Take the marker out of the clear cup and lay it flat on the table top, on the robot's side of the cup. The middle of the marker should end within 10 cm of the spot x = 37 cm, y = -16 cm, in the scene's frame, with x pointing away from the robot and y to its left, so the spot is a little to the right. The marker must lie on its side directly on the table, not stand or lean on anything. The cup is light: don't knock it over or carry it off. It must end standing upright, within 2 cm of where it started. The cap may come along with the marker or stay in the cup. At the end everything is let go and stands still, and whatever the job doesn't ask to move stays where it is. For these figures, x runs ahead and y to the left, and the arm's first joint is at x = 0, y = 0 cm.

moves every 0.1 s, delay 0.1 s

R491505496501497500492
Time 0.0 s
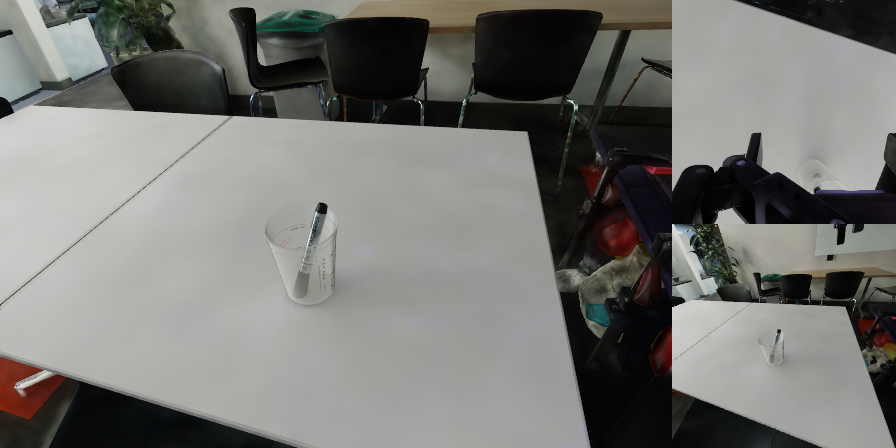C538 R544514372507598481497481402087e647408347

R482509492502493499492
R470515488503489499485
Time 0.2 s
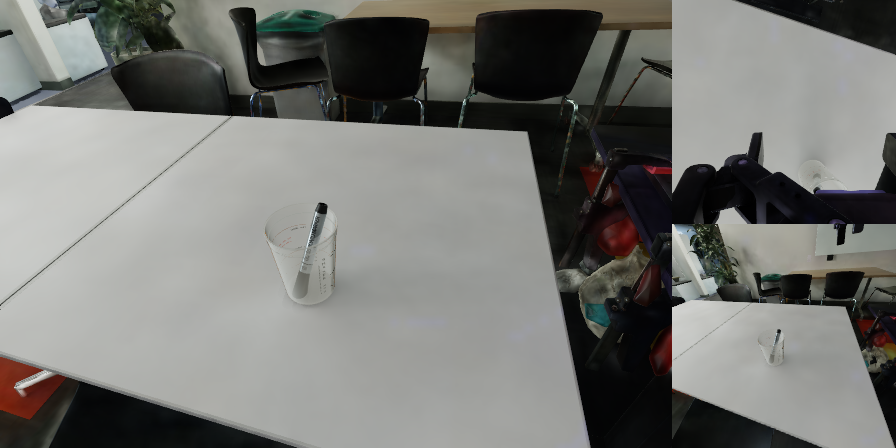C538 R544514372507598481498481402086e647408347

R459519486505486499492
R454522486505484498493
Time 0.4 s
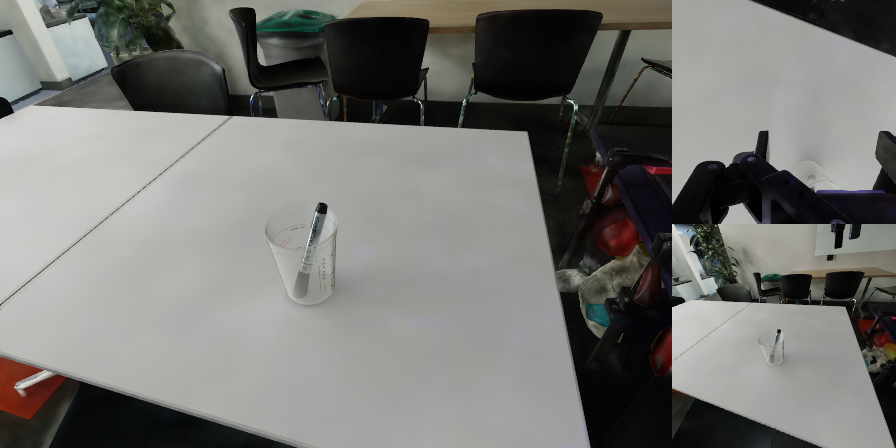C538 R541516369508598482503482402074e643408348

R452524487506483498492
R452524489506483498492
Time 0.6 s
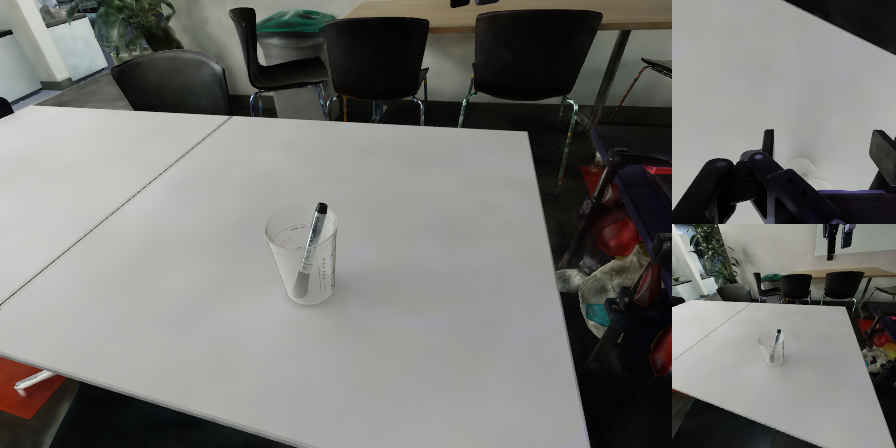C538 R535519365510598485510484402070e637409348

R452523490506483498494
R452523491506483498492
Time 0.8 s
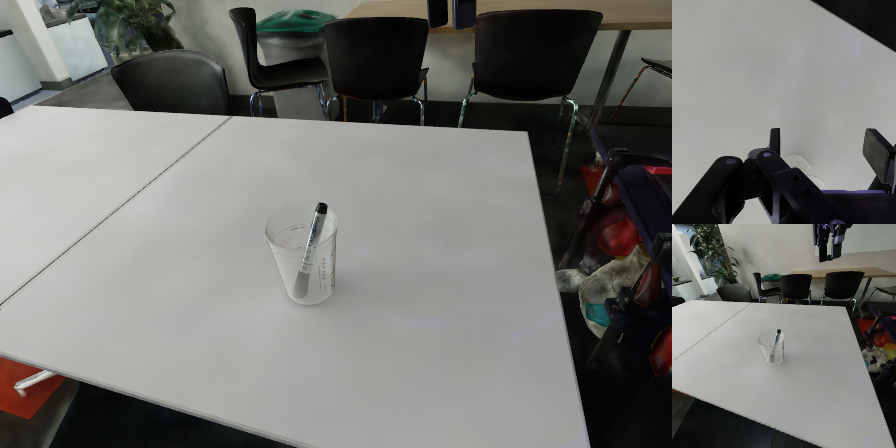C538 R529523363512599488518486403063e630410348

R452523491506483498492
R452523490506483498492
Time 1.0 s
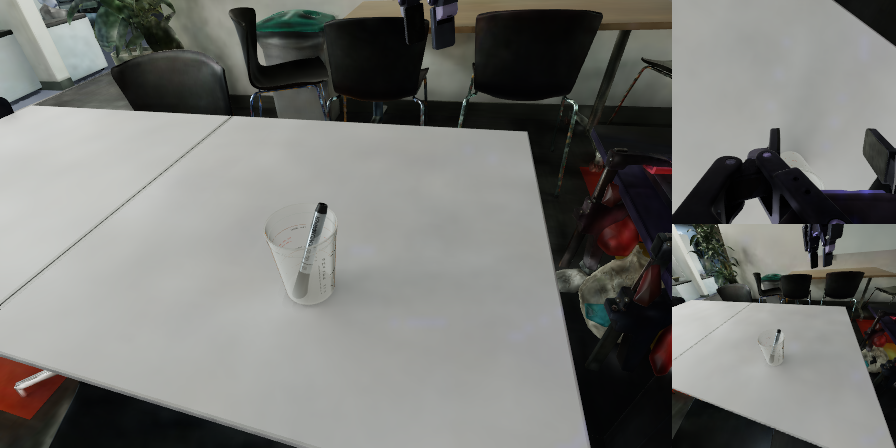C538 R523526360514599491526488404059e623412348

R452524490506483498492
R452525489506483499492
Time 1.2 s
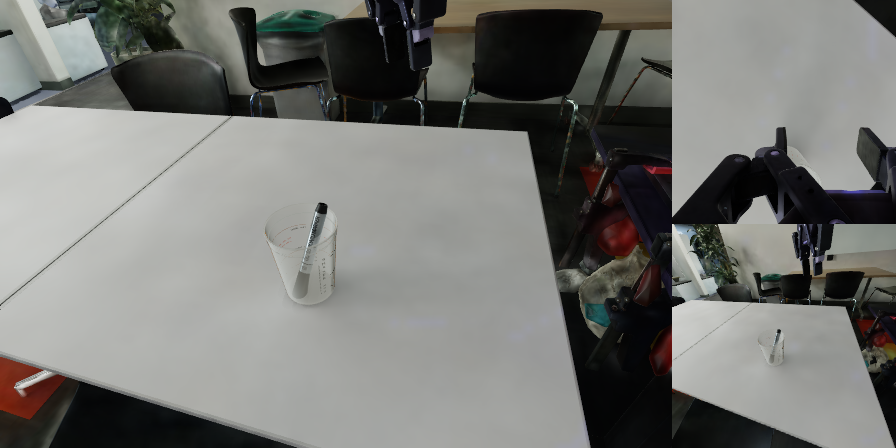C538 R518530358516599495533490406054e616414347

R452525490506483499494
R452527490506483499492
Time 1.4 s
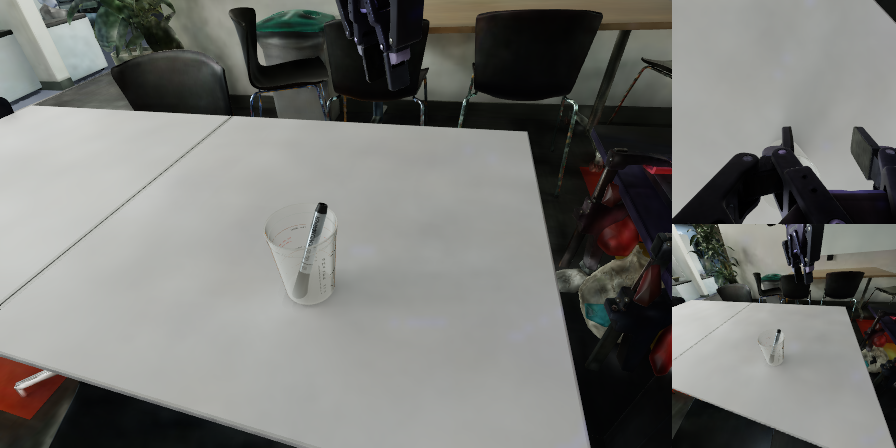C538 R512533356517599498541491409046e610417347

R452527490506483499492
R453528490506484499492
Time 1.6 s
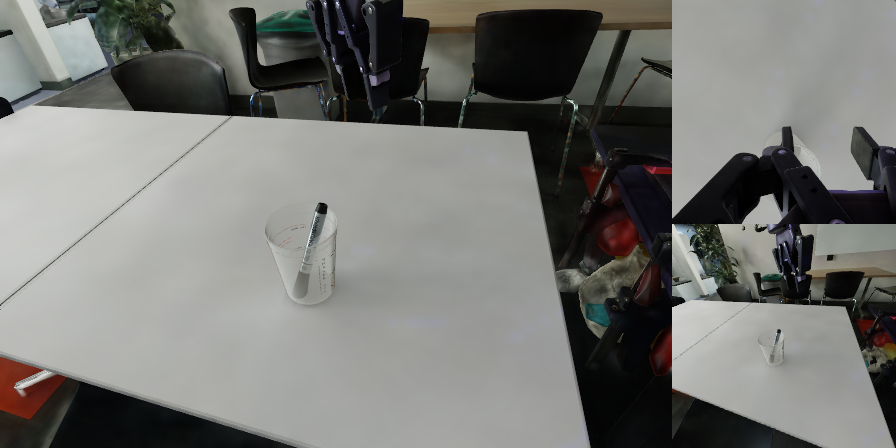C538 R506537354517598502548493413042e604420346

R454530491506483498492
R455531491506483498492
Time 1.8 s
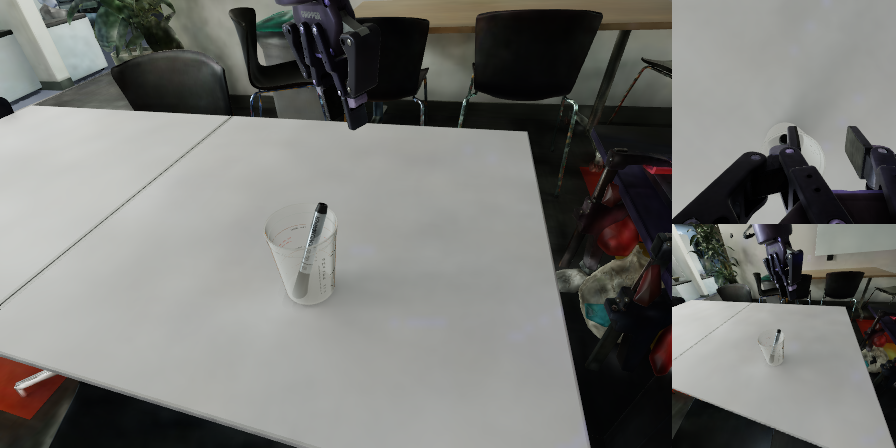C538 R501541352518598506555495417038e598424345

R458530492505484498494
R467523495504488498500
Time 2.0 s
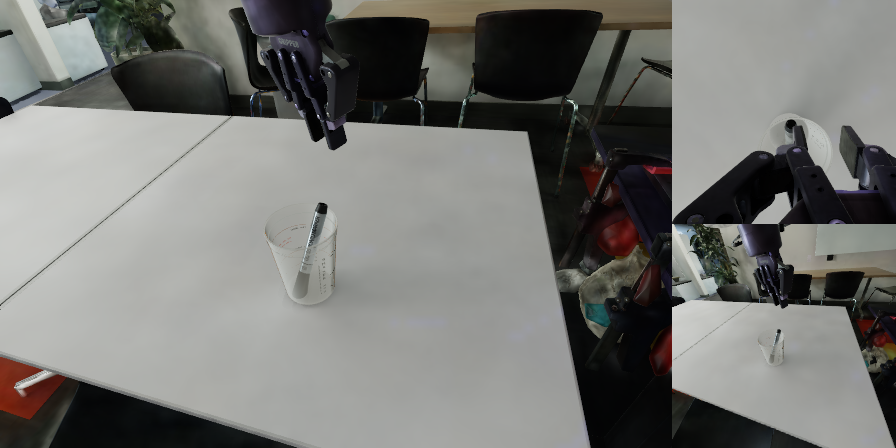C538 R495546350518598510561497421030e592428344

R474520499504490499500
R481518501504491499500
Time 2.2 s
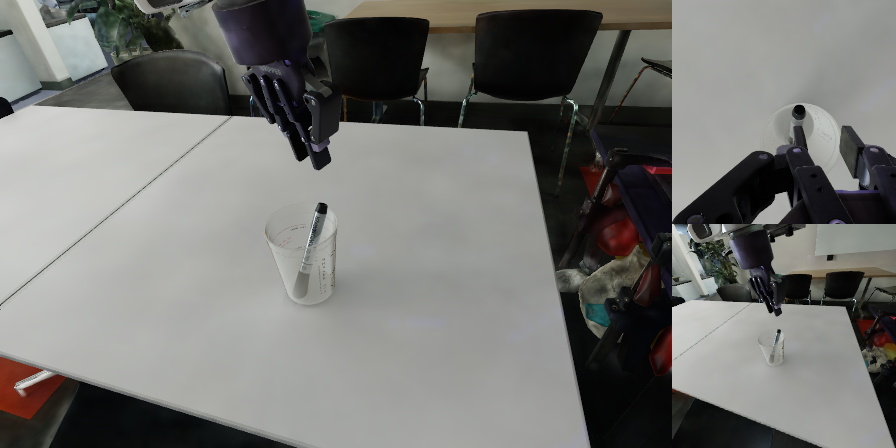C538 R491550348518598512566497425031e588432343

R485516502504491499500
R486514501503492499500
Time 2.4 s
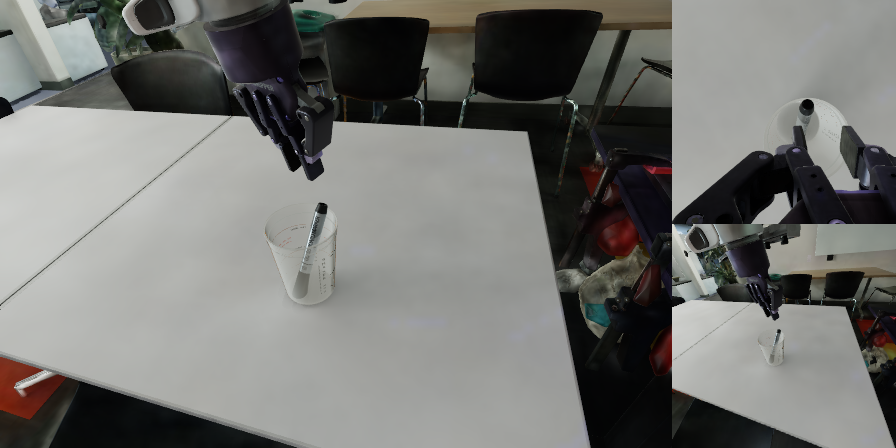C538 R489553348518597514569498427031e585435342

R487512501503493500500
R488511501502494500500
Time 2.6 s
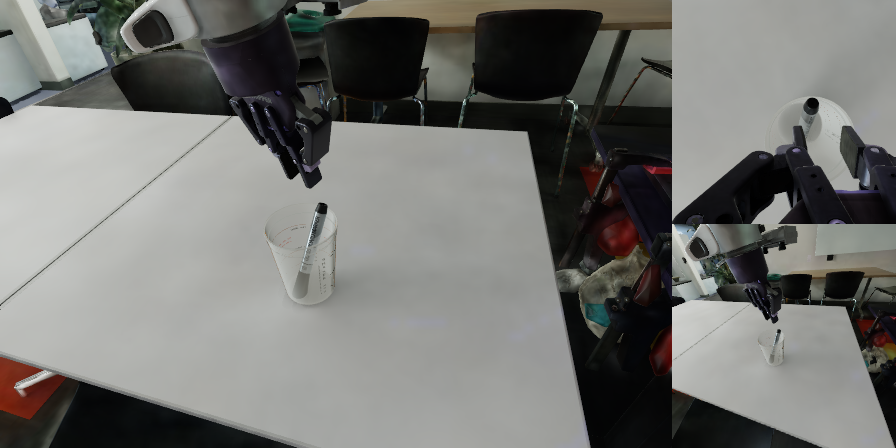C538 R488556348518597516571498430031e584437342

R489510501502495500500
R489509501502495500500
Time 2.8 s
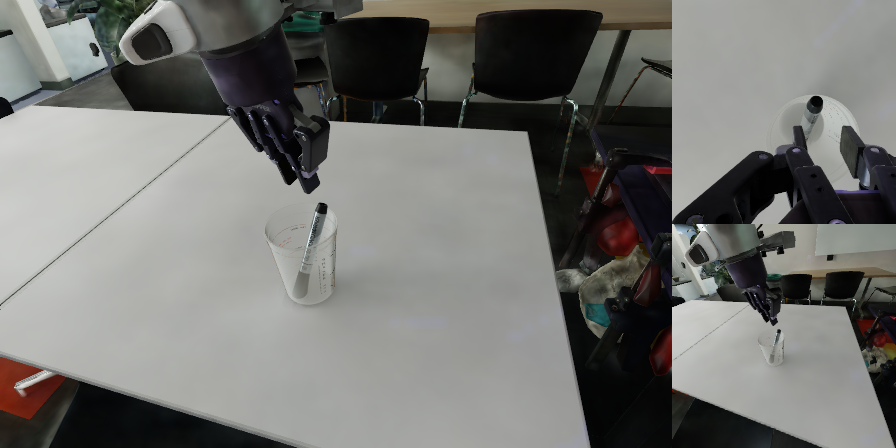C538 R488557348518597516572498431031e583438342

R489509501503495501500
R489508501502495501500
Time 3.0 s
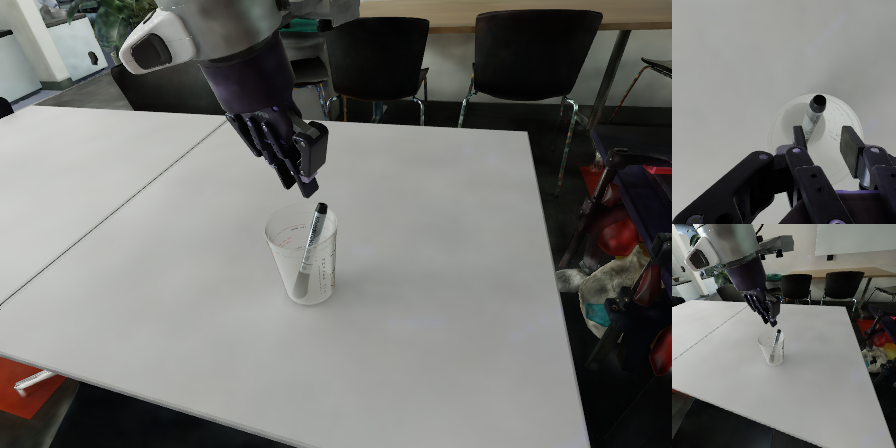C538 R487559348519597517573498432031e582439342

R490505501502496501500
R491502501502497501500
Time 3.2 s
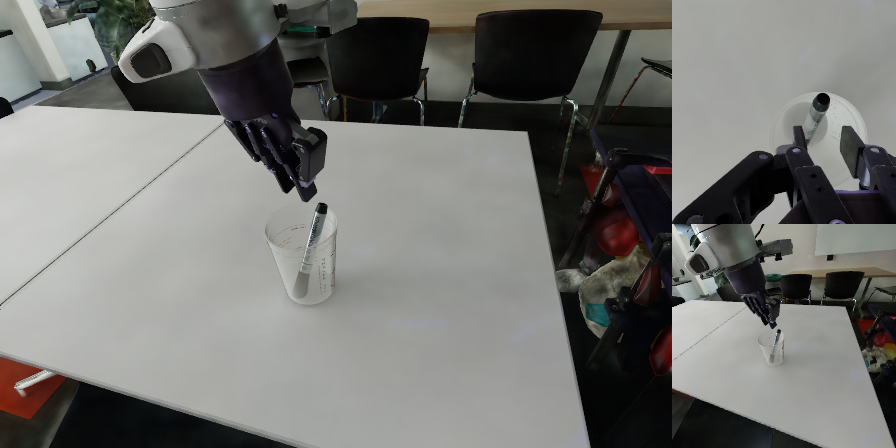C538 R486560348518597518574498433031e581440341

R492500502502497501500
R493500501
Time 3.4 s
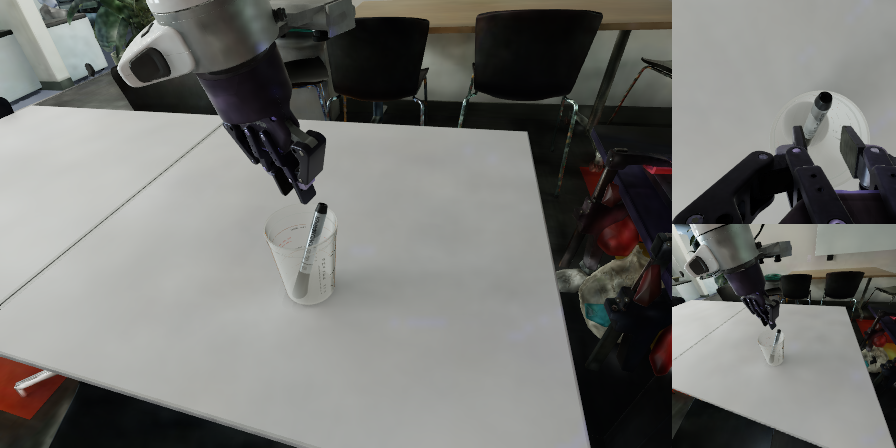C538 R486560348518597518575498434031e581441341

R494500501
R494500501
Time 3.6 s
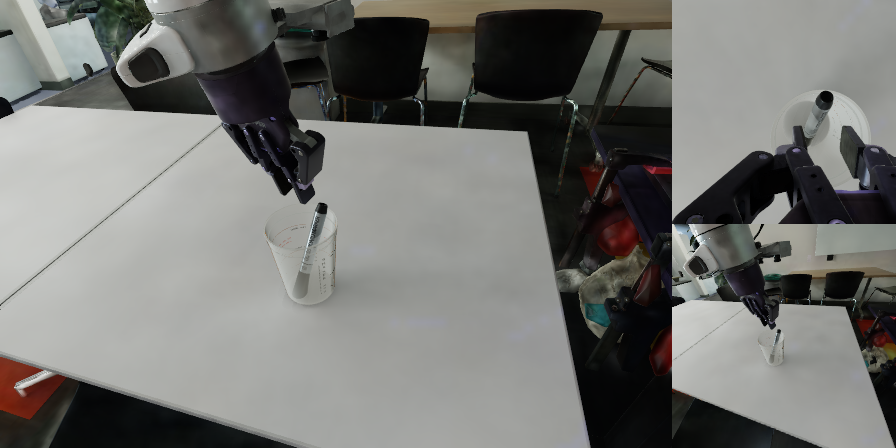C538 R486560348518597519575499434031e581441341

R495500501
R497500501
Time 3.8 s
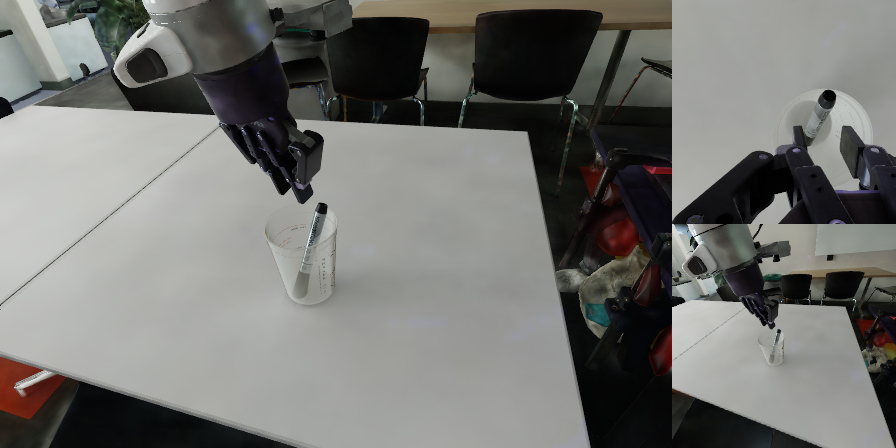C538 R485560348518597519576499435031e581441341

R498501501
hold
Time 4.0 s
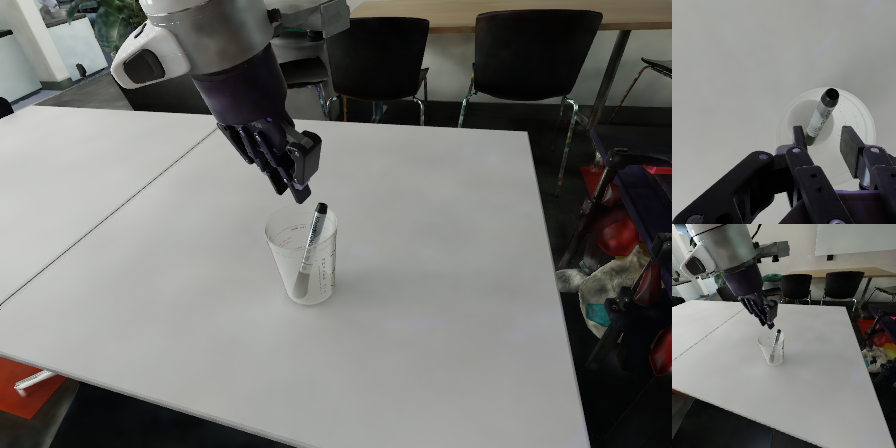C538 R485560348517596520576500435031e580441341

hold
hold
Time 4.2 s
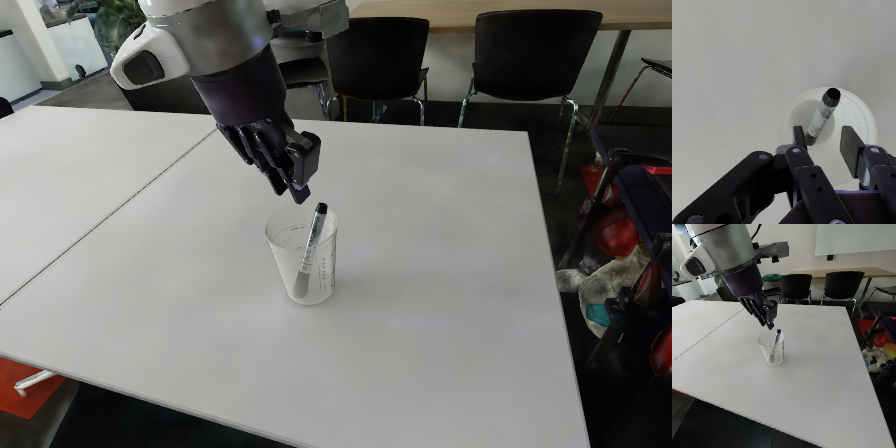C538 R484560348517596520576500436031e580441341

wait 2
R503505496500502500500
R505510492500504500500
R508522493500507500500
R509529494500509500500
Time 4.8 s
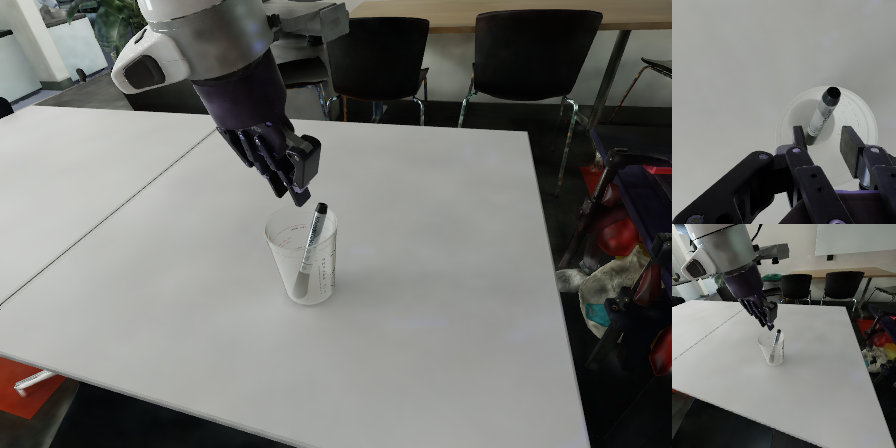C538 R484562348517596520576500435031e580442341

R510531496499509500500
R510528499499507500500
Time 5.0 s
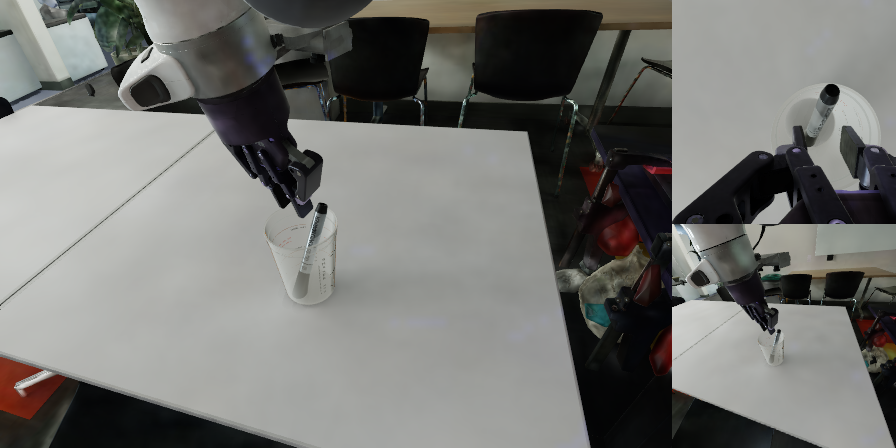C538 R485566347518596520574500433031e579444341

R510523500499506500500
R509517501499505501500
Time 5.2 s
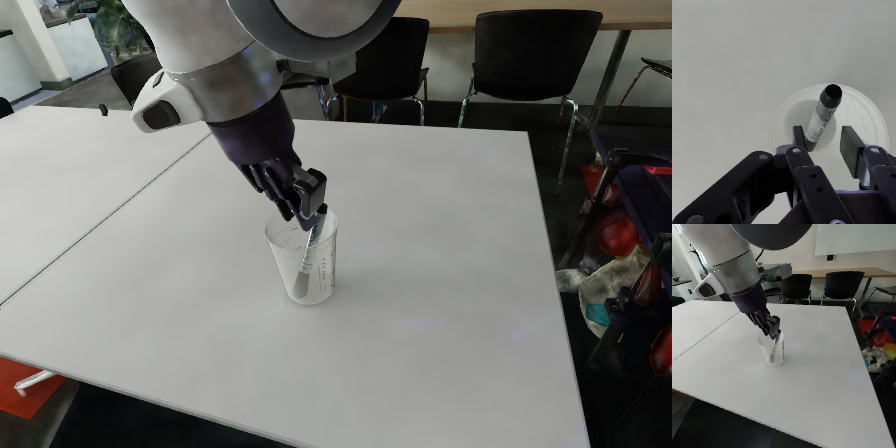C538 R486570347518596520573500432031e577446340

R509513501499505501500
R508511501499505501500
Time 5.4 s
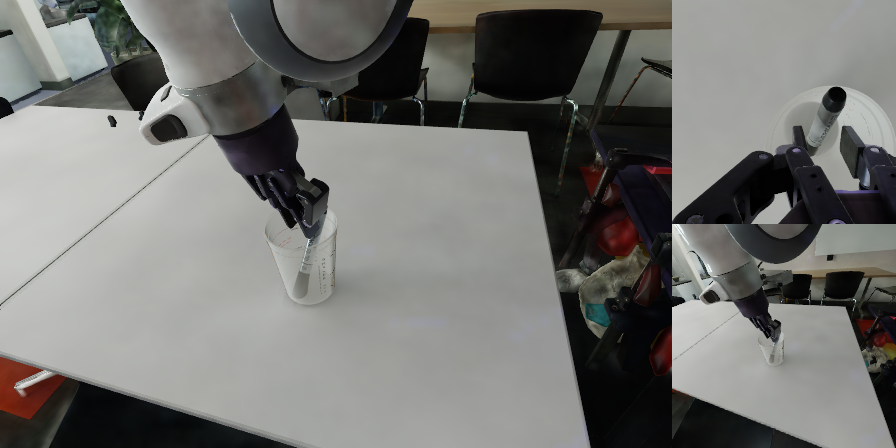C538 R486573347518596520573500432031e577447341

R509510501499504500500
R508510500499504500500
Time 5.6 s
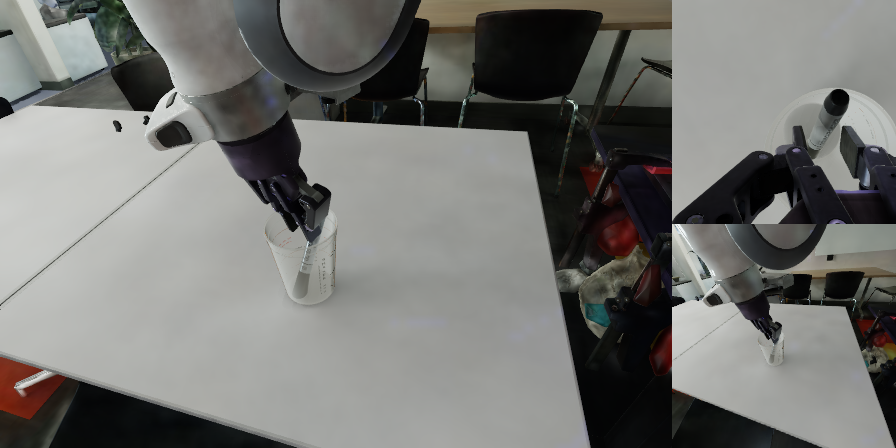C538 R486575348518596520573500432031e576447341

R508510500499504500500
R508508500499504500500
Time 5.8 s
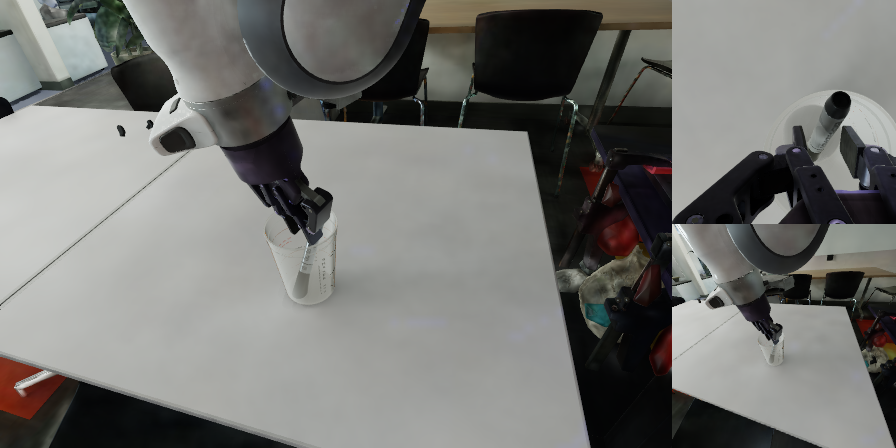C538 R487576348518596520573500432031e576448341

R507505500499504500500
R507503500499504500500
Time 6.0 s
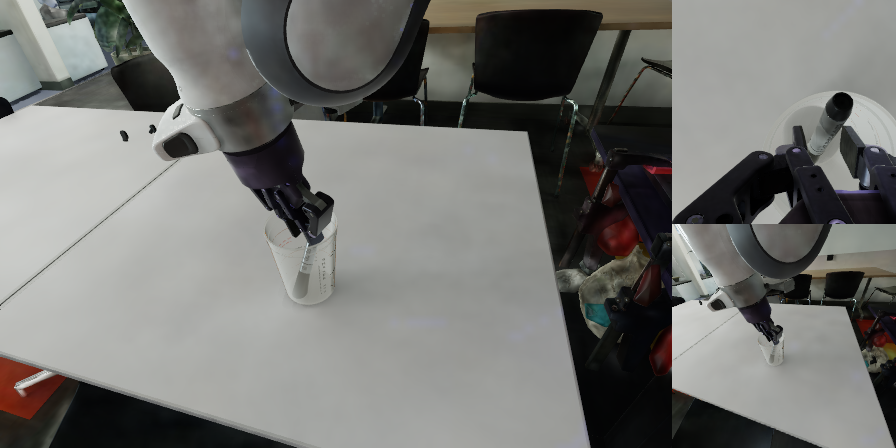C538 R487577348518596520573500432031e576448341

R506501500499504501500
R506500500499504501500
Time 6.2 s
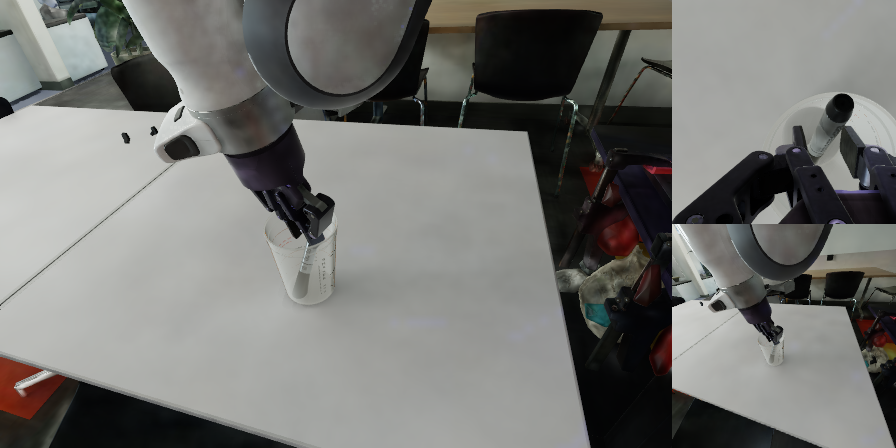C538 R487578348518596520573500432031e576448341

R507500500499504500500
R507500499499504500500
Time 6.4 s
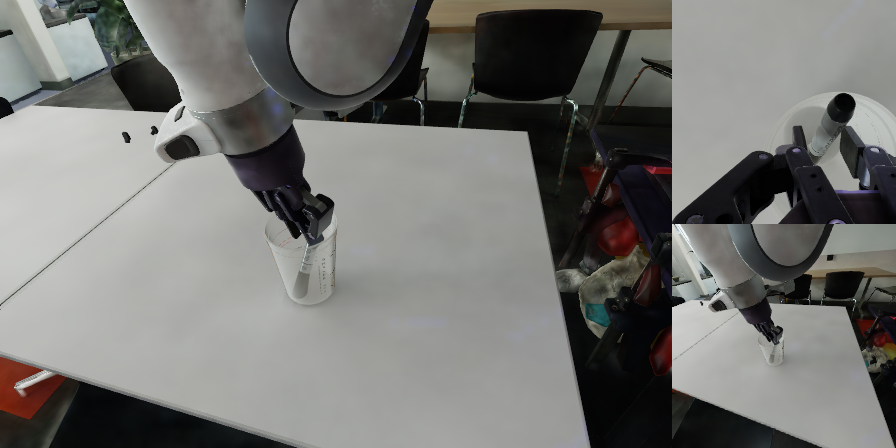C538 R487578348518596520572500431031e576448341

R505498499499503500500
R504497498
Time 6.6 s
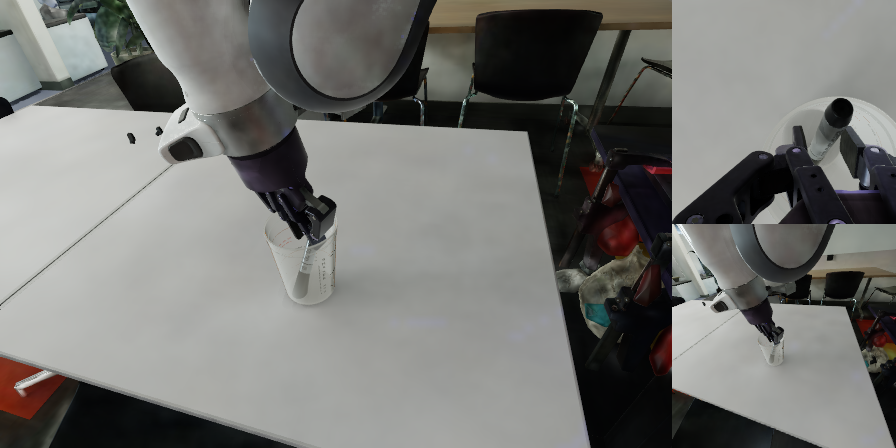C538 R488579348519596519571500430031e576448341

R503496499
R502496499
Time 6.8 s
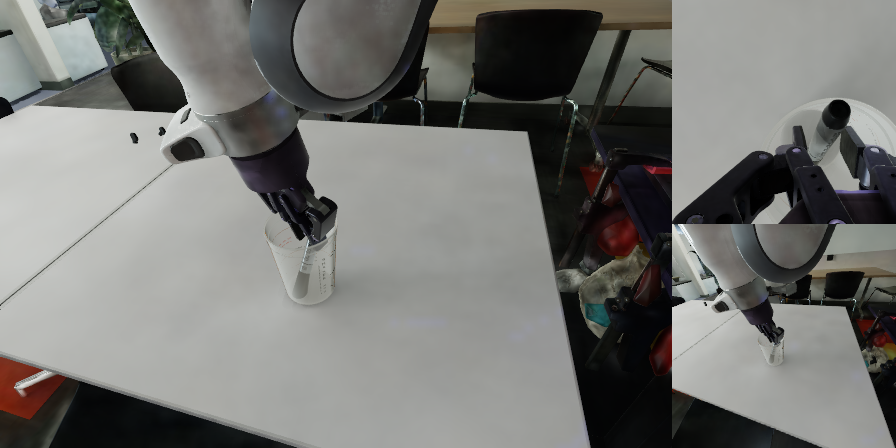C538 R488579348519596519570500429031e576448341

R501497500
R501498500
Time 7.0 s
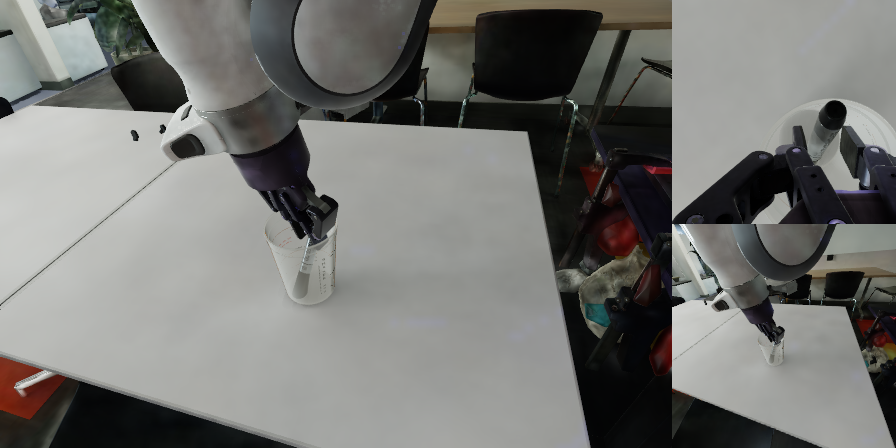C538 R488578348519597518570500429031e576448341

hold
hold
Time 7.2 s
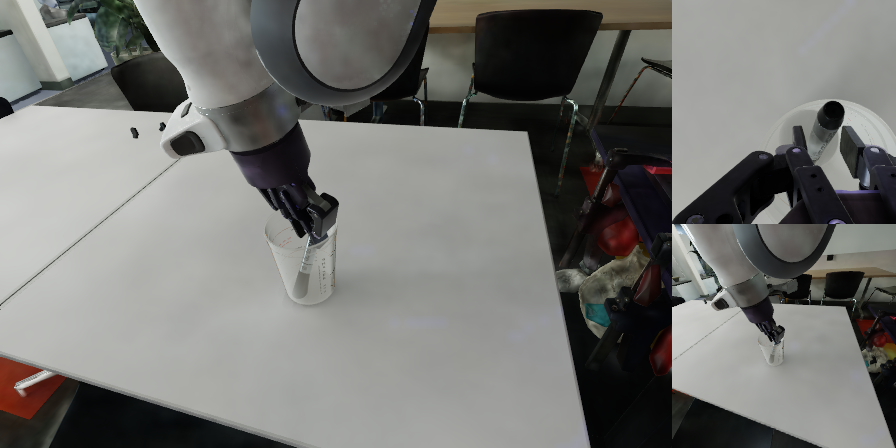C538 R489578348519597518570500429031e576447341

hold
hold
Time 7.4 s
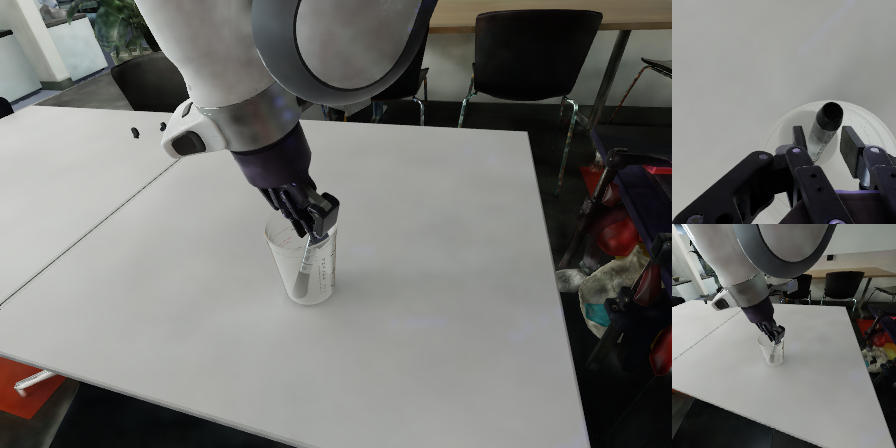C538 R489578348519597518570500429031e577447341

hold
R499501500500500500469
R499501500500500500469
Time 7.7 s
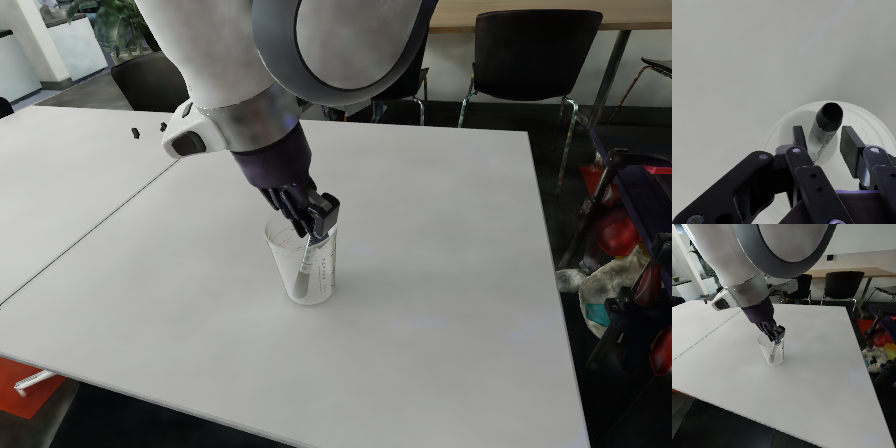C538 R489578348519597518570500429030e577447341

R499501500500499500471
R499501500500500500482
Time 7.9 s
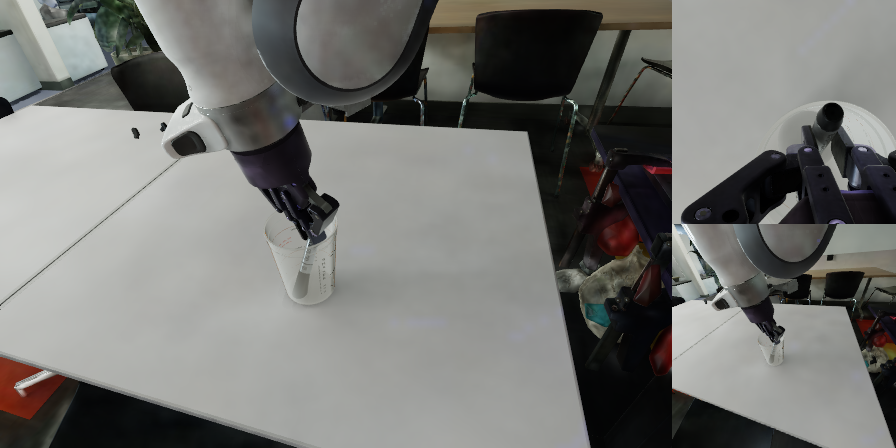C538 R489578348519597518570500429016e577447341

R499501500500500500485
R499501500500500500485
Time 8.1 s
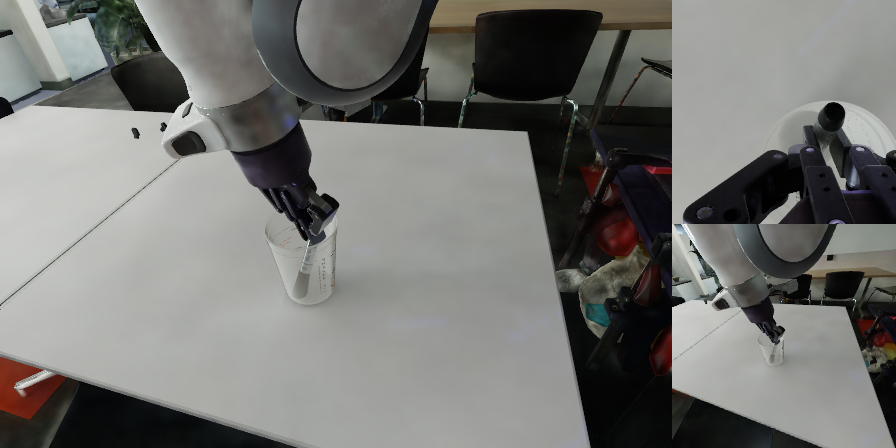C538 R489578348519597518570500429015e577447341

R499501500500499500485
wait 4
R499495500
R499489500
R500475501
R501461501
R505441504
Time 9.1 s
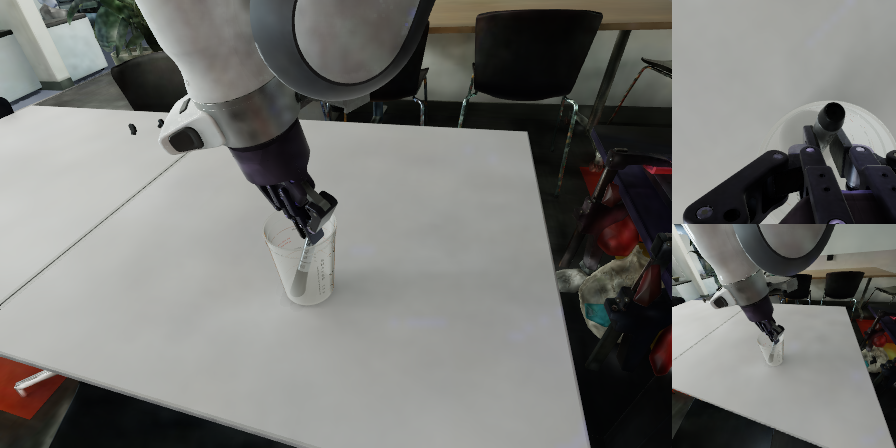C538 R488576348518597518570501429015e577446341

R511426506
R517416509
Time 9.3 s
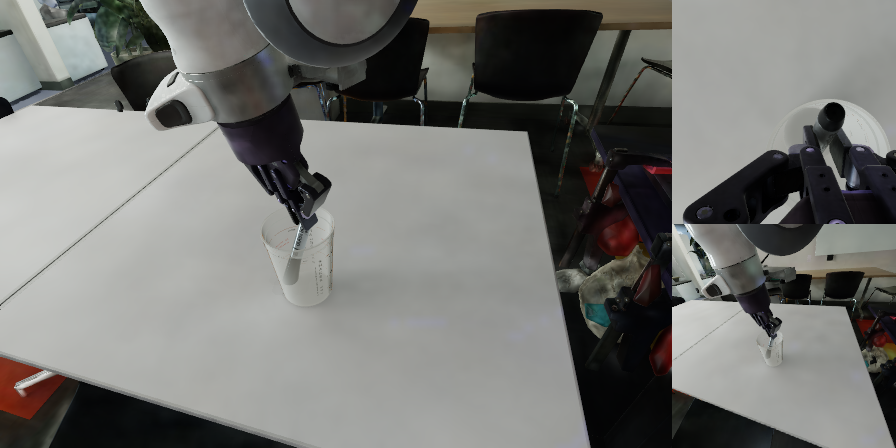C538 R487568348517597518570501429015e579443341

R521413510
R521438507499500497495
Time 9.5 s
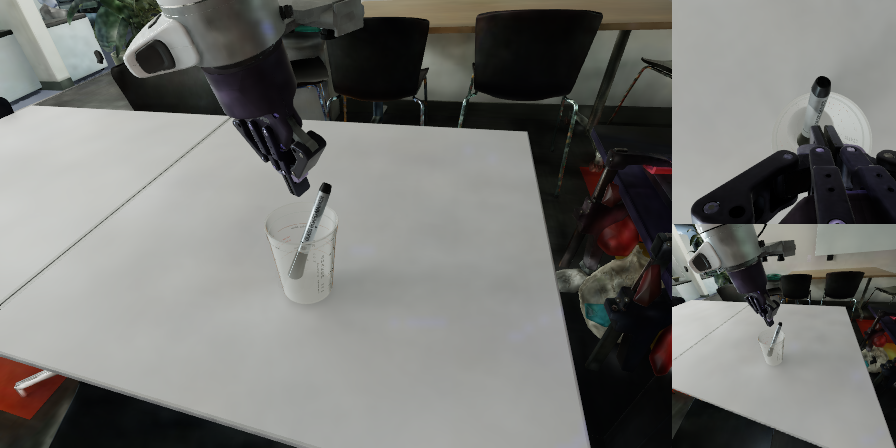C538 R487556350516597519571502429002e583438341

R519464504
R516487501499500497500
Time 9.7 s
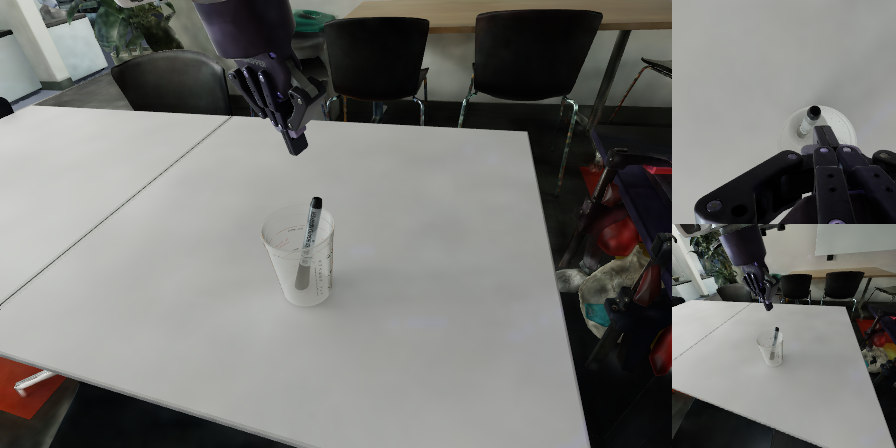C538 R488546351516597519571502429000e588433342

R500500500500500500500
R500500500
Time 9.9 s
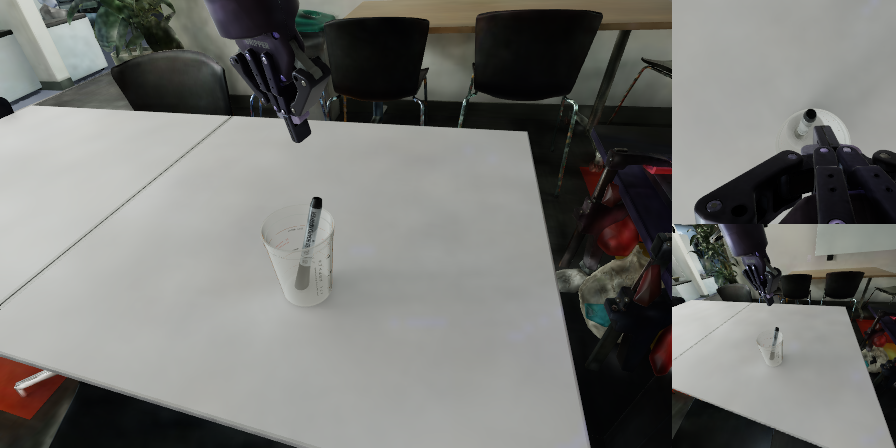C538 R489544351516597519571502429000e589431342

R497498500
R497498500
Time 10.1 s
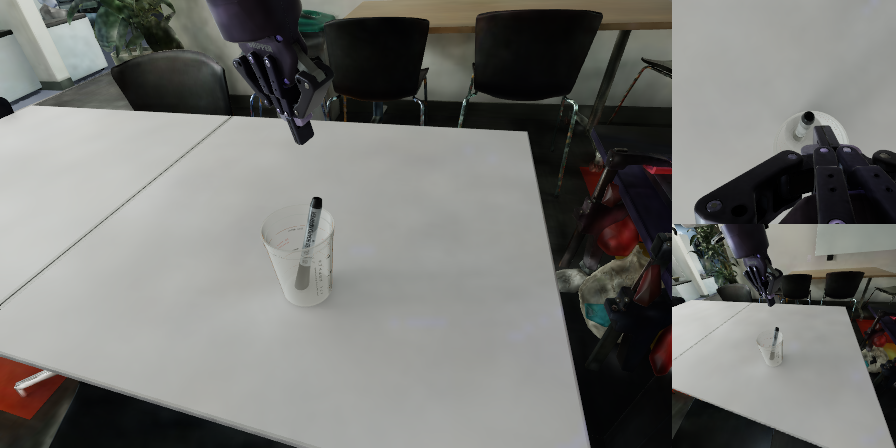C538 R490544351517597519571501429000e589431342

R497498500
R495505496502497500525
R492512492504495499525
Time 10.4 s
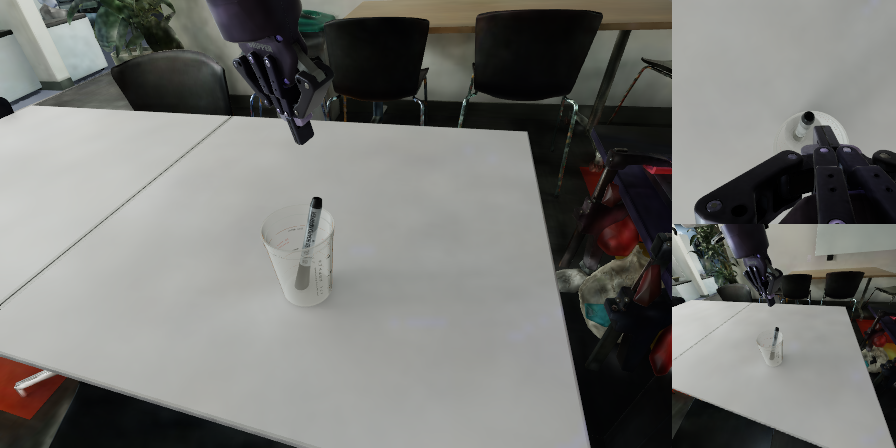C538 R490544351517597519571501429000e589431342

R489524487508491498522
R485531486511488497512
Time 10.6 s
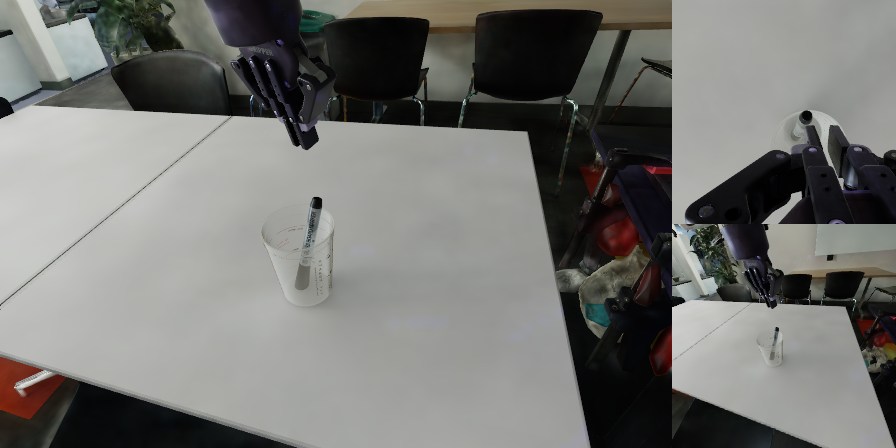C538 R490546350517597520572501431017e588432341

R482532486512488498500
R481523492509492499500
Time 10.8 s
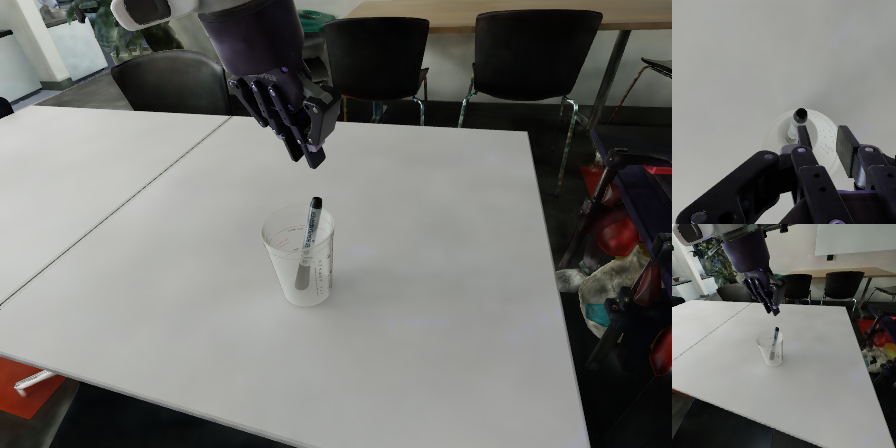C538 R490550347518595524576502435025e587434339

R481519496508494500500
R481514501508495500500
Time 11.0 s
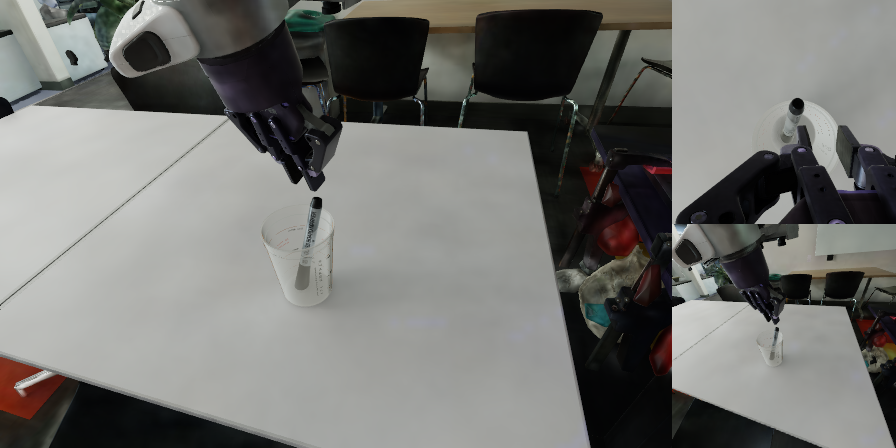C538 R490555344519594528579502439025e584437337

R483512502508495501500
R484511501508495501500
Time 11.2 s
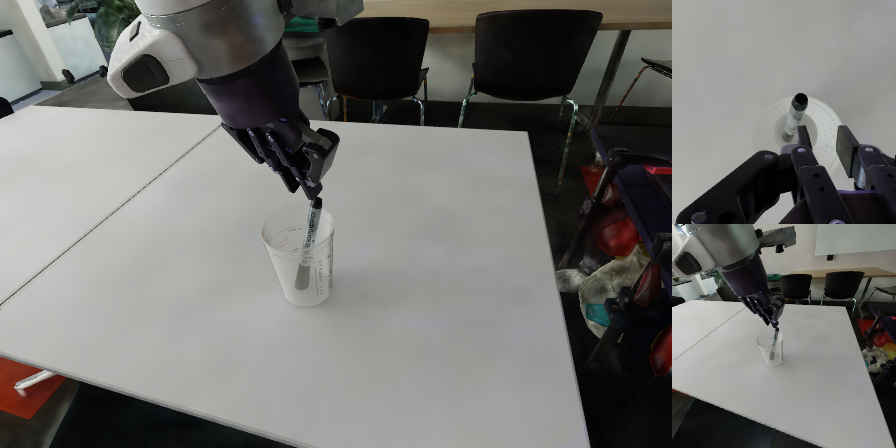C538 R489557344519594530581503441025e583439337

R485510501508496501500
R485509501507496501500
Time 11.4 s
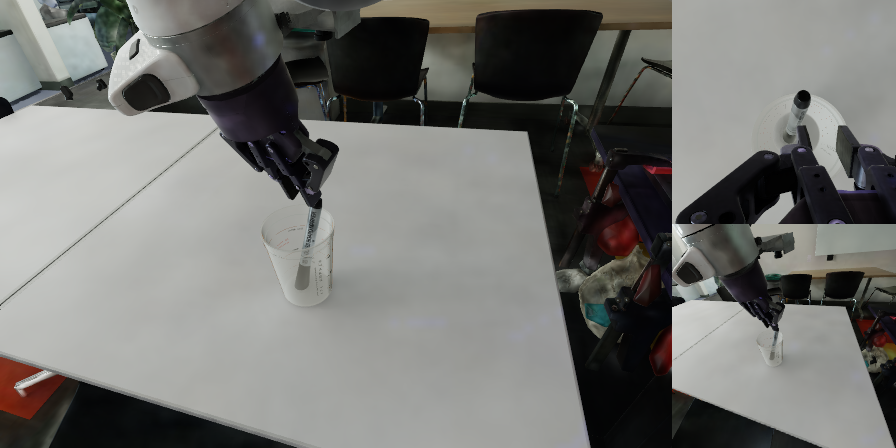C538 R488559344518593532582503443025e582440336

R485508501507496501500
R485508502507497501500
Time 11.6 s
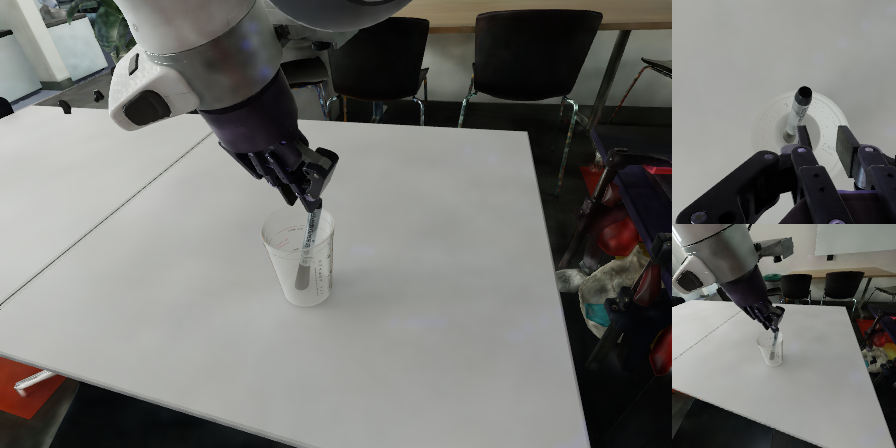C538 R488560343518592534583504445025e581441335

R486507502507497501500
R487504503506498501500
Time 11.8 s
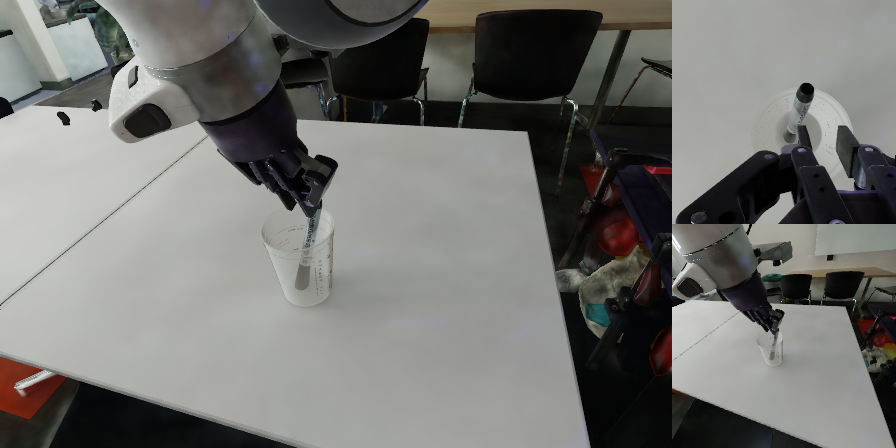C538 R488561343518592535584504446025e580442335

R488502503506499502500
R488499504505499502500
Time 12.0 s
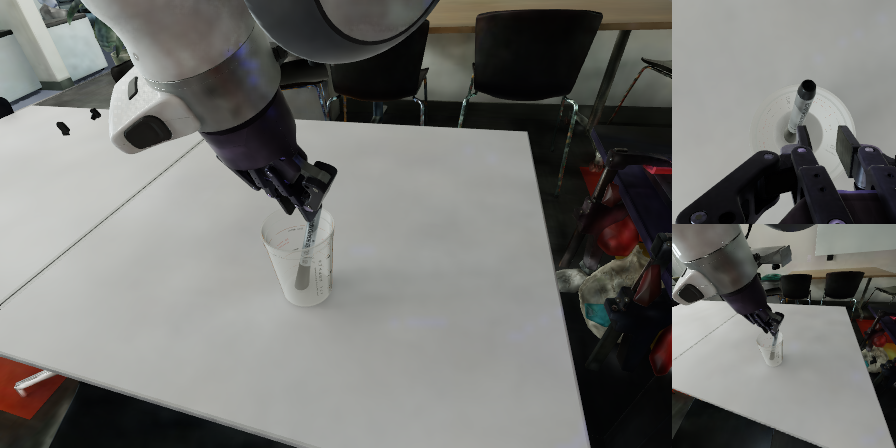C538 R487563343518591536585504447025e580443334

R489498504505499502500
R489498504505500502500
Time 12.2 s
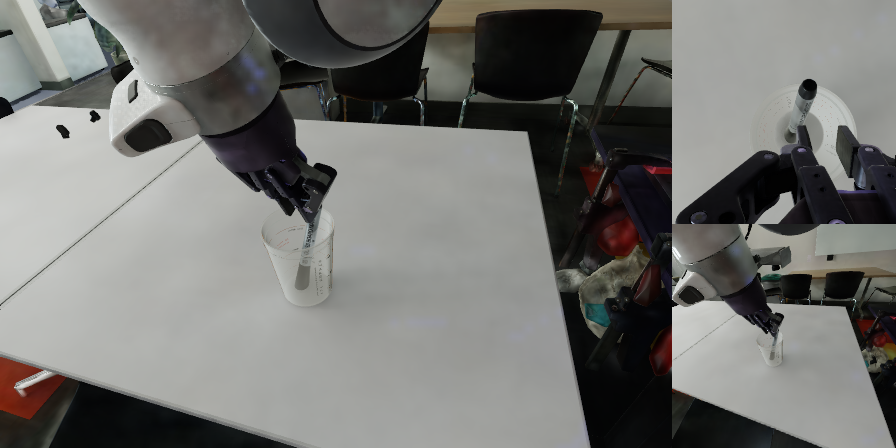C538 R487563343518591537585504447025e579444334

R489498504504500502500
R491499502504500502500
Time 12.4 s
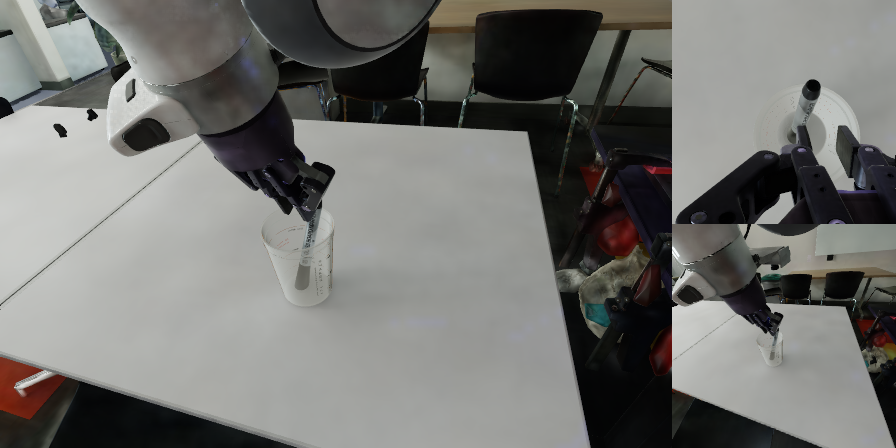C538 R486563343517591538585506448025e579444334

R494500501
R498500501
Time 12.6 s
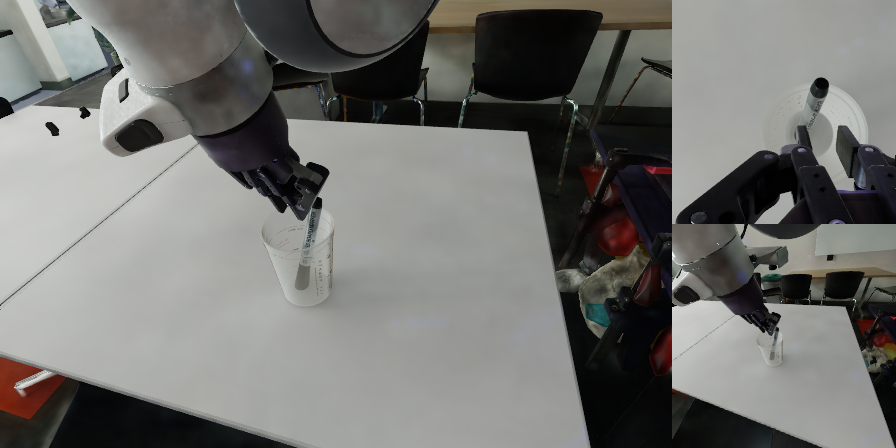C538 R485563343516591539585508448025e579445333

hold
hold
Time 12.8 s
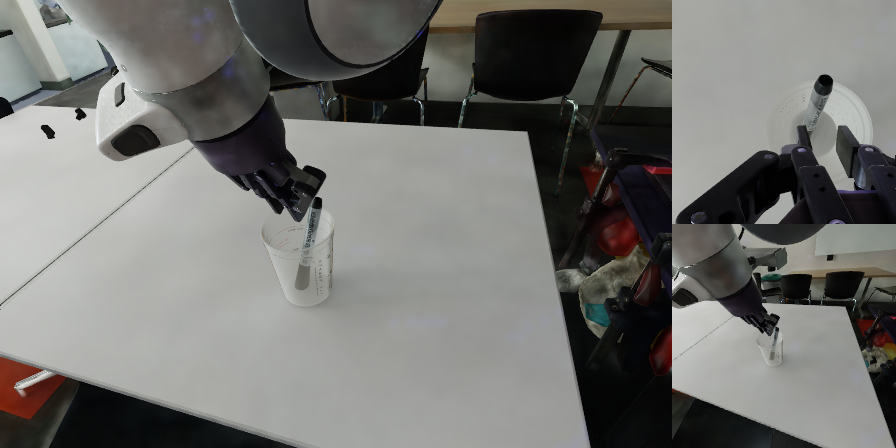C538 R484563343515590540585509448025e579445333

R502498501
R502499500
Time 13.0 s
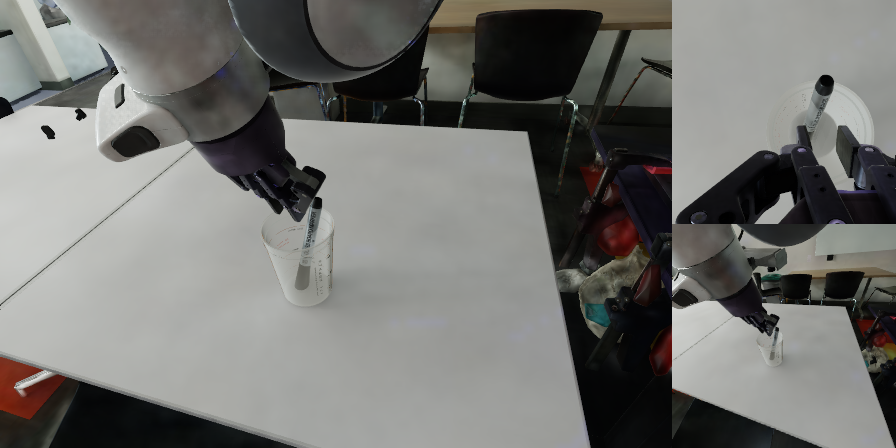C538 R484563343515590541585509448025e578445333

R502499500
hold
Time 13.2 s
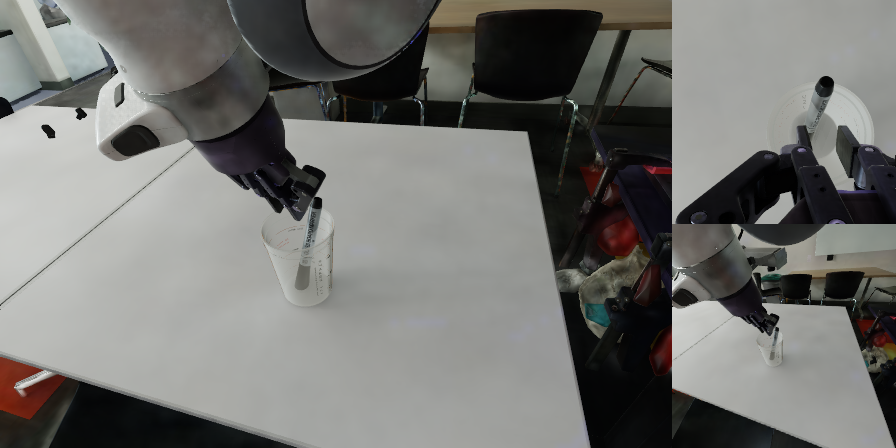C538 R484563344516590541585509448025e578445333

hold
R503506503499501500500
R505512506500502501500
R506520509
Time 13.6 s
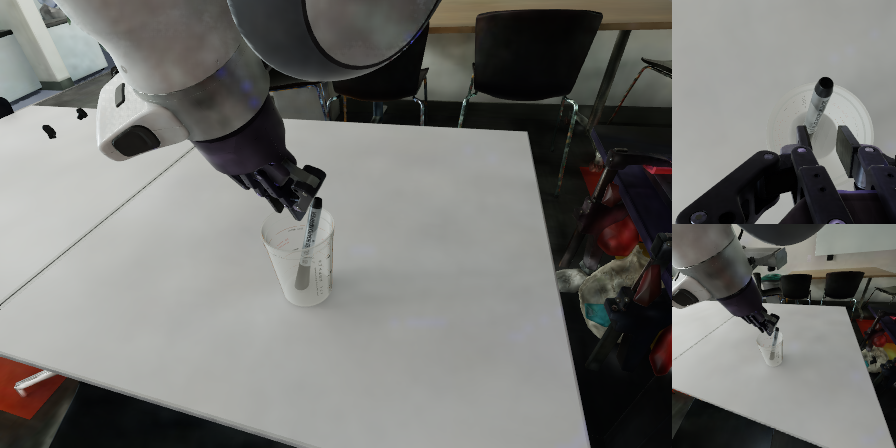C538 R484563344516590541585509448025e578445333

R507525511
R505526511
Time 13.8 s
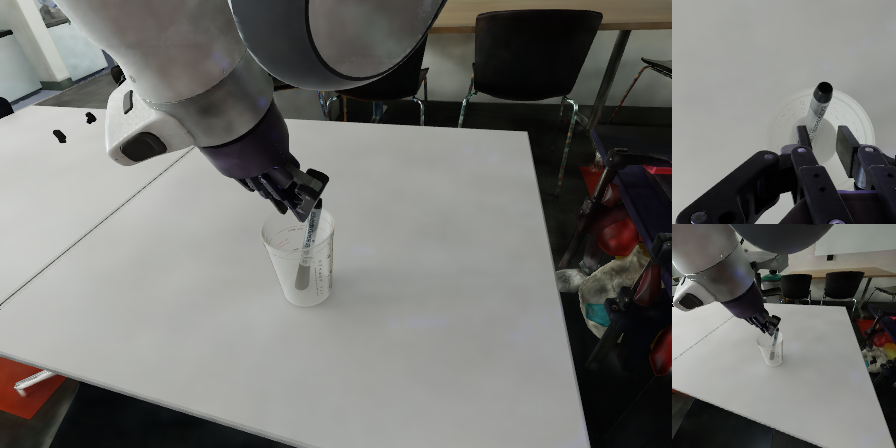C538 R485565345517589541584509447025e578446333

R503521508
R502517506498500502500
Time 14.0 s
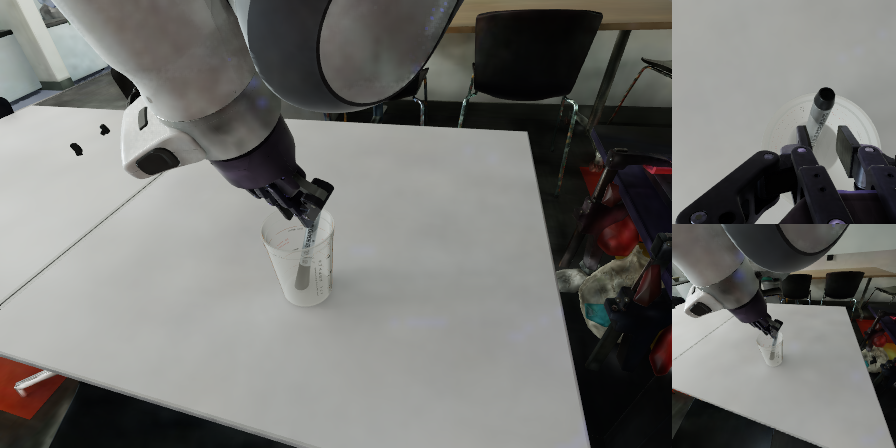C538 R486568347518589542584509446025e577447333

R501514505498500503500
R501513505498499503500
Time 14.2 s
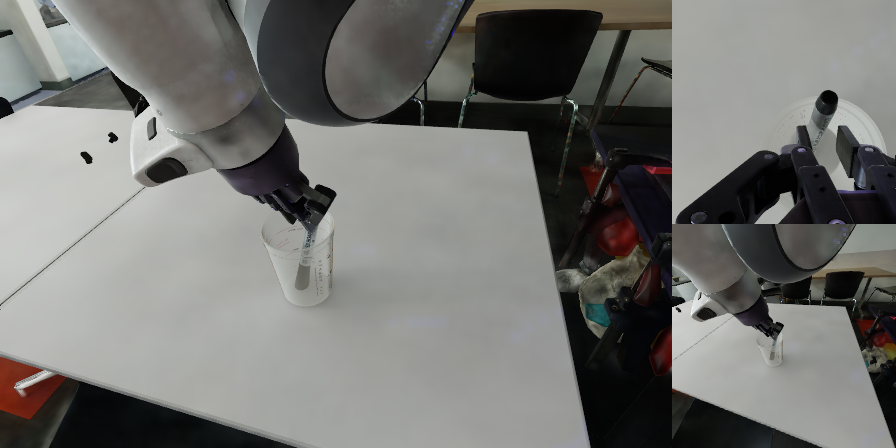C538 R487570347518589542584509446025e577448333

R501513505498499502500
R502514505
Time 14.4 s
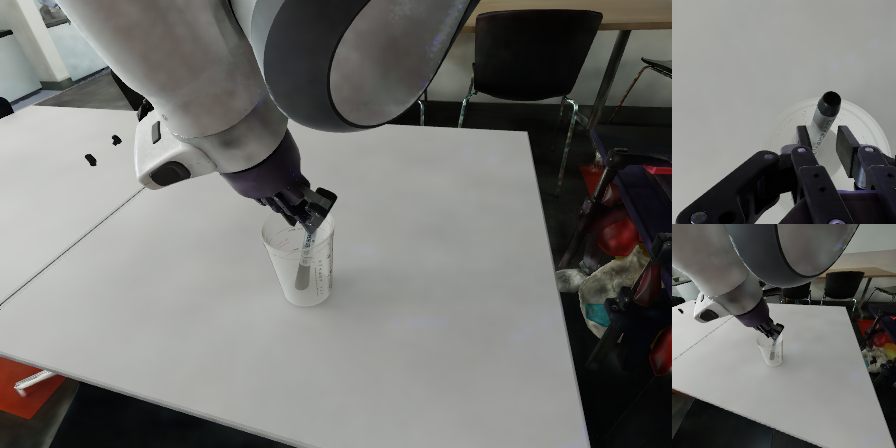C538 R487572348517589542584509446025e577448333

R502514505
R501513505498499502500
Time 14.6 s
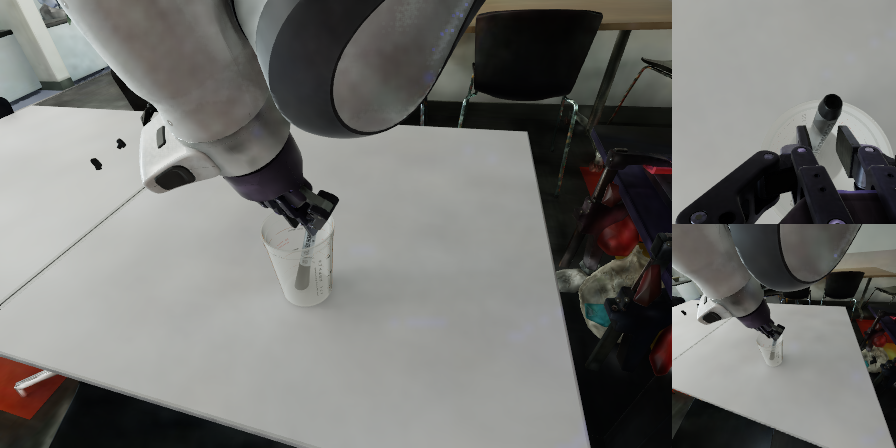C538 R487573348517589542584509446025e576449333

R501510504498499502500
R500507503498500502500
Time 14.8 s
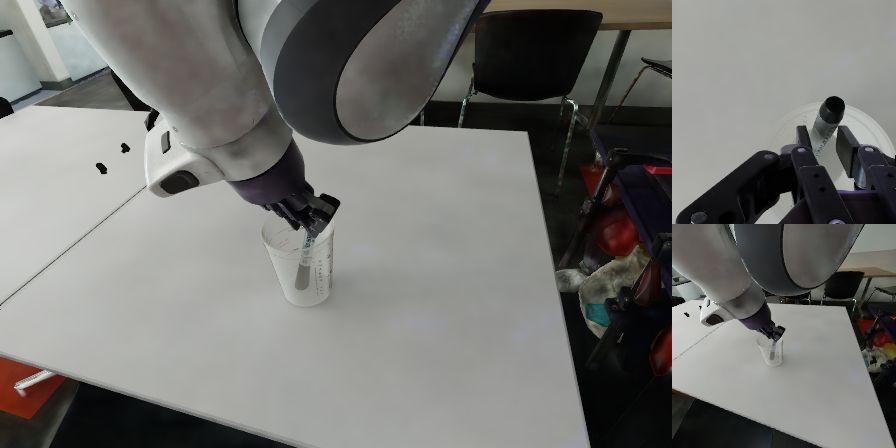C538 R487574349518589542584509446025e576449333

R500505502498500502500
R499505501498500502500
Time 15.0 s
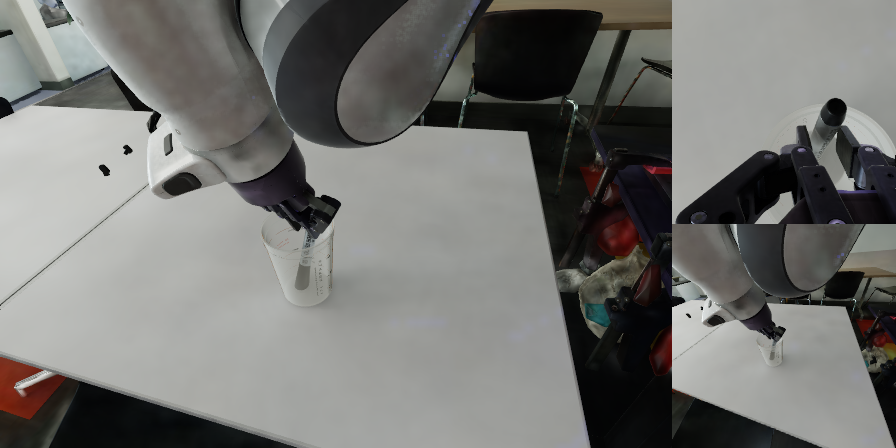C538 R487575350518589542584509446025e576450334

R499505501498499502500
R499505500498499502500
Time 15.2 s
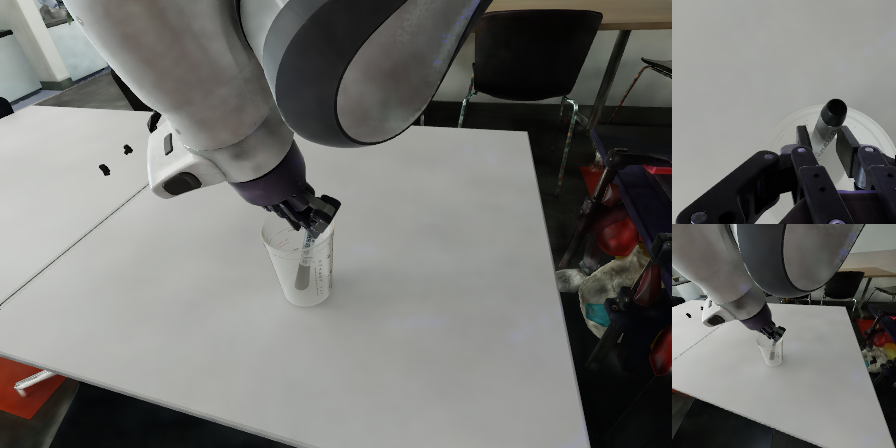C538 R487575350517589542584509446025e576450334

R500504501
R501503500
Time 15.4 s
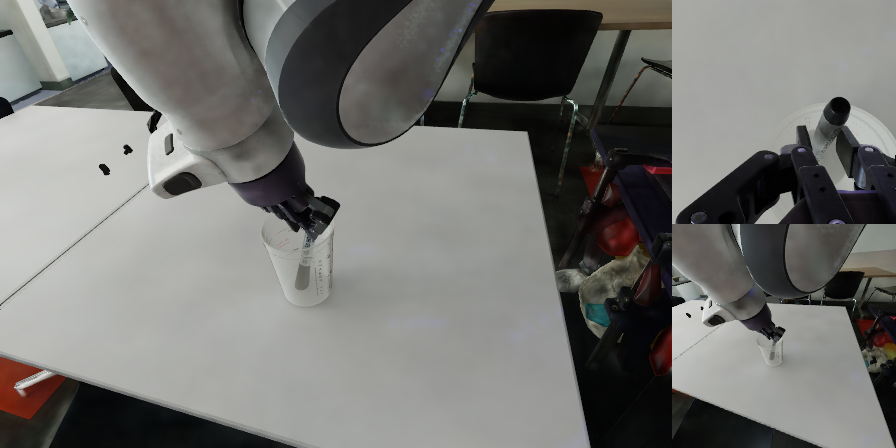C538 R487576350516590541584509446025e576450334

R501501500
R501499499
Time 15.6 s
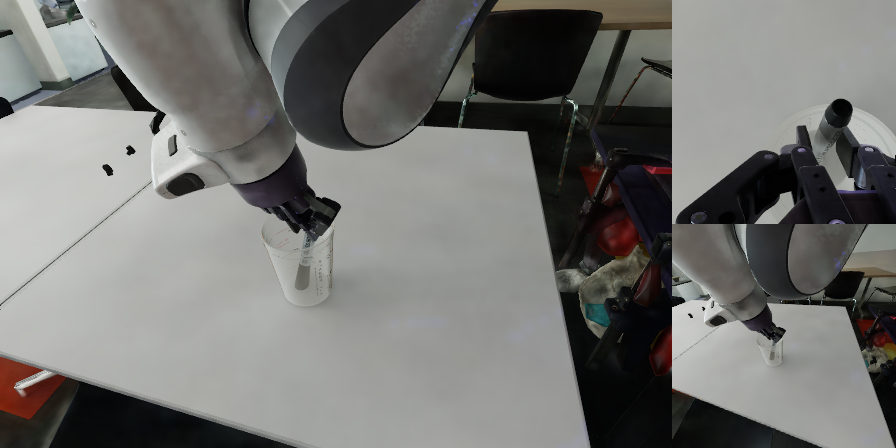C538 R487576350516590541584509446025e576450334

R501498498
R501498498
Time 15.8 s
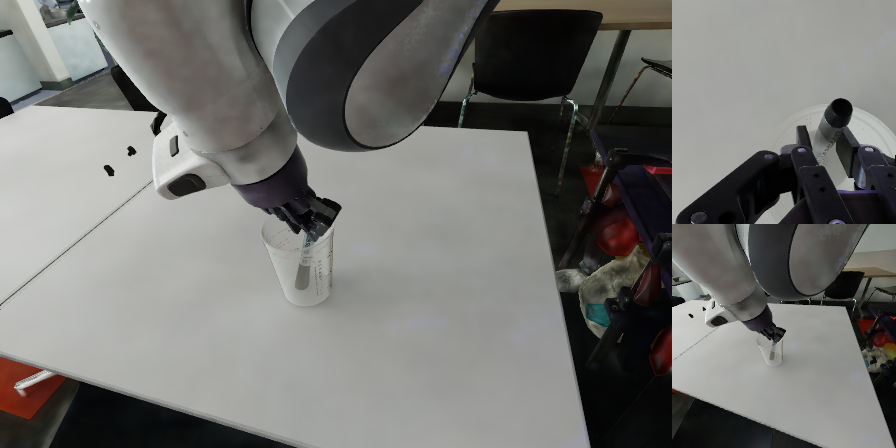C538 R487577350516590541584509447025e576450334

R501498499
R501497499
R501497500
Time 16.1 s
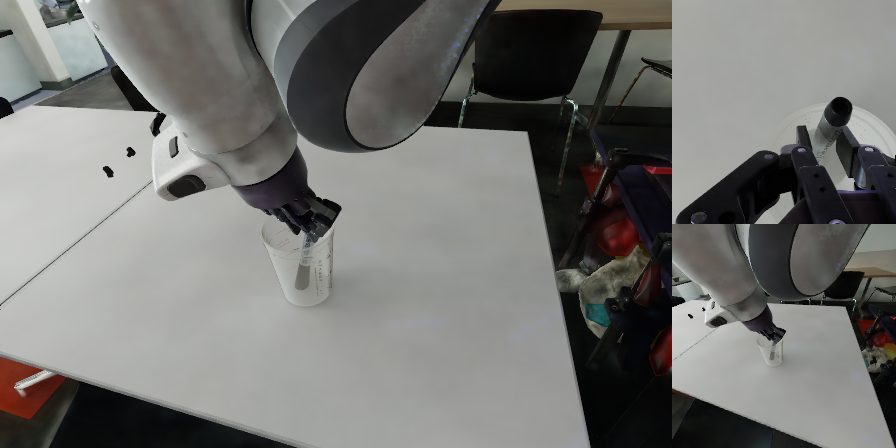C538 R487577350516590540584509447025e576449334

R501497500
R502498500
R502499500
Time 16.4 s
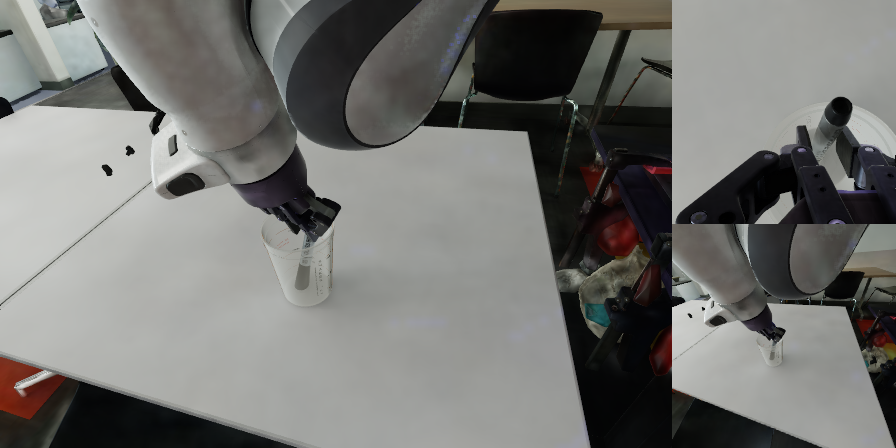C538 R487576350515590540584509447025e576449334

hold
hold
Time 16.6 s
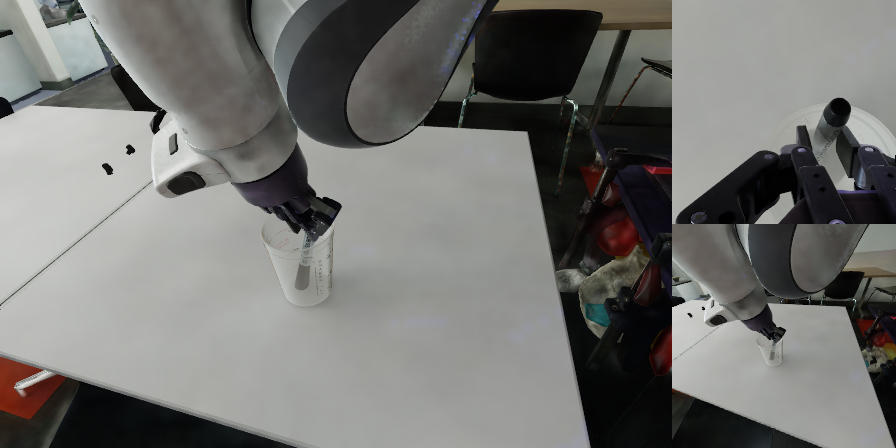C538 R487576350516590540584509447025e576449334

hold
hold
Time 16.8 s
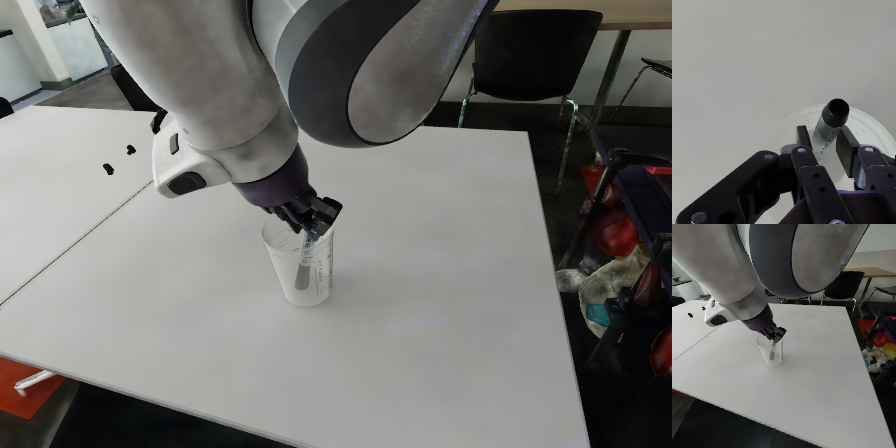C538 R487576350516590540584509447025e576449334

hold
R502502500
R504504501
R504503501
R502502500
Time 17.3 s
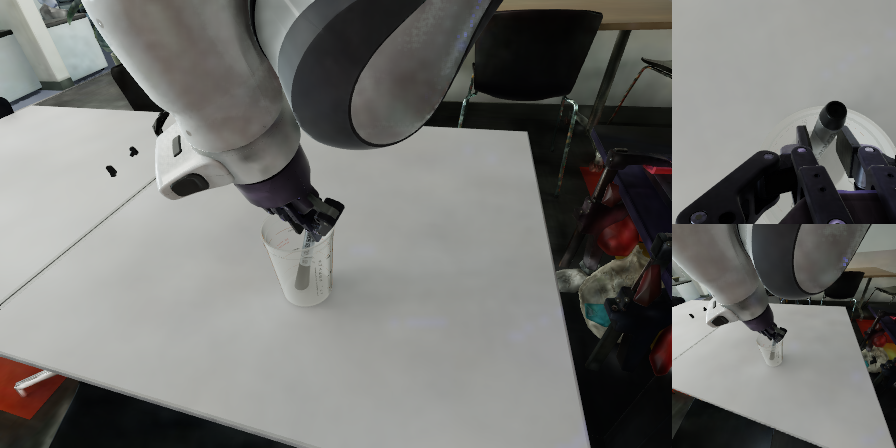C538 R488576350516590540584509447025e576449334

hold
hold
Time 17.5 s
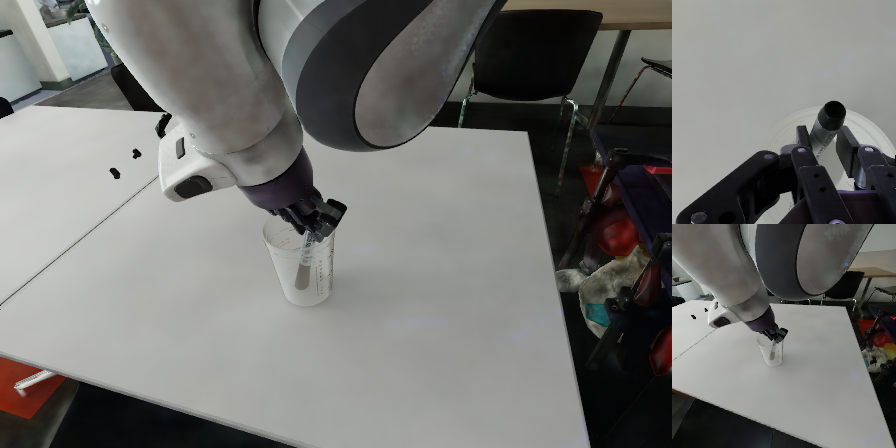C538 R488577350516590540584509447025e576449334

hold
hold
hold
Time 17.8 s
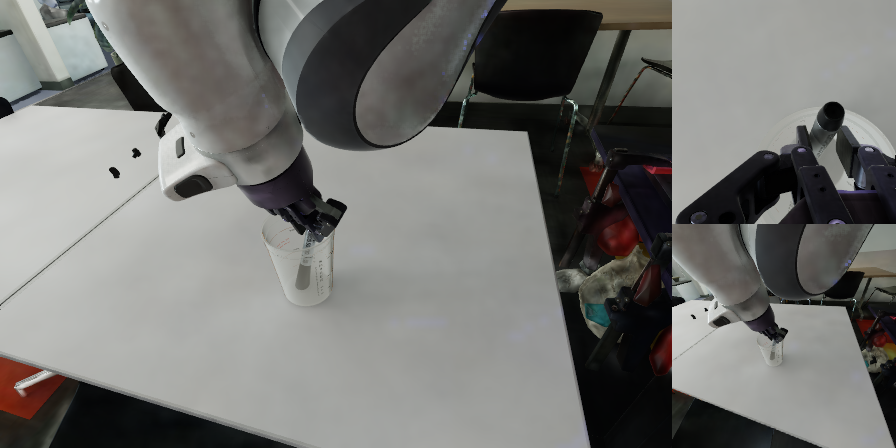C538 R488577350516590540584509447025e576449334

R500503501500501501494
R500504501500501501494
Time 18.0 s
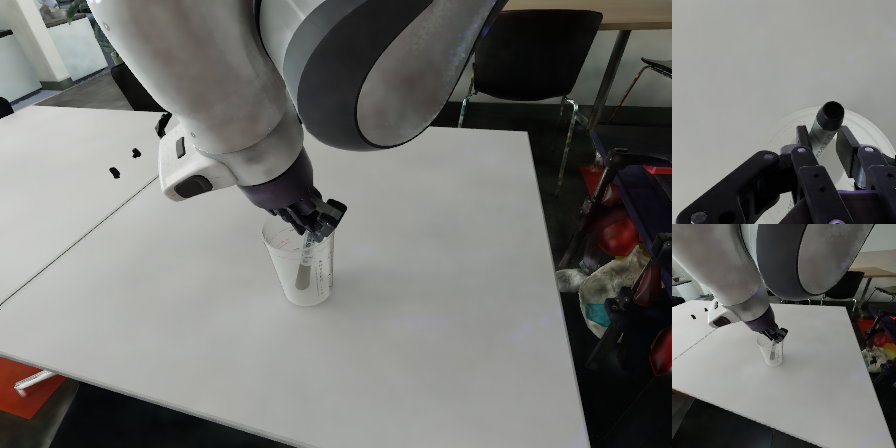C538 R488577350516590540584509447025e576449334

R500503501500501501495
R499502501
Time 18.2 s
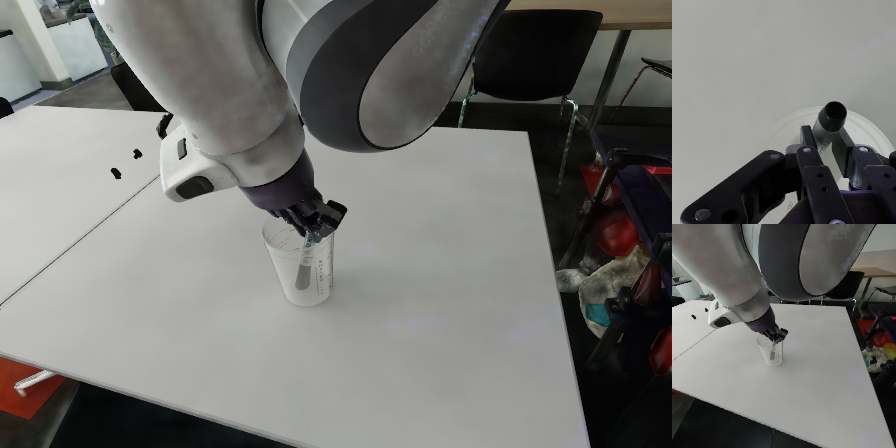C538 R489577350516590540584509447019e576449334

R499501501501501500481
R499501501501501500481
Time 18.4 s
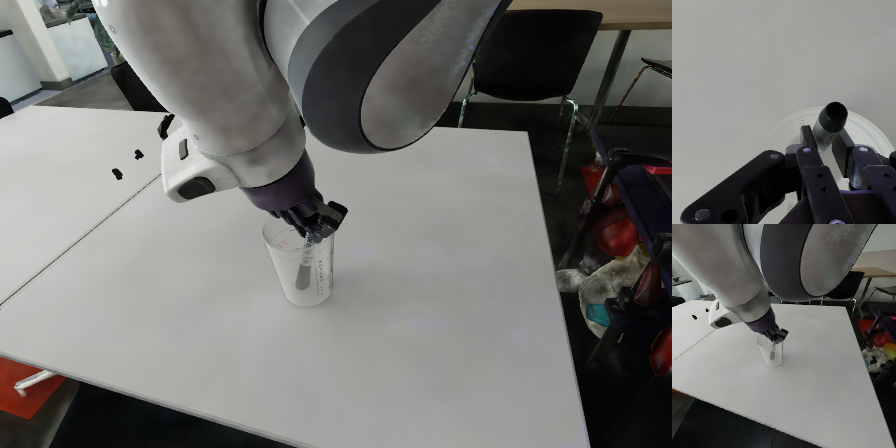C538 R489578350516590540584509447019e576449335

R499501501501501500481
R499501501501500500485
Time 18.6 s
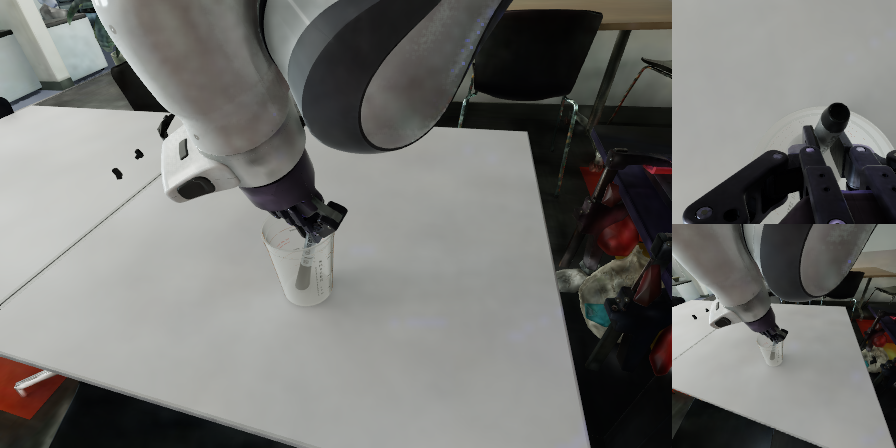C538 R489578350516590540584509447016e576449335

R499501501501500500485
R499501501500500500485
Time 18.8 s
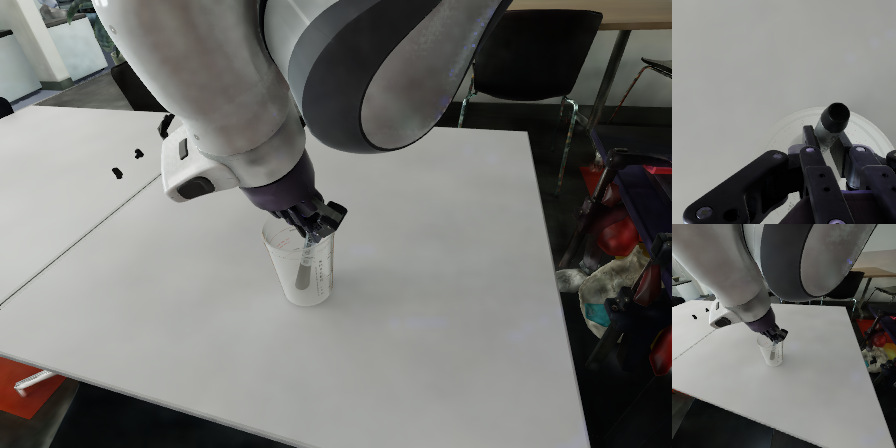C538 R489577350516590540584509446016e576449335

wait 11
R499495499
R499489499
R499474499
R500460499
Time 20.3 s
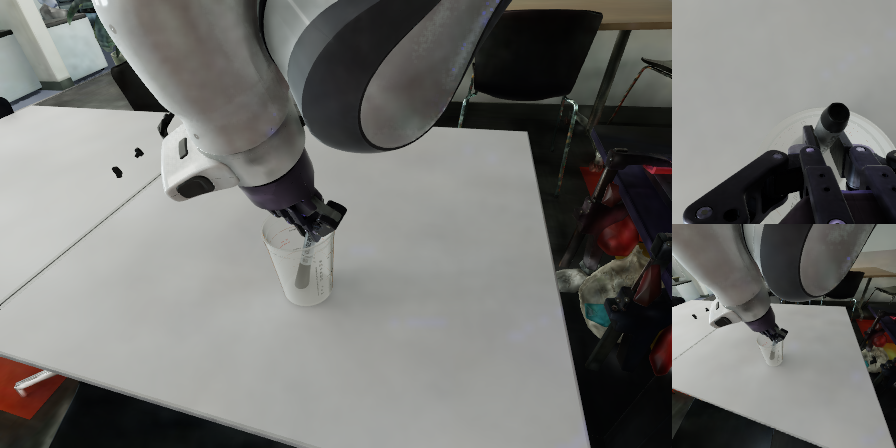C538 R488577350515590540584510446015e576448335

R503438501
R506422502
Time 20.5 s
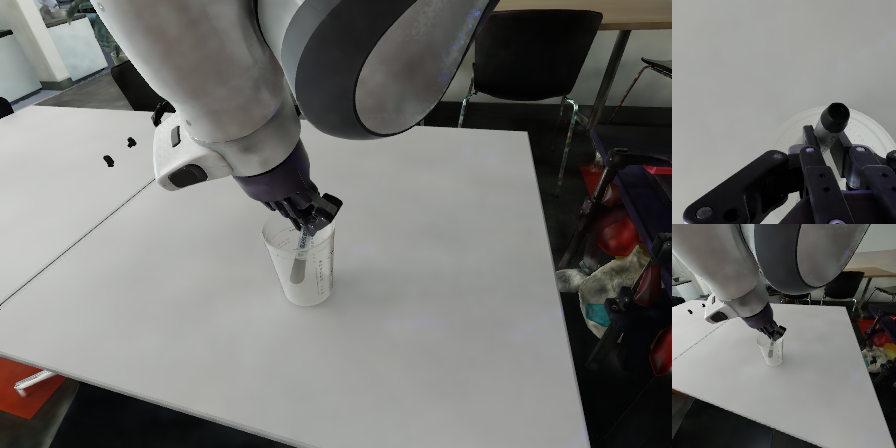C538 R487573350514590540584511446015e577447335

R510412504
R515410504
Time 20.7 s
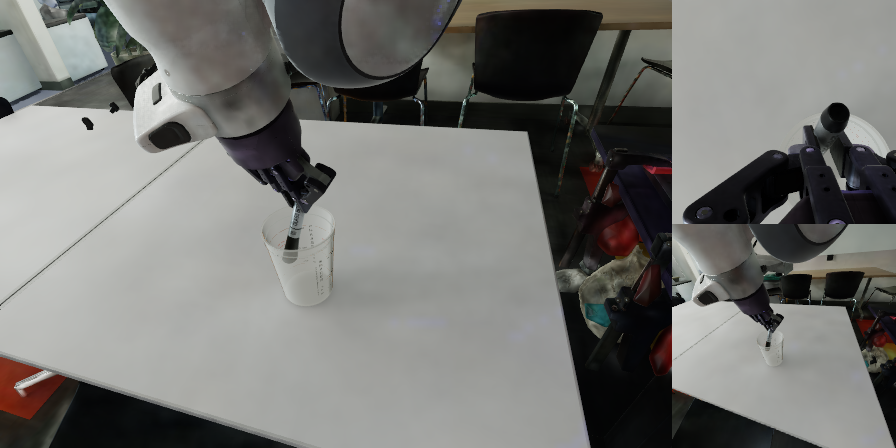C538 R486563351514590541583512446015e580442335

R516436502
R517463499498500497490
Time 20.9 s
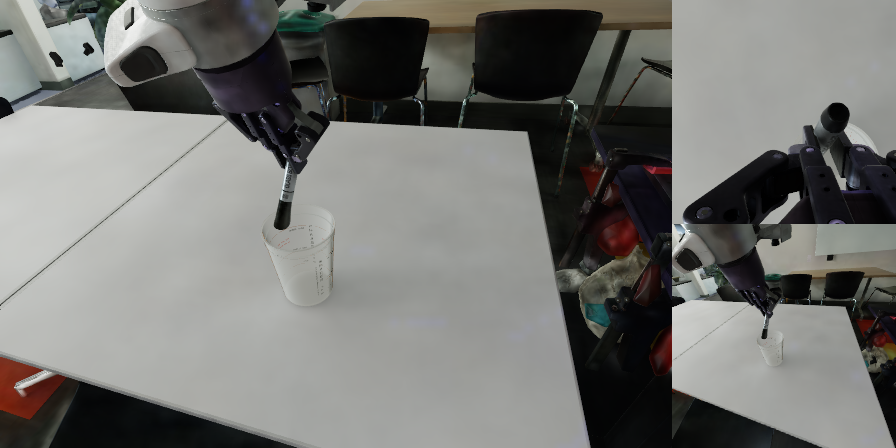C538 R485550353513590542583513446015e584437336

R517486497498500497490
R515499496498500497490
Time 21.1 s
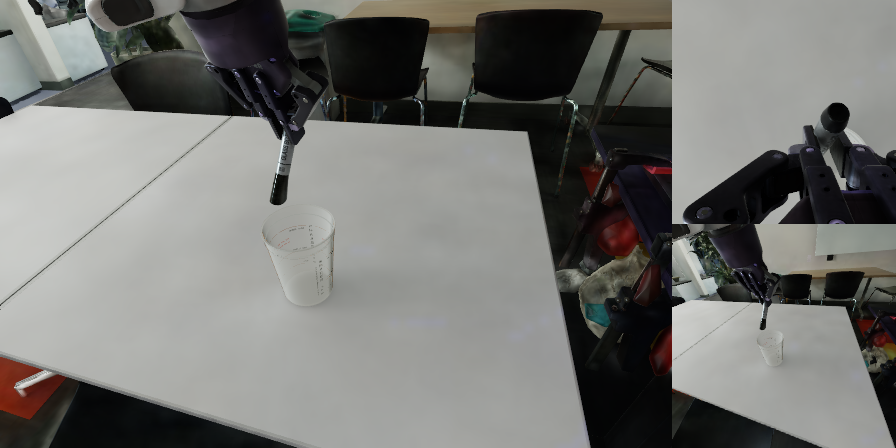C538 R486543353513590542583513446015e587434336

R514500496498499497490
R511498495498499497490
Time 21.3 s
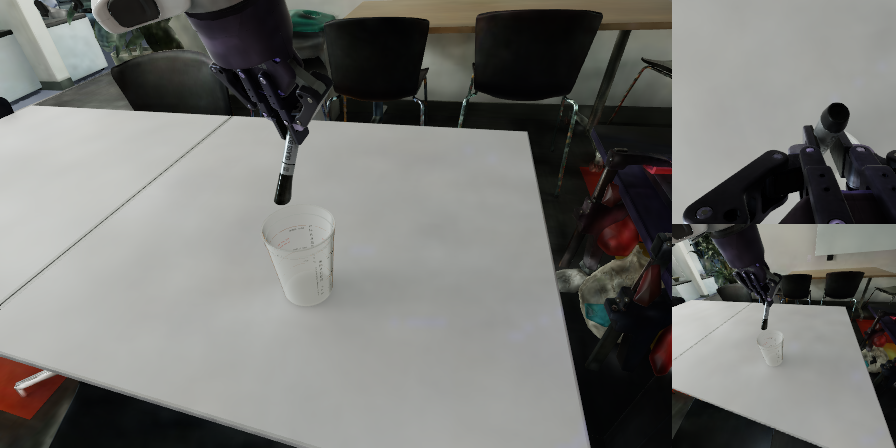C538 R487544353514590542583512446015e587434336

R508496495498499498490
R506494496
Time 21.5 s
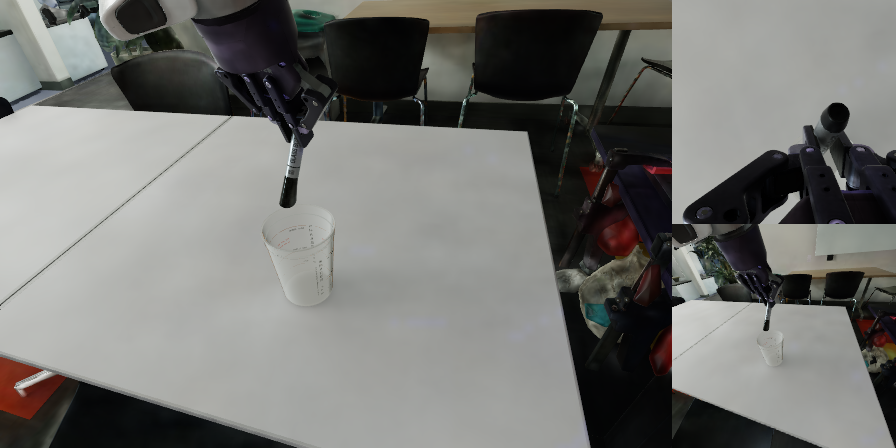C538 R488545353515590542584511446015e587434336

R505494497
R503496498
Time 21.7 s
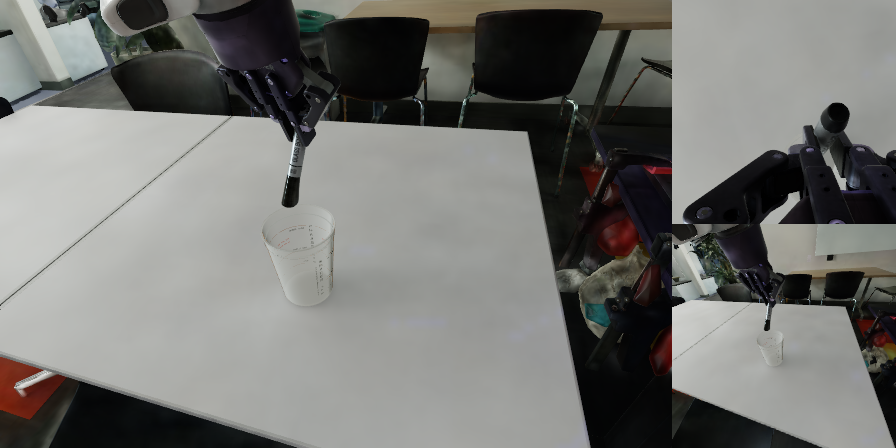C538 R489544353515590541584510447015e588433336

R502499498
hold
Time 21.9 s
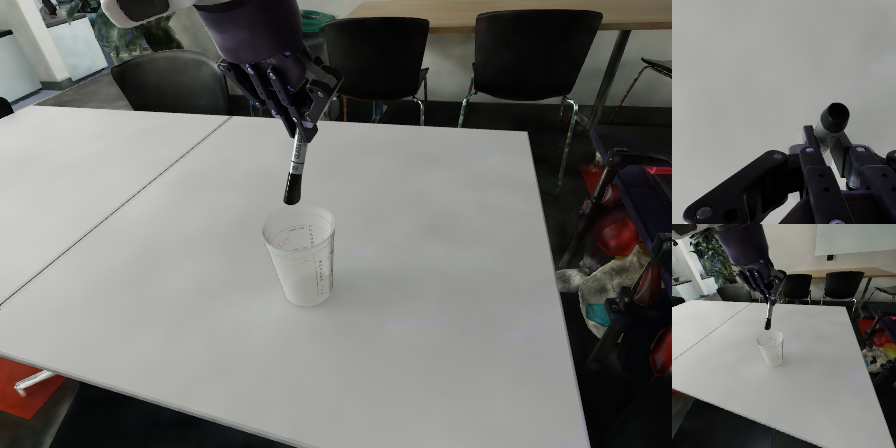C538 R490543352515590541584510447015e589432336

R499502500
R499502500
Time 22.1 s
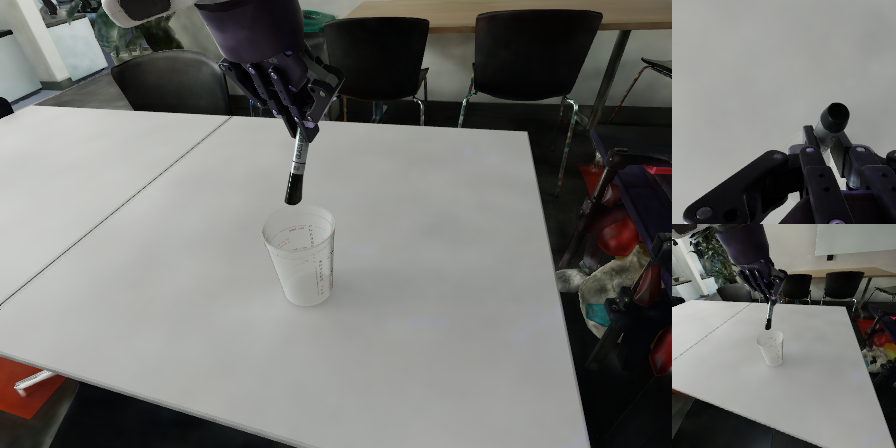C538 R490543352515590541584510447015e589432336

R498501501
R498501501
R498501501
R498501501
R498501501
R498501501
R506502507496500502490
R514502514493499503490
R525504522488497505490
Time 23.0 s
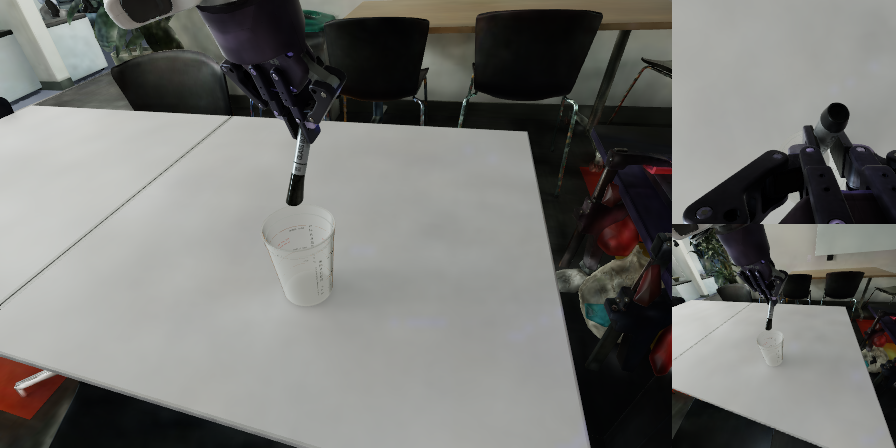C538 R490543352516590540584509447015e589432337

R535504529485496507490
R540502531483496508490
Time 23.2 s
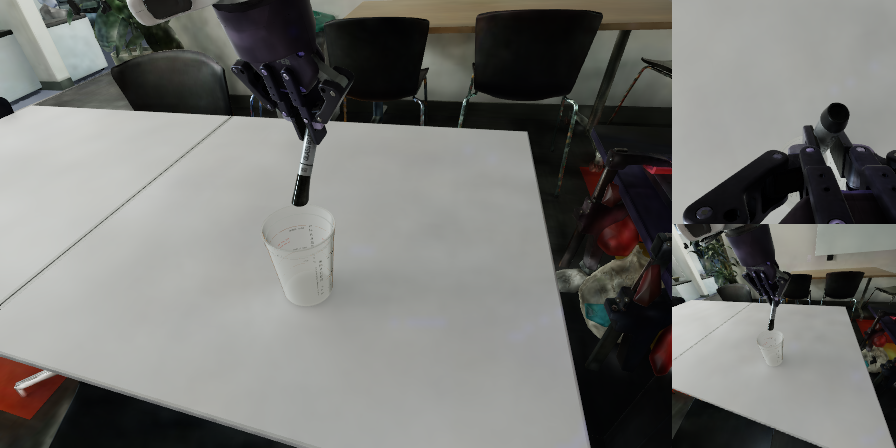C538 R493545355514593535585507447016e591429339

R545503529482496509490
R546504526482495509490
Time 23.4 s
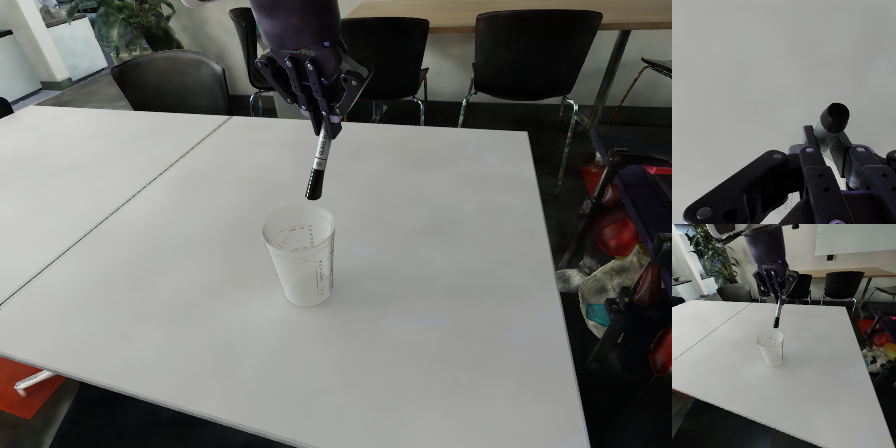C538 R497547361511596527585505448016e596426343

R545505523483495509490
R544506522484495509490
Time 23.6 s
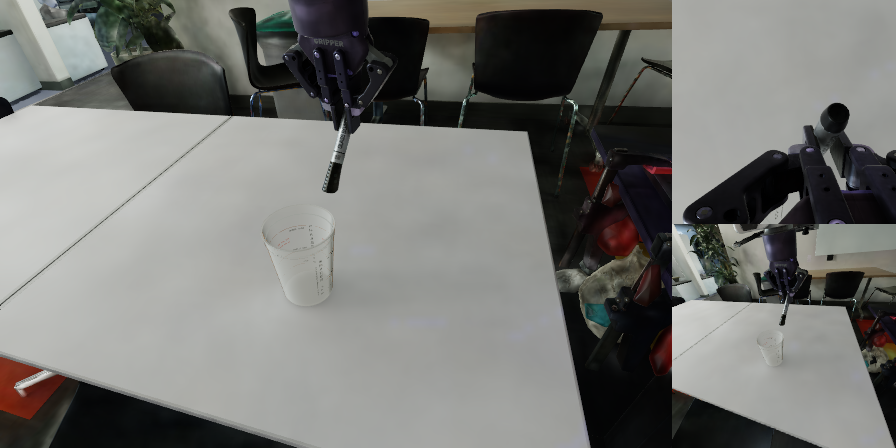C538 R503548366507598518586503449016e601422347

R542507522484495509490
R539507521484495509490
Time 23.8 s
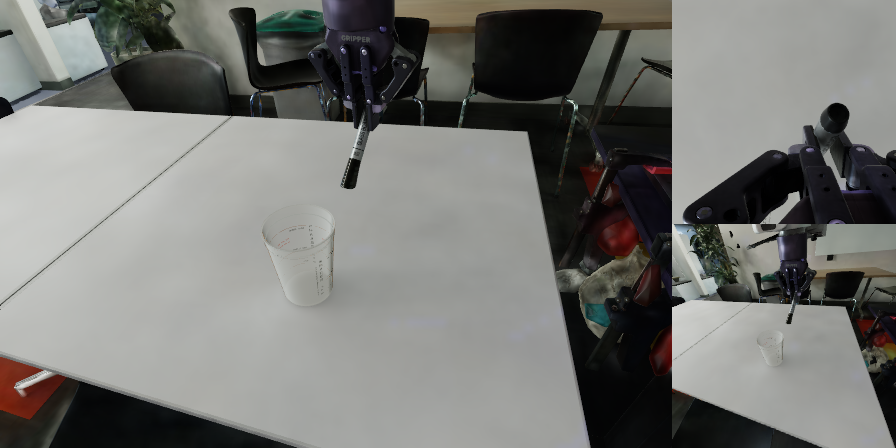C538 R509550370504599510587501450015e605419349

R538508522484495510490
R537509524485495510490
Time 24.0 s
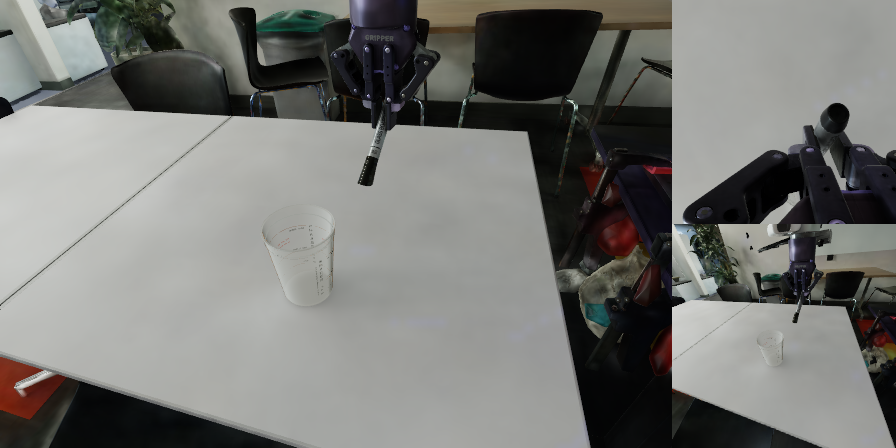C538 R515552374501600500587499451015e608418352

R536510524486495510490
R535511525486495510490
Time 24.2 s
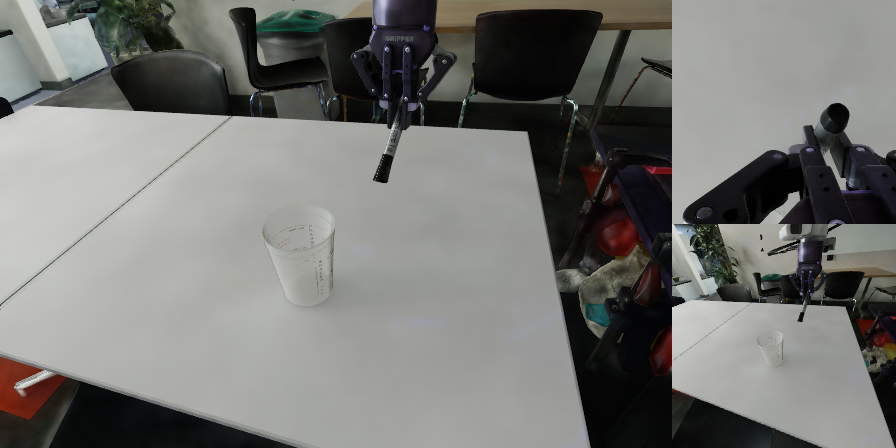C538 R521554378497600491588498453015e611417354

R534512525486495510490
R532512525486495510490
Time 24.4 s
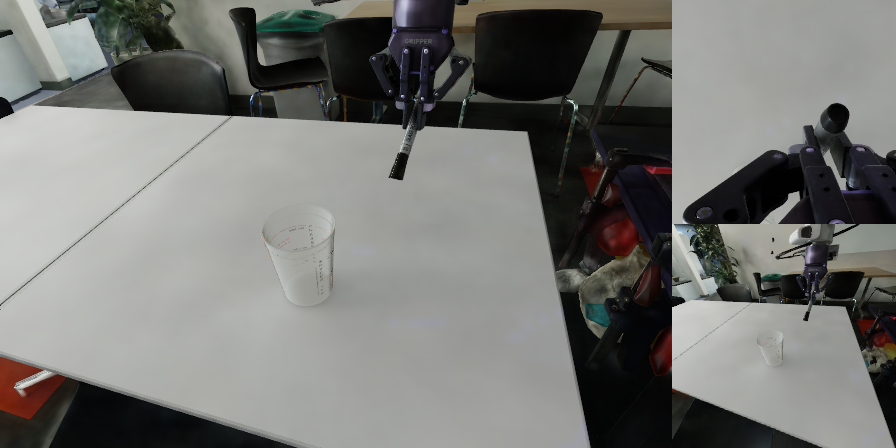C538 R526557381494598483589498455015e612416357

R532514525486495509490
R531516524485495508490
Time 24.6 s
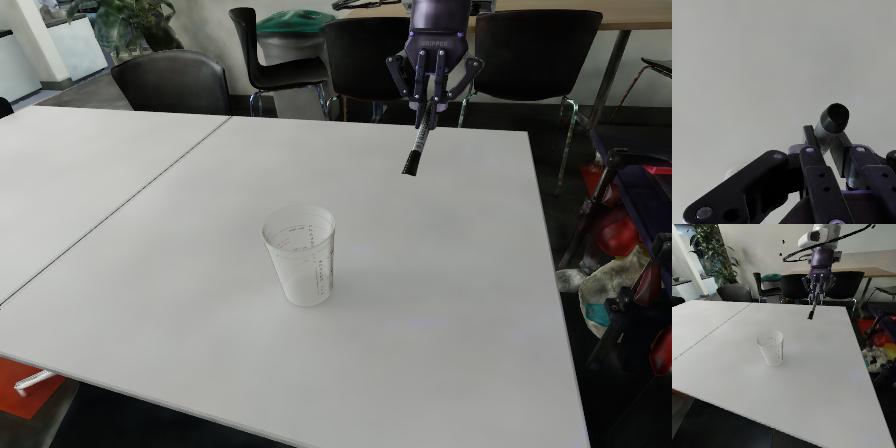C538 R532559386490596475590498457015e613416359

R529518523485495508490
R528522524485495508490
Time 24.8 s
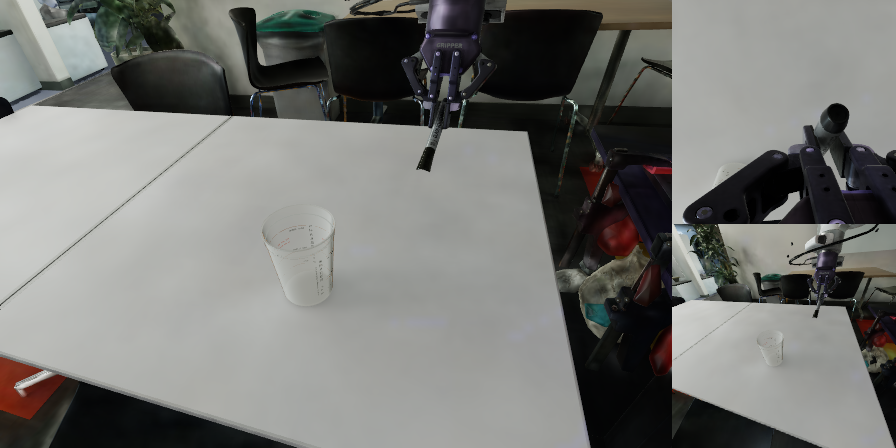C538 R537561389487594467591498459015e614417362

R527524525484495508490
R524525526484495508490
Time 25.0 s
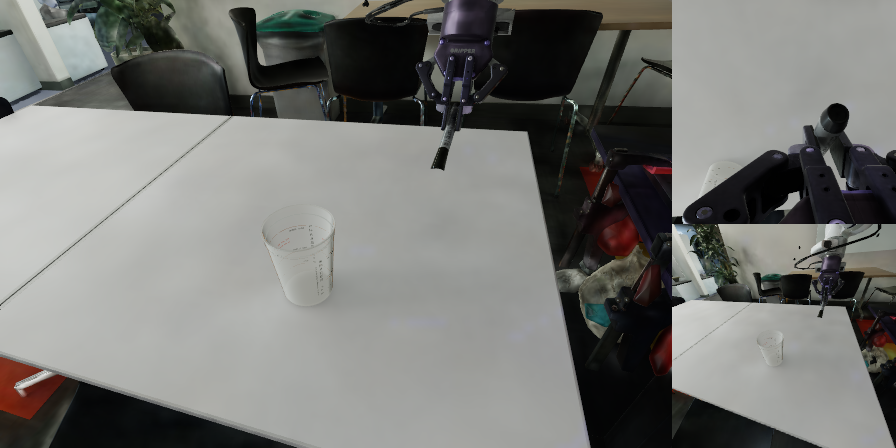C538 R543564392485590460592498461015e614418366

R522527528484496508490
R520529529484496508490
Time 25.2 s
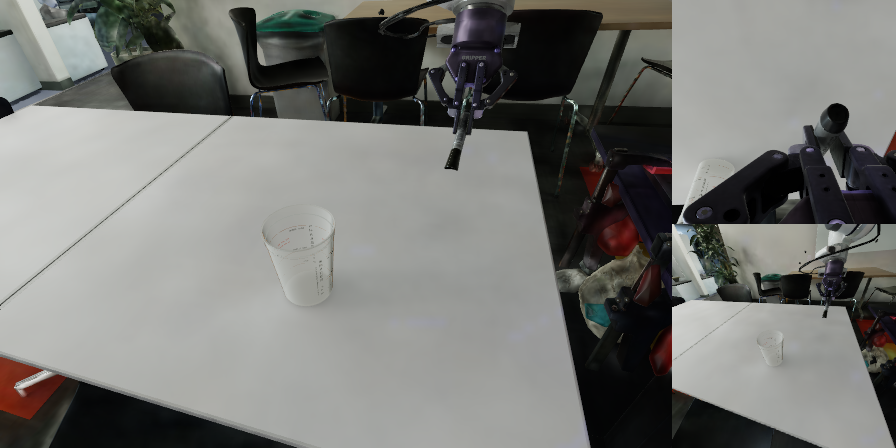C538 R547567394483587454593498462015e613420370

R519531528484496508490
R518534527484496508490
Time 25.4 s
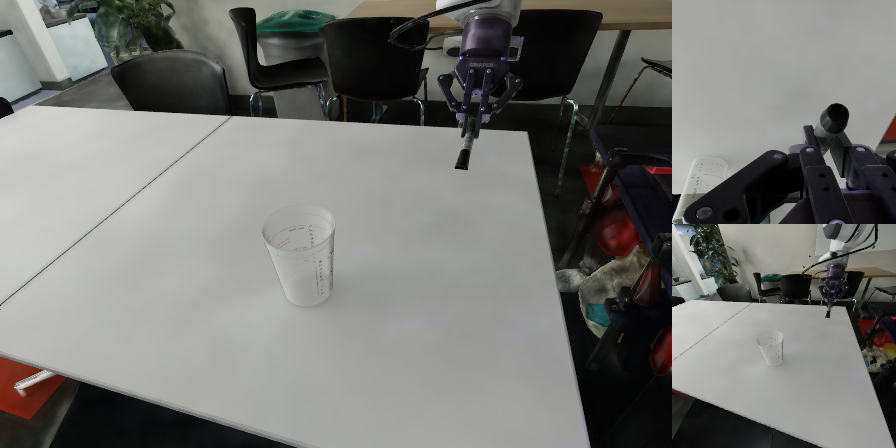C538 R552571399481581445594498465015e612424378

R517537527485496507490
R515538525486496507490e501546558
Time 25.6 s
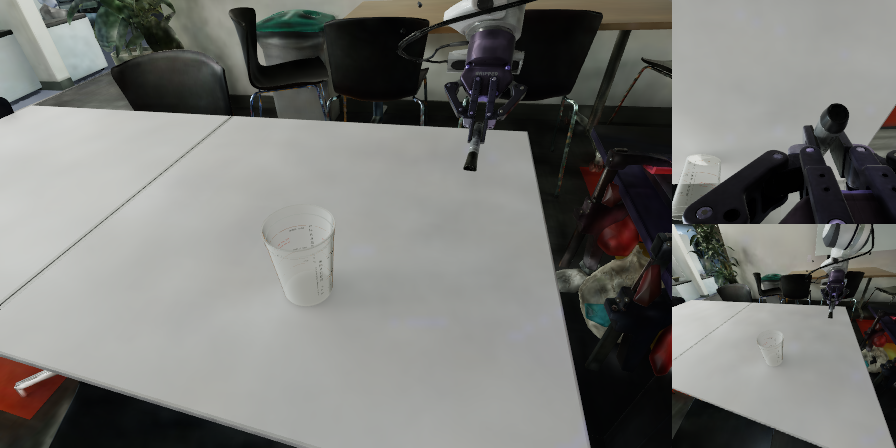C538 R555574401480577440594498466015e611427383

R510530520490497505490e507538548
R507528516494497503490
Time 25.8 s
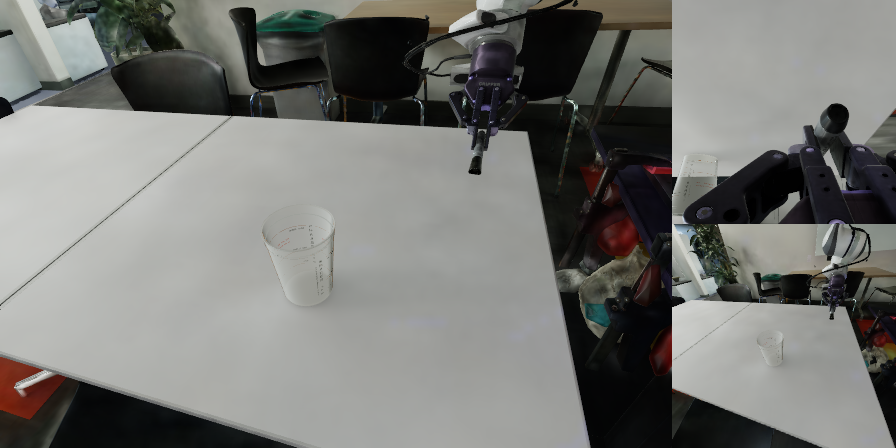C538 R559580405478571434594499467015e610434391

R504525512497497502490
R502522509499497501490
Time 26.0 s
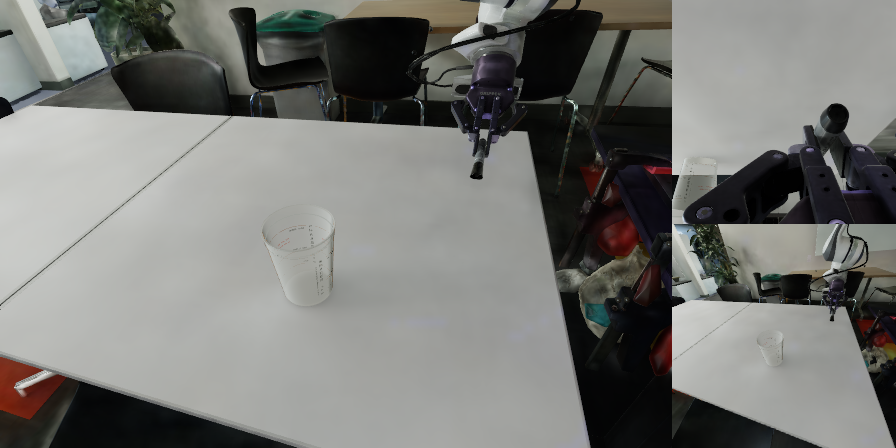C538 R560584407476569432594500467015e611438397

R502520507499497501490e511519523
R503518507e515517523
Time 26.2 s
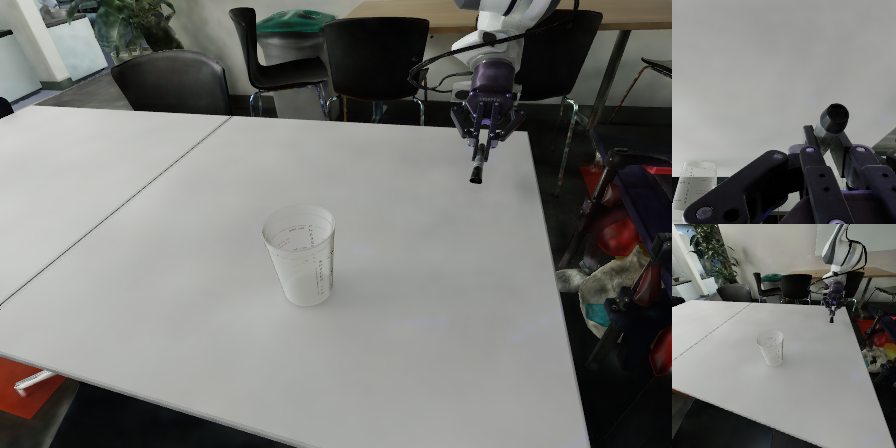C538 R561587407476568431595500467015e611441399

R503517509
R504516511
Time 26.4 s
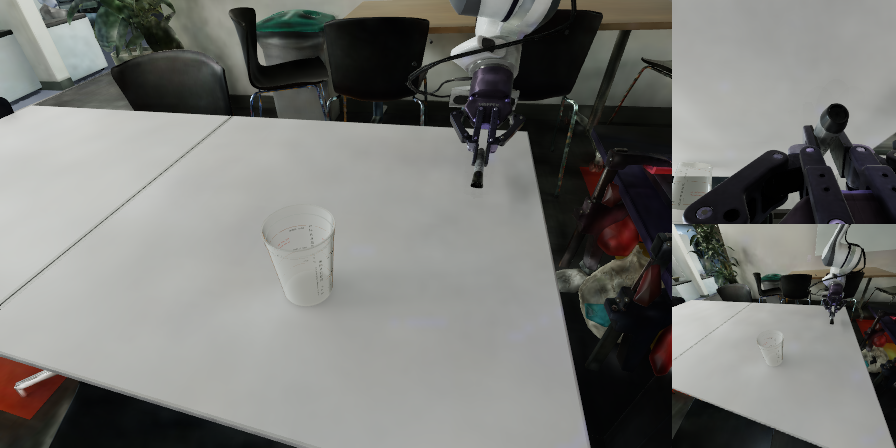C538 R561589407477567430595501469015e612443401

R503515510
R502515508e517514518
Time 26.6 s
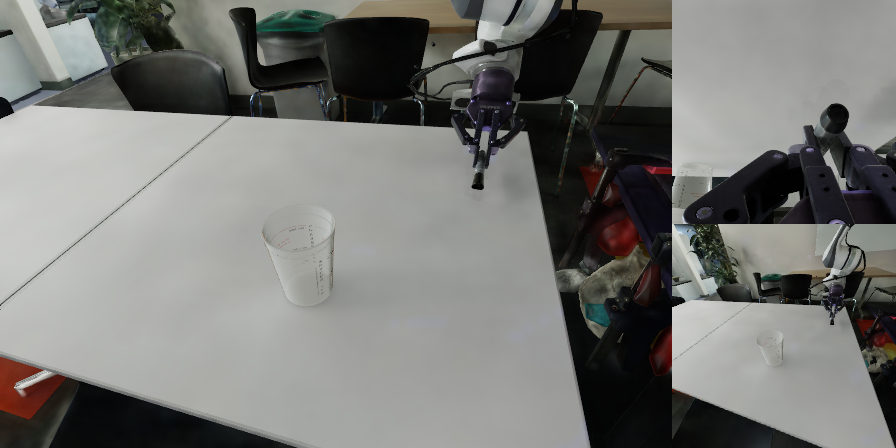C538 R562590408476567429595501468015e614444403

R502515508e519514519
R501512507
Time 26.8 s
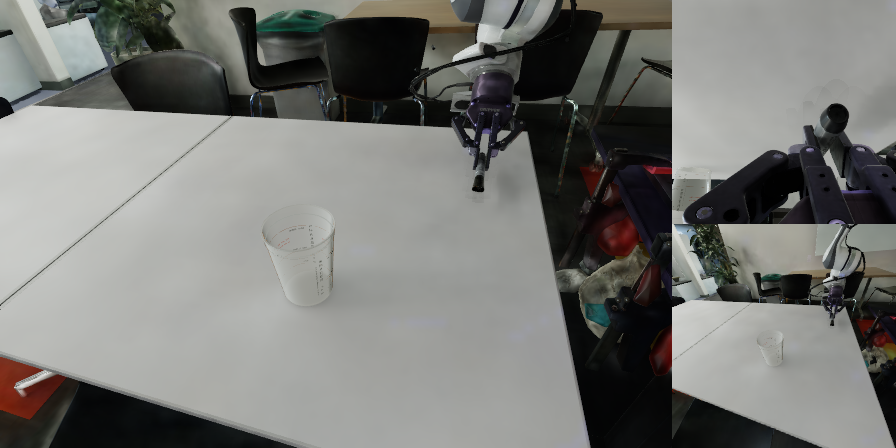C538 R562592408477567430595501469015e615445405

R501509508
R500507508
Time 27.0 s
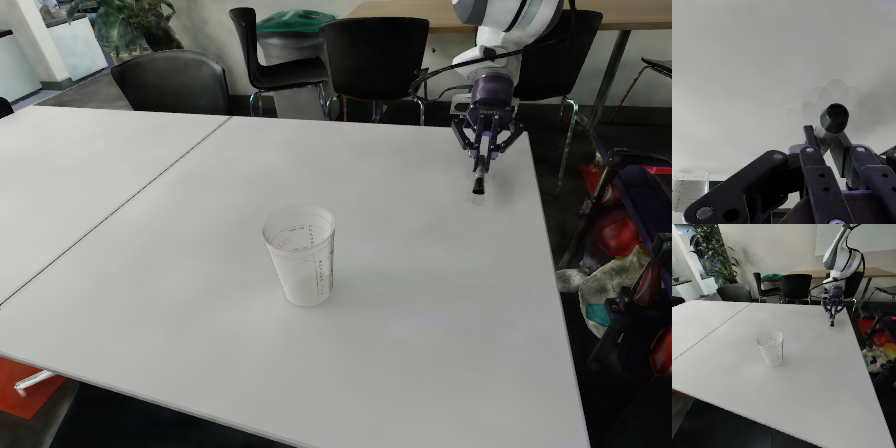C538 R562593408477567429595501469015e617446406

R499506507
R499506506
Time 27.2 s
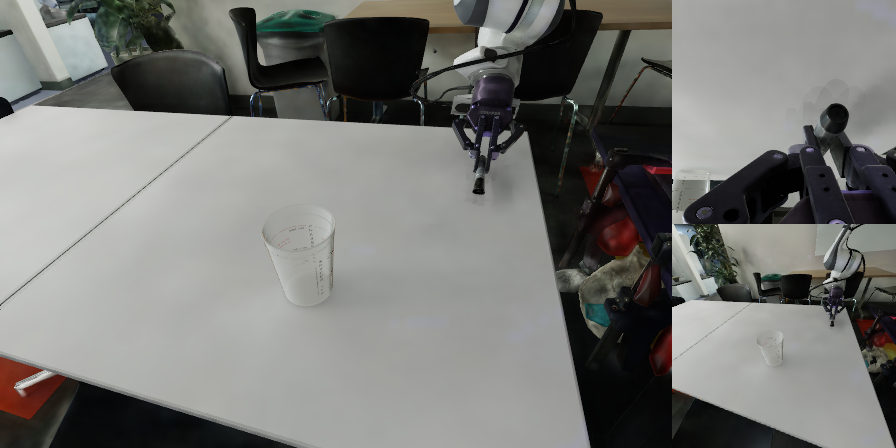C538 R563593409476567429595501469015e618447407

R499505505
R500504503
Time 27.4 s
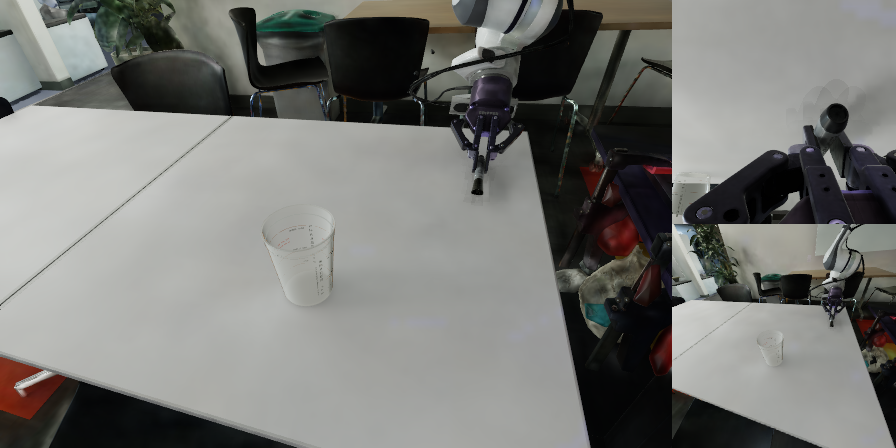C538 R562594409477568430595501469015e618447408

R501502502
hold
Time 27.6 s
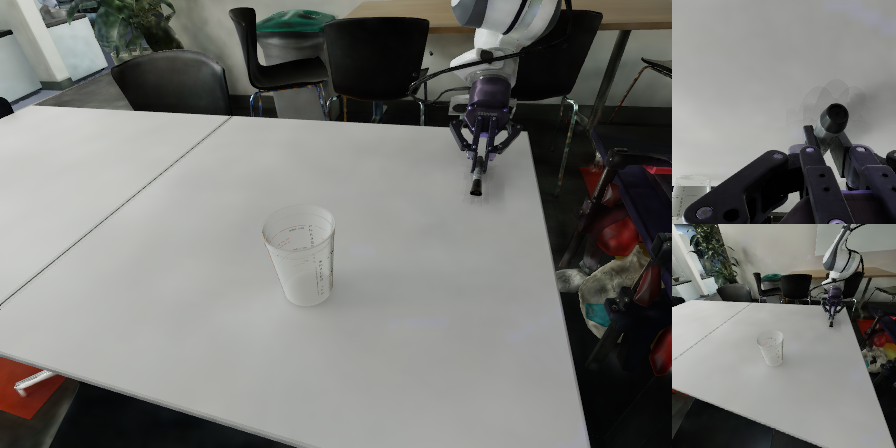C538 R562595410477568430595500469015e618448408

hold
hold
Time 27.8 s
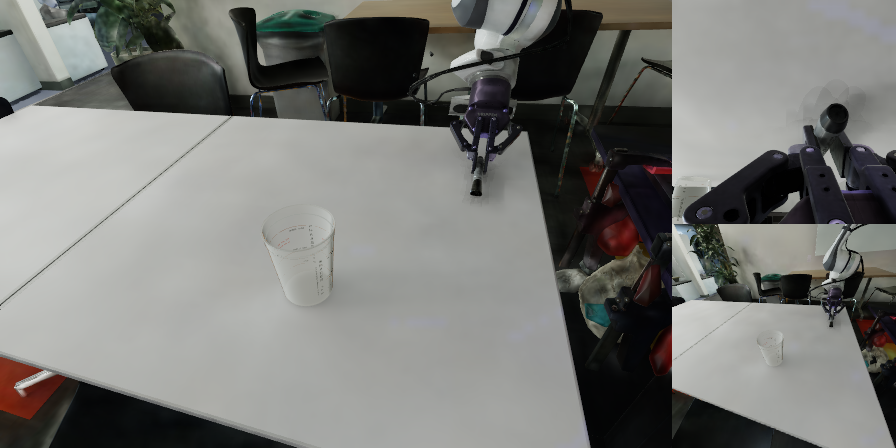C538 R562595410477568430595500469015e618448409

hold
R500499499500500500521
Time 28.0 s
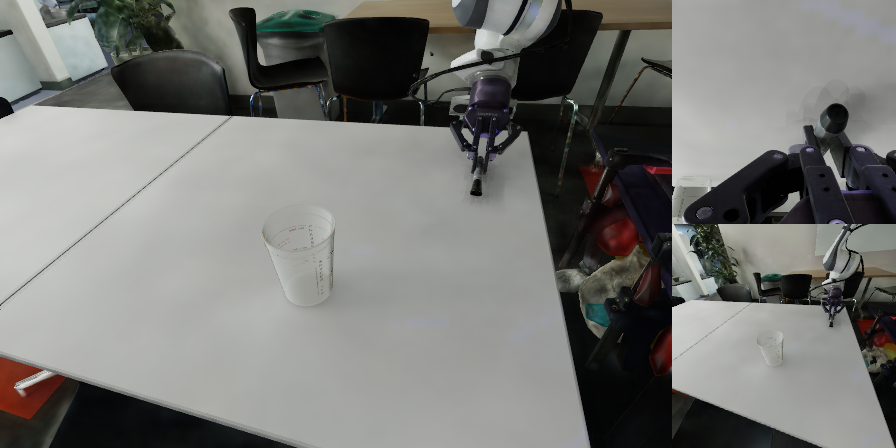C538 R562595410477568430595500469015e619448409

R500499499500500500521
R500499500500500500521
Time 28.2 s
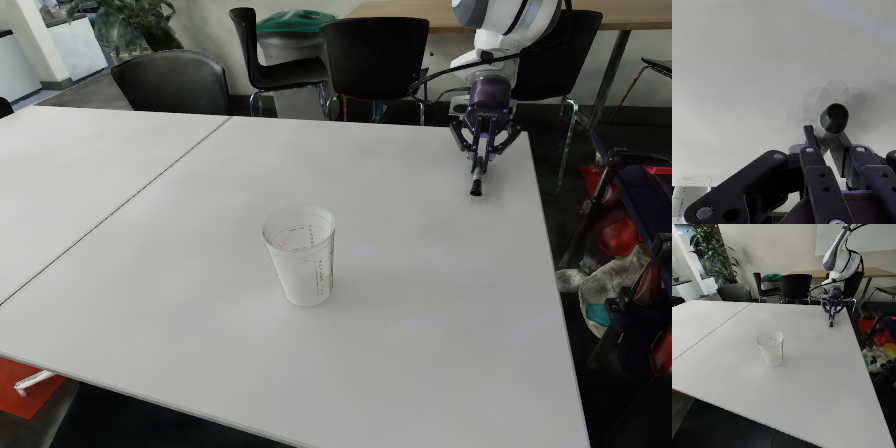C538 R562595410477568430595500469015e618448409

R500499500500500500512
R501499500
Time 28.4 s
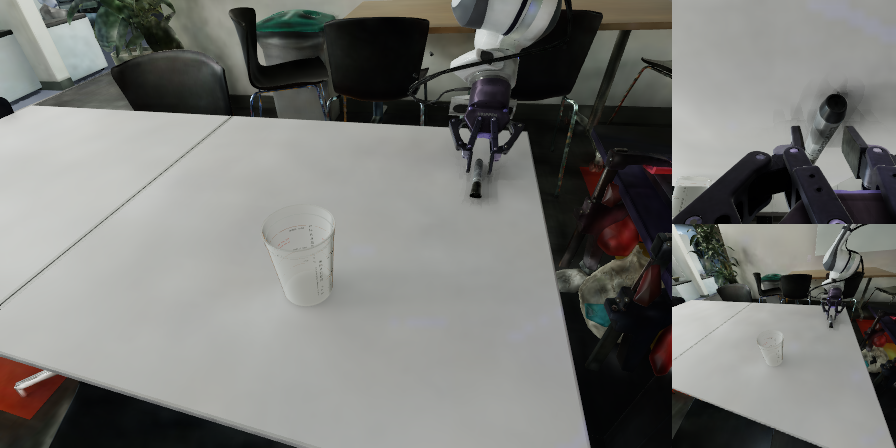C538 R562595410477568430595500469035e618448409

R501499500
hold
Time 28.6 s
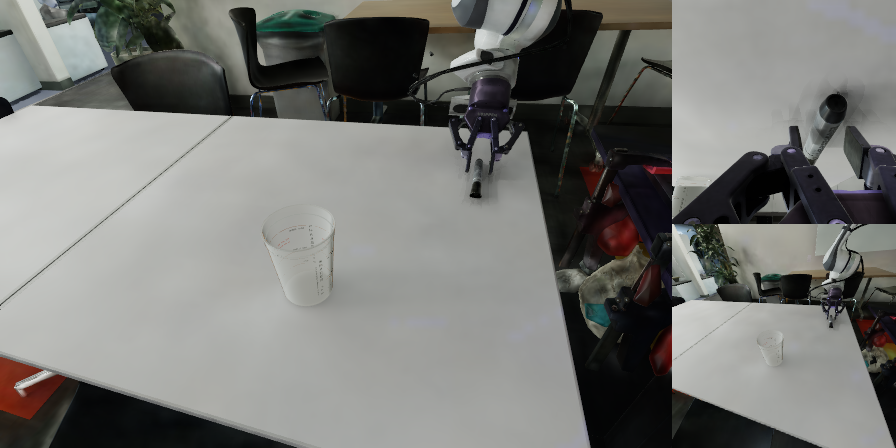C538 R562595410477568430595500469036e618448409

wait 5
R502493503500500500518
R503486506500500500518
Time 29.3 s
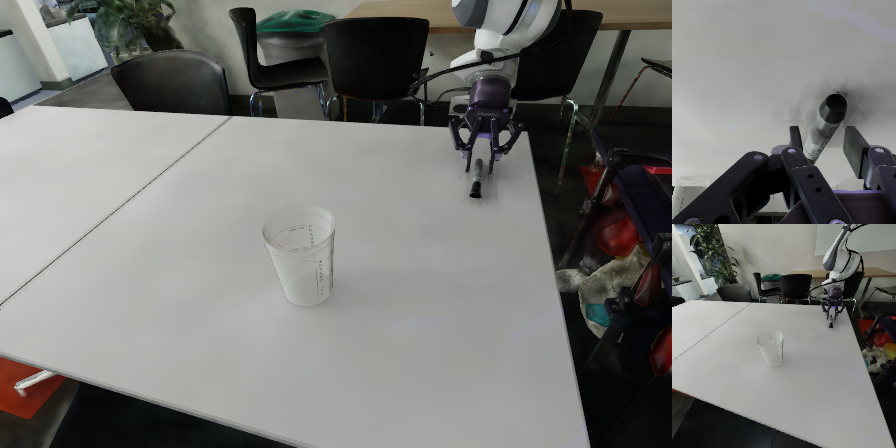C538 R562595410477568430595500469036e618448409

R505470513500500500534
R507456519500500499524e522476491
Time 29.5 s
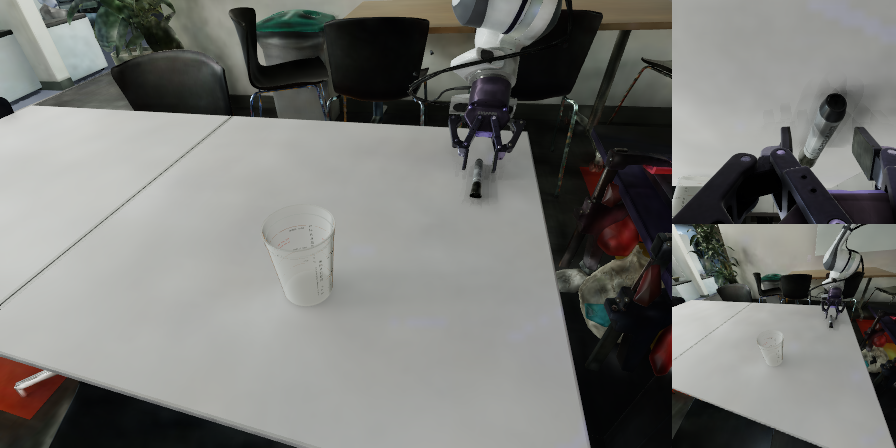C538 R562594411477568430595501469052e619447408

R510443523500499499531e527470488
R511436526499499500521
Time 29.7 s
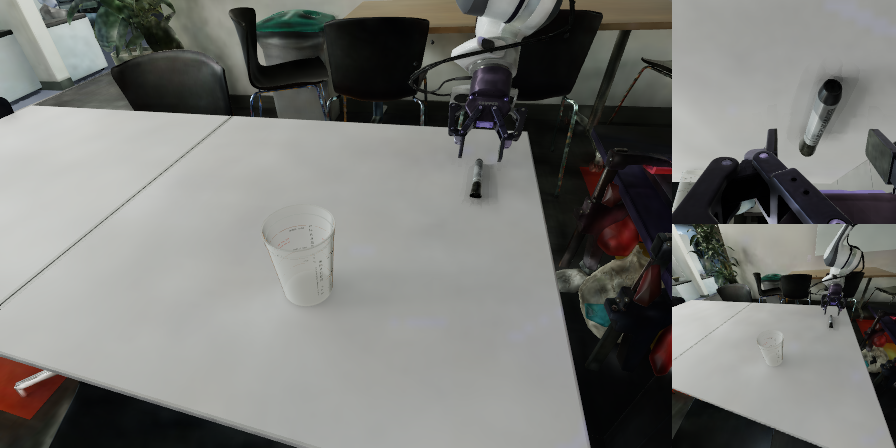C538 R563591413477568431595500469066e620446408

R509451517499500500513
R506470508
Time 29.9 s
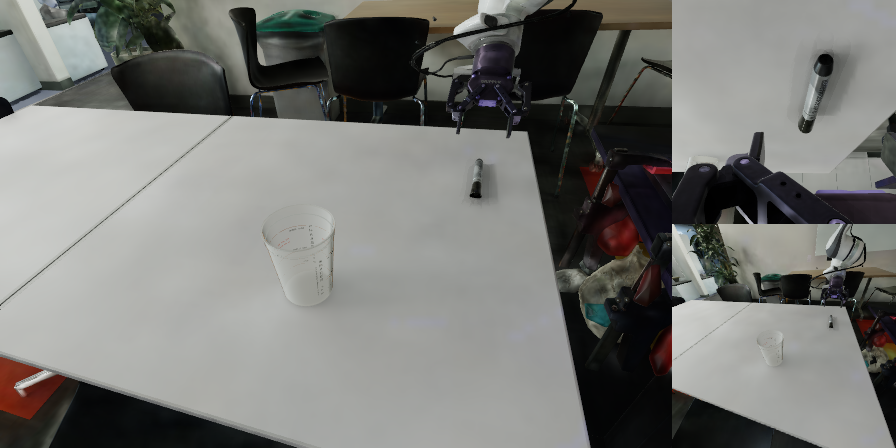C538 R564580419477569431595501469086e625441406

R502487498
R500496493
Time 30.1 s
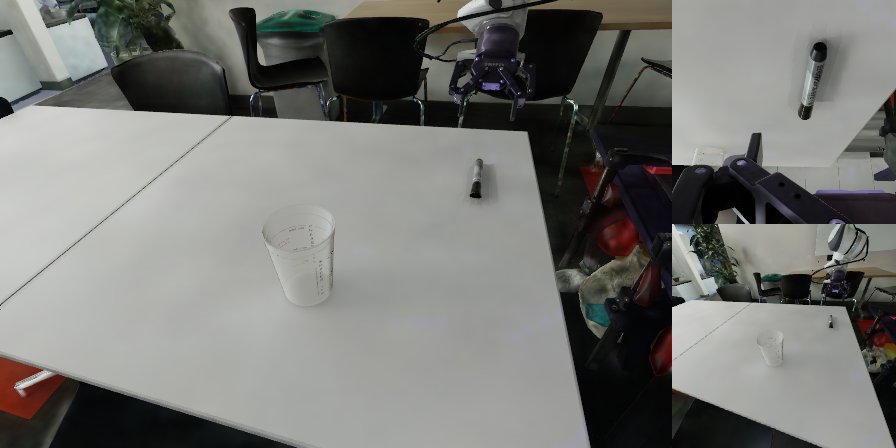C538 R565575422476569432595501468087e627438404

R500498492
R501499494
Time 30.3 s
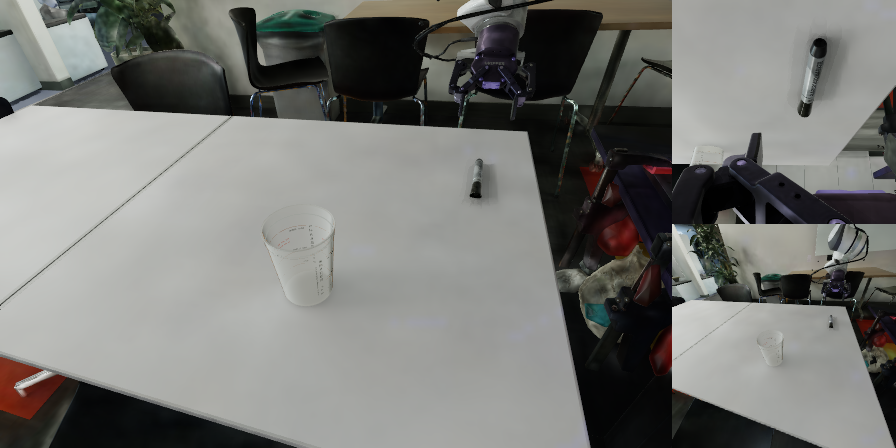C538 R565575421477569431595501468087e627438404

R501499497
hold
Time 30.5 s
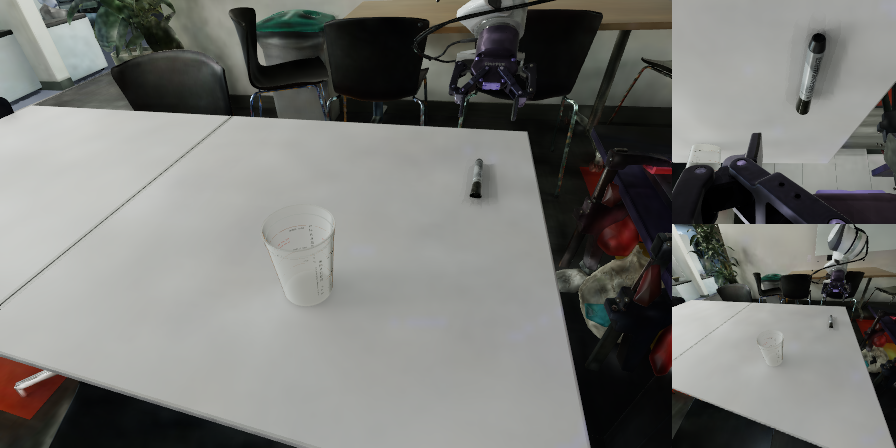C538 R565575420477568430595500469087e627438404

hold
hold
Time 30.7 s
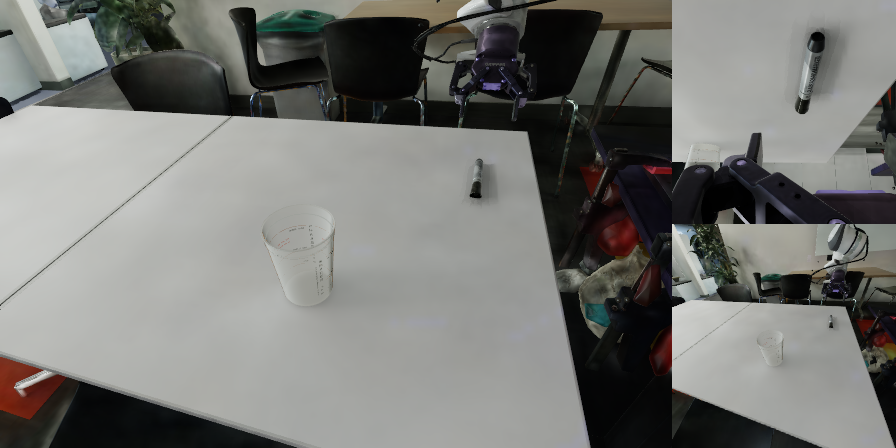C538 R565575419477568430595500469087e627438404

hold
hold
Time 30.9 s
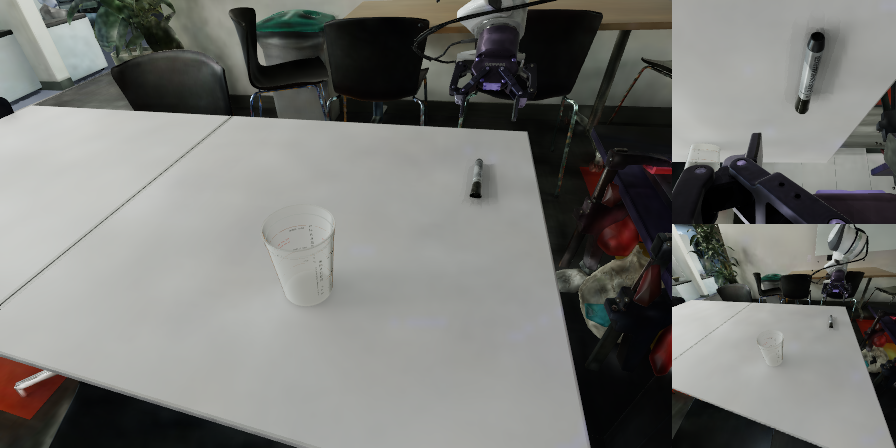C538 R565575419477568430595500469087e627438404

hold
hold
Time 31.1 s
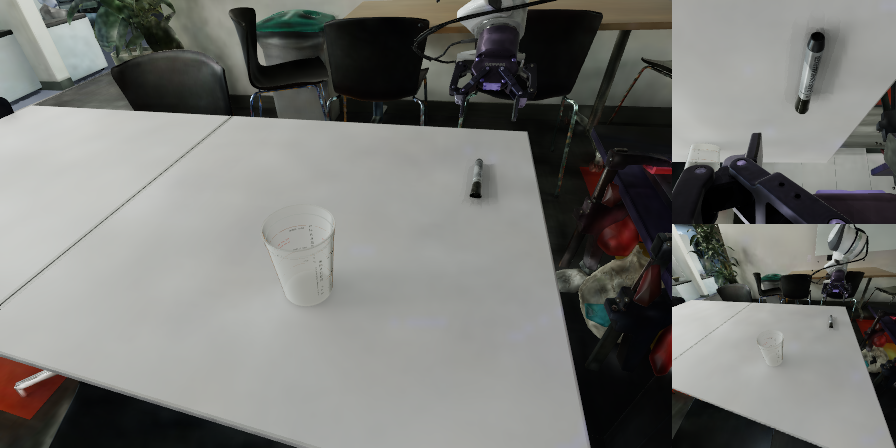C538 R565575419477568430595500469087e627438404

hold
hold
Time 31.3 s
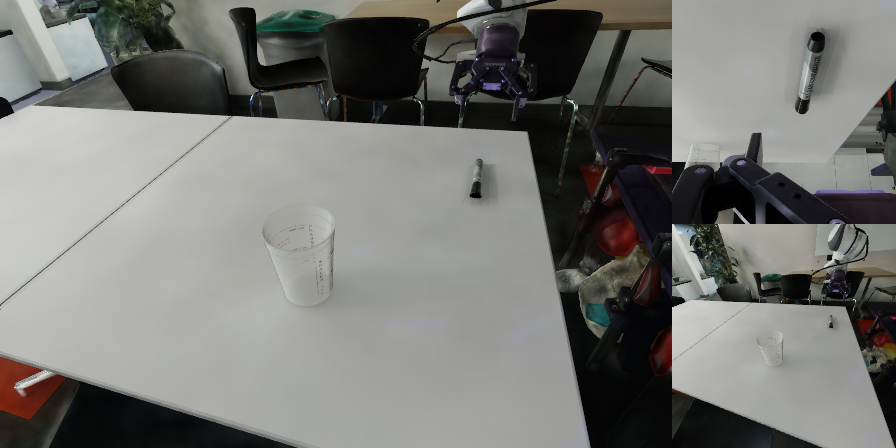C538 R565575419477568430595500469087e627438404

hold
hold
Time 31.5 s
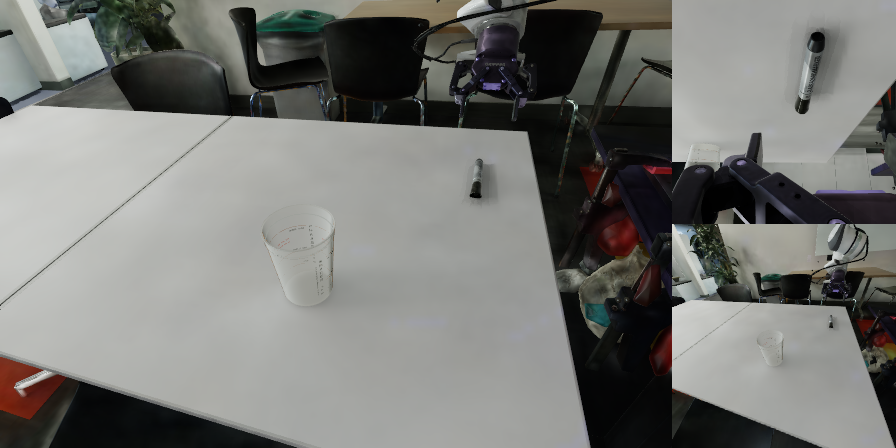C538 R565575419477568430595500469087e627438404

hold
hold
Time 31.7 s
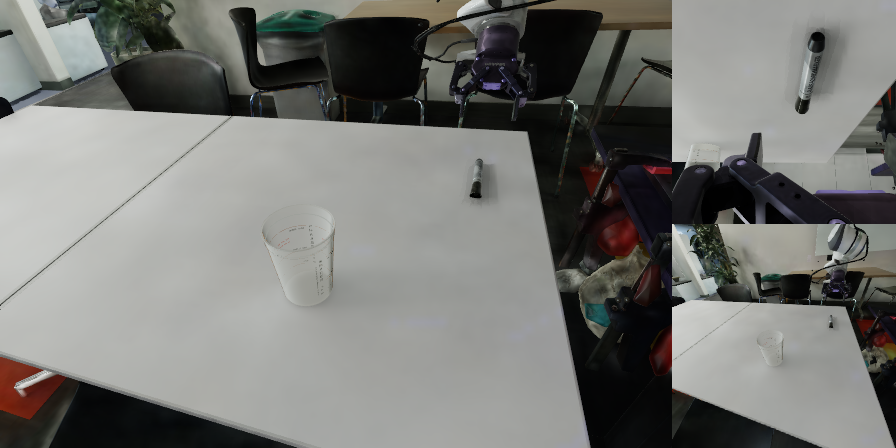C538 R565575419477568430595500469087e627438404

done
